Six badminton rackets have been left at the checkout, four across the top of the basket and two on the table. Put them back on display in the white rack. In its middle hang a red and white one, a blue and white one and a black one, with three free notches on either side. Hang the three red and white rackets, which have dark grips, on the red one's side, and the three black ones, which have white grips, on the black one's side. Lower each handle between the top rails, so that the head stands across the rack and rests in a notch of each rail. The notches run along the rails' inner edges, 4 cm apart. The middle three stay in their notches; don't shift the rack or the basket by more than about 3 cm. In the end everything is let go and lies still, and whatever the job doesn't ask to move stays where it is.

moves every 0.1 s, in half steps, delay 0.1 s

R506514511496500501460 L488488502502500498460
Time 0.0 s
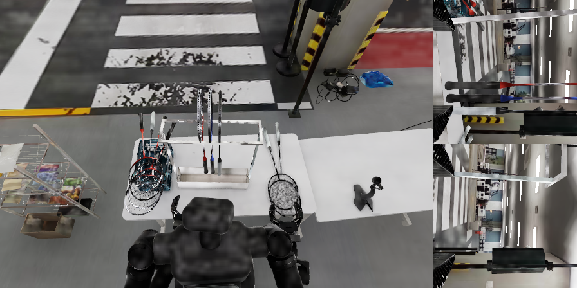C558 R581790353497478597600497503097e572761227 L461801361516502599599504484097e424770222

R512526522490500502460 L476476502501500496460
R523546541484500503460e555502525 L454456506503500491460e440484502
R529556554480502503460e567504535 L440444508502498488460e428478504
R530576568474500504460 L424434517501500484460
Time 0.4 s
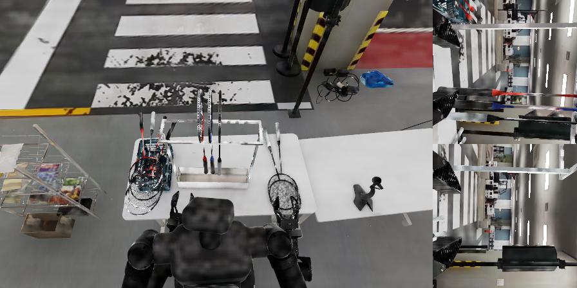C558 R586799360498489599600499501051e579762231 L453793362515500599599497485051e417768222

R535588575470500505469 L408432521501498480469
R538590579468502503482 L396442536497496482483
R540590581468504501493 L394454544493496481494
R538588579466504502500 L398470560487496486500
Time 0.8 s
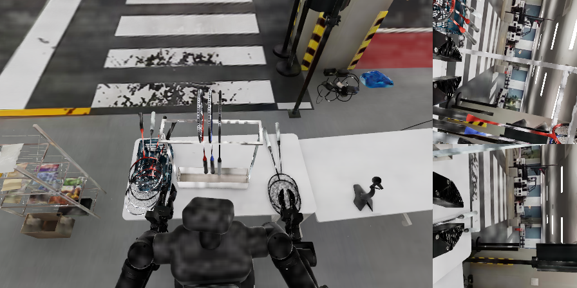C558 R592817373500510599600503499022e589765239 L435784368513500599597481487021e407764224

R537586577466502502500 L402486569482494489500
R532574568467502499500 L412498580477490494500
R530568560469504497500 L419508587473488498500
R522552547475502498500 L429514587471488507500
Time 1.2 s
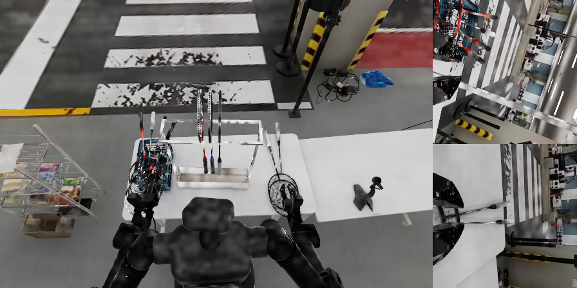C558 R600837388504538593600503495020e598769253 L414785384507519598595470499021e393766237

R519542539480502499500 L431522585467486512500
R515532528484502499500 L440524575468486515500
R512520522488502498500 L444524566466488518500
R506510511494500499500 L456526550468490517500
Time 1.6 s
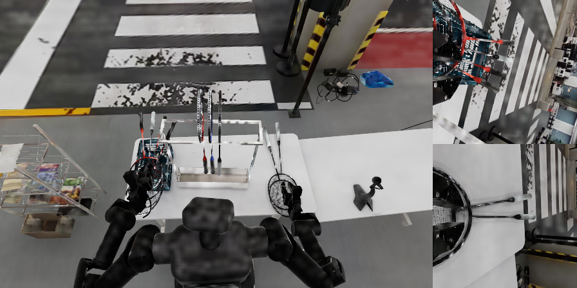C558 R604845393505549587600502493020e602770261 L402793398495545589597481516021e380768259

R501500506 L456518540473490519500
L468518526476492516500
L471512519480494513500
L480510512485496509500
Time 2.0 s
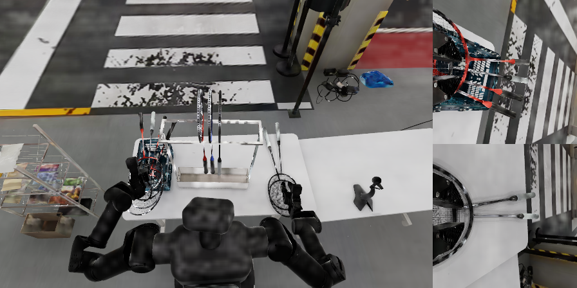C558 R604845394505550587600501493020e603770262 L394796403483559579597496524021e373764275

L483506509491496508500
L492504503495498505500
hold
hold
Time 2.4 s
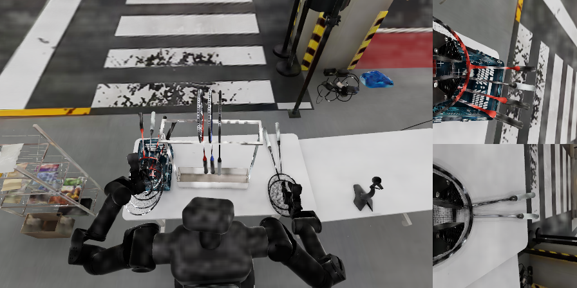C558 R604845394505550587600501494020e603770263 L392797404480561577597500526021e372763281

hold
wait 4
L494504515
L489508528500500498500
L478516550501498496500
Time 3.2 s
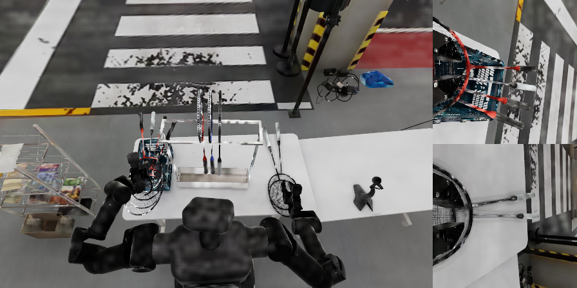C558 R604845394505550587600501494020e603770263 L391798407480562576597500525021e373764283

L472524565501496494500
L468540578501496492500
L466550589501498494500
L468560578499498494500
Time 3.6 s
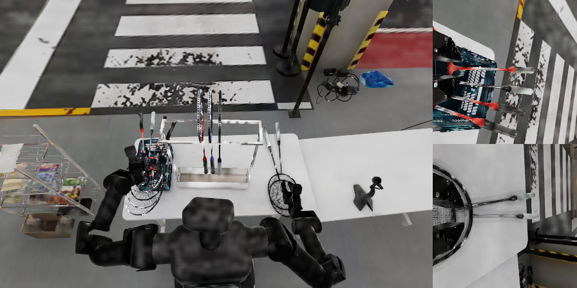C558 R604845394505550587600501494020e603770263 L385805422482562577596495527021e376766293

L475560569499496494500
L482554552
L489550540
L492538528502500498500
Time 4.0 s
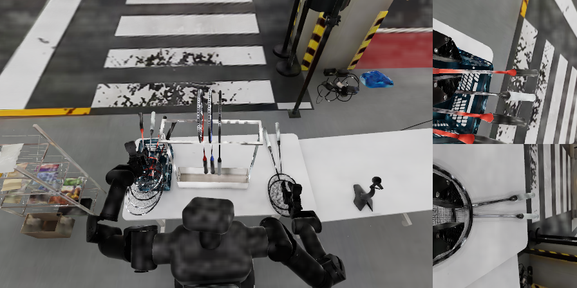C558 R604845394505550587600501494020e603770263 L381815432482562576596493528021e381769302

L497528519
L498512511
L501504504
hold
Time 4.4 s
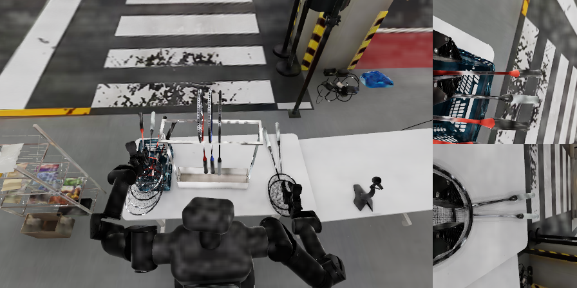C558 R604845394505550587600501494020e603770263 L380820435483562576596492528021e383771304

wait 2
L506508501
L510518500
L508522499
L504518497
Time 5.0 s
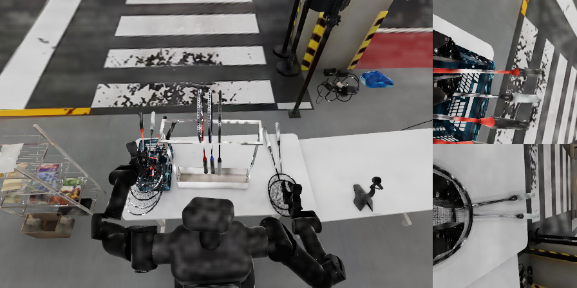C558 R604845394505550587600501494020e603770263 L381822436483562577596492528021e384771304

L500510498500500500495
L502506498500500498495
L502504500500500498480
L502502500500500500483
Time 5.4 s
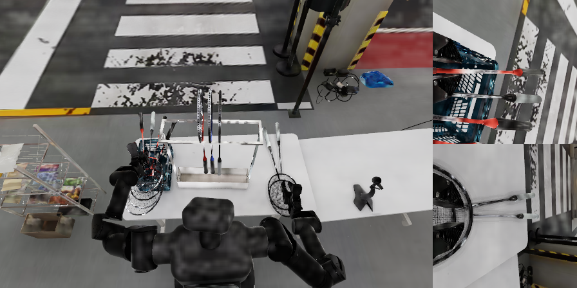C558 R604845394505550587600501494020e603770263 L381823436483562577596491528011e384772304

L500500500500500500490
L500500500500500500493
L500494500500500500493
L500488500500500500493
L500472500
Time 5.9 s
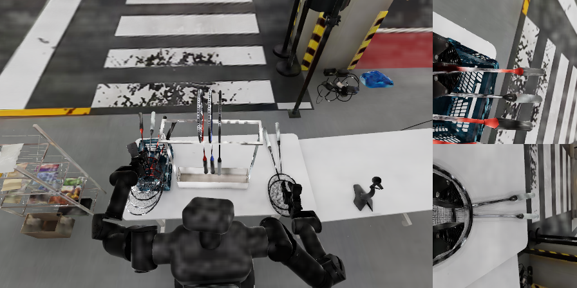C558 R604845394505550587600501494020e603770263 L381823435483562576596491528007e384771304

L498456502
L497446505
L497448505
L497462505
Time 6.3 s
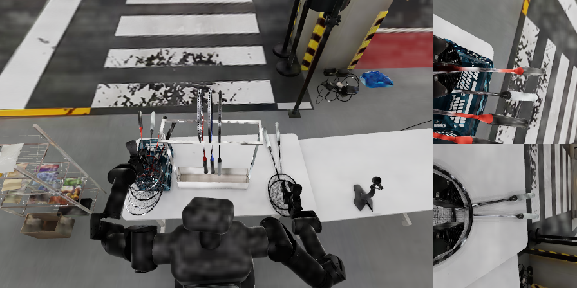C558 R604845394505550587600501494020e603770263 L381817435483563576596491528007e383770304

L499474504
L498484502
L498490502
L496492503
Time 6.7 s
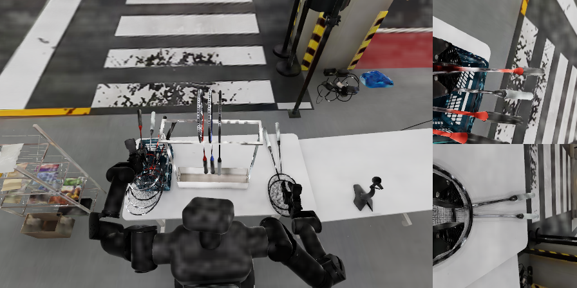C558 R604845394505550587600501494020e603770263 L381813435483563576596491528007e382769305

L498492502
L498492502
L498492502
L498494502
hold
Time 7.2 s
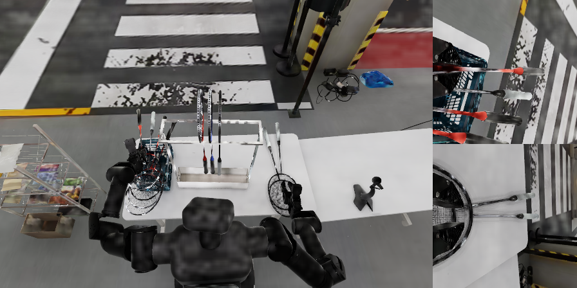C558 R604845394505550587600501494020e603770263 L381813436483562577596491528007e382769305

hold
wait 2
L492482501503500504493
L486464502507502507493
L478436502516506513493
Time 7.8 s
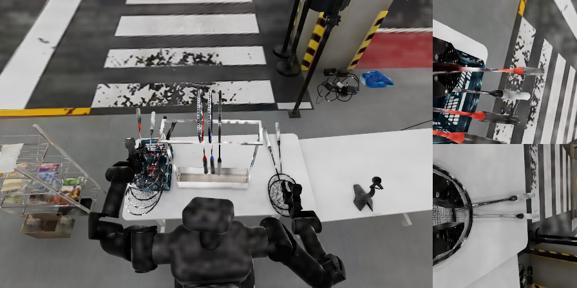C558 R604845394505550587600501494020e603770263 L380810436482561577596493528007e381768304

L474420500519508517493
L469400499524508520493
L467384499527508526493
L469386495527508530493
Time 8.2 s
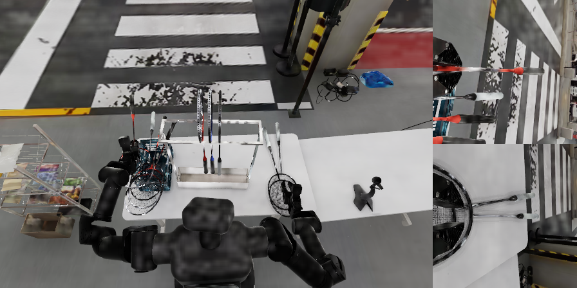C558 R604845394505550587600501494020e603770263 L373788436479543588598504522007e375763297

L475390494530508532493
L478402489530508534493
L481410485530508535493
L485420480529508538493
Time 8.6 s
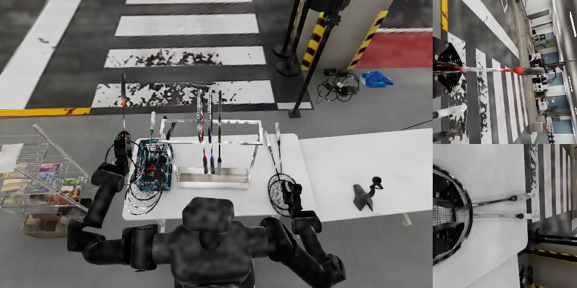C558 R604845394505550587600501494020e603770263 L368767435476520595596521520007e370757290

L486428478527508538493
L490436475527508540493
L491440473527506542493
L491450469525506540493
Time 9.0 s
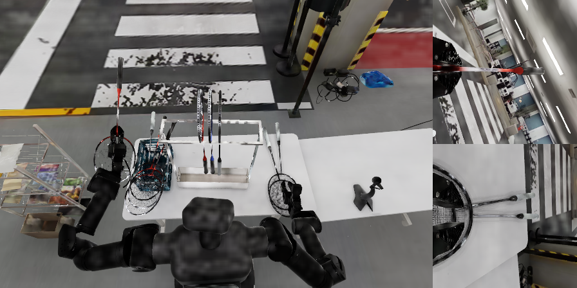C558 R604845394505550587600501494020e603770263 L366748430481488598586547522007e366751283

L490452467525506540493
L492456463525504542493
L493460461523504543493
L495460460522506545493
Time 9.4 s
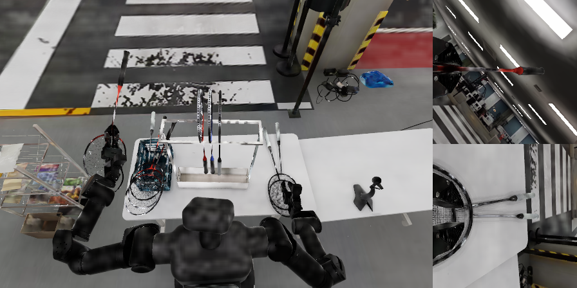C558 R604845394505550587600501494020e603770263 L366736423493465593569566530007e365748279

L495460458524506545493
L497464456523506543493
L496466454521506543493
L496464454522506545493
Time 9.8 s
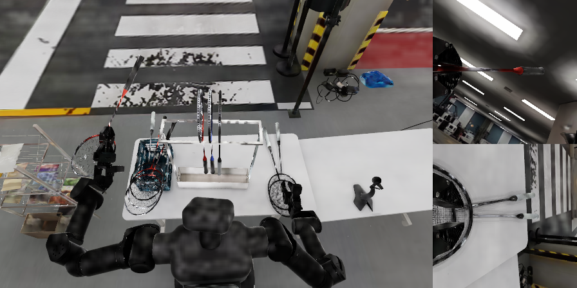C558 R604845394505550587600501494020e603770263 L368727413513450586547579540007e364745277

L496464454520506545493
L499464456520506545493
L498460454520508545493
L499458456518508546493
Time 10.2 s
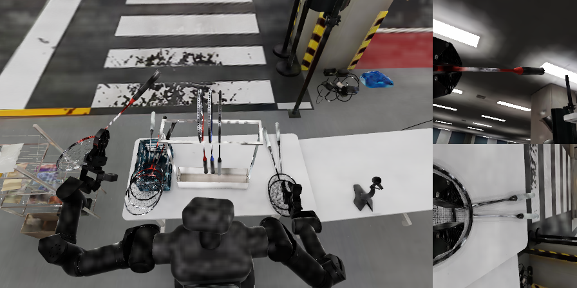C558 R604845394505550587600501494020e603770263 L370720405533445577524584549007e363741277

L497456456518508546493
L499452458518510546493
L501448459516510546493
L504442461514510546493
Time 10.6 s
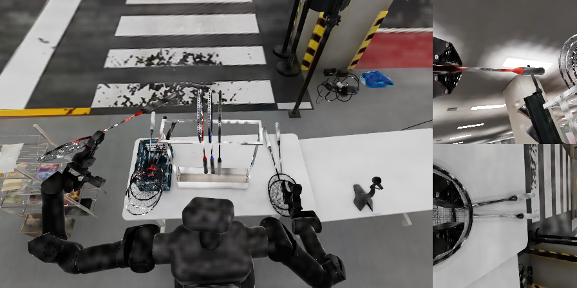C558 R604845394505550587600501494020e603770263 L372711394560454565497580559007e361733280

L504440461514510546493
L509432466514508546493
L513430469512508547493
L522426474512508549493
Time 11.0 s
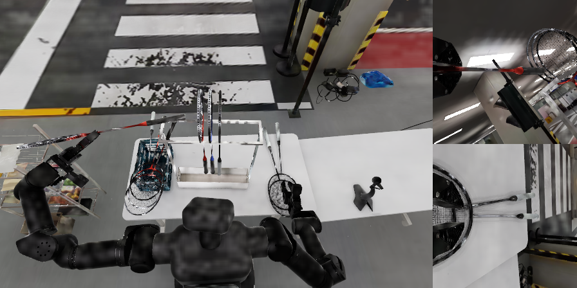C558 R604845394505550587600501494020e603770263 L375700387578473557475570567007e361722283

L527424479512506549493
L539422489514506546493
L548422498514506546493
L563430512516506546493
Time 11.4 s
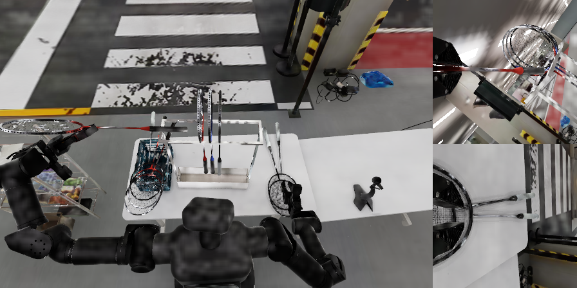C558 R604845394505550587600501494020e603770263 L382687384585495553458555573007e362709286

L572436520515506544493
L584458529513508544493
L590472532512510545493
L595494533510512545493
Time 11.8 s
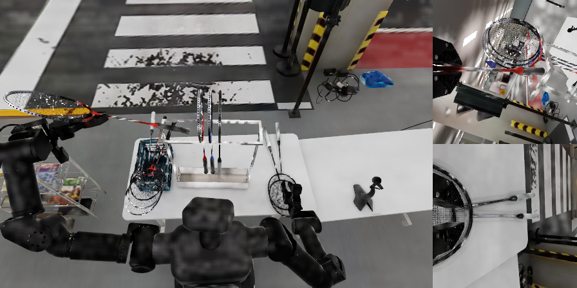C558 R604845394505550587600501494020e603770263 L400675389586520548448528581007e368692291

L597506536507514543493
L599524536505518542493
L600538538503518542493
L595554537500520538493
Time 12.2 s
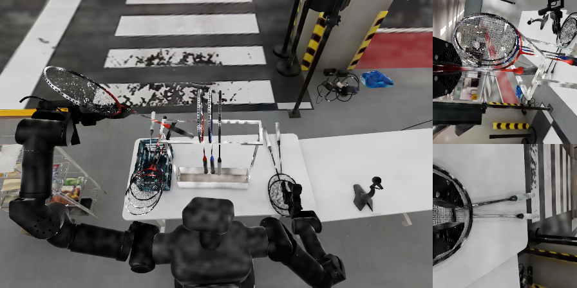C558 R604845394505550587600501494020e603770263 L421678396581544539453508588007e376680298

L593562535500522536493
L590574532498522535493
L592576529498524535493
L589580526497526533493
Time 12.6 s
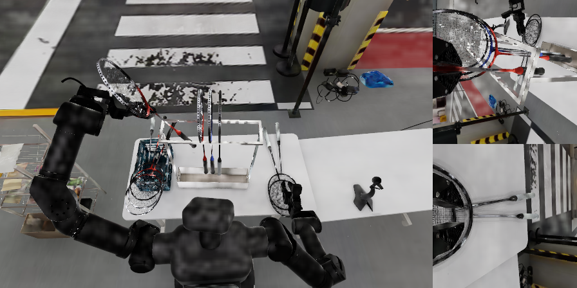C558 R604845394505550587600501494020e603770263 L438689402573562529465498594007e385674306

L590584519497526531493
L584582514496524527493
L579578513498524525493
L565572511498522523493
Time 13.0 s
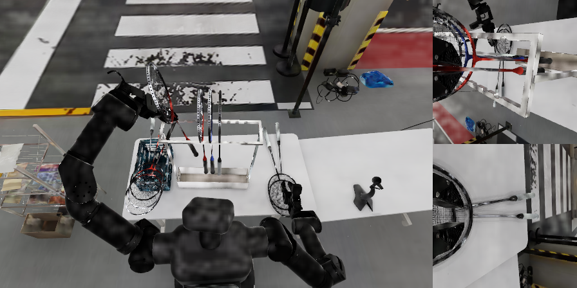C558 R604845394505550587600501494020e603770263 L458707406561578514486493599007e397670317

L558566507497518519493
L546552507498514514493
L537544506500512512493
L525534506499508508493
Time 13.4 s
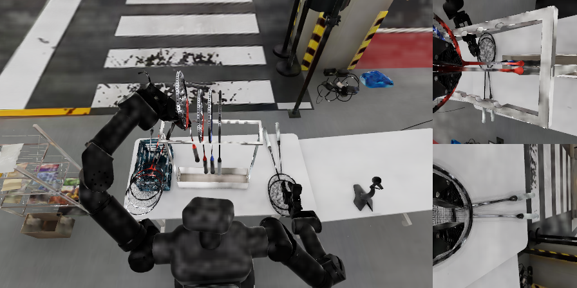C558 R604845394505550587600501494020e603770263 L468718406553585506499494600007e406669324

L517526505499506506493
L507514505
L501506504
L496500503
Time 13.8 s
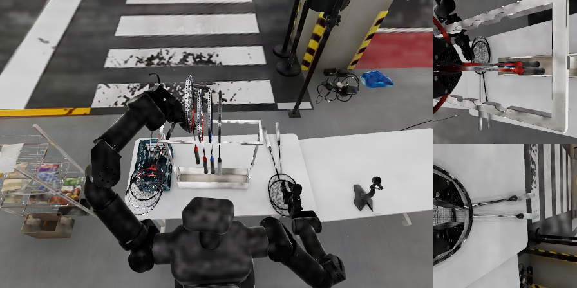C558 R604845394505550587600501494020e603770263 L471721406550586504502494600007e408670326

L496500503
L496500503
L496500503
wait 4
L500510498
L501520496
L503538491496500499493
L502550489493502497493
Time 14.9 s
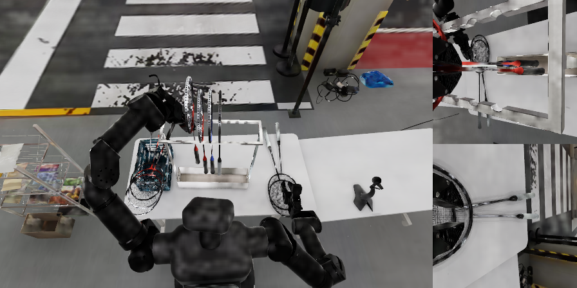C558 R604845394505550587600501494020e603770263 L471725406551586504501494600007e407670326

L501556492494500499493
L501554494496500499493
L503544493
L501538494496500499493
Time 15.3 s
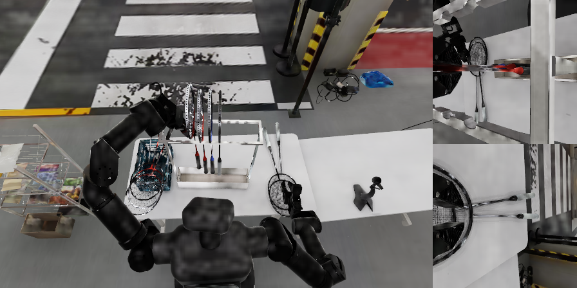C558 R604845394505550587600501494020e603770263 L471735405552586502502497600007e405673328

L501528496
L502522498496500501493
L502512498
L502504498
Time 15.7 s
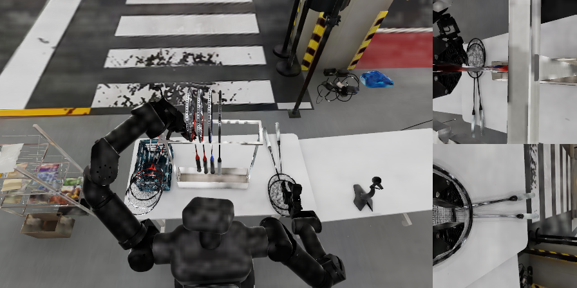C558 R604845394505550587600501494020e603770263 L471739405552586500502499600007e404674328

hold
hold
R503502516 L502502500500500500514
R503504532 L502502500500500500512
R503508556 L502502500500500500510
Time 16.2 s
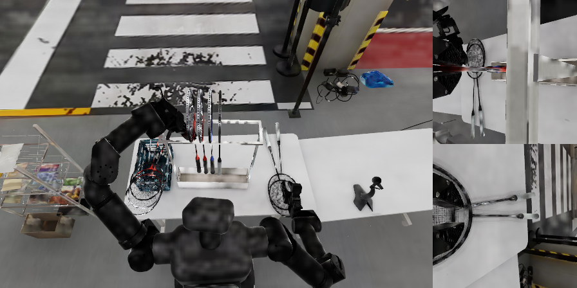C558 R604845396505550587600501494020e602771265 L471739405552586500502499600011e404674329

R504514572
R505524592500500502500 L494490499502498500500
R507534604 L488480500504498499500
R504542599498502502500 L476460502510494500500
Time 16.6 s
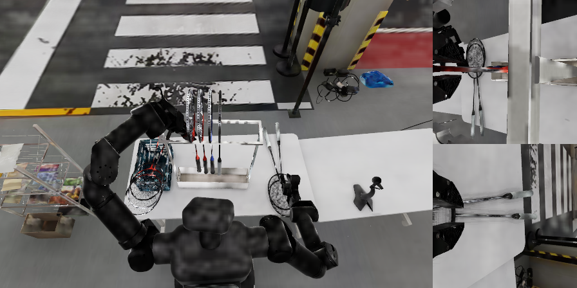C558 R606850414504550586600502494020e600778280 L470737405552585502501498600018e403673327

R502546585 L470452501512492500500
R501546565 L464440502518490501500
R500544551 L462438502522488500500
R500536535 L467440499520488499500
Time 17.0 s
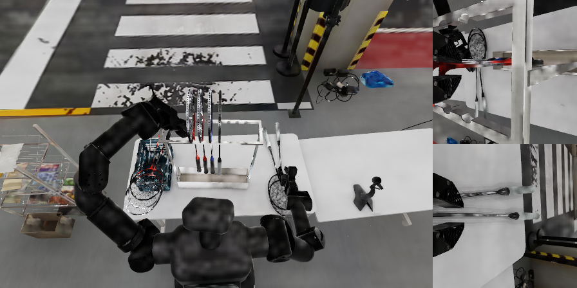C558 R606859428504551586600502493020e593783296 L464726406551584516494485599018e399670320

R498526525 L473446498514490500500
R498514511 L482460499510494500500
R496506503 L488470502508496501500
L492488501
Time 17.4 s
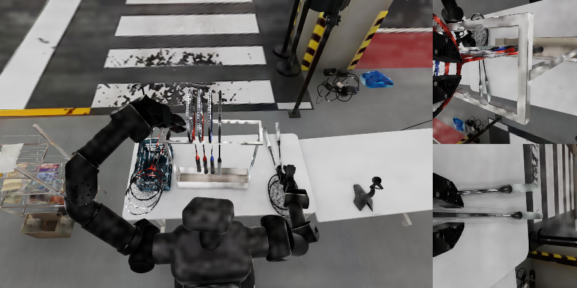C558 R606862431505551586600502493020e590785302 L460718406551583524490478597018e396668313

L496496501
L496500501
L496500501
L496500501
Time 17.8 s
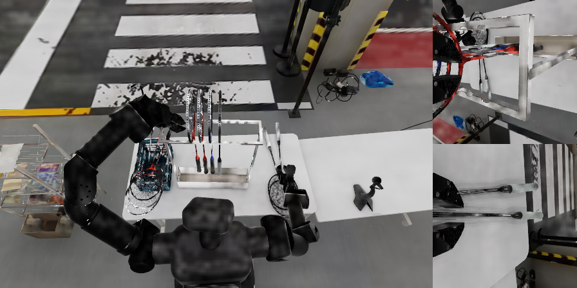C558 R606862431505551586600502493020e590785302 L460717406550583525489477597018e396668312

hold
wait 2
R500510500
R498520500500500502500
R498522500
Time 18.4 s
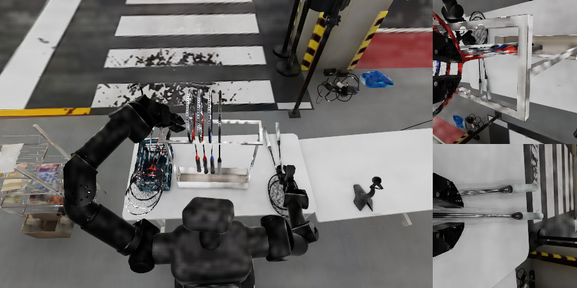C558 R606864431504551586600503493020e589785303 L460717406550583525489477597018e396668312

R500516500
R502508500500502500495
R500504500500500500495
R500504498500500500481
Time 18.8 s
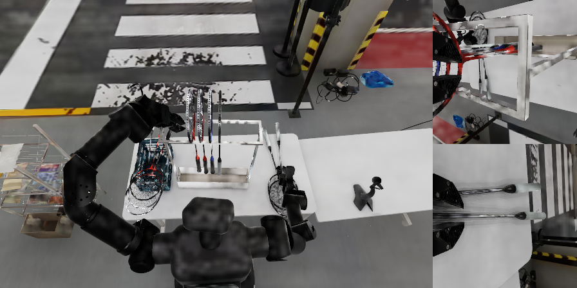C558 R606866431504550586600503493017e587786305 L460717406550583525489477597018e396668312

R500504498500500500483
R500502498500500500490
R500502498498500500493
R500496498498500500493
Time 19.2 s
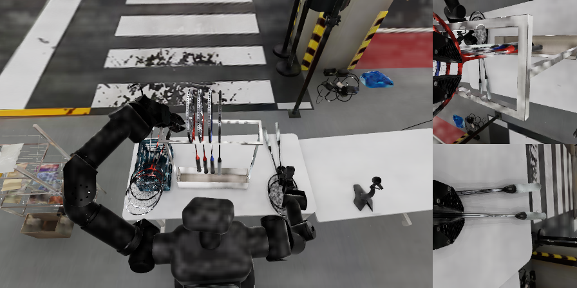C558 R606866431504550586600503493008e587786305 L460717406550583525489477597018e396668312

R502490498500500500493
R506474497
R506458499
R507450503
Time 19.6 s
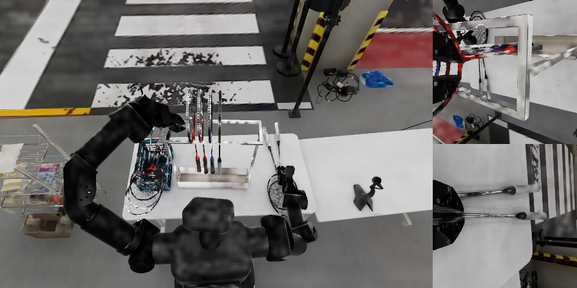C558 R605864431504551586600504493008e589785303 L460717406550583525489477597018e396668312

R503454504
R502468502
R504476501
R504488499
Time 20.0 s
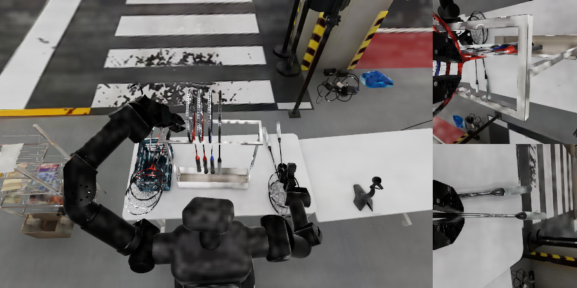C558 R605856431504551586600504493008e593783299 L460717406550583525489477597018e396668312

R504494499
R504496501
R504496501
R504496501
R504496501
R504496501
hold
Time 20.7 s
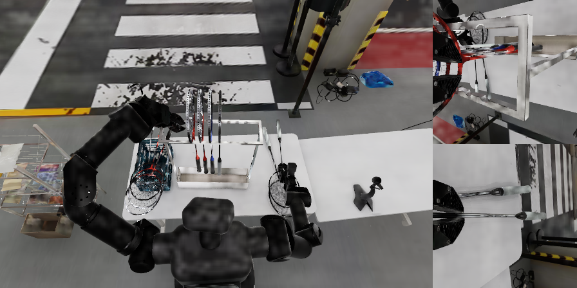C558 R606856431504551586600504493008e593783299 L460717406550583525489477597018e396668312

hold
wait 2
R504484501503498495493 L494494501499496492500
R509468503507496491493 L490490502497494482500
R517444503513492484493 L480484501497488468500
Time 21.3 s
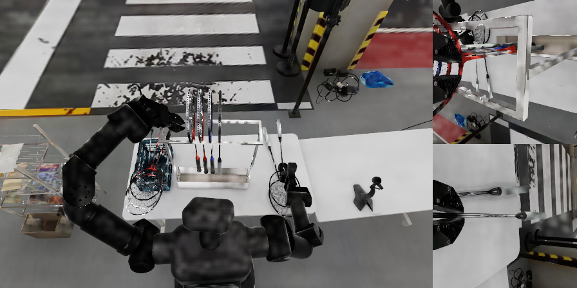C558 R607852431505548587600501494008e595782297 L459716406554580526485478597018e392670311

R519426503517490479493 L474480502495484460500
R522410500520488472493 L466480504492482451500
R522396498523486468493 L464482504489480445500
R519396493525486467493 L456488505486478443500
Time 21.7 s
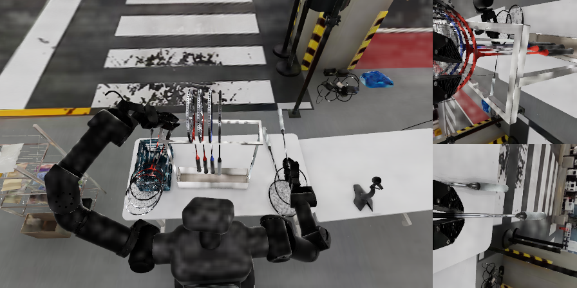C558 R611834432505534594598482501008e601778292 L452711407575558532467492594018e381679307

R517398491525486467493 L458490505486480443500
R516402485525486465493 L456494505486480443500
R515402481526488463493 L454498506486478443500
R511408478526490463493 L454500506485478444500
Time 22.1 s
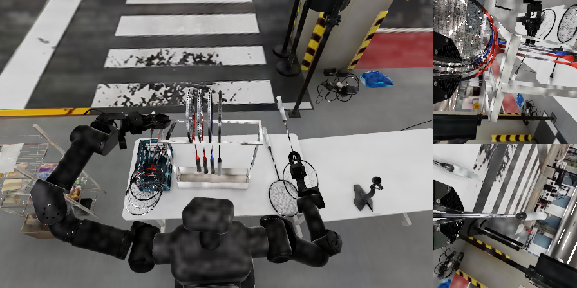C558 R615811430502514599590457505008e607771286 L443708408587527541454517587018e370694301

R508410476527490465493 L454504506485480444500
R508410472527488465493 L452510506483480446500
R509410470526490463493 L450516506481480444500
R511416468526490463493 L452520506481480444500
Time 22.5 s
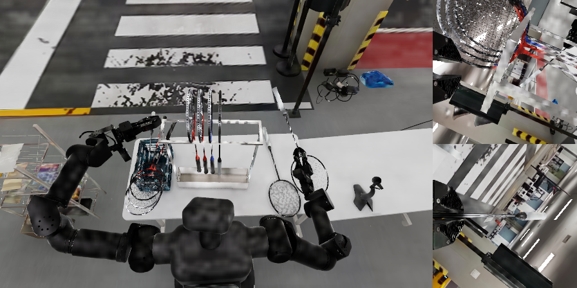C558 R615792425495494600575434500008e611766282 L433708410585497553454546576018e363709294

R507416466526490463493 L454528506479480447500
R508416464526490463493 L456536505477482447500
R506416463526490463493 L456540503475482447500
R508418462526492463493 L458546503473480448500
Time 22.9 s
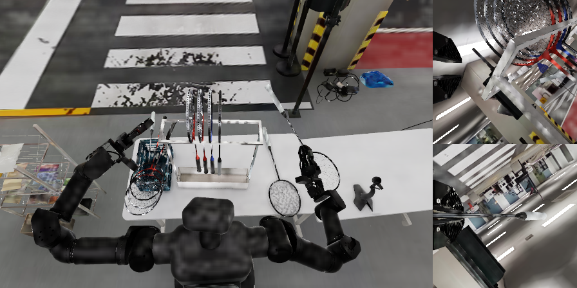C558 R615773418482477596555417491008e615760280 L423713411571476566468573560018e361722286

R506418463527490465493 L460546503475482447500
R506416461529490465493 L464552502473482448500
R508416460528490463493 L462558502471482448500
R506416461526490463493 L465560498471484448500
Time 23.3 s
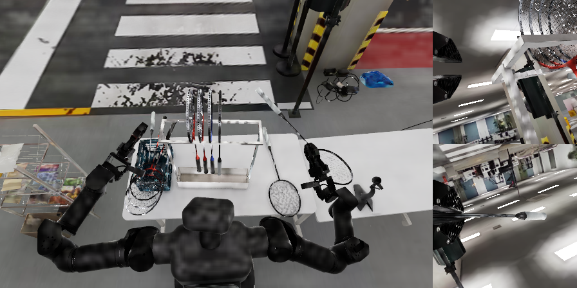C558 R614756410466465587533409476008e617755280 L414722412549467581493591542018e361732279

R506412461526490463493 L465562498471482450500
R503412457526490463493 L467564495469482450500
R505410457526490463493 L471566495469484450500
R503410457526490463493 L472568492469482450500
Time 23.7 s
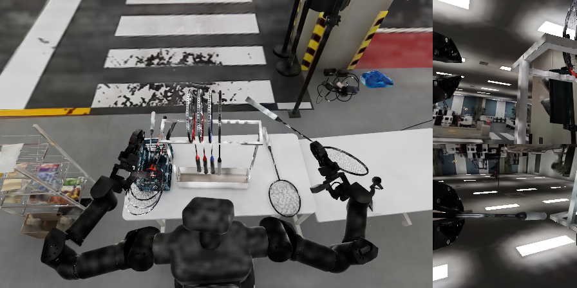C558 R613739401449462577511408461007e620750281 L405734412526471592524594523018e363739272

R501408459526490463493 L472572492469482450500
R499408458526490461493 L476570488471484450500
R497406458526490461493 L478572488471482450500
R493404461524490462493 L479576483470482452500
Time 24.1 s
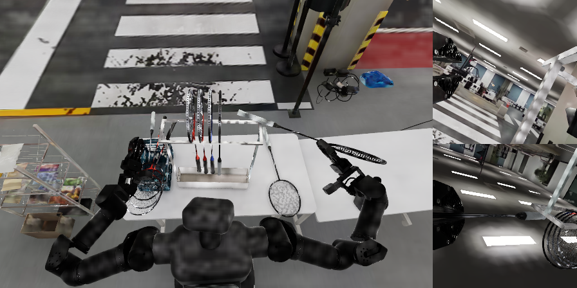C558 R612721392432466565490417445007e622743283 L398750411504488599556583508018e366746267

R489406461524490462493 L483574483470482452500
R484404464524492460493 L485578480470482452500
R478406467522492460493 L488576478472482454500
R469404473523492458493 L488580476472482452500
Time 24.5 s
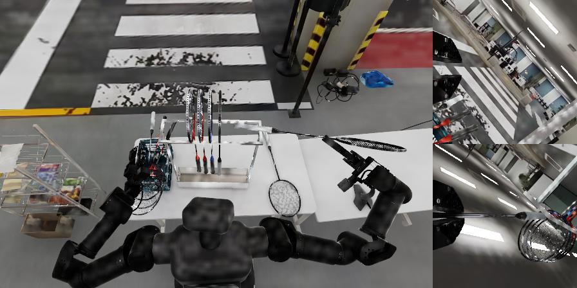C558 R609706385421477556474430434007e624735286 L395765407492508599578563501018e369754264

R462408480521492458493 L491580473470482452500
R450412492521492458493 L493580473470482454500
R444416503521494456493 L493576473472482456500
R431430512519494456493 L493572473473482460500
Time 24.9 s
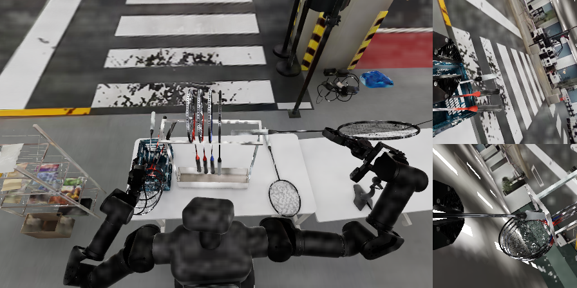C558 R599688383413499550457453423007e625722293 L394786400488537592596528501018e376764263

R422438517517492457493 L493566473474484464500
R415456522515490455493 L496550476481486469500
R407468524513488455493 L495542481484488474500e523528504
R403488528509488458493 L495532485487492482500
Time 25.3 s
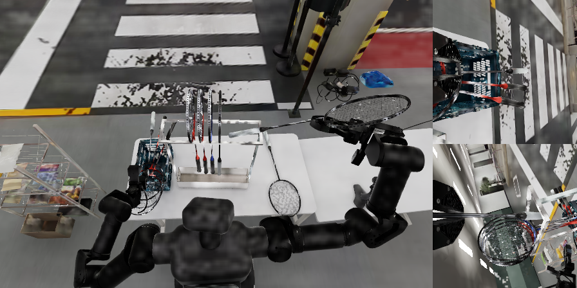C558 R582679388413522545451476416007e622710301 L395799395491555583600505508018e380771263

R400500533507486458493 L494520491492494487500
R401520537503486459493 L495510495495496495500
R400534535501484459493 L493504497
R405552536499482460493
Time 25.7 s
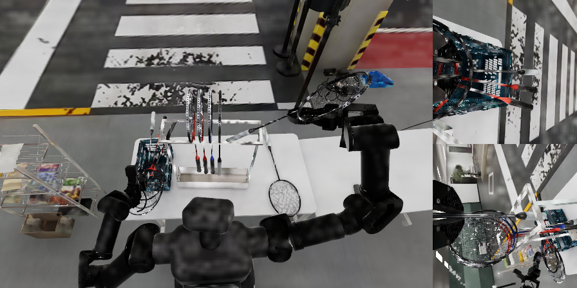C558 R561681395419545537455493411007e617698310 L394801393491558581599500511018e382773264

R404560534498480462493
R406570534494480466493
R408574532494480466493
R411580527495480468493
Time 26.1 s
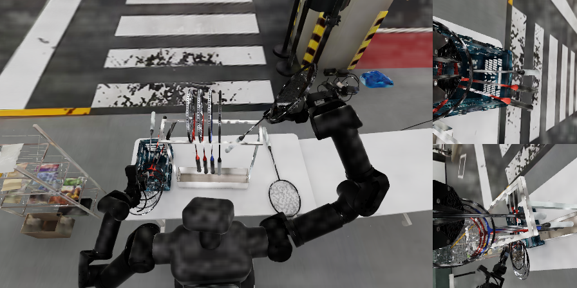C558 R542694401429566525468501405007e609689320 L394801393491558581599500511018e382773264

R408580521493478469493
R416580516493478473493
R421576513494478475493
R437570511495482481493
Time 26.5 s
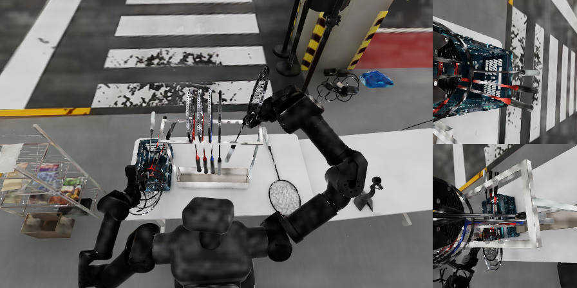C558 R525708403439578513482502402007e600684329 L394801393491558581599500511018e382773264

R442562508495484483493
R457552507498488486493
R463544506498490488493
R475532506499494492493
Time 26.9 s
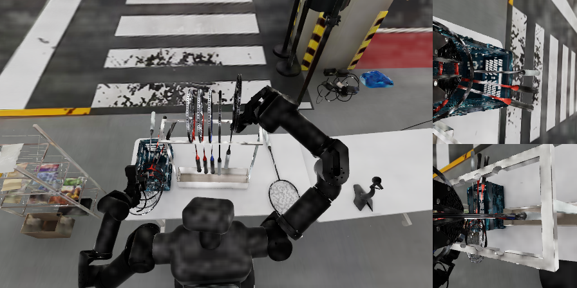C558 R513721404448586504494501400007e591682336 L394801393491558581599500511018e382773264

R480524503499494494493e477488508
R492512503e488490502
R501502506
R503496506
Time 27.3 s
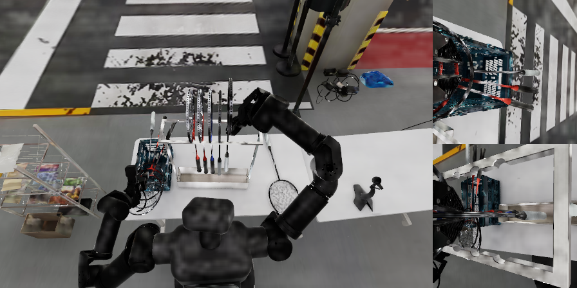C558 R511724404451587501497500400007e588681338 L394801393491558581599500511018e382773264

R503498504
R503498504
R503498504
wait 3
R500508502
R501518504
R500536502
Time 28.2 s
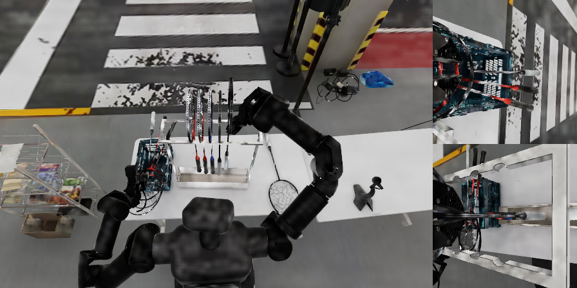C558 R511725406451587503497502400007e588681338 L394801393491558581599500511018e382773264

R500548502498502500493
R500554500
R501552496
R501546496
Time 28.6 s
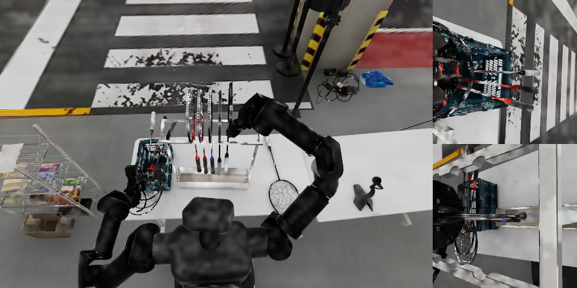C558 R511734406451587504495502400008e590684339 L394801393491558581599500511018e382773264

R499538496
R497528496
R499522496
R499514496
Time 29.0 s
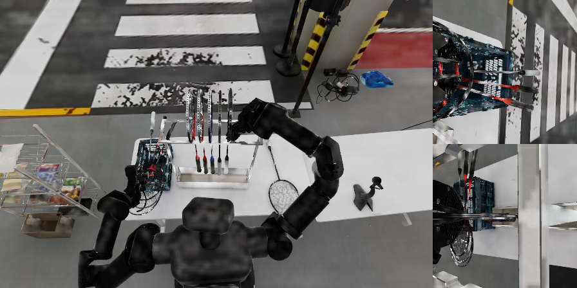C558 R511739406451587503496501400007e592687339 L394801393491558581599500511018e382773264

R499508496
R500504498
R500504498
R500504498
hold
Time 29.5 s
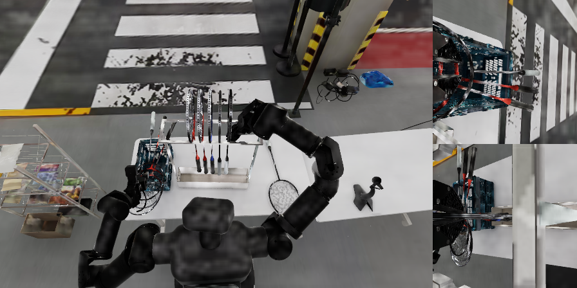C558 R511740406451587503496501400007e592687339 L394801393491558581599500511018e382773264

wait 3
R500500498500500500514 L499502516
R500500498500500500512 L497502531500500498500
R500502500500500500510 L495504558
L492508574502500498500
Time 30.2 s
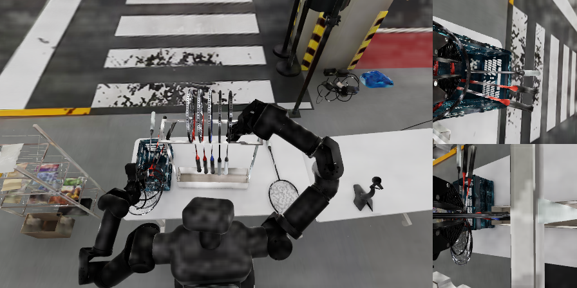C558 R511740406450587503496501400016e592687339 L393802397492559580599500511018e381773269

R506490501504502499500 L489516593501500496500
R512478500506502499500 L489526605
R520458501510504500500 L488534609501500496500
R527448502512508500500 L492538609
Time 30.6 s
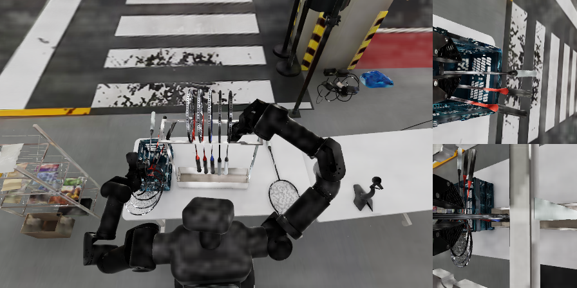C558 R513737406451587506494504400018e594686337 L390807419493558581599497511018e382774287

R533438501518512499500 L496544596501498496500
R535432500524512498500 L498544585
R528436497520510501500 L501544565
R522442498516508499500 L501540553
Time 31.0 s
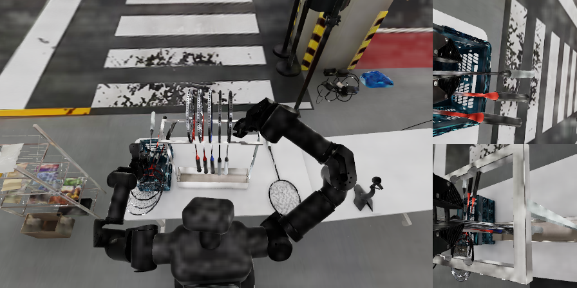C558 R519726406452585520487516402018e598684331 L389816434493558581599495511018e386775300

R516458499512506500500 L500530536500500498500
R510468500510504500500 L502522526
R506484499 L501508516
R500492498 L505504505
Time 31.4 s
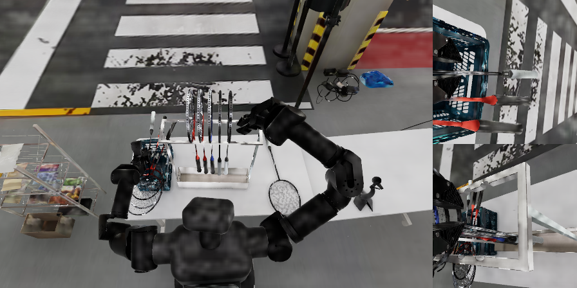C558 R522718406453583529483523404018e600683327 L388822441494559581599494512018e389776306

L505496503
L505496503
L505496503
L505496503
L503496504
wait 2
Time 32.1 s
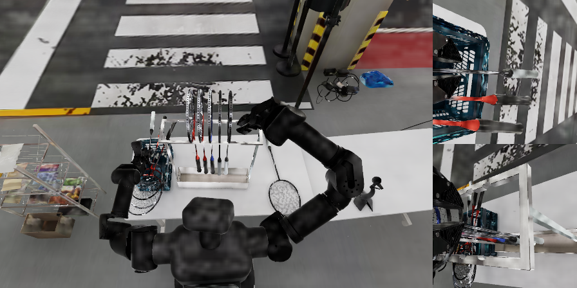C558 R522718406453583529483523404018e600682327 L388821441494558581599494512018e389776306

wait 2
L502508500
L504516501500502500500
L502518500
L498516498
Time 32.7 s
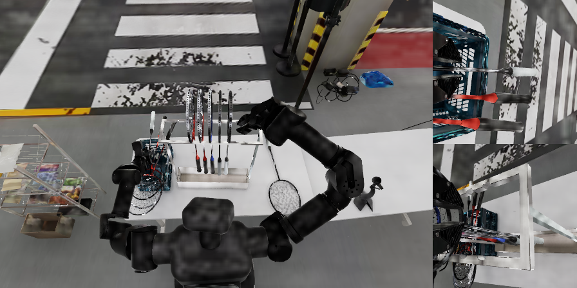C558 R522718406453583529483523404018e600682327 L389823442495558581599494511018e390776307

L498508498
L500506498
L500504498500500500482
L500504498500500500482
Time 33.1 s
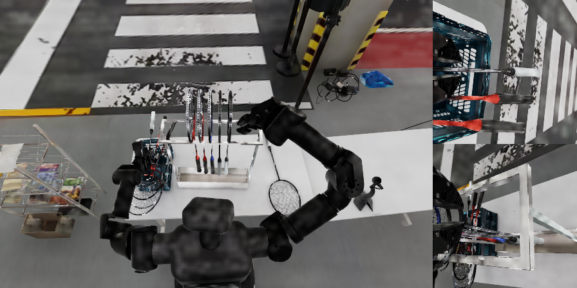C558 R522718406453583529483523404018e600682327 L389824442495558581599494511012e390776307

L500504498500500500488
L499504496498500500493
L499498496498500500493
L500492498500500498493
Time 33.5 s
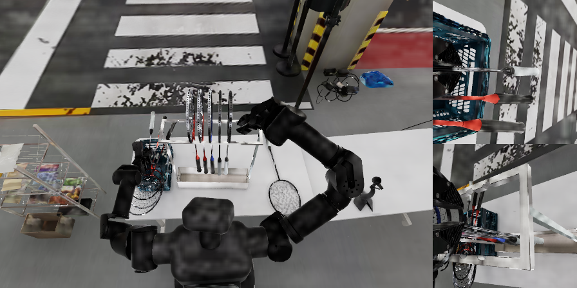C558 R522718406453583529483523404018e600682327 L389824442495558581599495511008e390776307

L498476498
L496460501
L494448503
L497446505
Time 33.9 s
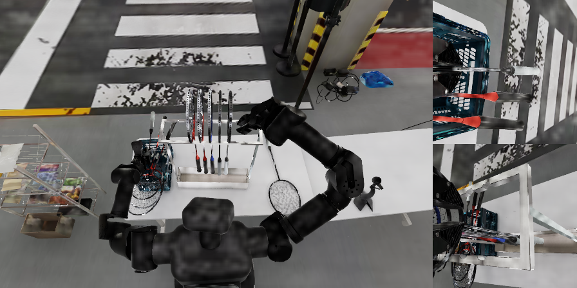C558 R522718406453583529483523404018e600682327 L390819441495559581599494510008e389775307

L495458505
L495470505
L497482505
L497486505
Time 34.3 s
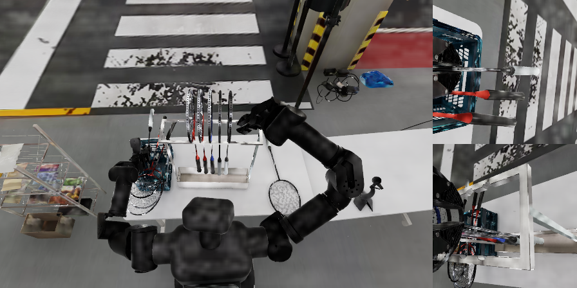C558 R522718406453583529483523404018e600682327 L389814441495559581599494510008e388774307

L496490503
L496492503
L496492503
L496494503
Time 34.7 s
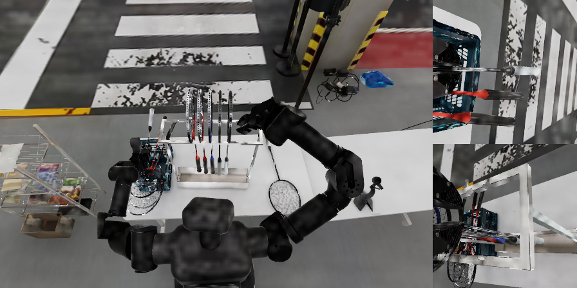C558 R522718406453583529483523404018e600682327 L389814441495558581599494510008e388774307

L498494502
L498496502
hold
hold
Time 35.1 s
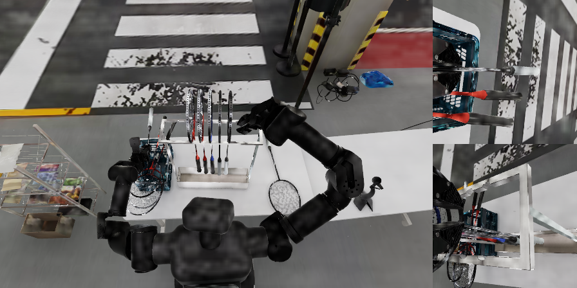C558 R522718406453583529483523404018e600682327 L389813441495558581599494511008e387774307

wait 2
L496482499503502504493
L493464497507506507493
L488436492512510512493
L486418488517512517493
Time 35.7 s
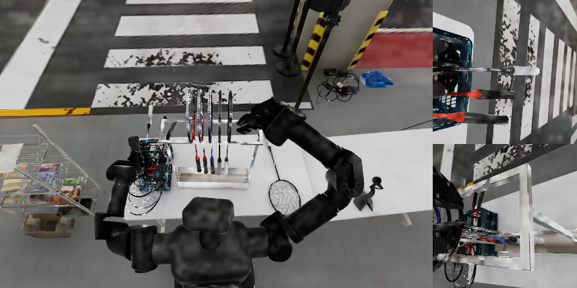C558 R522718406453583529483523404018e600682327 L388806441496554584600498506008e384771304

L484392487522514523493
L487384484524516524493
L489380482525518526493
L493382481523516529493
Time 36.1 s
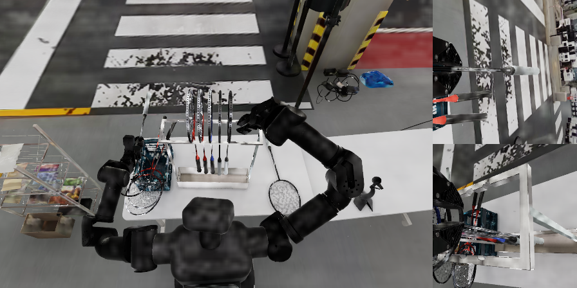C558 R522718406453583529483523404018e600682327 L384782438498538592599514496008e376764297

L497380480523516531493
L501382480523516531493
L501386482524514533493
L505388483522514535493
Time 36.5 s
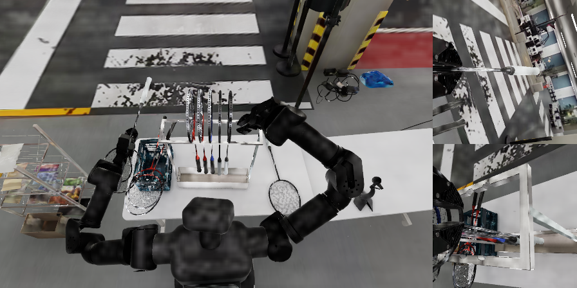C558 R522718406453583529483523404018e600682327 L383757435501522598592537491008e368754290

L509388482522514535493
L512386484522512537493
L516394485520510537493
L518394487521510539493
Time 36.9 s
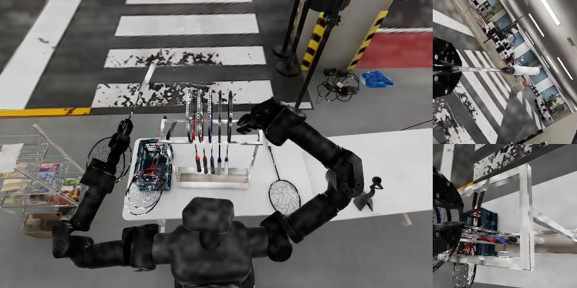C558 R522718406453583529483523404018e600682327 L385736432506509599580559490008e364745286

L522396486521510539493
L524398486519508541493e491464495
L528400487519508541493
L532400487519506541493
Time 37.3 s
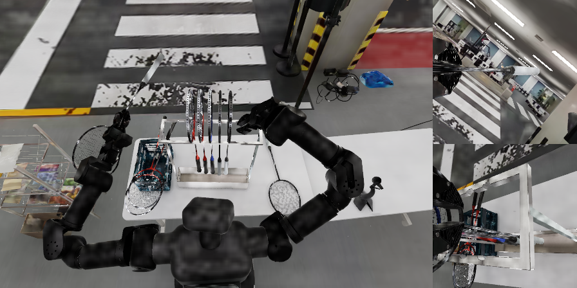C558 R522718406453583529483523404018e600682327 L391711429512495599556583497008e362735284

L534404486519504543493
L538408486517504544493
L540414487517504544493
L544412487518502546493
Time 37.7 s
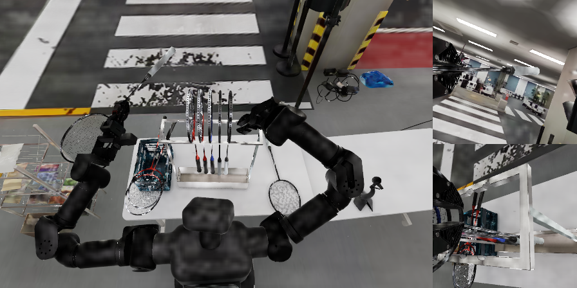C558 R522718406453583529483523404018e600682327 L397694427517488598530595506008e361726284

L544416485518502546493
L548416482518502546493
L546420482518500546493
L548422482520498545493
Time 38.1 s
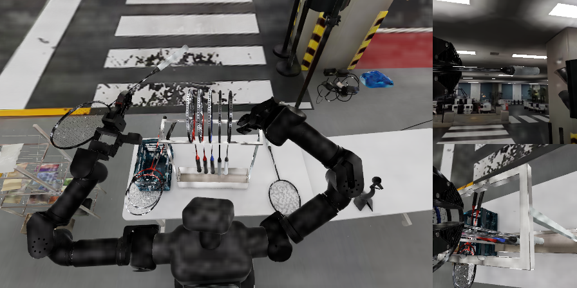C558 R522718406453583529483523404018e600682327 L409675423525482595493598520008e362712285

R507488503503502495509 L550426482520498545493
R511476504509506490509 L553428479520498545493
R515456506515510483507 L553430477520498545493
R519444505521512478500 L553432475520498545493
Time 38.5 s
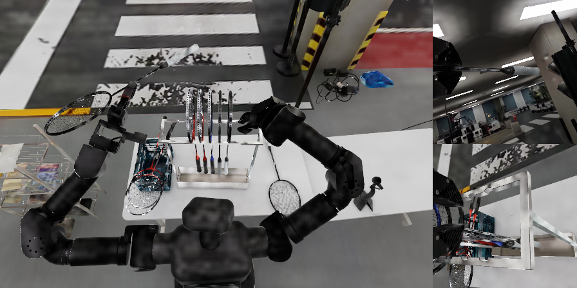C558 R525714407460585535480530407026e598678325 L420661418530478593462586533008e364699284

R518426501526514473500 L552436473520496545493
R520416499529516469500 L552438471520496545493
R517408491533514466500 L556442470520496545493
R518408485533514468500 L556442468520496545493
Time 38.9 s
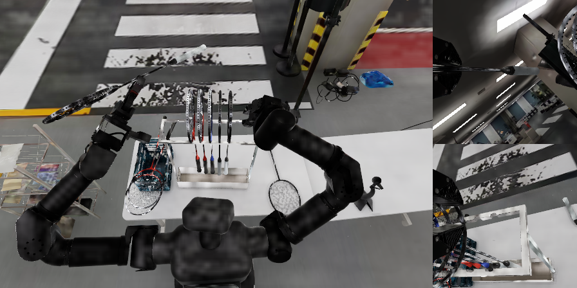C558 R529700408480582553479549416026e592669320 L431651413535477591438567541008e368690282

R521406478533510468500e460440432 L557448466520496545493
R520404472533508468500e462444421 L557450464520494545493
R527396465533508468500 L559456462520494545493
R526396459532504470500 L558456458520496547493e527464479
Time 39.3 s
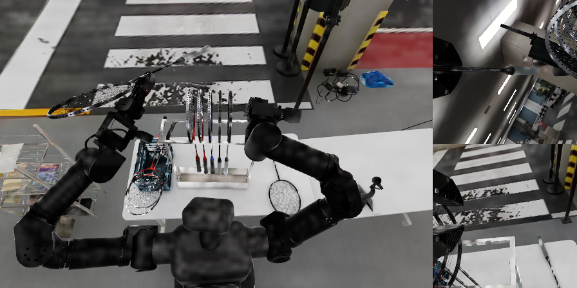C558 R533677402504567574489574433026e585658305 L445641405541477589417532546008e375679277

R522398448530498473500 L558460458520496547493e527468477
R520398440528496475500 L558460456522494545493
R515400431527488479500 L559468456522494545493
R510402425525482482500e532516412 L561472453520494545493
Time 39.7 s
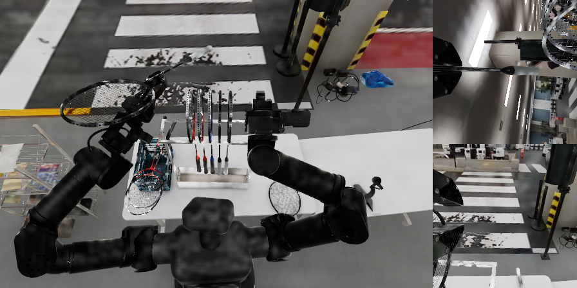C558 R536656391511549586507586450026e585656290 L457634397545479587411495545008e382671272

R501408419524476486500e539528420 L561476451518494546493
R491412412522474488500 L560474449520494545493
R479424408519468493500 L558478448522494545493
R466430406515466495500 L560482447522494547493
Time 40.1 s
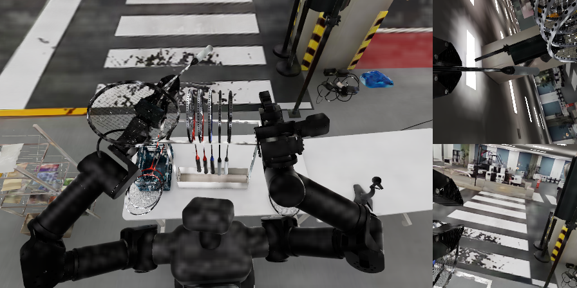C558 R534639374498535594524591466027e593661277 L470631387547483587416460537008e391664264

R457436402514464500500 L560486447520494547493
R451442399512464500500 L560486447520492545493
R446450397510464500500e514518475 L558486446522492545493
R442454398508466501500e504510473 L559488443522492545493
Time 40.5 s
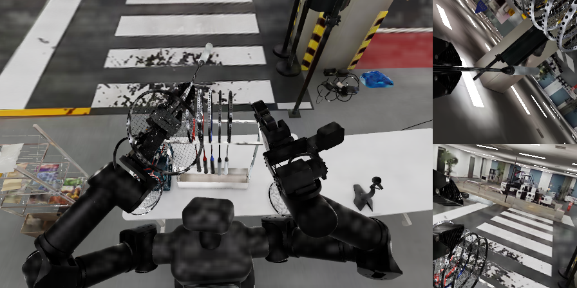C558 R524630356477529593531593479027e598666274 L480630378547487587431433527008e400661256

R447458403506472501500 L552492449519492541493
R451466411504474499500 L549492453518492537493
R457476426504478499500 L538494461515492530493
R467480439502484500500 L533496466514494524493
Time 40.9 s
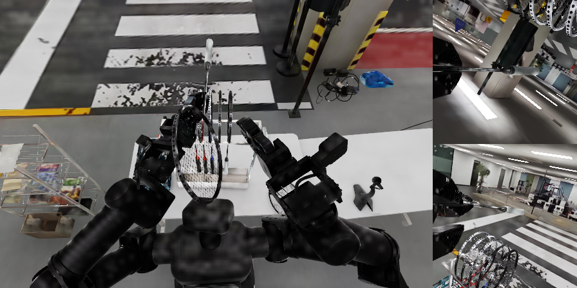C558 R513623337458526587535593489027e598667270 L490630369545489589453413514008e410659248

R477486457502488500500 L522496476511496518493e514502487
R482488466502492500500 L517498483506498513493e509500494
R493494483e496500488 L509498492503500506493
R497496494 L504496497
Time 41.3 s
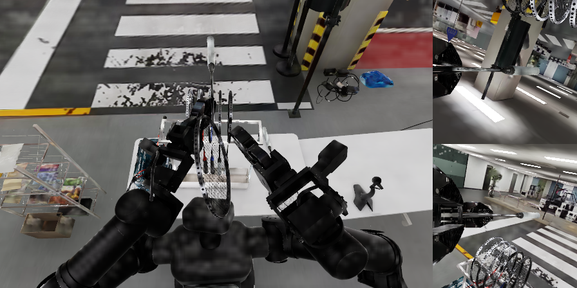C558 R508620328452525584536593492027e597666269 L495630364544489589463407507008e413660245

hold
hold
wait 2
R496502515
R490506528
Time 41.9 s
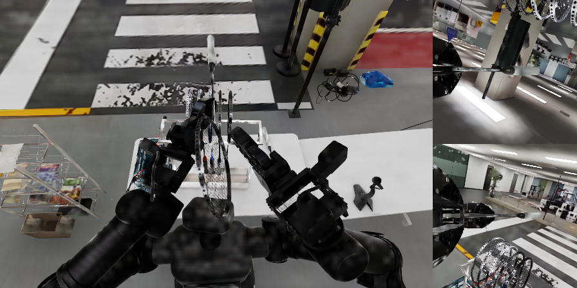C558 R508619329452524584535593493027e596666268 L495629364544489589463407507008e414660244

R479516554498498500500
R469522572
R466528577
R464528573
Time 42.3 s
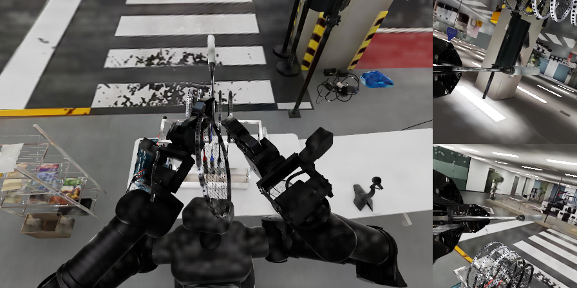C558 R503622341451524584535594494027e595664272 L495629364544489589463407506008e414660244

R466524561
R470524552
R478518536
R484516527
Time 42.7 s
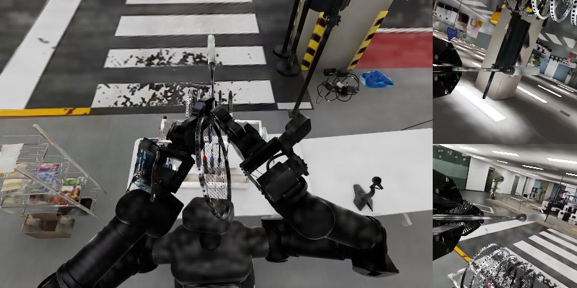C558 R497625350451524584535593493027e593662275 L495629364544489589463407506008e414660244

R492508515498500498473
R497506509498500498473
R501502504500500500482
R500500502500500500493
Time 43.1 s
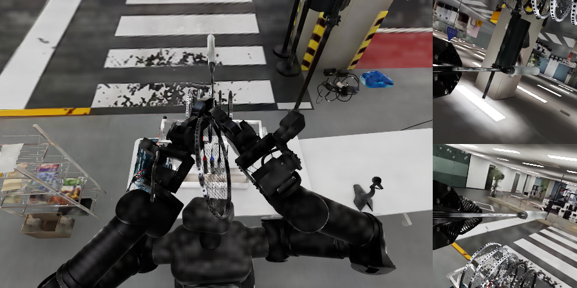C558 R495627352451525583536593493007e592661276 L495629364544488589463407506008e414660244

R500500502500500500493
R500500502500500500493
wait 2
L500500500498500500514
L500500498498500500513
L491502481500500500511
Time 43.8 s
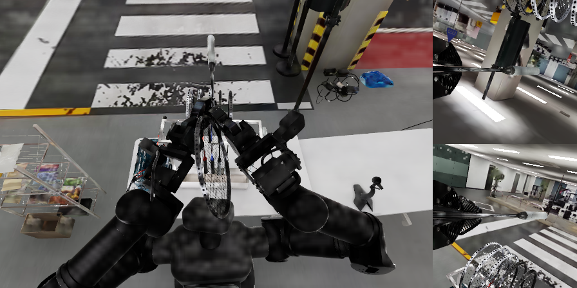C558 R495627353451526583536593493007e592661277 L495629364545489589463407507015e413661243

L480506463
L464508433
L453510413
L448512446494502489500
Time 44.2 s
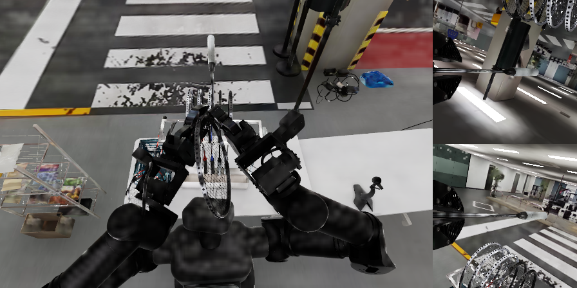C558 R495627353451526583536593493007e592661277 L489631352545489589464407507019e407666240

L450518490486506478500
R515500491497504505493 L448528551474508466500
R528500485493510507493 L454530587470510456500
R546498474488518514493 L455538609466508453500
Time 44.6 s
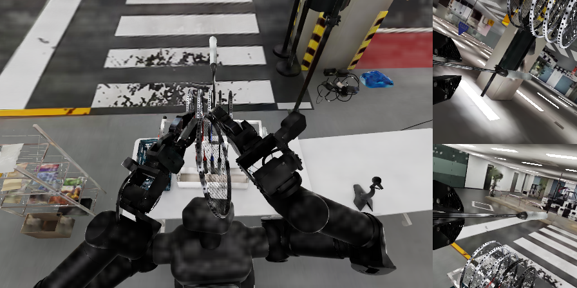C558 R498627352453527584533594489007e592661275 L481634357548491587444420522019e397670243

R559500466485522519493 L459542606466508453500
R569504454480526524493 L458542600468508453500e451496583
R575510449476528528493 L456546599470506452500e451504583
R564518449473524531493 L457548596469506450500
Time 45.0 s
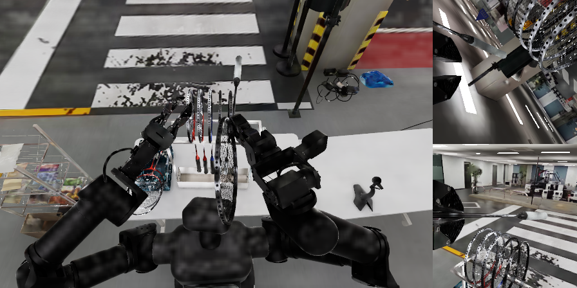C558 R512629344464533587513594469007e592663268 L473641377551492586424450541019e388669258

R555528452469520532493 L459552592467506451500
R540538461465516532493 L456558588467504451500
R527542467463512531493 L454558587469502450500
R515548491460504527493 L455562583469500450500
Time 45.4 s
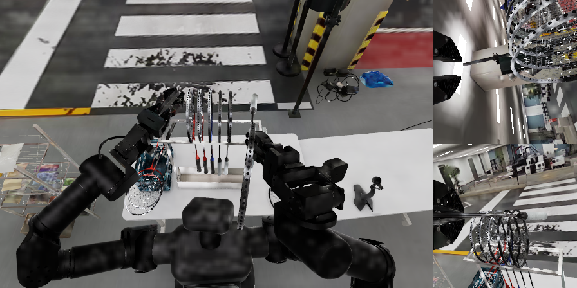C558 R521636336465545582490585449007e592664263 L466648392551492585415485550019e382671270

R506552509456500526493 L454566579469500448500
R505558556459498519493e502488536 L455570572469500448500
R507556592463498510493e503484552 L453574571469500448500
R513558615470500505493 L454576564471498450500
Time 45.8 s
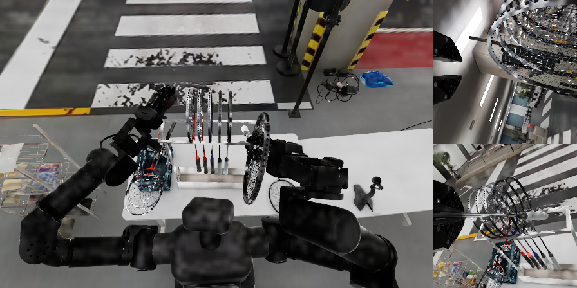C558 R522648345457563565478563425007e592663270 L456661408548491587419532548019e375678282

R511562624476498502493 L453580559471498450500
R508572620476496500493 L454584552471498448500
R510580618475496498493 L451584549471496448500
R508586610476496500493 L454584538471496450500
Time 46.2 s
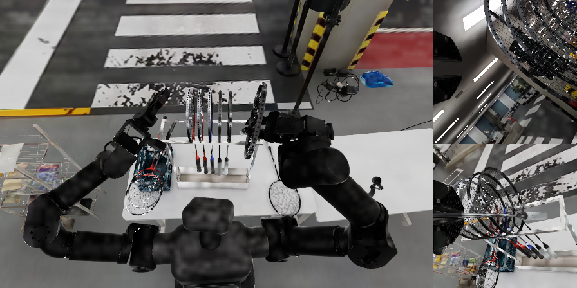C558 R524660366456571555480552417007e593661283 L447673418543491590434565538019e371686289

R505590605474494502493 L453584534473494450500
R504598597474494500493 L450586529473494450500
R505606592474494500493 L451592522473494450500e477562510
R502612583472492501493 L448592515475492449500
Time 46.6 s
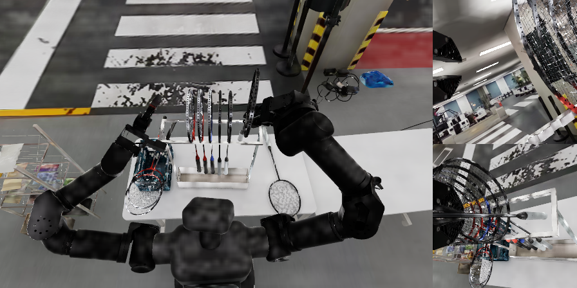C558 R525681388453580538484535408007e593662301 L434692426535494594466592518019e366697292

R498618575472492501493 L451594508475492449500
R494618562472492501493 L452594502475490449500
R492614550472490501493 L451596496476490451500
R489602534476490500493 L454598489476490451500
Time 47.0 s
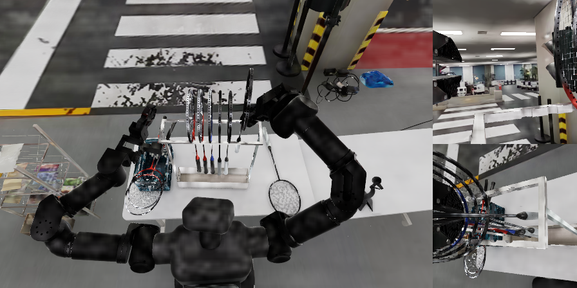C558 R524701400451584522489519402008e592666314 L425708427528499596497600502019e363708291

R488592524478492500493 L453600486475488449500
R488574514482494499493 L458604479476488451500
R489566510484494499493 L459606474476486451500
R490546504488496500493 L463606472476486451500
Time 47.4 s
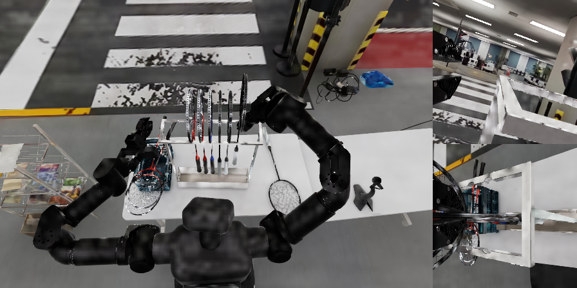C558 R522719405450587506495504400008e589670325 L413731423519509598538591485019e361723285

R492536501492496499493e488502514 L464606467476486453500
R496516501 L467610461476484453500
R500506500 L471608458476482455500
L476608453476482455500
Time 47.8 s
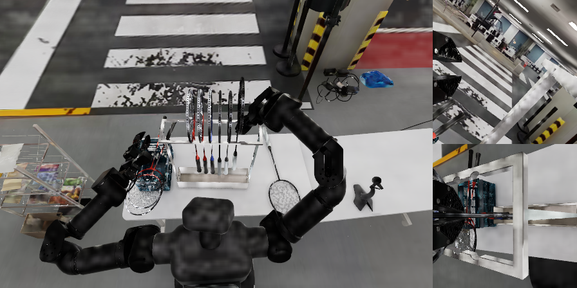C558 R521724405451587502496501400008e587670327 L406750417513519597565573477019e362737277

L477608449476482455500
L478610443475480458500
L478606439475480460500
L479600435477480459500
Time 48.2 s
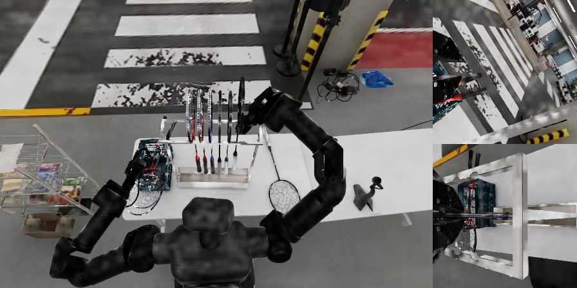C558 R521724405451587502496501400008e587670327 L401772406508533594587544477019e368751266

L478600431475478460500
L480590430478480465500
L483580434481480471500
L488568441482484475500
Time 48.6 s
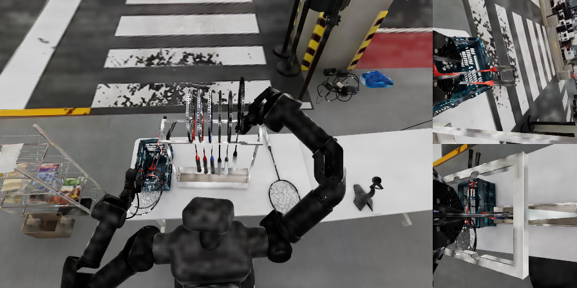C558 R521724405451587502497500400008e587670327 L397794390505548588598513487019e377761253

L490554451486488478500
L490536465491490485500
L491528473492492489500
L494514489495496495500
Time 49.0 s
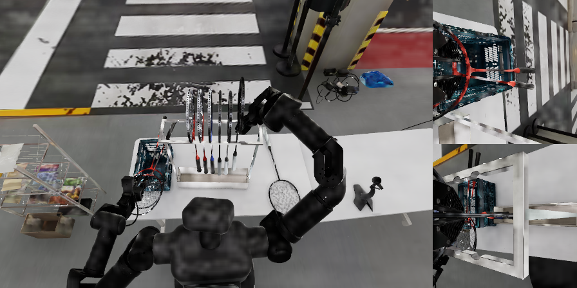C558 R521724405451587502497500400008e587670327 L396802383506553584600501493019e382763247

L495506497
hold
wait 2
R498510500
R498518500
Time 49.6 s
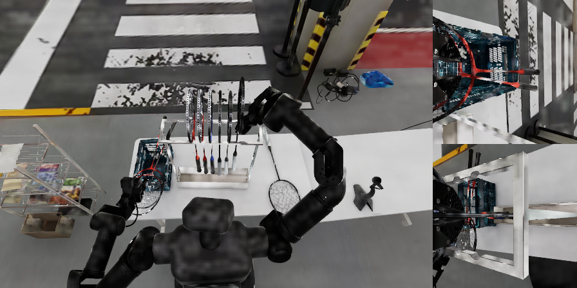C558 R521724405451587502497501400008e587671328 L395804382505555584600500494019e382763246

R498536498
R500548500
R500554498
R500552498
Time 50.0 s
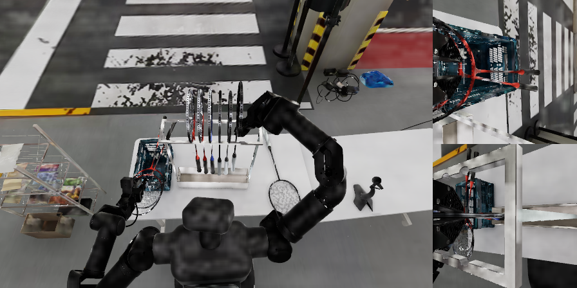C558 R520730406451587503497501400008e589672328 L395804382505555584600500494019e382763246

R502546498
R504540497
R502530500
R502524500
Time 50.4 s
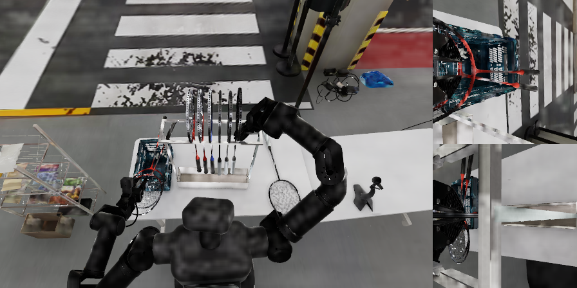C558 R520738405451587502497501400008e590674329 L395804382505555584600500494019e382763246

R502514500
R504508499
R502504500
R502504500
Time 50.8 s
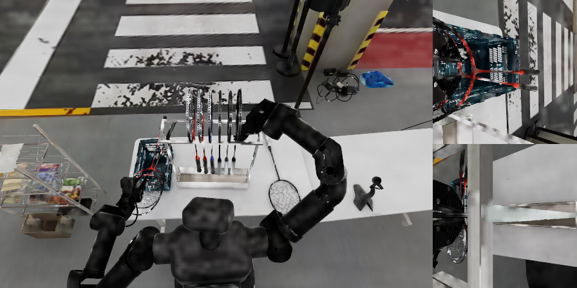C558 R520740405451587502497501400008e591675330 L395804382505555584600500494019e382763246

R502504500
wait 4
R500502500500498502514 L501500516
R500502500500498502512 L501502530
R500502500500500500510 L503508552
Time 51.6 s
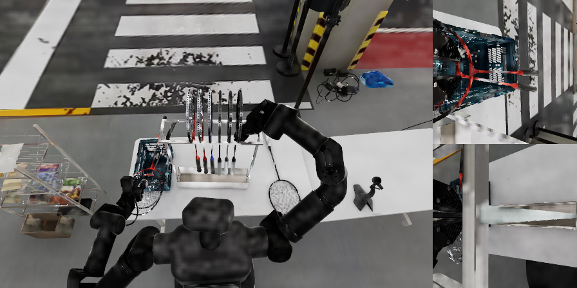C558 R520740406450587502497501400012e591675330 L395803384505554584600500494019e381764249

R500504500 L503516568
R506492499502502500500 L505526588500500498500
R512480500504502499500 L505534601
R520460501510504500500 L505542592499500496500
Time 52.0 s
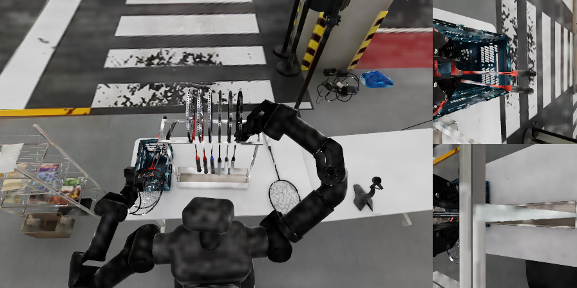C558 R521739405450587503496502400018e593675328 L396808402505554584600498494019e377767265

R529450501514508502500 L504544583
R535438502518510501500 L506546562
R536432500522512500500 L508544547
R528436499520510501500 L505536530
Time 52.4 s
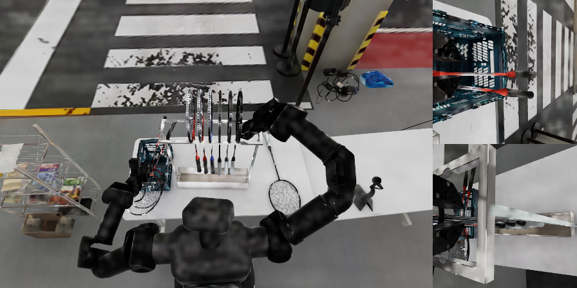C558 R528728406451586517489514402018e597674321 L396817416506554584600498495019e379772279

R522444498516508499500 L504528522
R516460501512506500500 L504514512
R510468500510504500500 L505506503
R506484499
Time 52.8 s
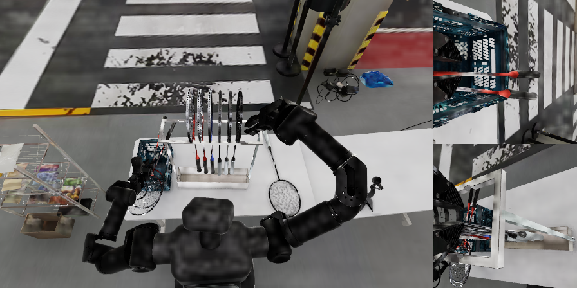C558 R531720406452584526485522404018e599673315 L396820418506554584600498495019e380774282

R502492500
hold
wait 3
L502510498
L506520497
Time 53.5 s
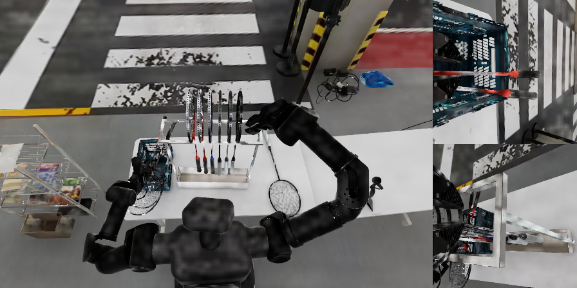C558 R532719406453583528484523404018e600673314 L396820419506554584600498494019e381774282

L506524497
L503520495
L500510498
L500506498
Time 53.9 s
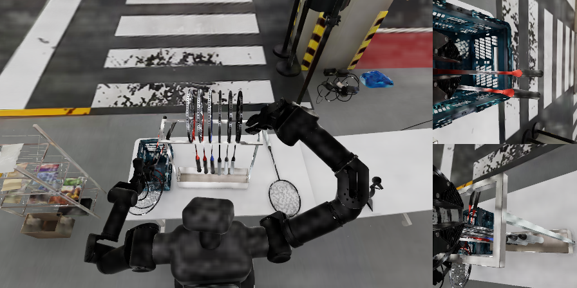C558 R532718406452583528484523404018e600673314 L397823418506554584600498495019e381775282

L502506498500500498480
L502506498500500498480
L500504498500500498487
L500504498498500500493
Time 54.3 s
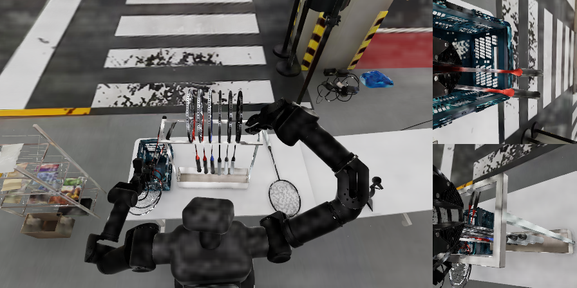C558 R532718406452583528484523404018e600673314 L397823418506554584600497494007e382775282

L500498498498500500493
L500492498500500500493
L498474498
L498458500
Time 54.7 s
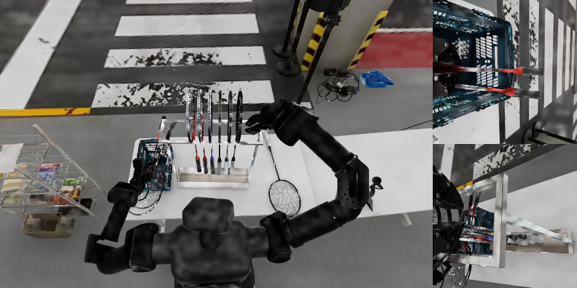C558 R532718406452583528484523404018e600673314 L398823418507555583600497494007e381775282

L497446505
L499446506
L497456507
L499468506
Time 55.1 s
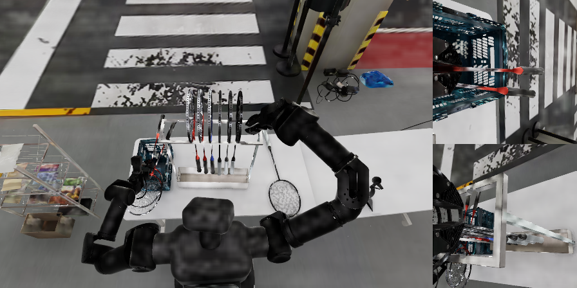C558 R532718406452583528484523404018e600673314 L397816417506555583600497494007e380773282

L499480506
L499486506
L499486506
L499488504
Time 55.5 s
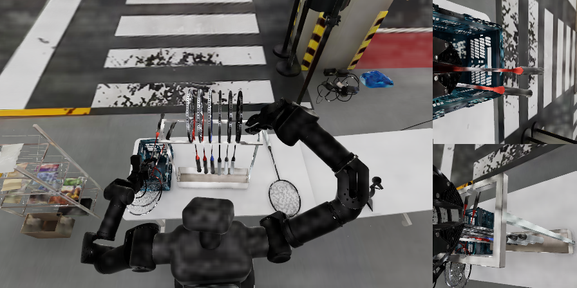C558 R532718406452583528484523404018e600673314 L397814417506555583600497494007e379772282

L499488504
L499488504
L499492504
L499494504
L498496502
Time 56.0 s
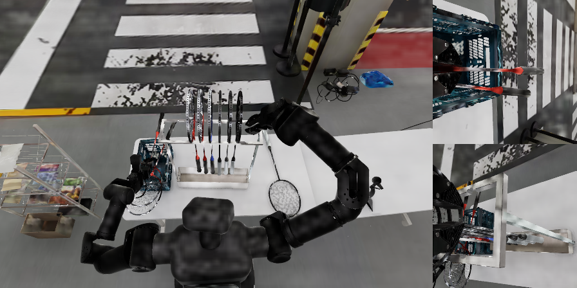C558 R532718406452583528484523404018e600673314 L397813418506554584600497494007e379772282

hold
hold
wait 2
R507494503497504509500 L495486505503502504493
R513488506496510515500 L489472508506504509493
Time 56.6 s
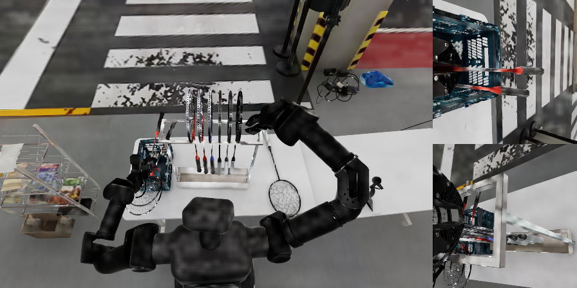C558 R532718406451582528483523404018e601674314 L397812418507554584600497494007e378771282

R526482512492516526500 L478444516515508518493
R533478515491520534500 L475426520520510523493
R546482521489526544500 L471416521523510531493
R552486522486530549500 L471408521524512535493
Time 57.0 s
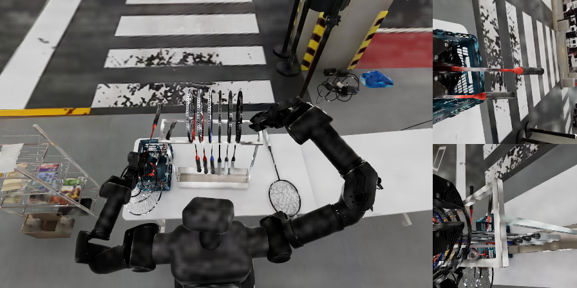C558 R537714408439573531469513406018e606679313 L392800422504545589599512489007e375767282

R559494525482530550500 L471406521524512536493
R559500525482528552500 L469404521527512538493
R561516524480528550500 L472410517526512536493
R560528520478528550500 L472414515527510538493
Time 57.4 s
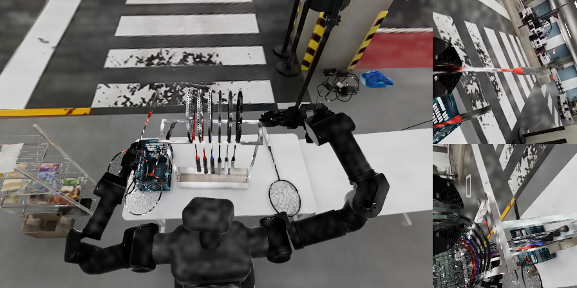C558 R550711414421548539449484416018e615694310 L386777427503525597589544486007e369758280

R556542519476526549500 L472420513527510538493
R554552519474526549500 L475422510527510538493
R551564516472526549500 L473424507525508540493
R549572512471524547500 L474424504525508540493
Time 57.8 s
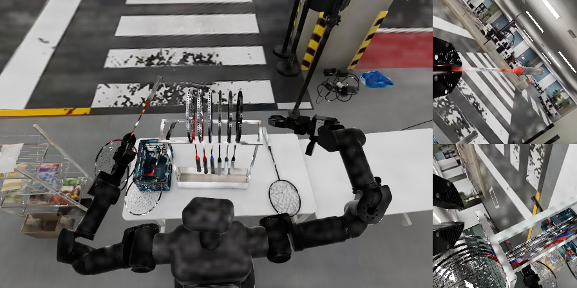C558 R560719418416525548446451432018e621709306 L381759429506507600571570491007e366751279

R544580511471524545500 L476424500527508540493
R542582509471524545500 L475426498527508540493
R541590503469522546500 L477428496525508540493
R538592500469522544500 L477426494525508542493
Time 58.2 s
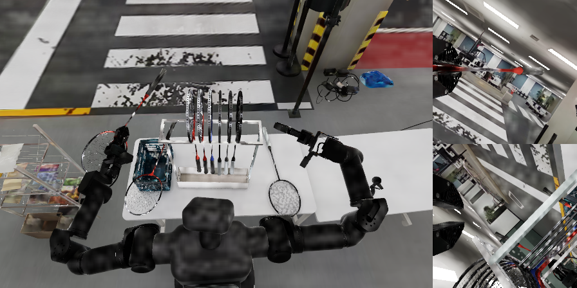C558 R569734420420507559458422453018e624724301 L378742429514490599547588503007e364745279

R536596498467524544500 L478426488525508542493
R534596494467524544500 L477426486525506540493
R531598491468522542500 L479426481525508540493
R531598489468522542500 L482426479525508542493
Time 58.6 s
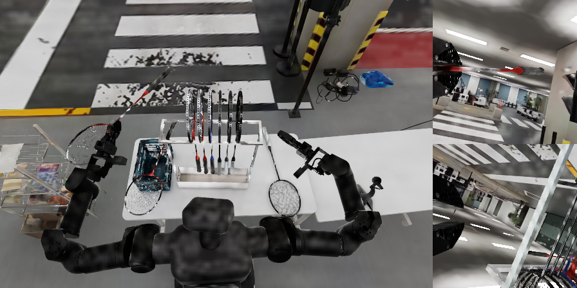C558 R577751420430498572480405478018e623737293 L376727425526478594519597518007e362739281

R530600485466522542500 L480426475525508540493
R528600483464522540500 L481426473523510541493
R527600479464522540500 L481420469523508543493
R526598475466524542500e480548455 L482418464523508543493e496460511
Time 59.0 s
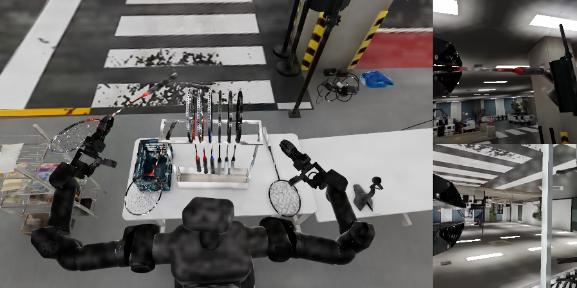C558 R584768418443497582505400499018e621746286 L374714420539473588494595532007e361732282

R526602471466524540500e478546453 L485416458521510541493
R523600470466522540500 L486412454519512541493
R523596470466522540500 L487410445517512542493
R523598466466522542500 L488410441515510542493
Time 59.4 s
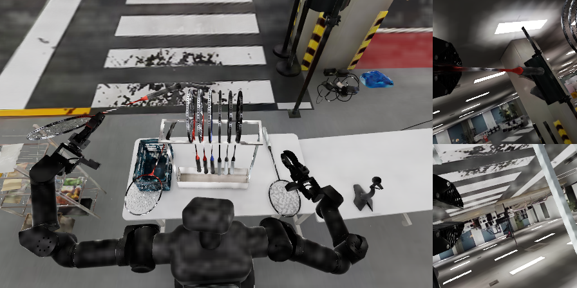C558 R590787413459502591536409519018e617754277 L374699410556477580469583546007e361722284

R520598462468522542500 L493406434515510540493
R520600460466522540500 L500404429513512540493
R519598458466522540500 L510404425511512539493
R519596456468522540500 L515404422508510537493
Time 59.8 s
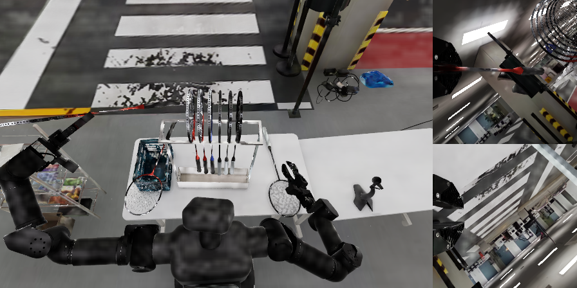C558 R597809405474515595569433530018e613759269 L375681394569492572449565556007e363706285

R516596453468522540500 L529410420506512537493
R514594451468522540500 L541412420504512538493
R513594447468522542500 L557422426505512540493
R513594447468522542500 L566428434505512540493
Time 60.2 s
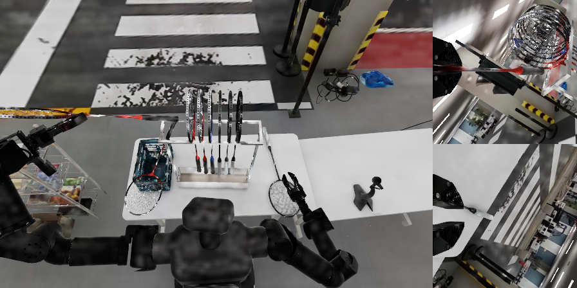C558 R601828396483531594589464528018e610762264 L383665378575511565438547563007e368690282

R512586449472520537500 L577448463505512544493
R510576452475518533500 L584464490506512548493
R509562458478516526500 L587492524508514545493
R506552463483514521500 L589508546507516543493
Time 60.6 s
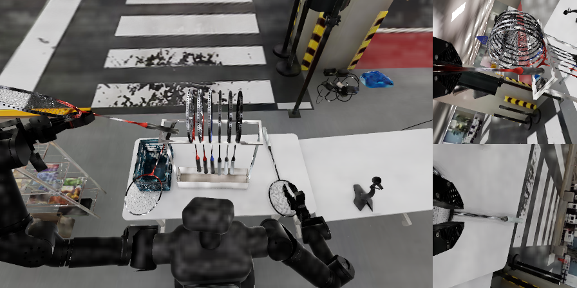C558 R603842388487542590597489520018e607764261 L397657374574530560433526569007e375678280

R502536473488508516500 L590532556503518540493e537456528
R503528479490506512500 L596540555503522540493
R502512489495504505500 L590558556500522536493
R499504494 L588568554498524535493
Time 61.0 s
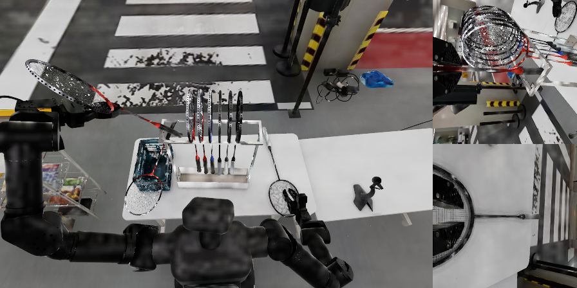C558 R604849383488549587599501514018e606764259 L418664386569551551440503580007e383669287

L586576551497526531493
L581584547497526529493
L574594544494526527493
L574598540494528527493
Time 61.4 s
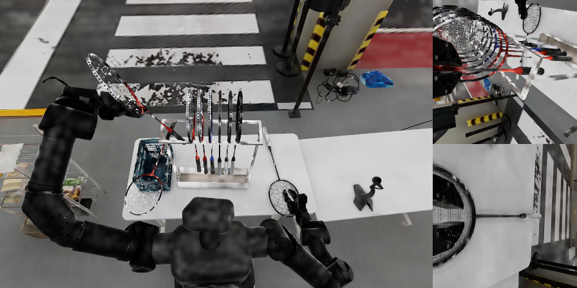C558 R604849383488549587599501514018e606764259 L432678395565565539453494588007e388666295

L571604535494530525493
L568606529494530523493
L562602522493530521493
L560596518493530519493
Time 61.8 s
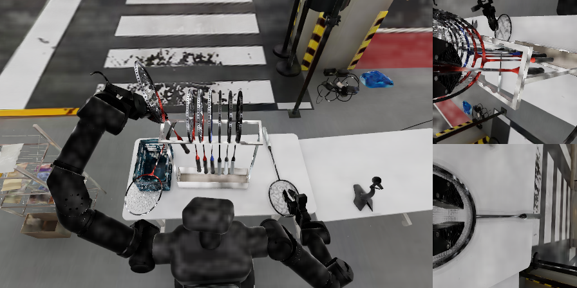C558 R604849382488549586599501514018e606764259 L446698401559577524474490596007e394666307

L551586514492526515493
L544578509494522513493
L534562507495518509493
L527552506497514507493
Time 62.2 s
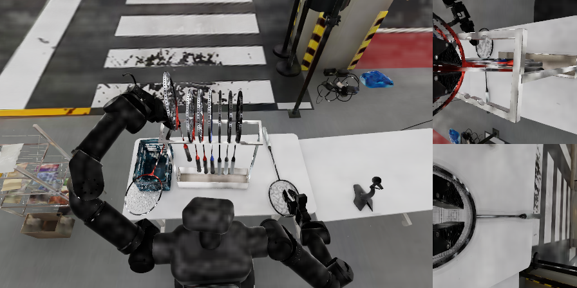C558 R604849382488549586599501514018e606764259 L457716404553584510493493600007e400667317

L519540505497510507493e519500517
L514530502499508504493e518498513
L504516501
L498508500
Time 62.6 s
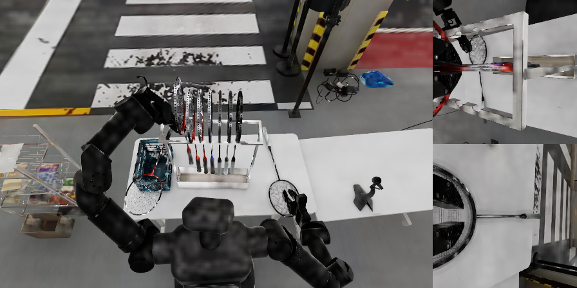C558 R604849382488549586599501514018e606764259 L460722405551586506499493600007e403668320

hold
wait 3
L498510502498502500493
L498518502
L498534502496504499493
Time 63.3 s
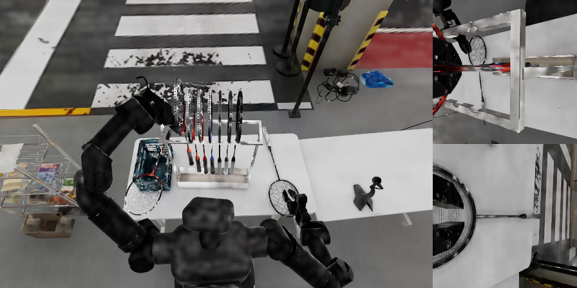C558 R604849382488549586599501514018e606764259 L460723405551586505500494600007e403668321

L498544502496504499493
L496550503494502499493
L498546500
L498540500498502500493
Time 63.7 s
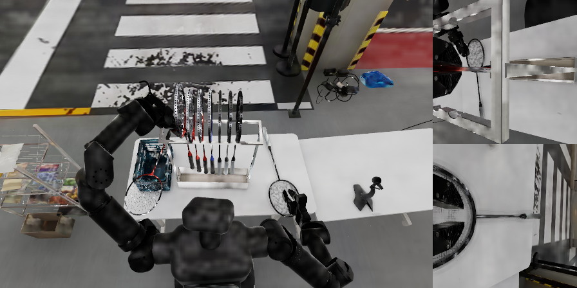C558 R604849382488549586599501514018e606764259 L460732405552586502502497600007e402671324

L498536498496502501493
L498526498
L496520499
L498508500
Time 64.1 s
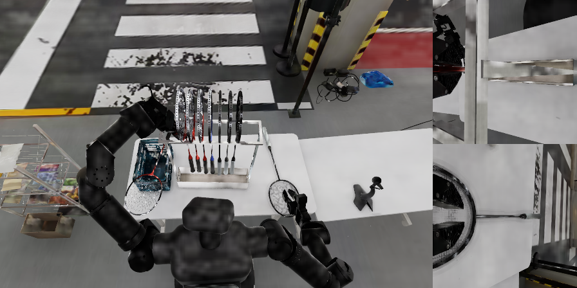C558 R604849382488549586599501514018e606764259 L460737405552586500503499600007e401673325

L498504500
hold
hold
R499500516 L498502500500500500514
R497502531 L498502500500500500512
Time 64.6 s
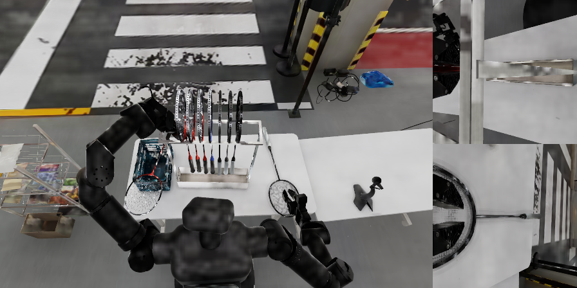C558 R603849383488549586599501514018e606765261 L460738405552586500503499600008e401673325

R493504558 L498502500500500500510
R492508576
R490514595 L492490501502498500500
R487524606 L486478500504496499500
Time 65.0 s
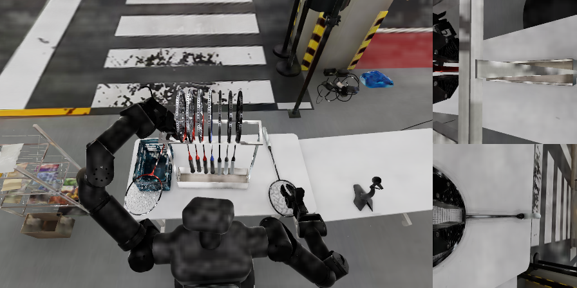C558 R602852396488549586599501513018e604771270 L460738405552586500502499600018e400673324

R487530602 L478460502510494500500
R487536591 L472452501514492500500
R491538570 L466440502518488499500
R493536554 L462436502520486501500
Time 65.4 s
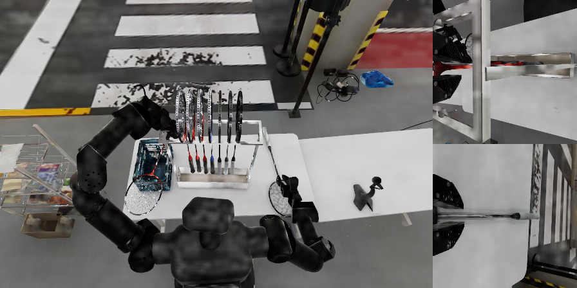C558 R600858412488549586599501514018e599779284 L455731405552585509498491600018e397671319

R496528537 L469438499518490501500
R496522527 L475444498516492499500
R500510514 L484460501512494500500
R501502506 L488470500508494501500
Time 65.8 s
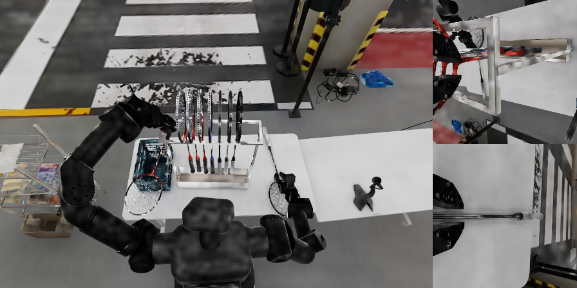C558 R599864419488549586599501514018e594783292 L449718406551583524490478597018e393668310

R503498504 L494486499
R501498504 L498494498
R501498504
hold
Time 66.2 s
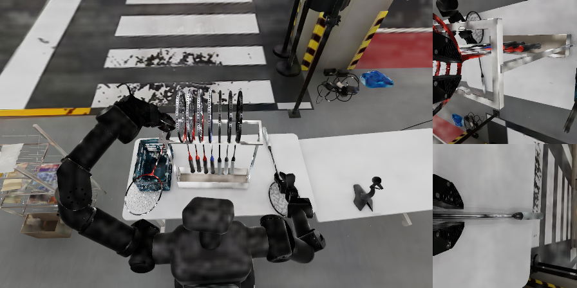C558 R599864419488549586599501513018e594783293 L449717406550582526489476597018e393668308

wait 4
R500508500500500502500
R500518500
R498520500
R498514500
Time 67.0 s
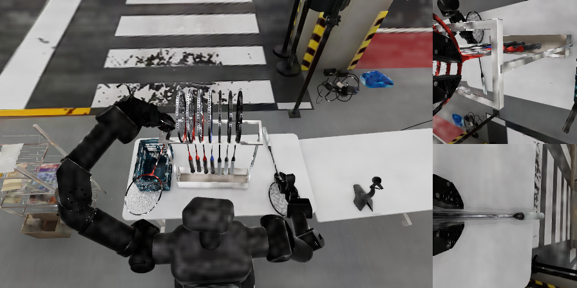C558 R599867419487548587599502514018e592784294 L448717406550582526489476596018e393668308

R500506500
hold
R500502500500500500481
R498502500500500500481
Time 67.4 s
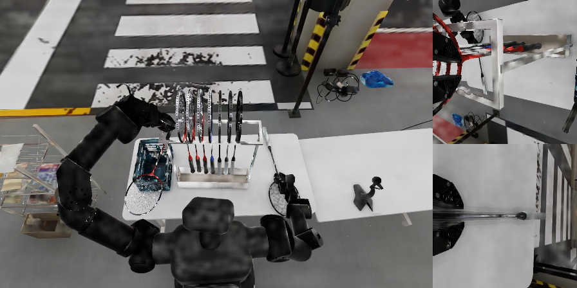C558 R599867419487548587599502514012e592785295 L448717406550582526489476596018e393668308

R498502500500500500488
R500502500500500500493
R500496498500500500493
R500490498498500500493
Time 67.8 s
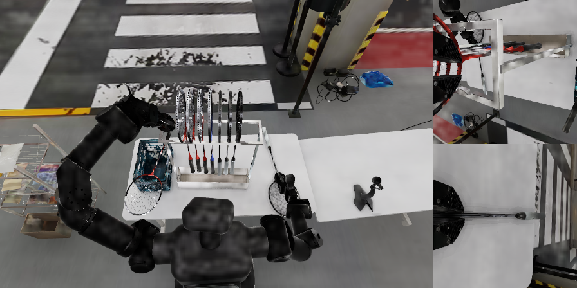C558 R598867419487548587599502514007e592784295 L448717406550582526489476596018e393668308

R502472500
R506458501
R504452501
R504454499
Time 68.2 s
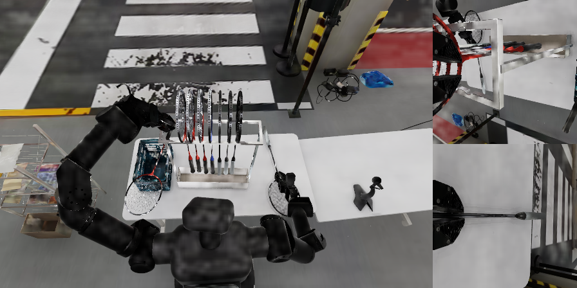C558 R598862419487549586599502513007e595783292 L448717406550582526489476596018e393668308

R504466499
R504476501
R502490502
R504494501
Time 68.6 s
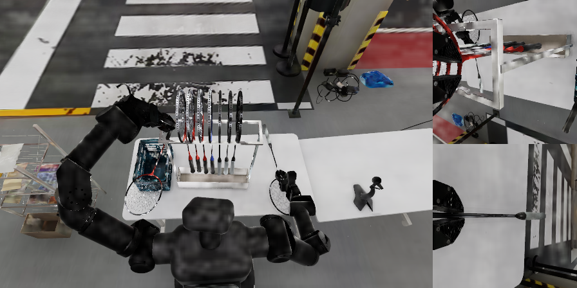C558 R598857419487549586599502514007e598781289 L448717406550582526489476596018e393668308

R504496501
R504496501
R504496501
R504496501
R504496501
R502496502
hold
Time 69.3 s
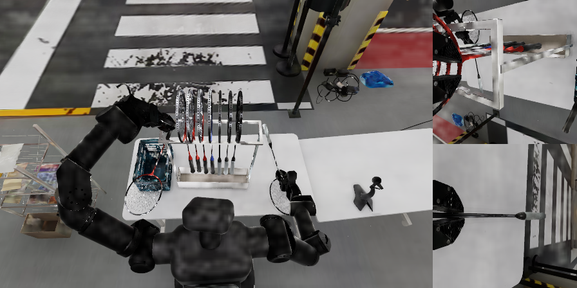C558 R599856419487549586599502514007e598780289 L448717406550582526489476596018e393668308

hold
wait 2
R503486504505498495493 L494496503497498492500
R505472507509494490493 L490492504495494485500
R506450513513490482493 L479488510495486472500
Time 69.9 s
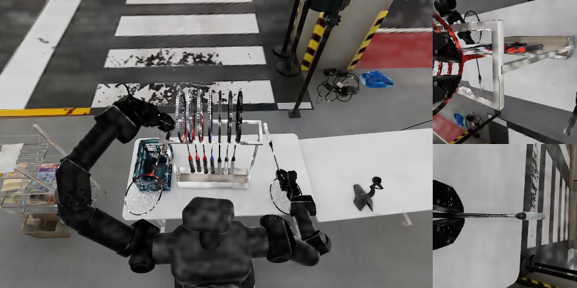C558 R599854420487547588599498515007e599779289 L448716406554580526486479597018e390670308

R509434517518488477493 L474486513492482465500
R508416521524484472493 L464488516488478455500
R509410519525482467493 L461488519487476449500
R510400521527482465493 L454494518485476448500
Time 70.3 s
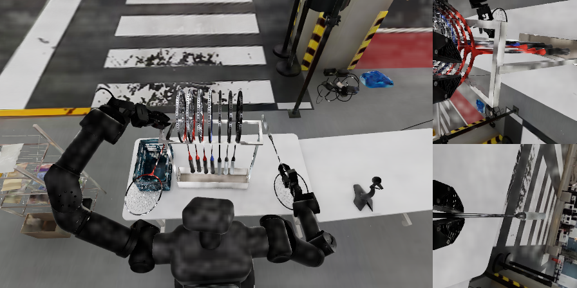C558 R601837424486535593594475524007e603775288 L442712408573562530467493594018e382677307

R509400519527484465493 L454498518483476448500
R507400519527484465493 L452506518483476448500
R507400517525484465493 L452510516484478450500
R507398517524486463493 L454518514480478451500
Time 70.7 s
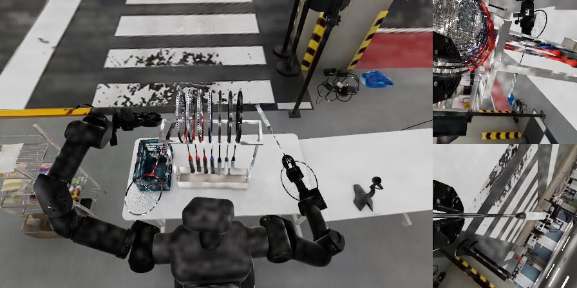C558 R603816428481521596581447527007e609769288 L434711412586534538454520587018e373689304

R505396515526486463493 L456522513479478449500
R502398514527486465493 L457532509477478449500
R504398513525486465493 L461542507476480451500
R504396513524488463493 L466548504474482452500
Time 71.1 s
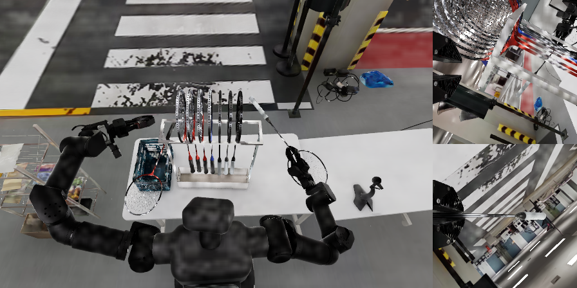C558 R603795431475508596561424522007e614761289 L425714414587508548454550573018e367701300

R504394513526488463493 L468554503474480452500
R502396510526488463493 L469560499472480452500
R504398512524488463493 L471562497472482452500
R504396510526488463493 L473564494470482454500
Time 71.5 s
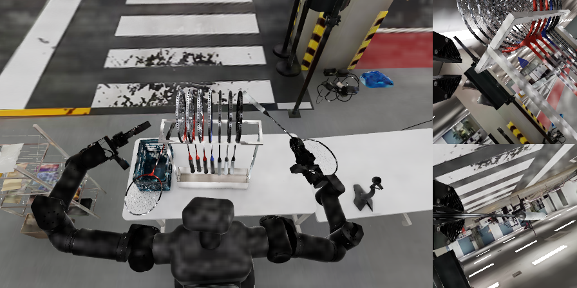C558 R603773433466498594536407511007e618753292 L418724415578488561469577555018e363713295

R504396510526490463493 L476566492468482455500
R504392510526492461493 L478566489468482455500
R501390508526490461493 L480570487468482457500
R501394504524490462493 L479570485466482455500
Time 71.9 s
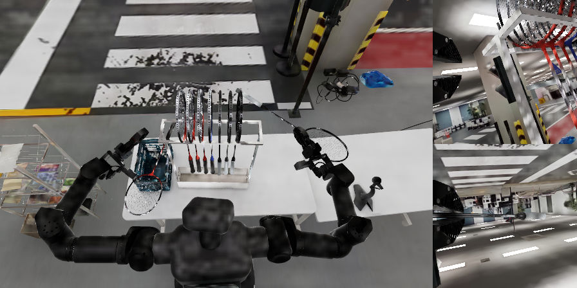C558 R602753434457492590508400495007e621743295 L412736414563480575492594532018e361723287

R502394502524490462493 L481572483466484455500
R500390500526490461493 L483572481466484457500
R502392500526492461493 L482574479464482457500
R501390496524490462493 L484572476464482457500
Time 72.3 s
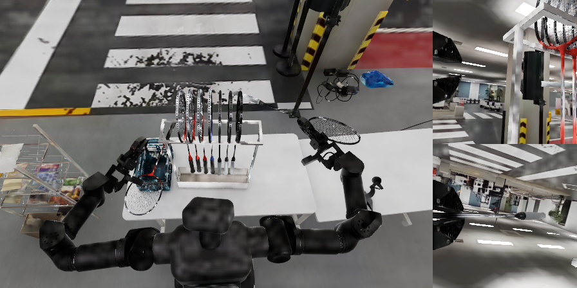C558 R601732434447491585481404478007e623732299 L407750411546482587521597508018e361733278

R501390492522490460493 L486570476466484457500
R502386488521492458493 L485572472464484457500
R501386484522490460493 L483574470463484460500
R500382476522490462493 L482570466465484459500
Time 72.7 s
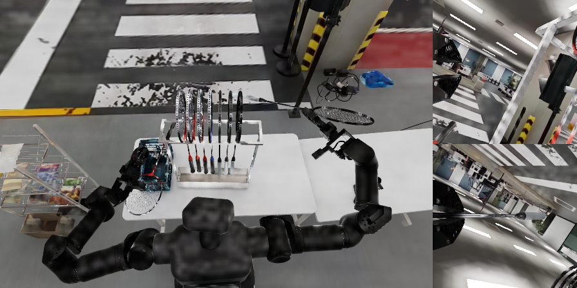C558 R600712431438496578457418462007e623719302 L403766406531495595551585488018e364741267

R499386472520492460493 L484568464465484459500
R498386462518492461493 L483570460463484460500e525530441
R495382456516494461493 L483568458463484460500e527526443
R493382446516494461493 L482566452463484460500
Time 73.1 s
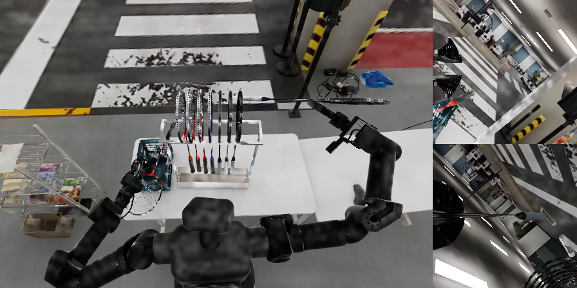C558 R598694425433506574441435452007e622706303 L399779399522510597573564477018e368745257

R492384439516494461493 L483566448463486462500
R488386431514496463493 L481564444463486464500
R486392425512496465493 L482564440462486466500
R480396416512496465493 L484556442464486469500
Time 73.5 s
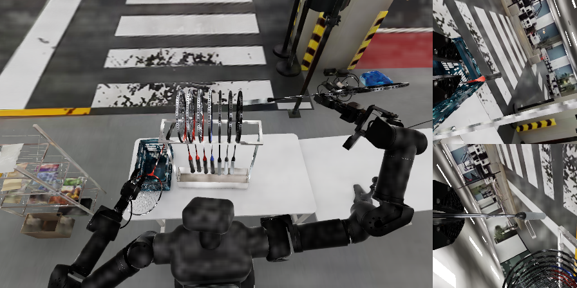C558 R595671410433520572427461444007e617690298 L395795387518534592592528472018e373747246

R475400411511496466493 L486548443469488471500
R466408404511496468493 L488538451476490476500
R461416403509496470493 L487532458479492481500
R453424398510494472493 L491522469484494488500
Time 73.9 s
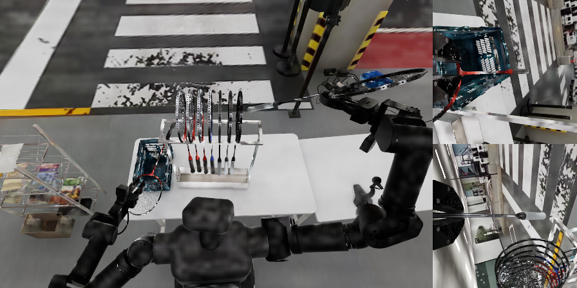C558 R588653391437531571423482439007e611678290 L393804376520548586597504476018e376745240

R446432397509494470493 L492516477488496492500
R436444399508494472493 L496508487495498495500
R429450400508492472493e452458431 L495504495
R418464410505488469493e448462434 L496502499
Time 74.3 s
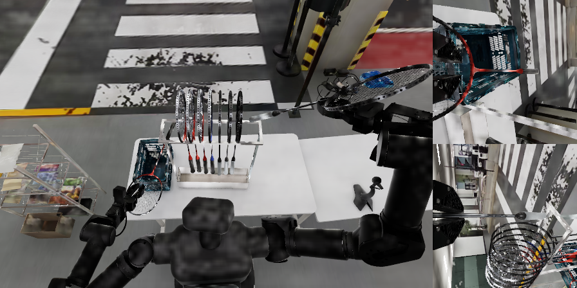C558 R575642370440541568425500434007e603670279 L393806374520551584597499477018e377744238

R413478419505490467493 L496502499
R412508472504488463493 L496502499
R413528513503486459493 L496502499
R421556552497484460493
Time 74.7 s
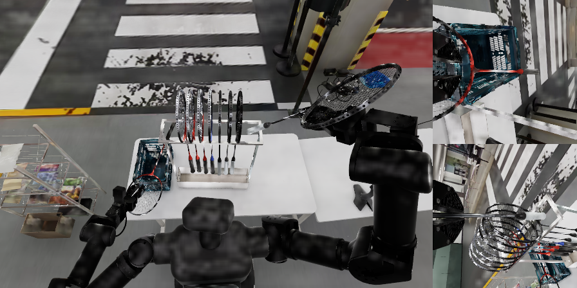C558 R557642363446554564434520428007e595664273 L393806373520551584597499477018e377744238

R426568567496480464493
R437580573493480469493
R441588573491478471493e482480548
R456596574488478476493
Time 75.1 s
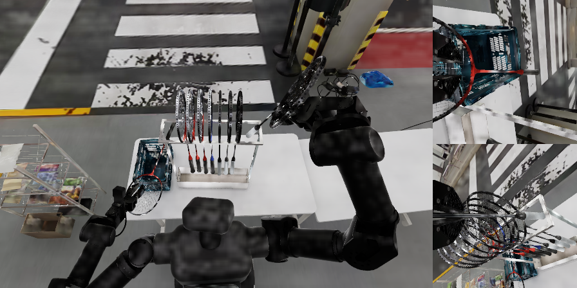C558 R542657376452569555452531418007e592660281 L393806373520551584597499477018e377744238

R470606576487480480493
R484614574486478486493
R489616569484476490493
R497620565481478493493
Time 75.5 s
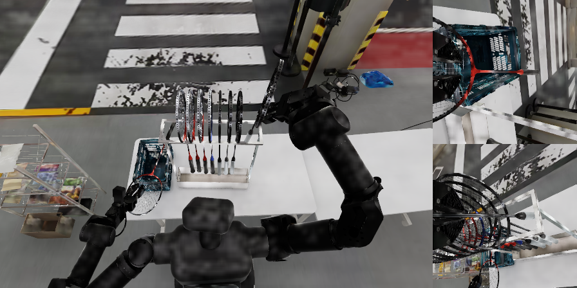C558 R537679391453579540469527409007e591660294 L392806373520551584597499477018e377744238

R496622560481480493493
R494620550481480495493
R490614540483480497493
R489600530486482498493
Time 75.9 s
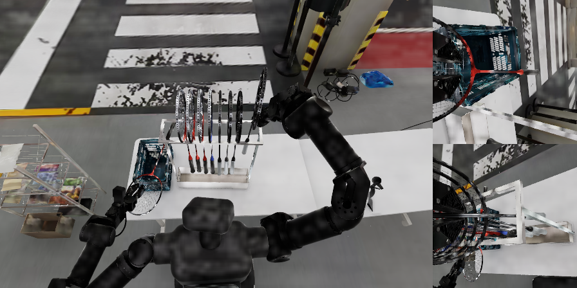C558 R535703400452585522484517403007e592664308 L392806373520551584597499477018e377744238

R488590522486484498493
R488572516488488500493
R490560514492490499493
R493542509496494499493
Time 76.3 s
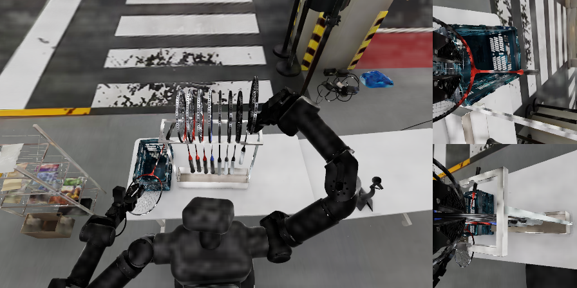C558 R533719403451587510494508401007e592667317 L392806373520551584597499477018e377744238

R495532507496496499493
R497516505
R501504504
R501496504
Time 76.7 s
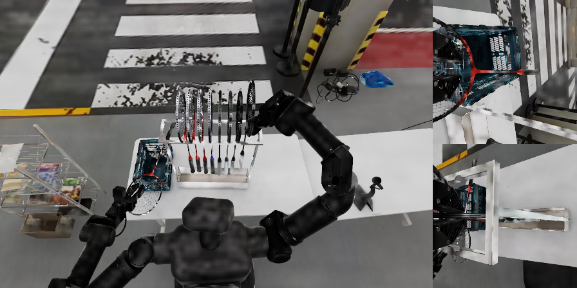C558 R532723404451587507496506400007e592668320 L392806373520551584597499477018e377744238

R501498504
hold
hold
hold
hold
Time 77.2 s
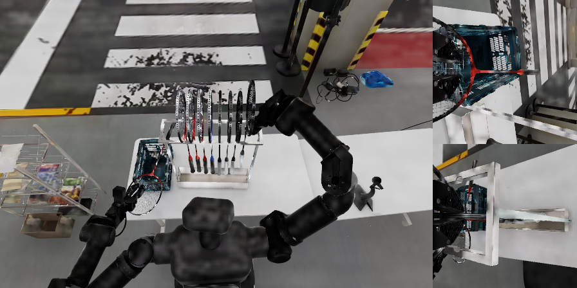C558 R532723404451587507496506400007e592668320 L392806373520551584597499477018e377744238

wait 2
R500508500
R500518502
R502534502496498501493
R502546502494500501493
R502552500494500501493
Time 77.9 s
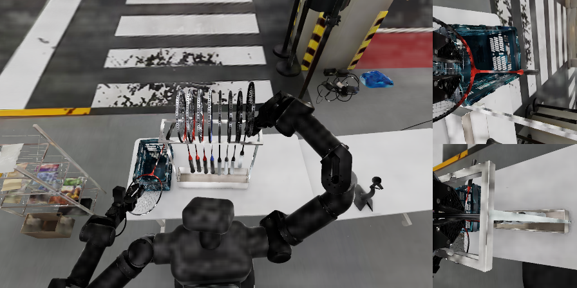C558 R532727405451587507496506400007e592669321 L392806373520551584597499477018e377744238

R499550496494500501493
R502542498
R500536498496500501493
R500526498
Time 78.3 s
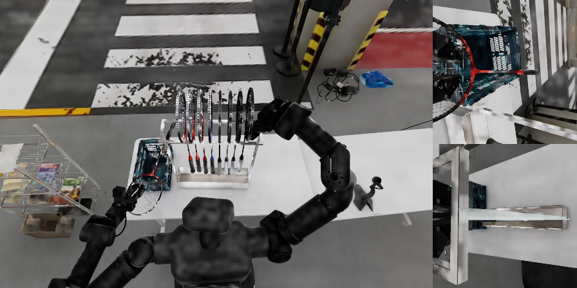C558 R532736405451587504496503400007e593672323 L392806373520551584597499477018e377744238

R499520496
R502510498
R502504498
hold
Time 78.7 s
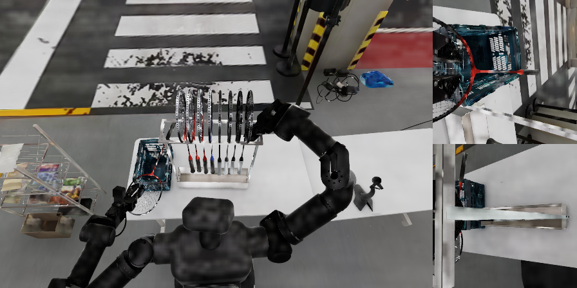C558 R532739405451587504496502400007e594673324 L392806373520551584597499477018e376744239

hold
R500502498498500500514 L505502515
R500502498498500500512 L507502531
R500502500498500500510 L517506556
L520512572
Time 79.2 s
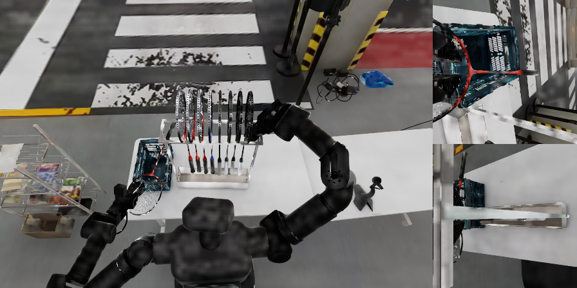C558 R532739405451587503496501400016e594673324 L393807378519551584597500478018e374745244

R506488499502502500500 L525522589
R512474500506502501500 L525532599500500502500
R524454500512506500500 L524540593
R535446500514510500500 L520544582
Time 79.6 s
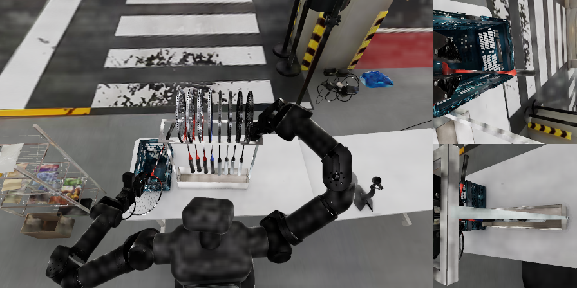C558 R535735405451587507494505400018e596672320 L399812398519551584597500478018e366747265

R538428498522514500500 L512546561
R544420497530516499500 L513540551
R540416485532516499500 L512532536
R536420474531516501500 L507520527
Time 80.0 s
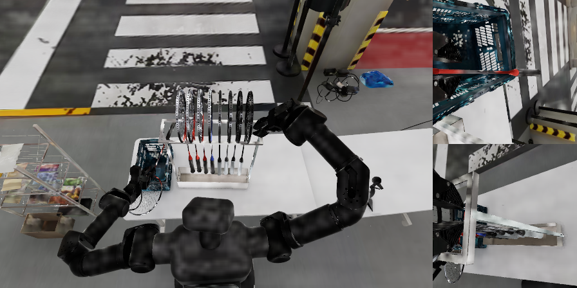C558 R542722405453584526484521403018e601672309 L401820408519551584597501477018e367753277

R529434469526514500500 L502510514
R521446470522512500500 L503504504
R514462475516508499500
R509474482512506500500
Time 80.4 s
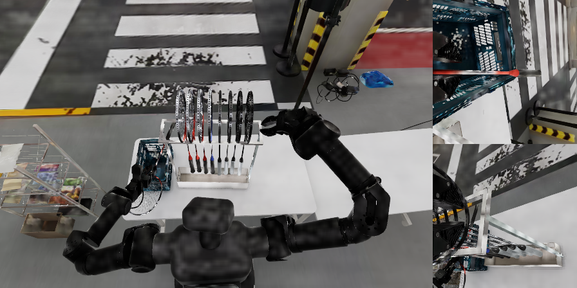C558 R548710400456578544475537410018e607675296 L401822410519551584597500478018e369757278

R505488491506504499500
R501496496
hold
hold
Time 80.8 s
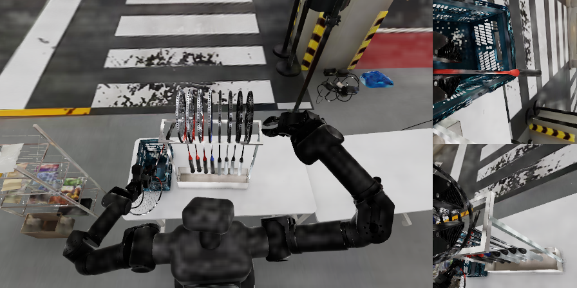C558 R548707398458577548473541413018e609676293 L401822410519551584597500478018e369758279

hold
L502508500
L504518499
L502520498
L500512500
L498504502
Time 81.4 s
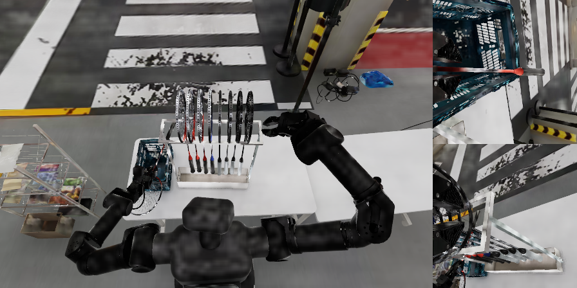C558 R548707398458577548474541413018e609676293 L402825410519552584597501478018e370759278

hold
L498500500502500500482
L500500500502500500482
L500504498500500500488
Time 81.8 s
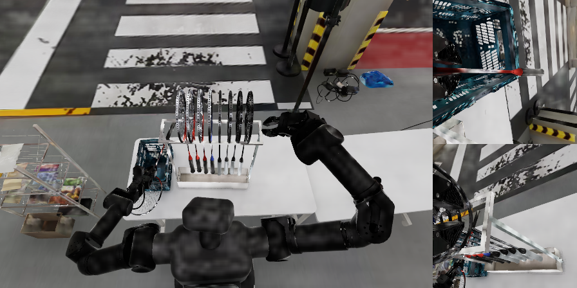C558 R548707398458577548474541413018e609676293 L402825410519551584597501478010e370760279

L500502498498500500494
L500496498498500500493
L500490498500500500493
L498474500
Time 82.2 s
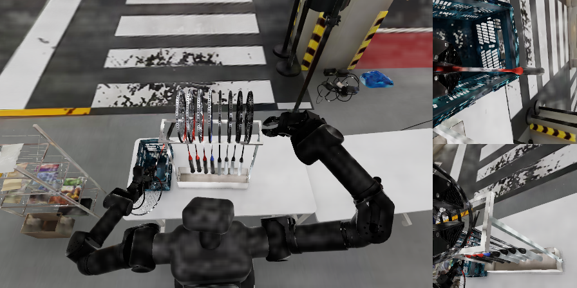C558 R548707398458577548474541413018e609676293 L402825410519551584597500477007e370759278

L498458502
L499448506
L501450504
L500464502
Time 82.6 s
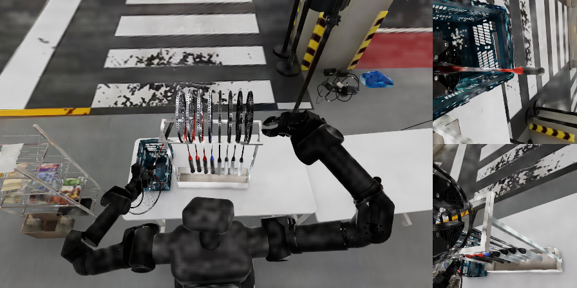C558 R548707398458577548474541413018e609676293 L401818409519552584597500478007e368755278

L501474504
L501486504
L501490504
L501492504
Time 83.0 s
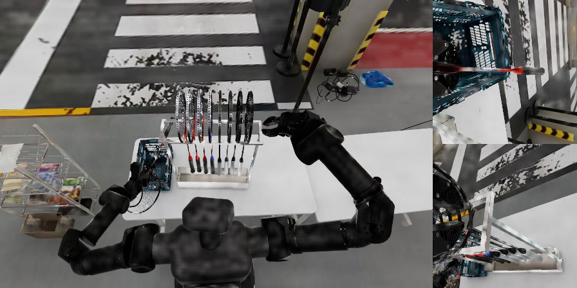C558 R548707398458577548474541413018e609676293 L402816409519552584597500478007e367753278

L501490504
L501490504
L501492504
L498494502
L500496502
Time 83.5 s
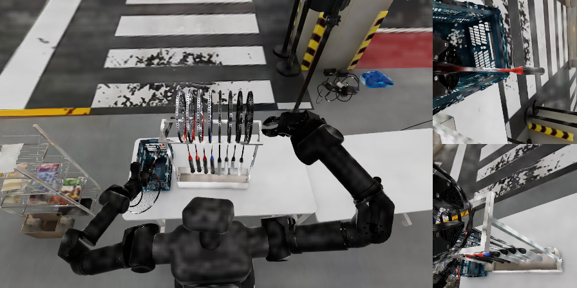C558 R548707398458577548474541413018e609676293 L402815410519551584597500478007e367753278

hold
hold
hold
L495484507505500503493
L488468514509502507493
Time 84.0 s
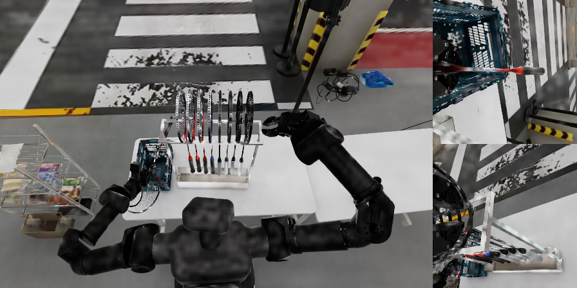C558 R548707398458577548474541413018e609676293 L401814410519550584597501478007e366752278

L478442524518504511493
L472426529525506514493
L467408532530508519493
L461402533532508523493
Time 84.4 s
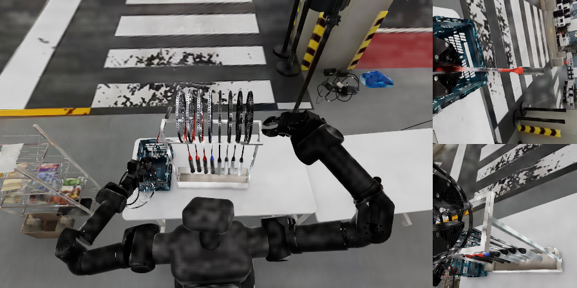C558 R548707398458577548474541413018e609676293 L397799416518537591595515475007e365748278

L459398531535508527493
L458400527533506527493
L459402521533506529493
L460402517536506531493
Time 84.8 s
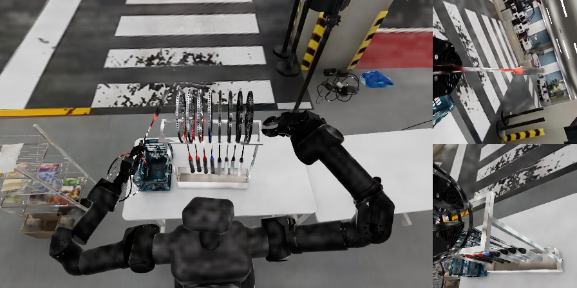C558 R548707398458577548474541413018e609676293 L389776422518516597588540476007e363743278

L459408509534504531493
L459410507532504533493
L462410504532504535493
L462410500530504535493
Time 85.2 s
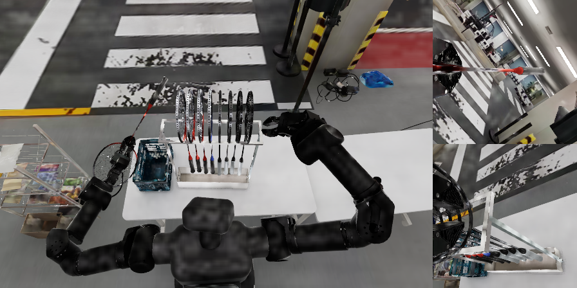C558 R548707398458577548474541413018e609676293 L383756423521497598575565486007e363741277

L463412498529502538493
L465412498529502540493
L471414495529502540493
L468414493529502542493
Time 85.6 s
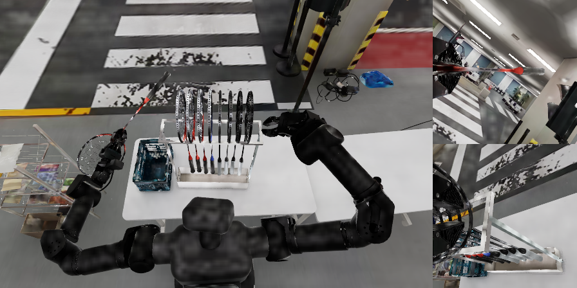C558 R548707398458577548474541413018e609676293 L379741422527485595556583498007e362739278

L472412492527502542493
L472412492525500542493e496480513
L476412488525500542493
L475410486525502542493
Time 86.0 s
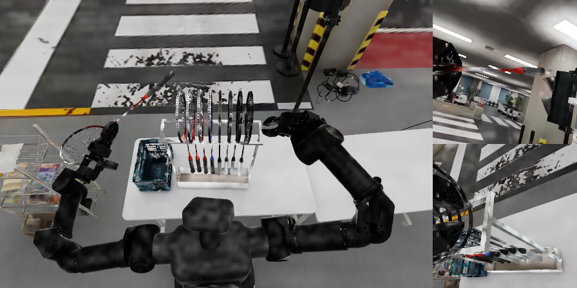C558 R548707398458577548474541413018e609676293 L375723419536476590524596516007e361733281

L477410486526502544493
L479410485524502545493
L483412481522502545493
L484410476522500545493
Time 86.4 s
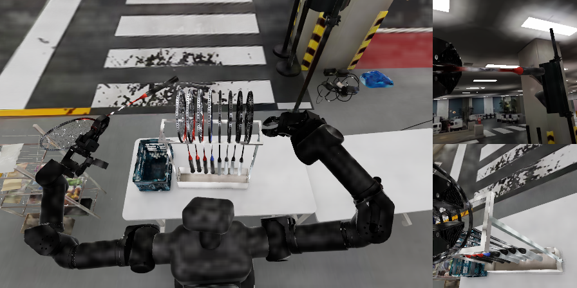C558 R548707398458577548474541413018e609676293 L373708416546475585496596529007e361726284

L485408472520502545493
L489404469520502545493
L492400465518502546493
L495404458517502544493
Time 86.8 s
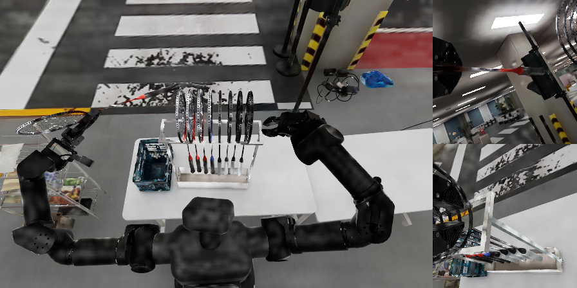C558 R548707398458577548474541413018e609676293 L373692410556483581466584542007e361715286

L500398453515502544493
L506400448513502544493
L515398443513502544493
L520402438513504544493
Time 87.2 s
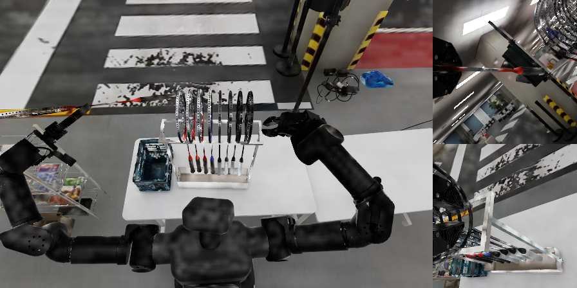C558 R548707398458577548474541413018e609676293 L375673399562498578440562550007e365700285

L529404430511504543493
L536408427509504543493
L550412425507506541493
L560420425507506539493
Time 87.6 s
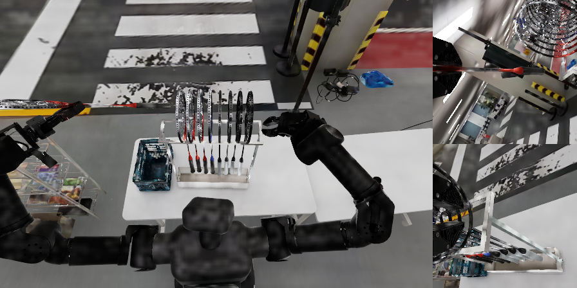C558 R548707398458577548474541413018e609676293 L381658386564512576427541555007e369687281

L573430425507508539493
L579436424505510540493
L590446432503512540493
L594458442503512540493
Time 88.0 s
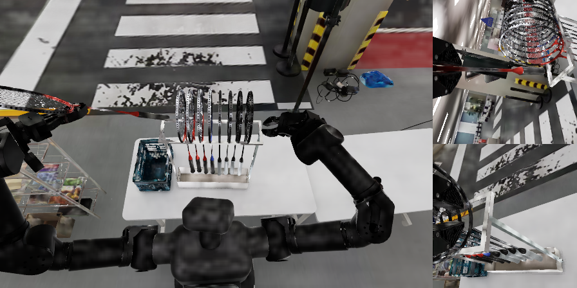C558 R548707398458577548474541413018e609676293 L399644369563530572423515562007e379673274

L597478461503514542493
L601486475503516544493e557452474
L597510510503518544493e550458494
L587528538503516544493
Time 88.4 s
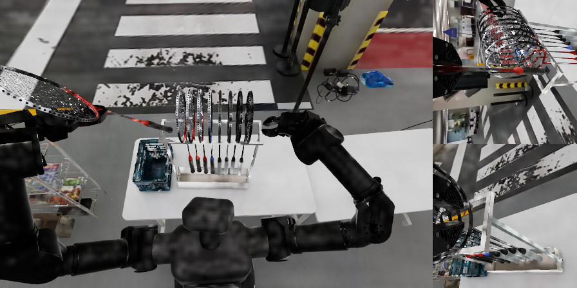C558 R548707398458577548474541413018e609676293 L417641364560545566428493569007e388665271

L582552555499518541493
L587558558498520539493
L577572562496522535493
L569582561493524534493
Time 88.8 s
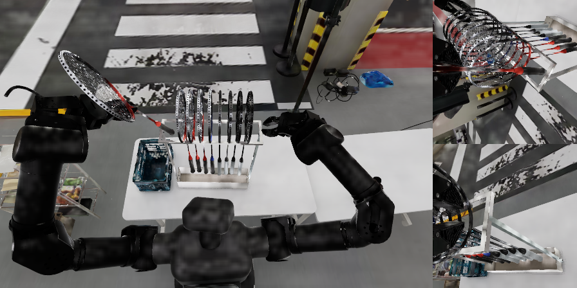C558 R548707398458577548474541413018e609676293 L436653375552563557445473579007e395659277

L555596564490524528493
L545604565490526524493
L527612566489526520493
L517618564488526514493
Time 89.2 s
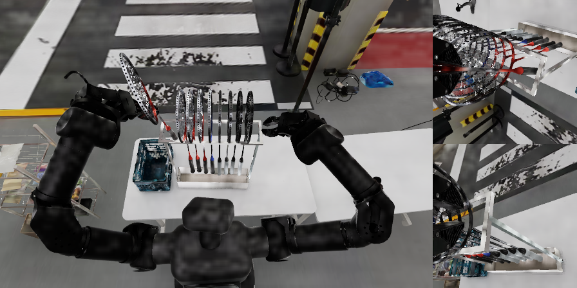C558 R548707398458577548474541413018e609676293 L445673388549576543466470589007e397659289

L508622560487526508493
L501626557485524507493
L506622546485522505493
L513616538485522505493
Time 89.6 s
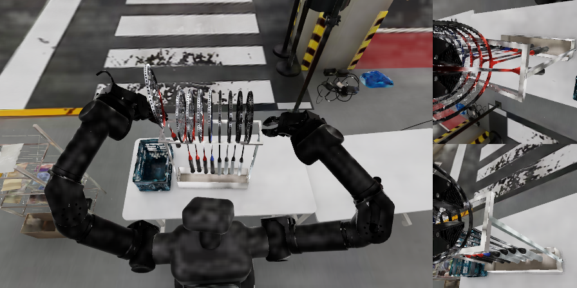C558 R548707398458577548474541413018e609676293 L446698399550582527485478596007e395663302

L513602530487520504493
L514592526488516504493
L513572518492512501493
L513562514492510501493
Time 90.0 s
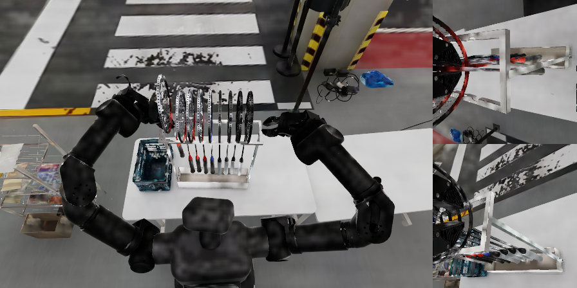C558 R548707398458577548474541413018e609676293 L449714403551585515496485599007e395668312

L508546511494508501493e512506524
L508534509496506501493e513502516
L501516506
L499506504
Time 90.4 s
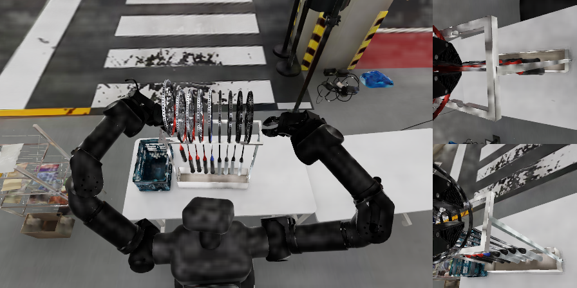C558 R548707398458577548474541413018e609676293 L451723405551586509501489599007e397669317

hold
hold
L499508504
L499516504498500498493
L497532505492502499493
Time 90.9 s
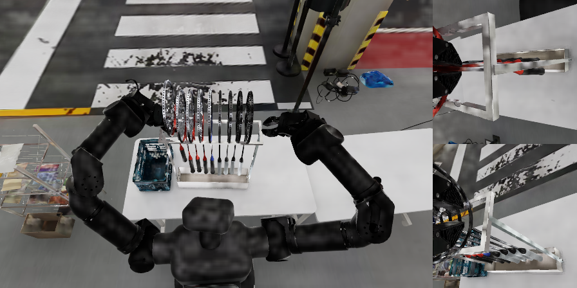C558 R548707398458577548474541413018e609676293 L451724405551586509501489599007e397670318

L497542505489502498493
L499548504491500497493
L498546502492500499493
L500540498494502499493
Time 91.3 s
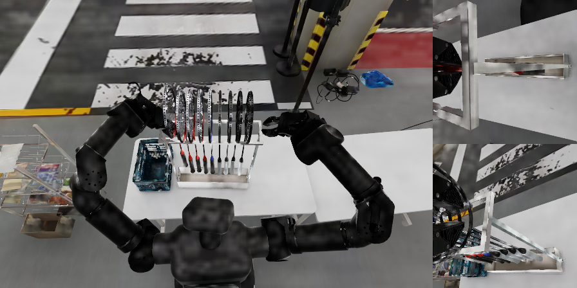C558 R548707398458577548474541413018e609676293 L451733406552585503502496600007e397673322

L500536498494500499493
L498526500
L498520500
L500510500
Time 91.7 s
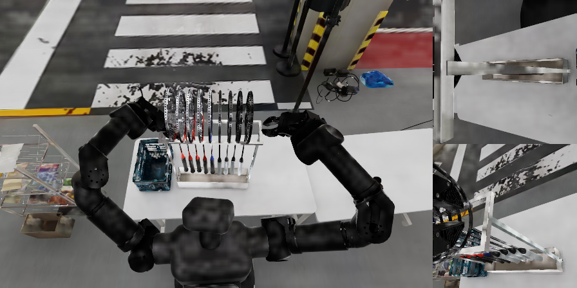C558 R548707398458577548474541413018e609676293 L451738405552585500502498600007e397675323

L500504500
hold
hold
L498500500498500500514
L498502500498500500512
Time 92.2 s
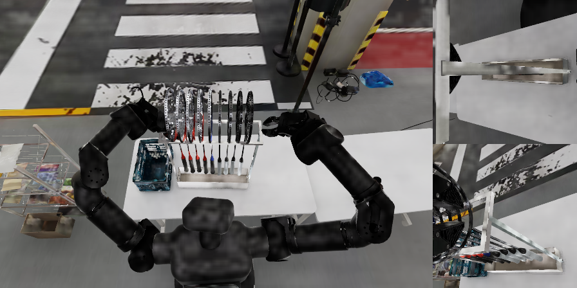C558 R548707398458577548474541413018e609676293 L450739405552585500502499600008e397675324

L500502500500500500510
hold
L494488499502500502500
L484474501506498501500
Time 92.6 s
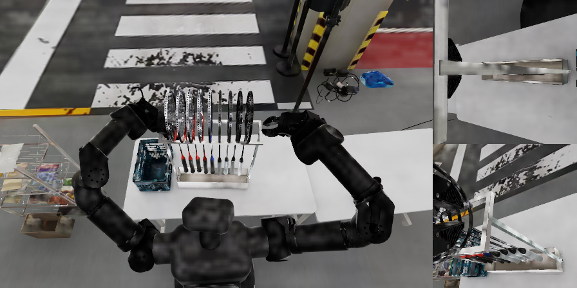C558 R548707398458577548474541413018e609676293 L450739405552585500502498600018e396675322

L474456502512494500500
L466446502514490500500
L459430499522486500500
L455422497528484499500
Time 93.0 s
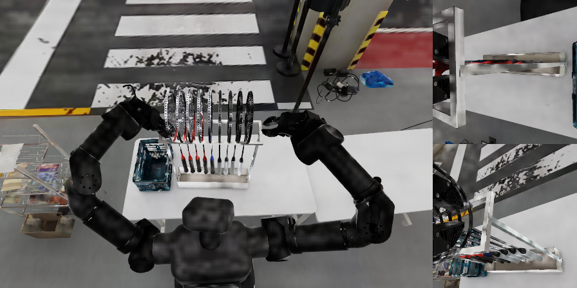C558 R548707398458577548474541413018e609676293 L445730406552585511497490599018e393673316

L459420487530482499500
L464424478530482499500
L475436470524486500500
L481448469520488501500
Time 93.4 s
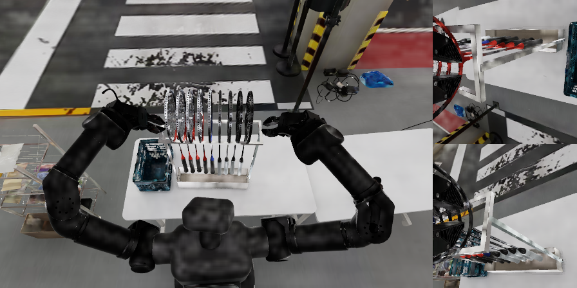C558 R548707398458577548474541413018e609676293 L437713403550579537483468593018e385671299

L488466476514492502500
L491476481512494500500
L494490491506496501500
L497496494
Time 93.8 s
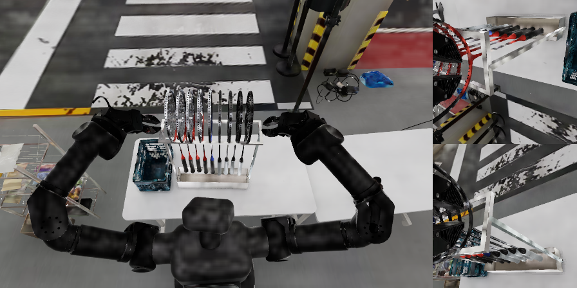C558 R548707398458577548474541413018e609676293 L435708400548575545479460589018e382671291

hold
hold
hold
hold
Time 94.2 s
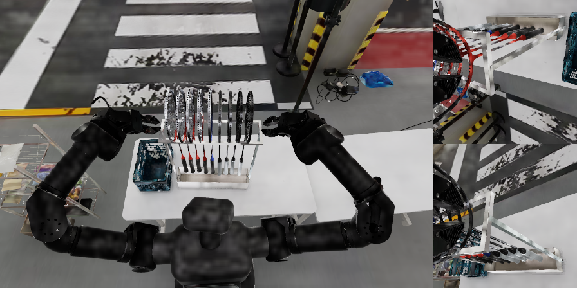C558 R548707398458577548474541413018e609676293 L435708399547575546479460589018e381672290

hold
hold
hold
hold
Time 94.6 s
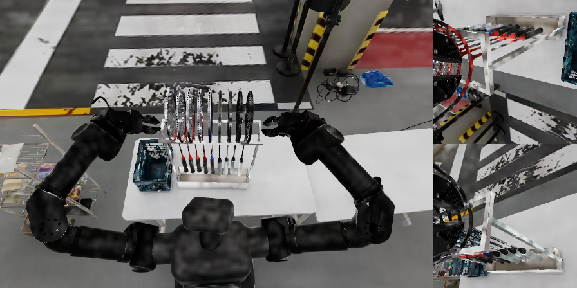C558 R548707398458577548474541413018e609676293 L435708399547576546479460589018e381672290

hold
hold
hold
hold
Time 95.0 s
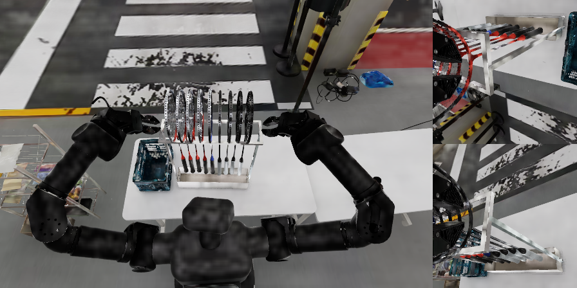C558 R548707398458577548474541413018e609676293 L435708399547576546479460589018e381672290

done
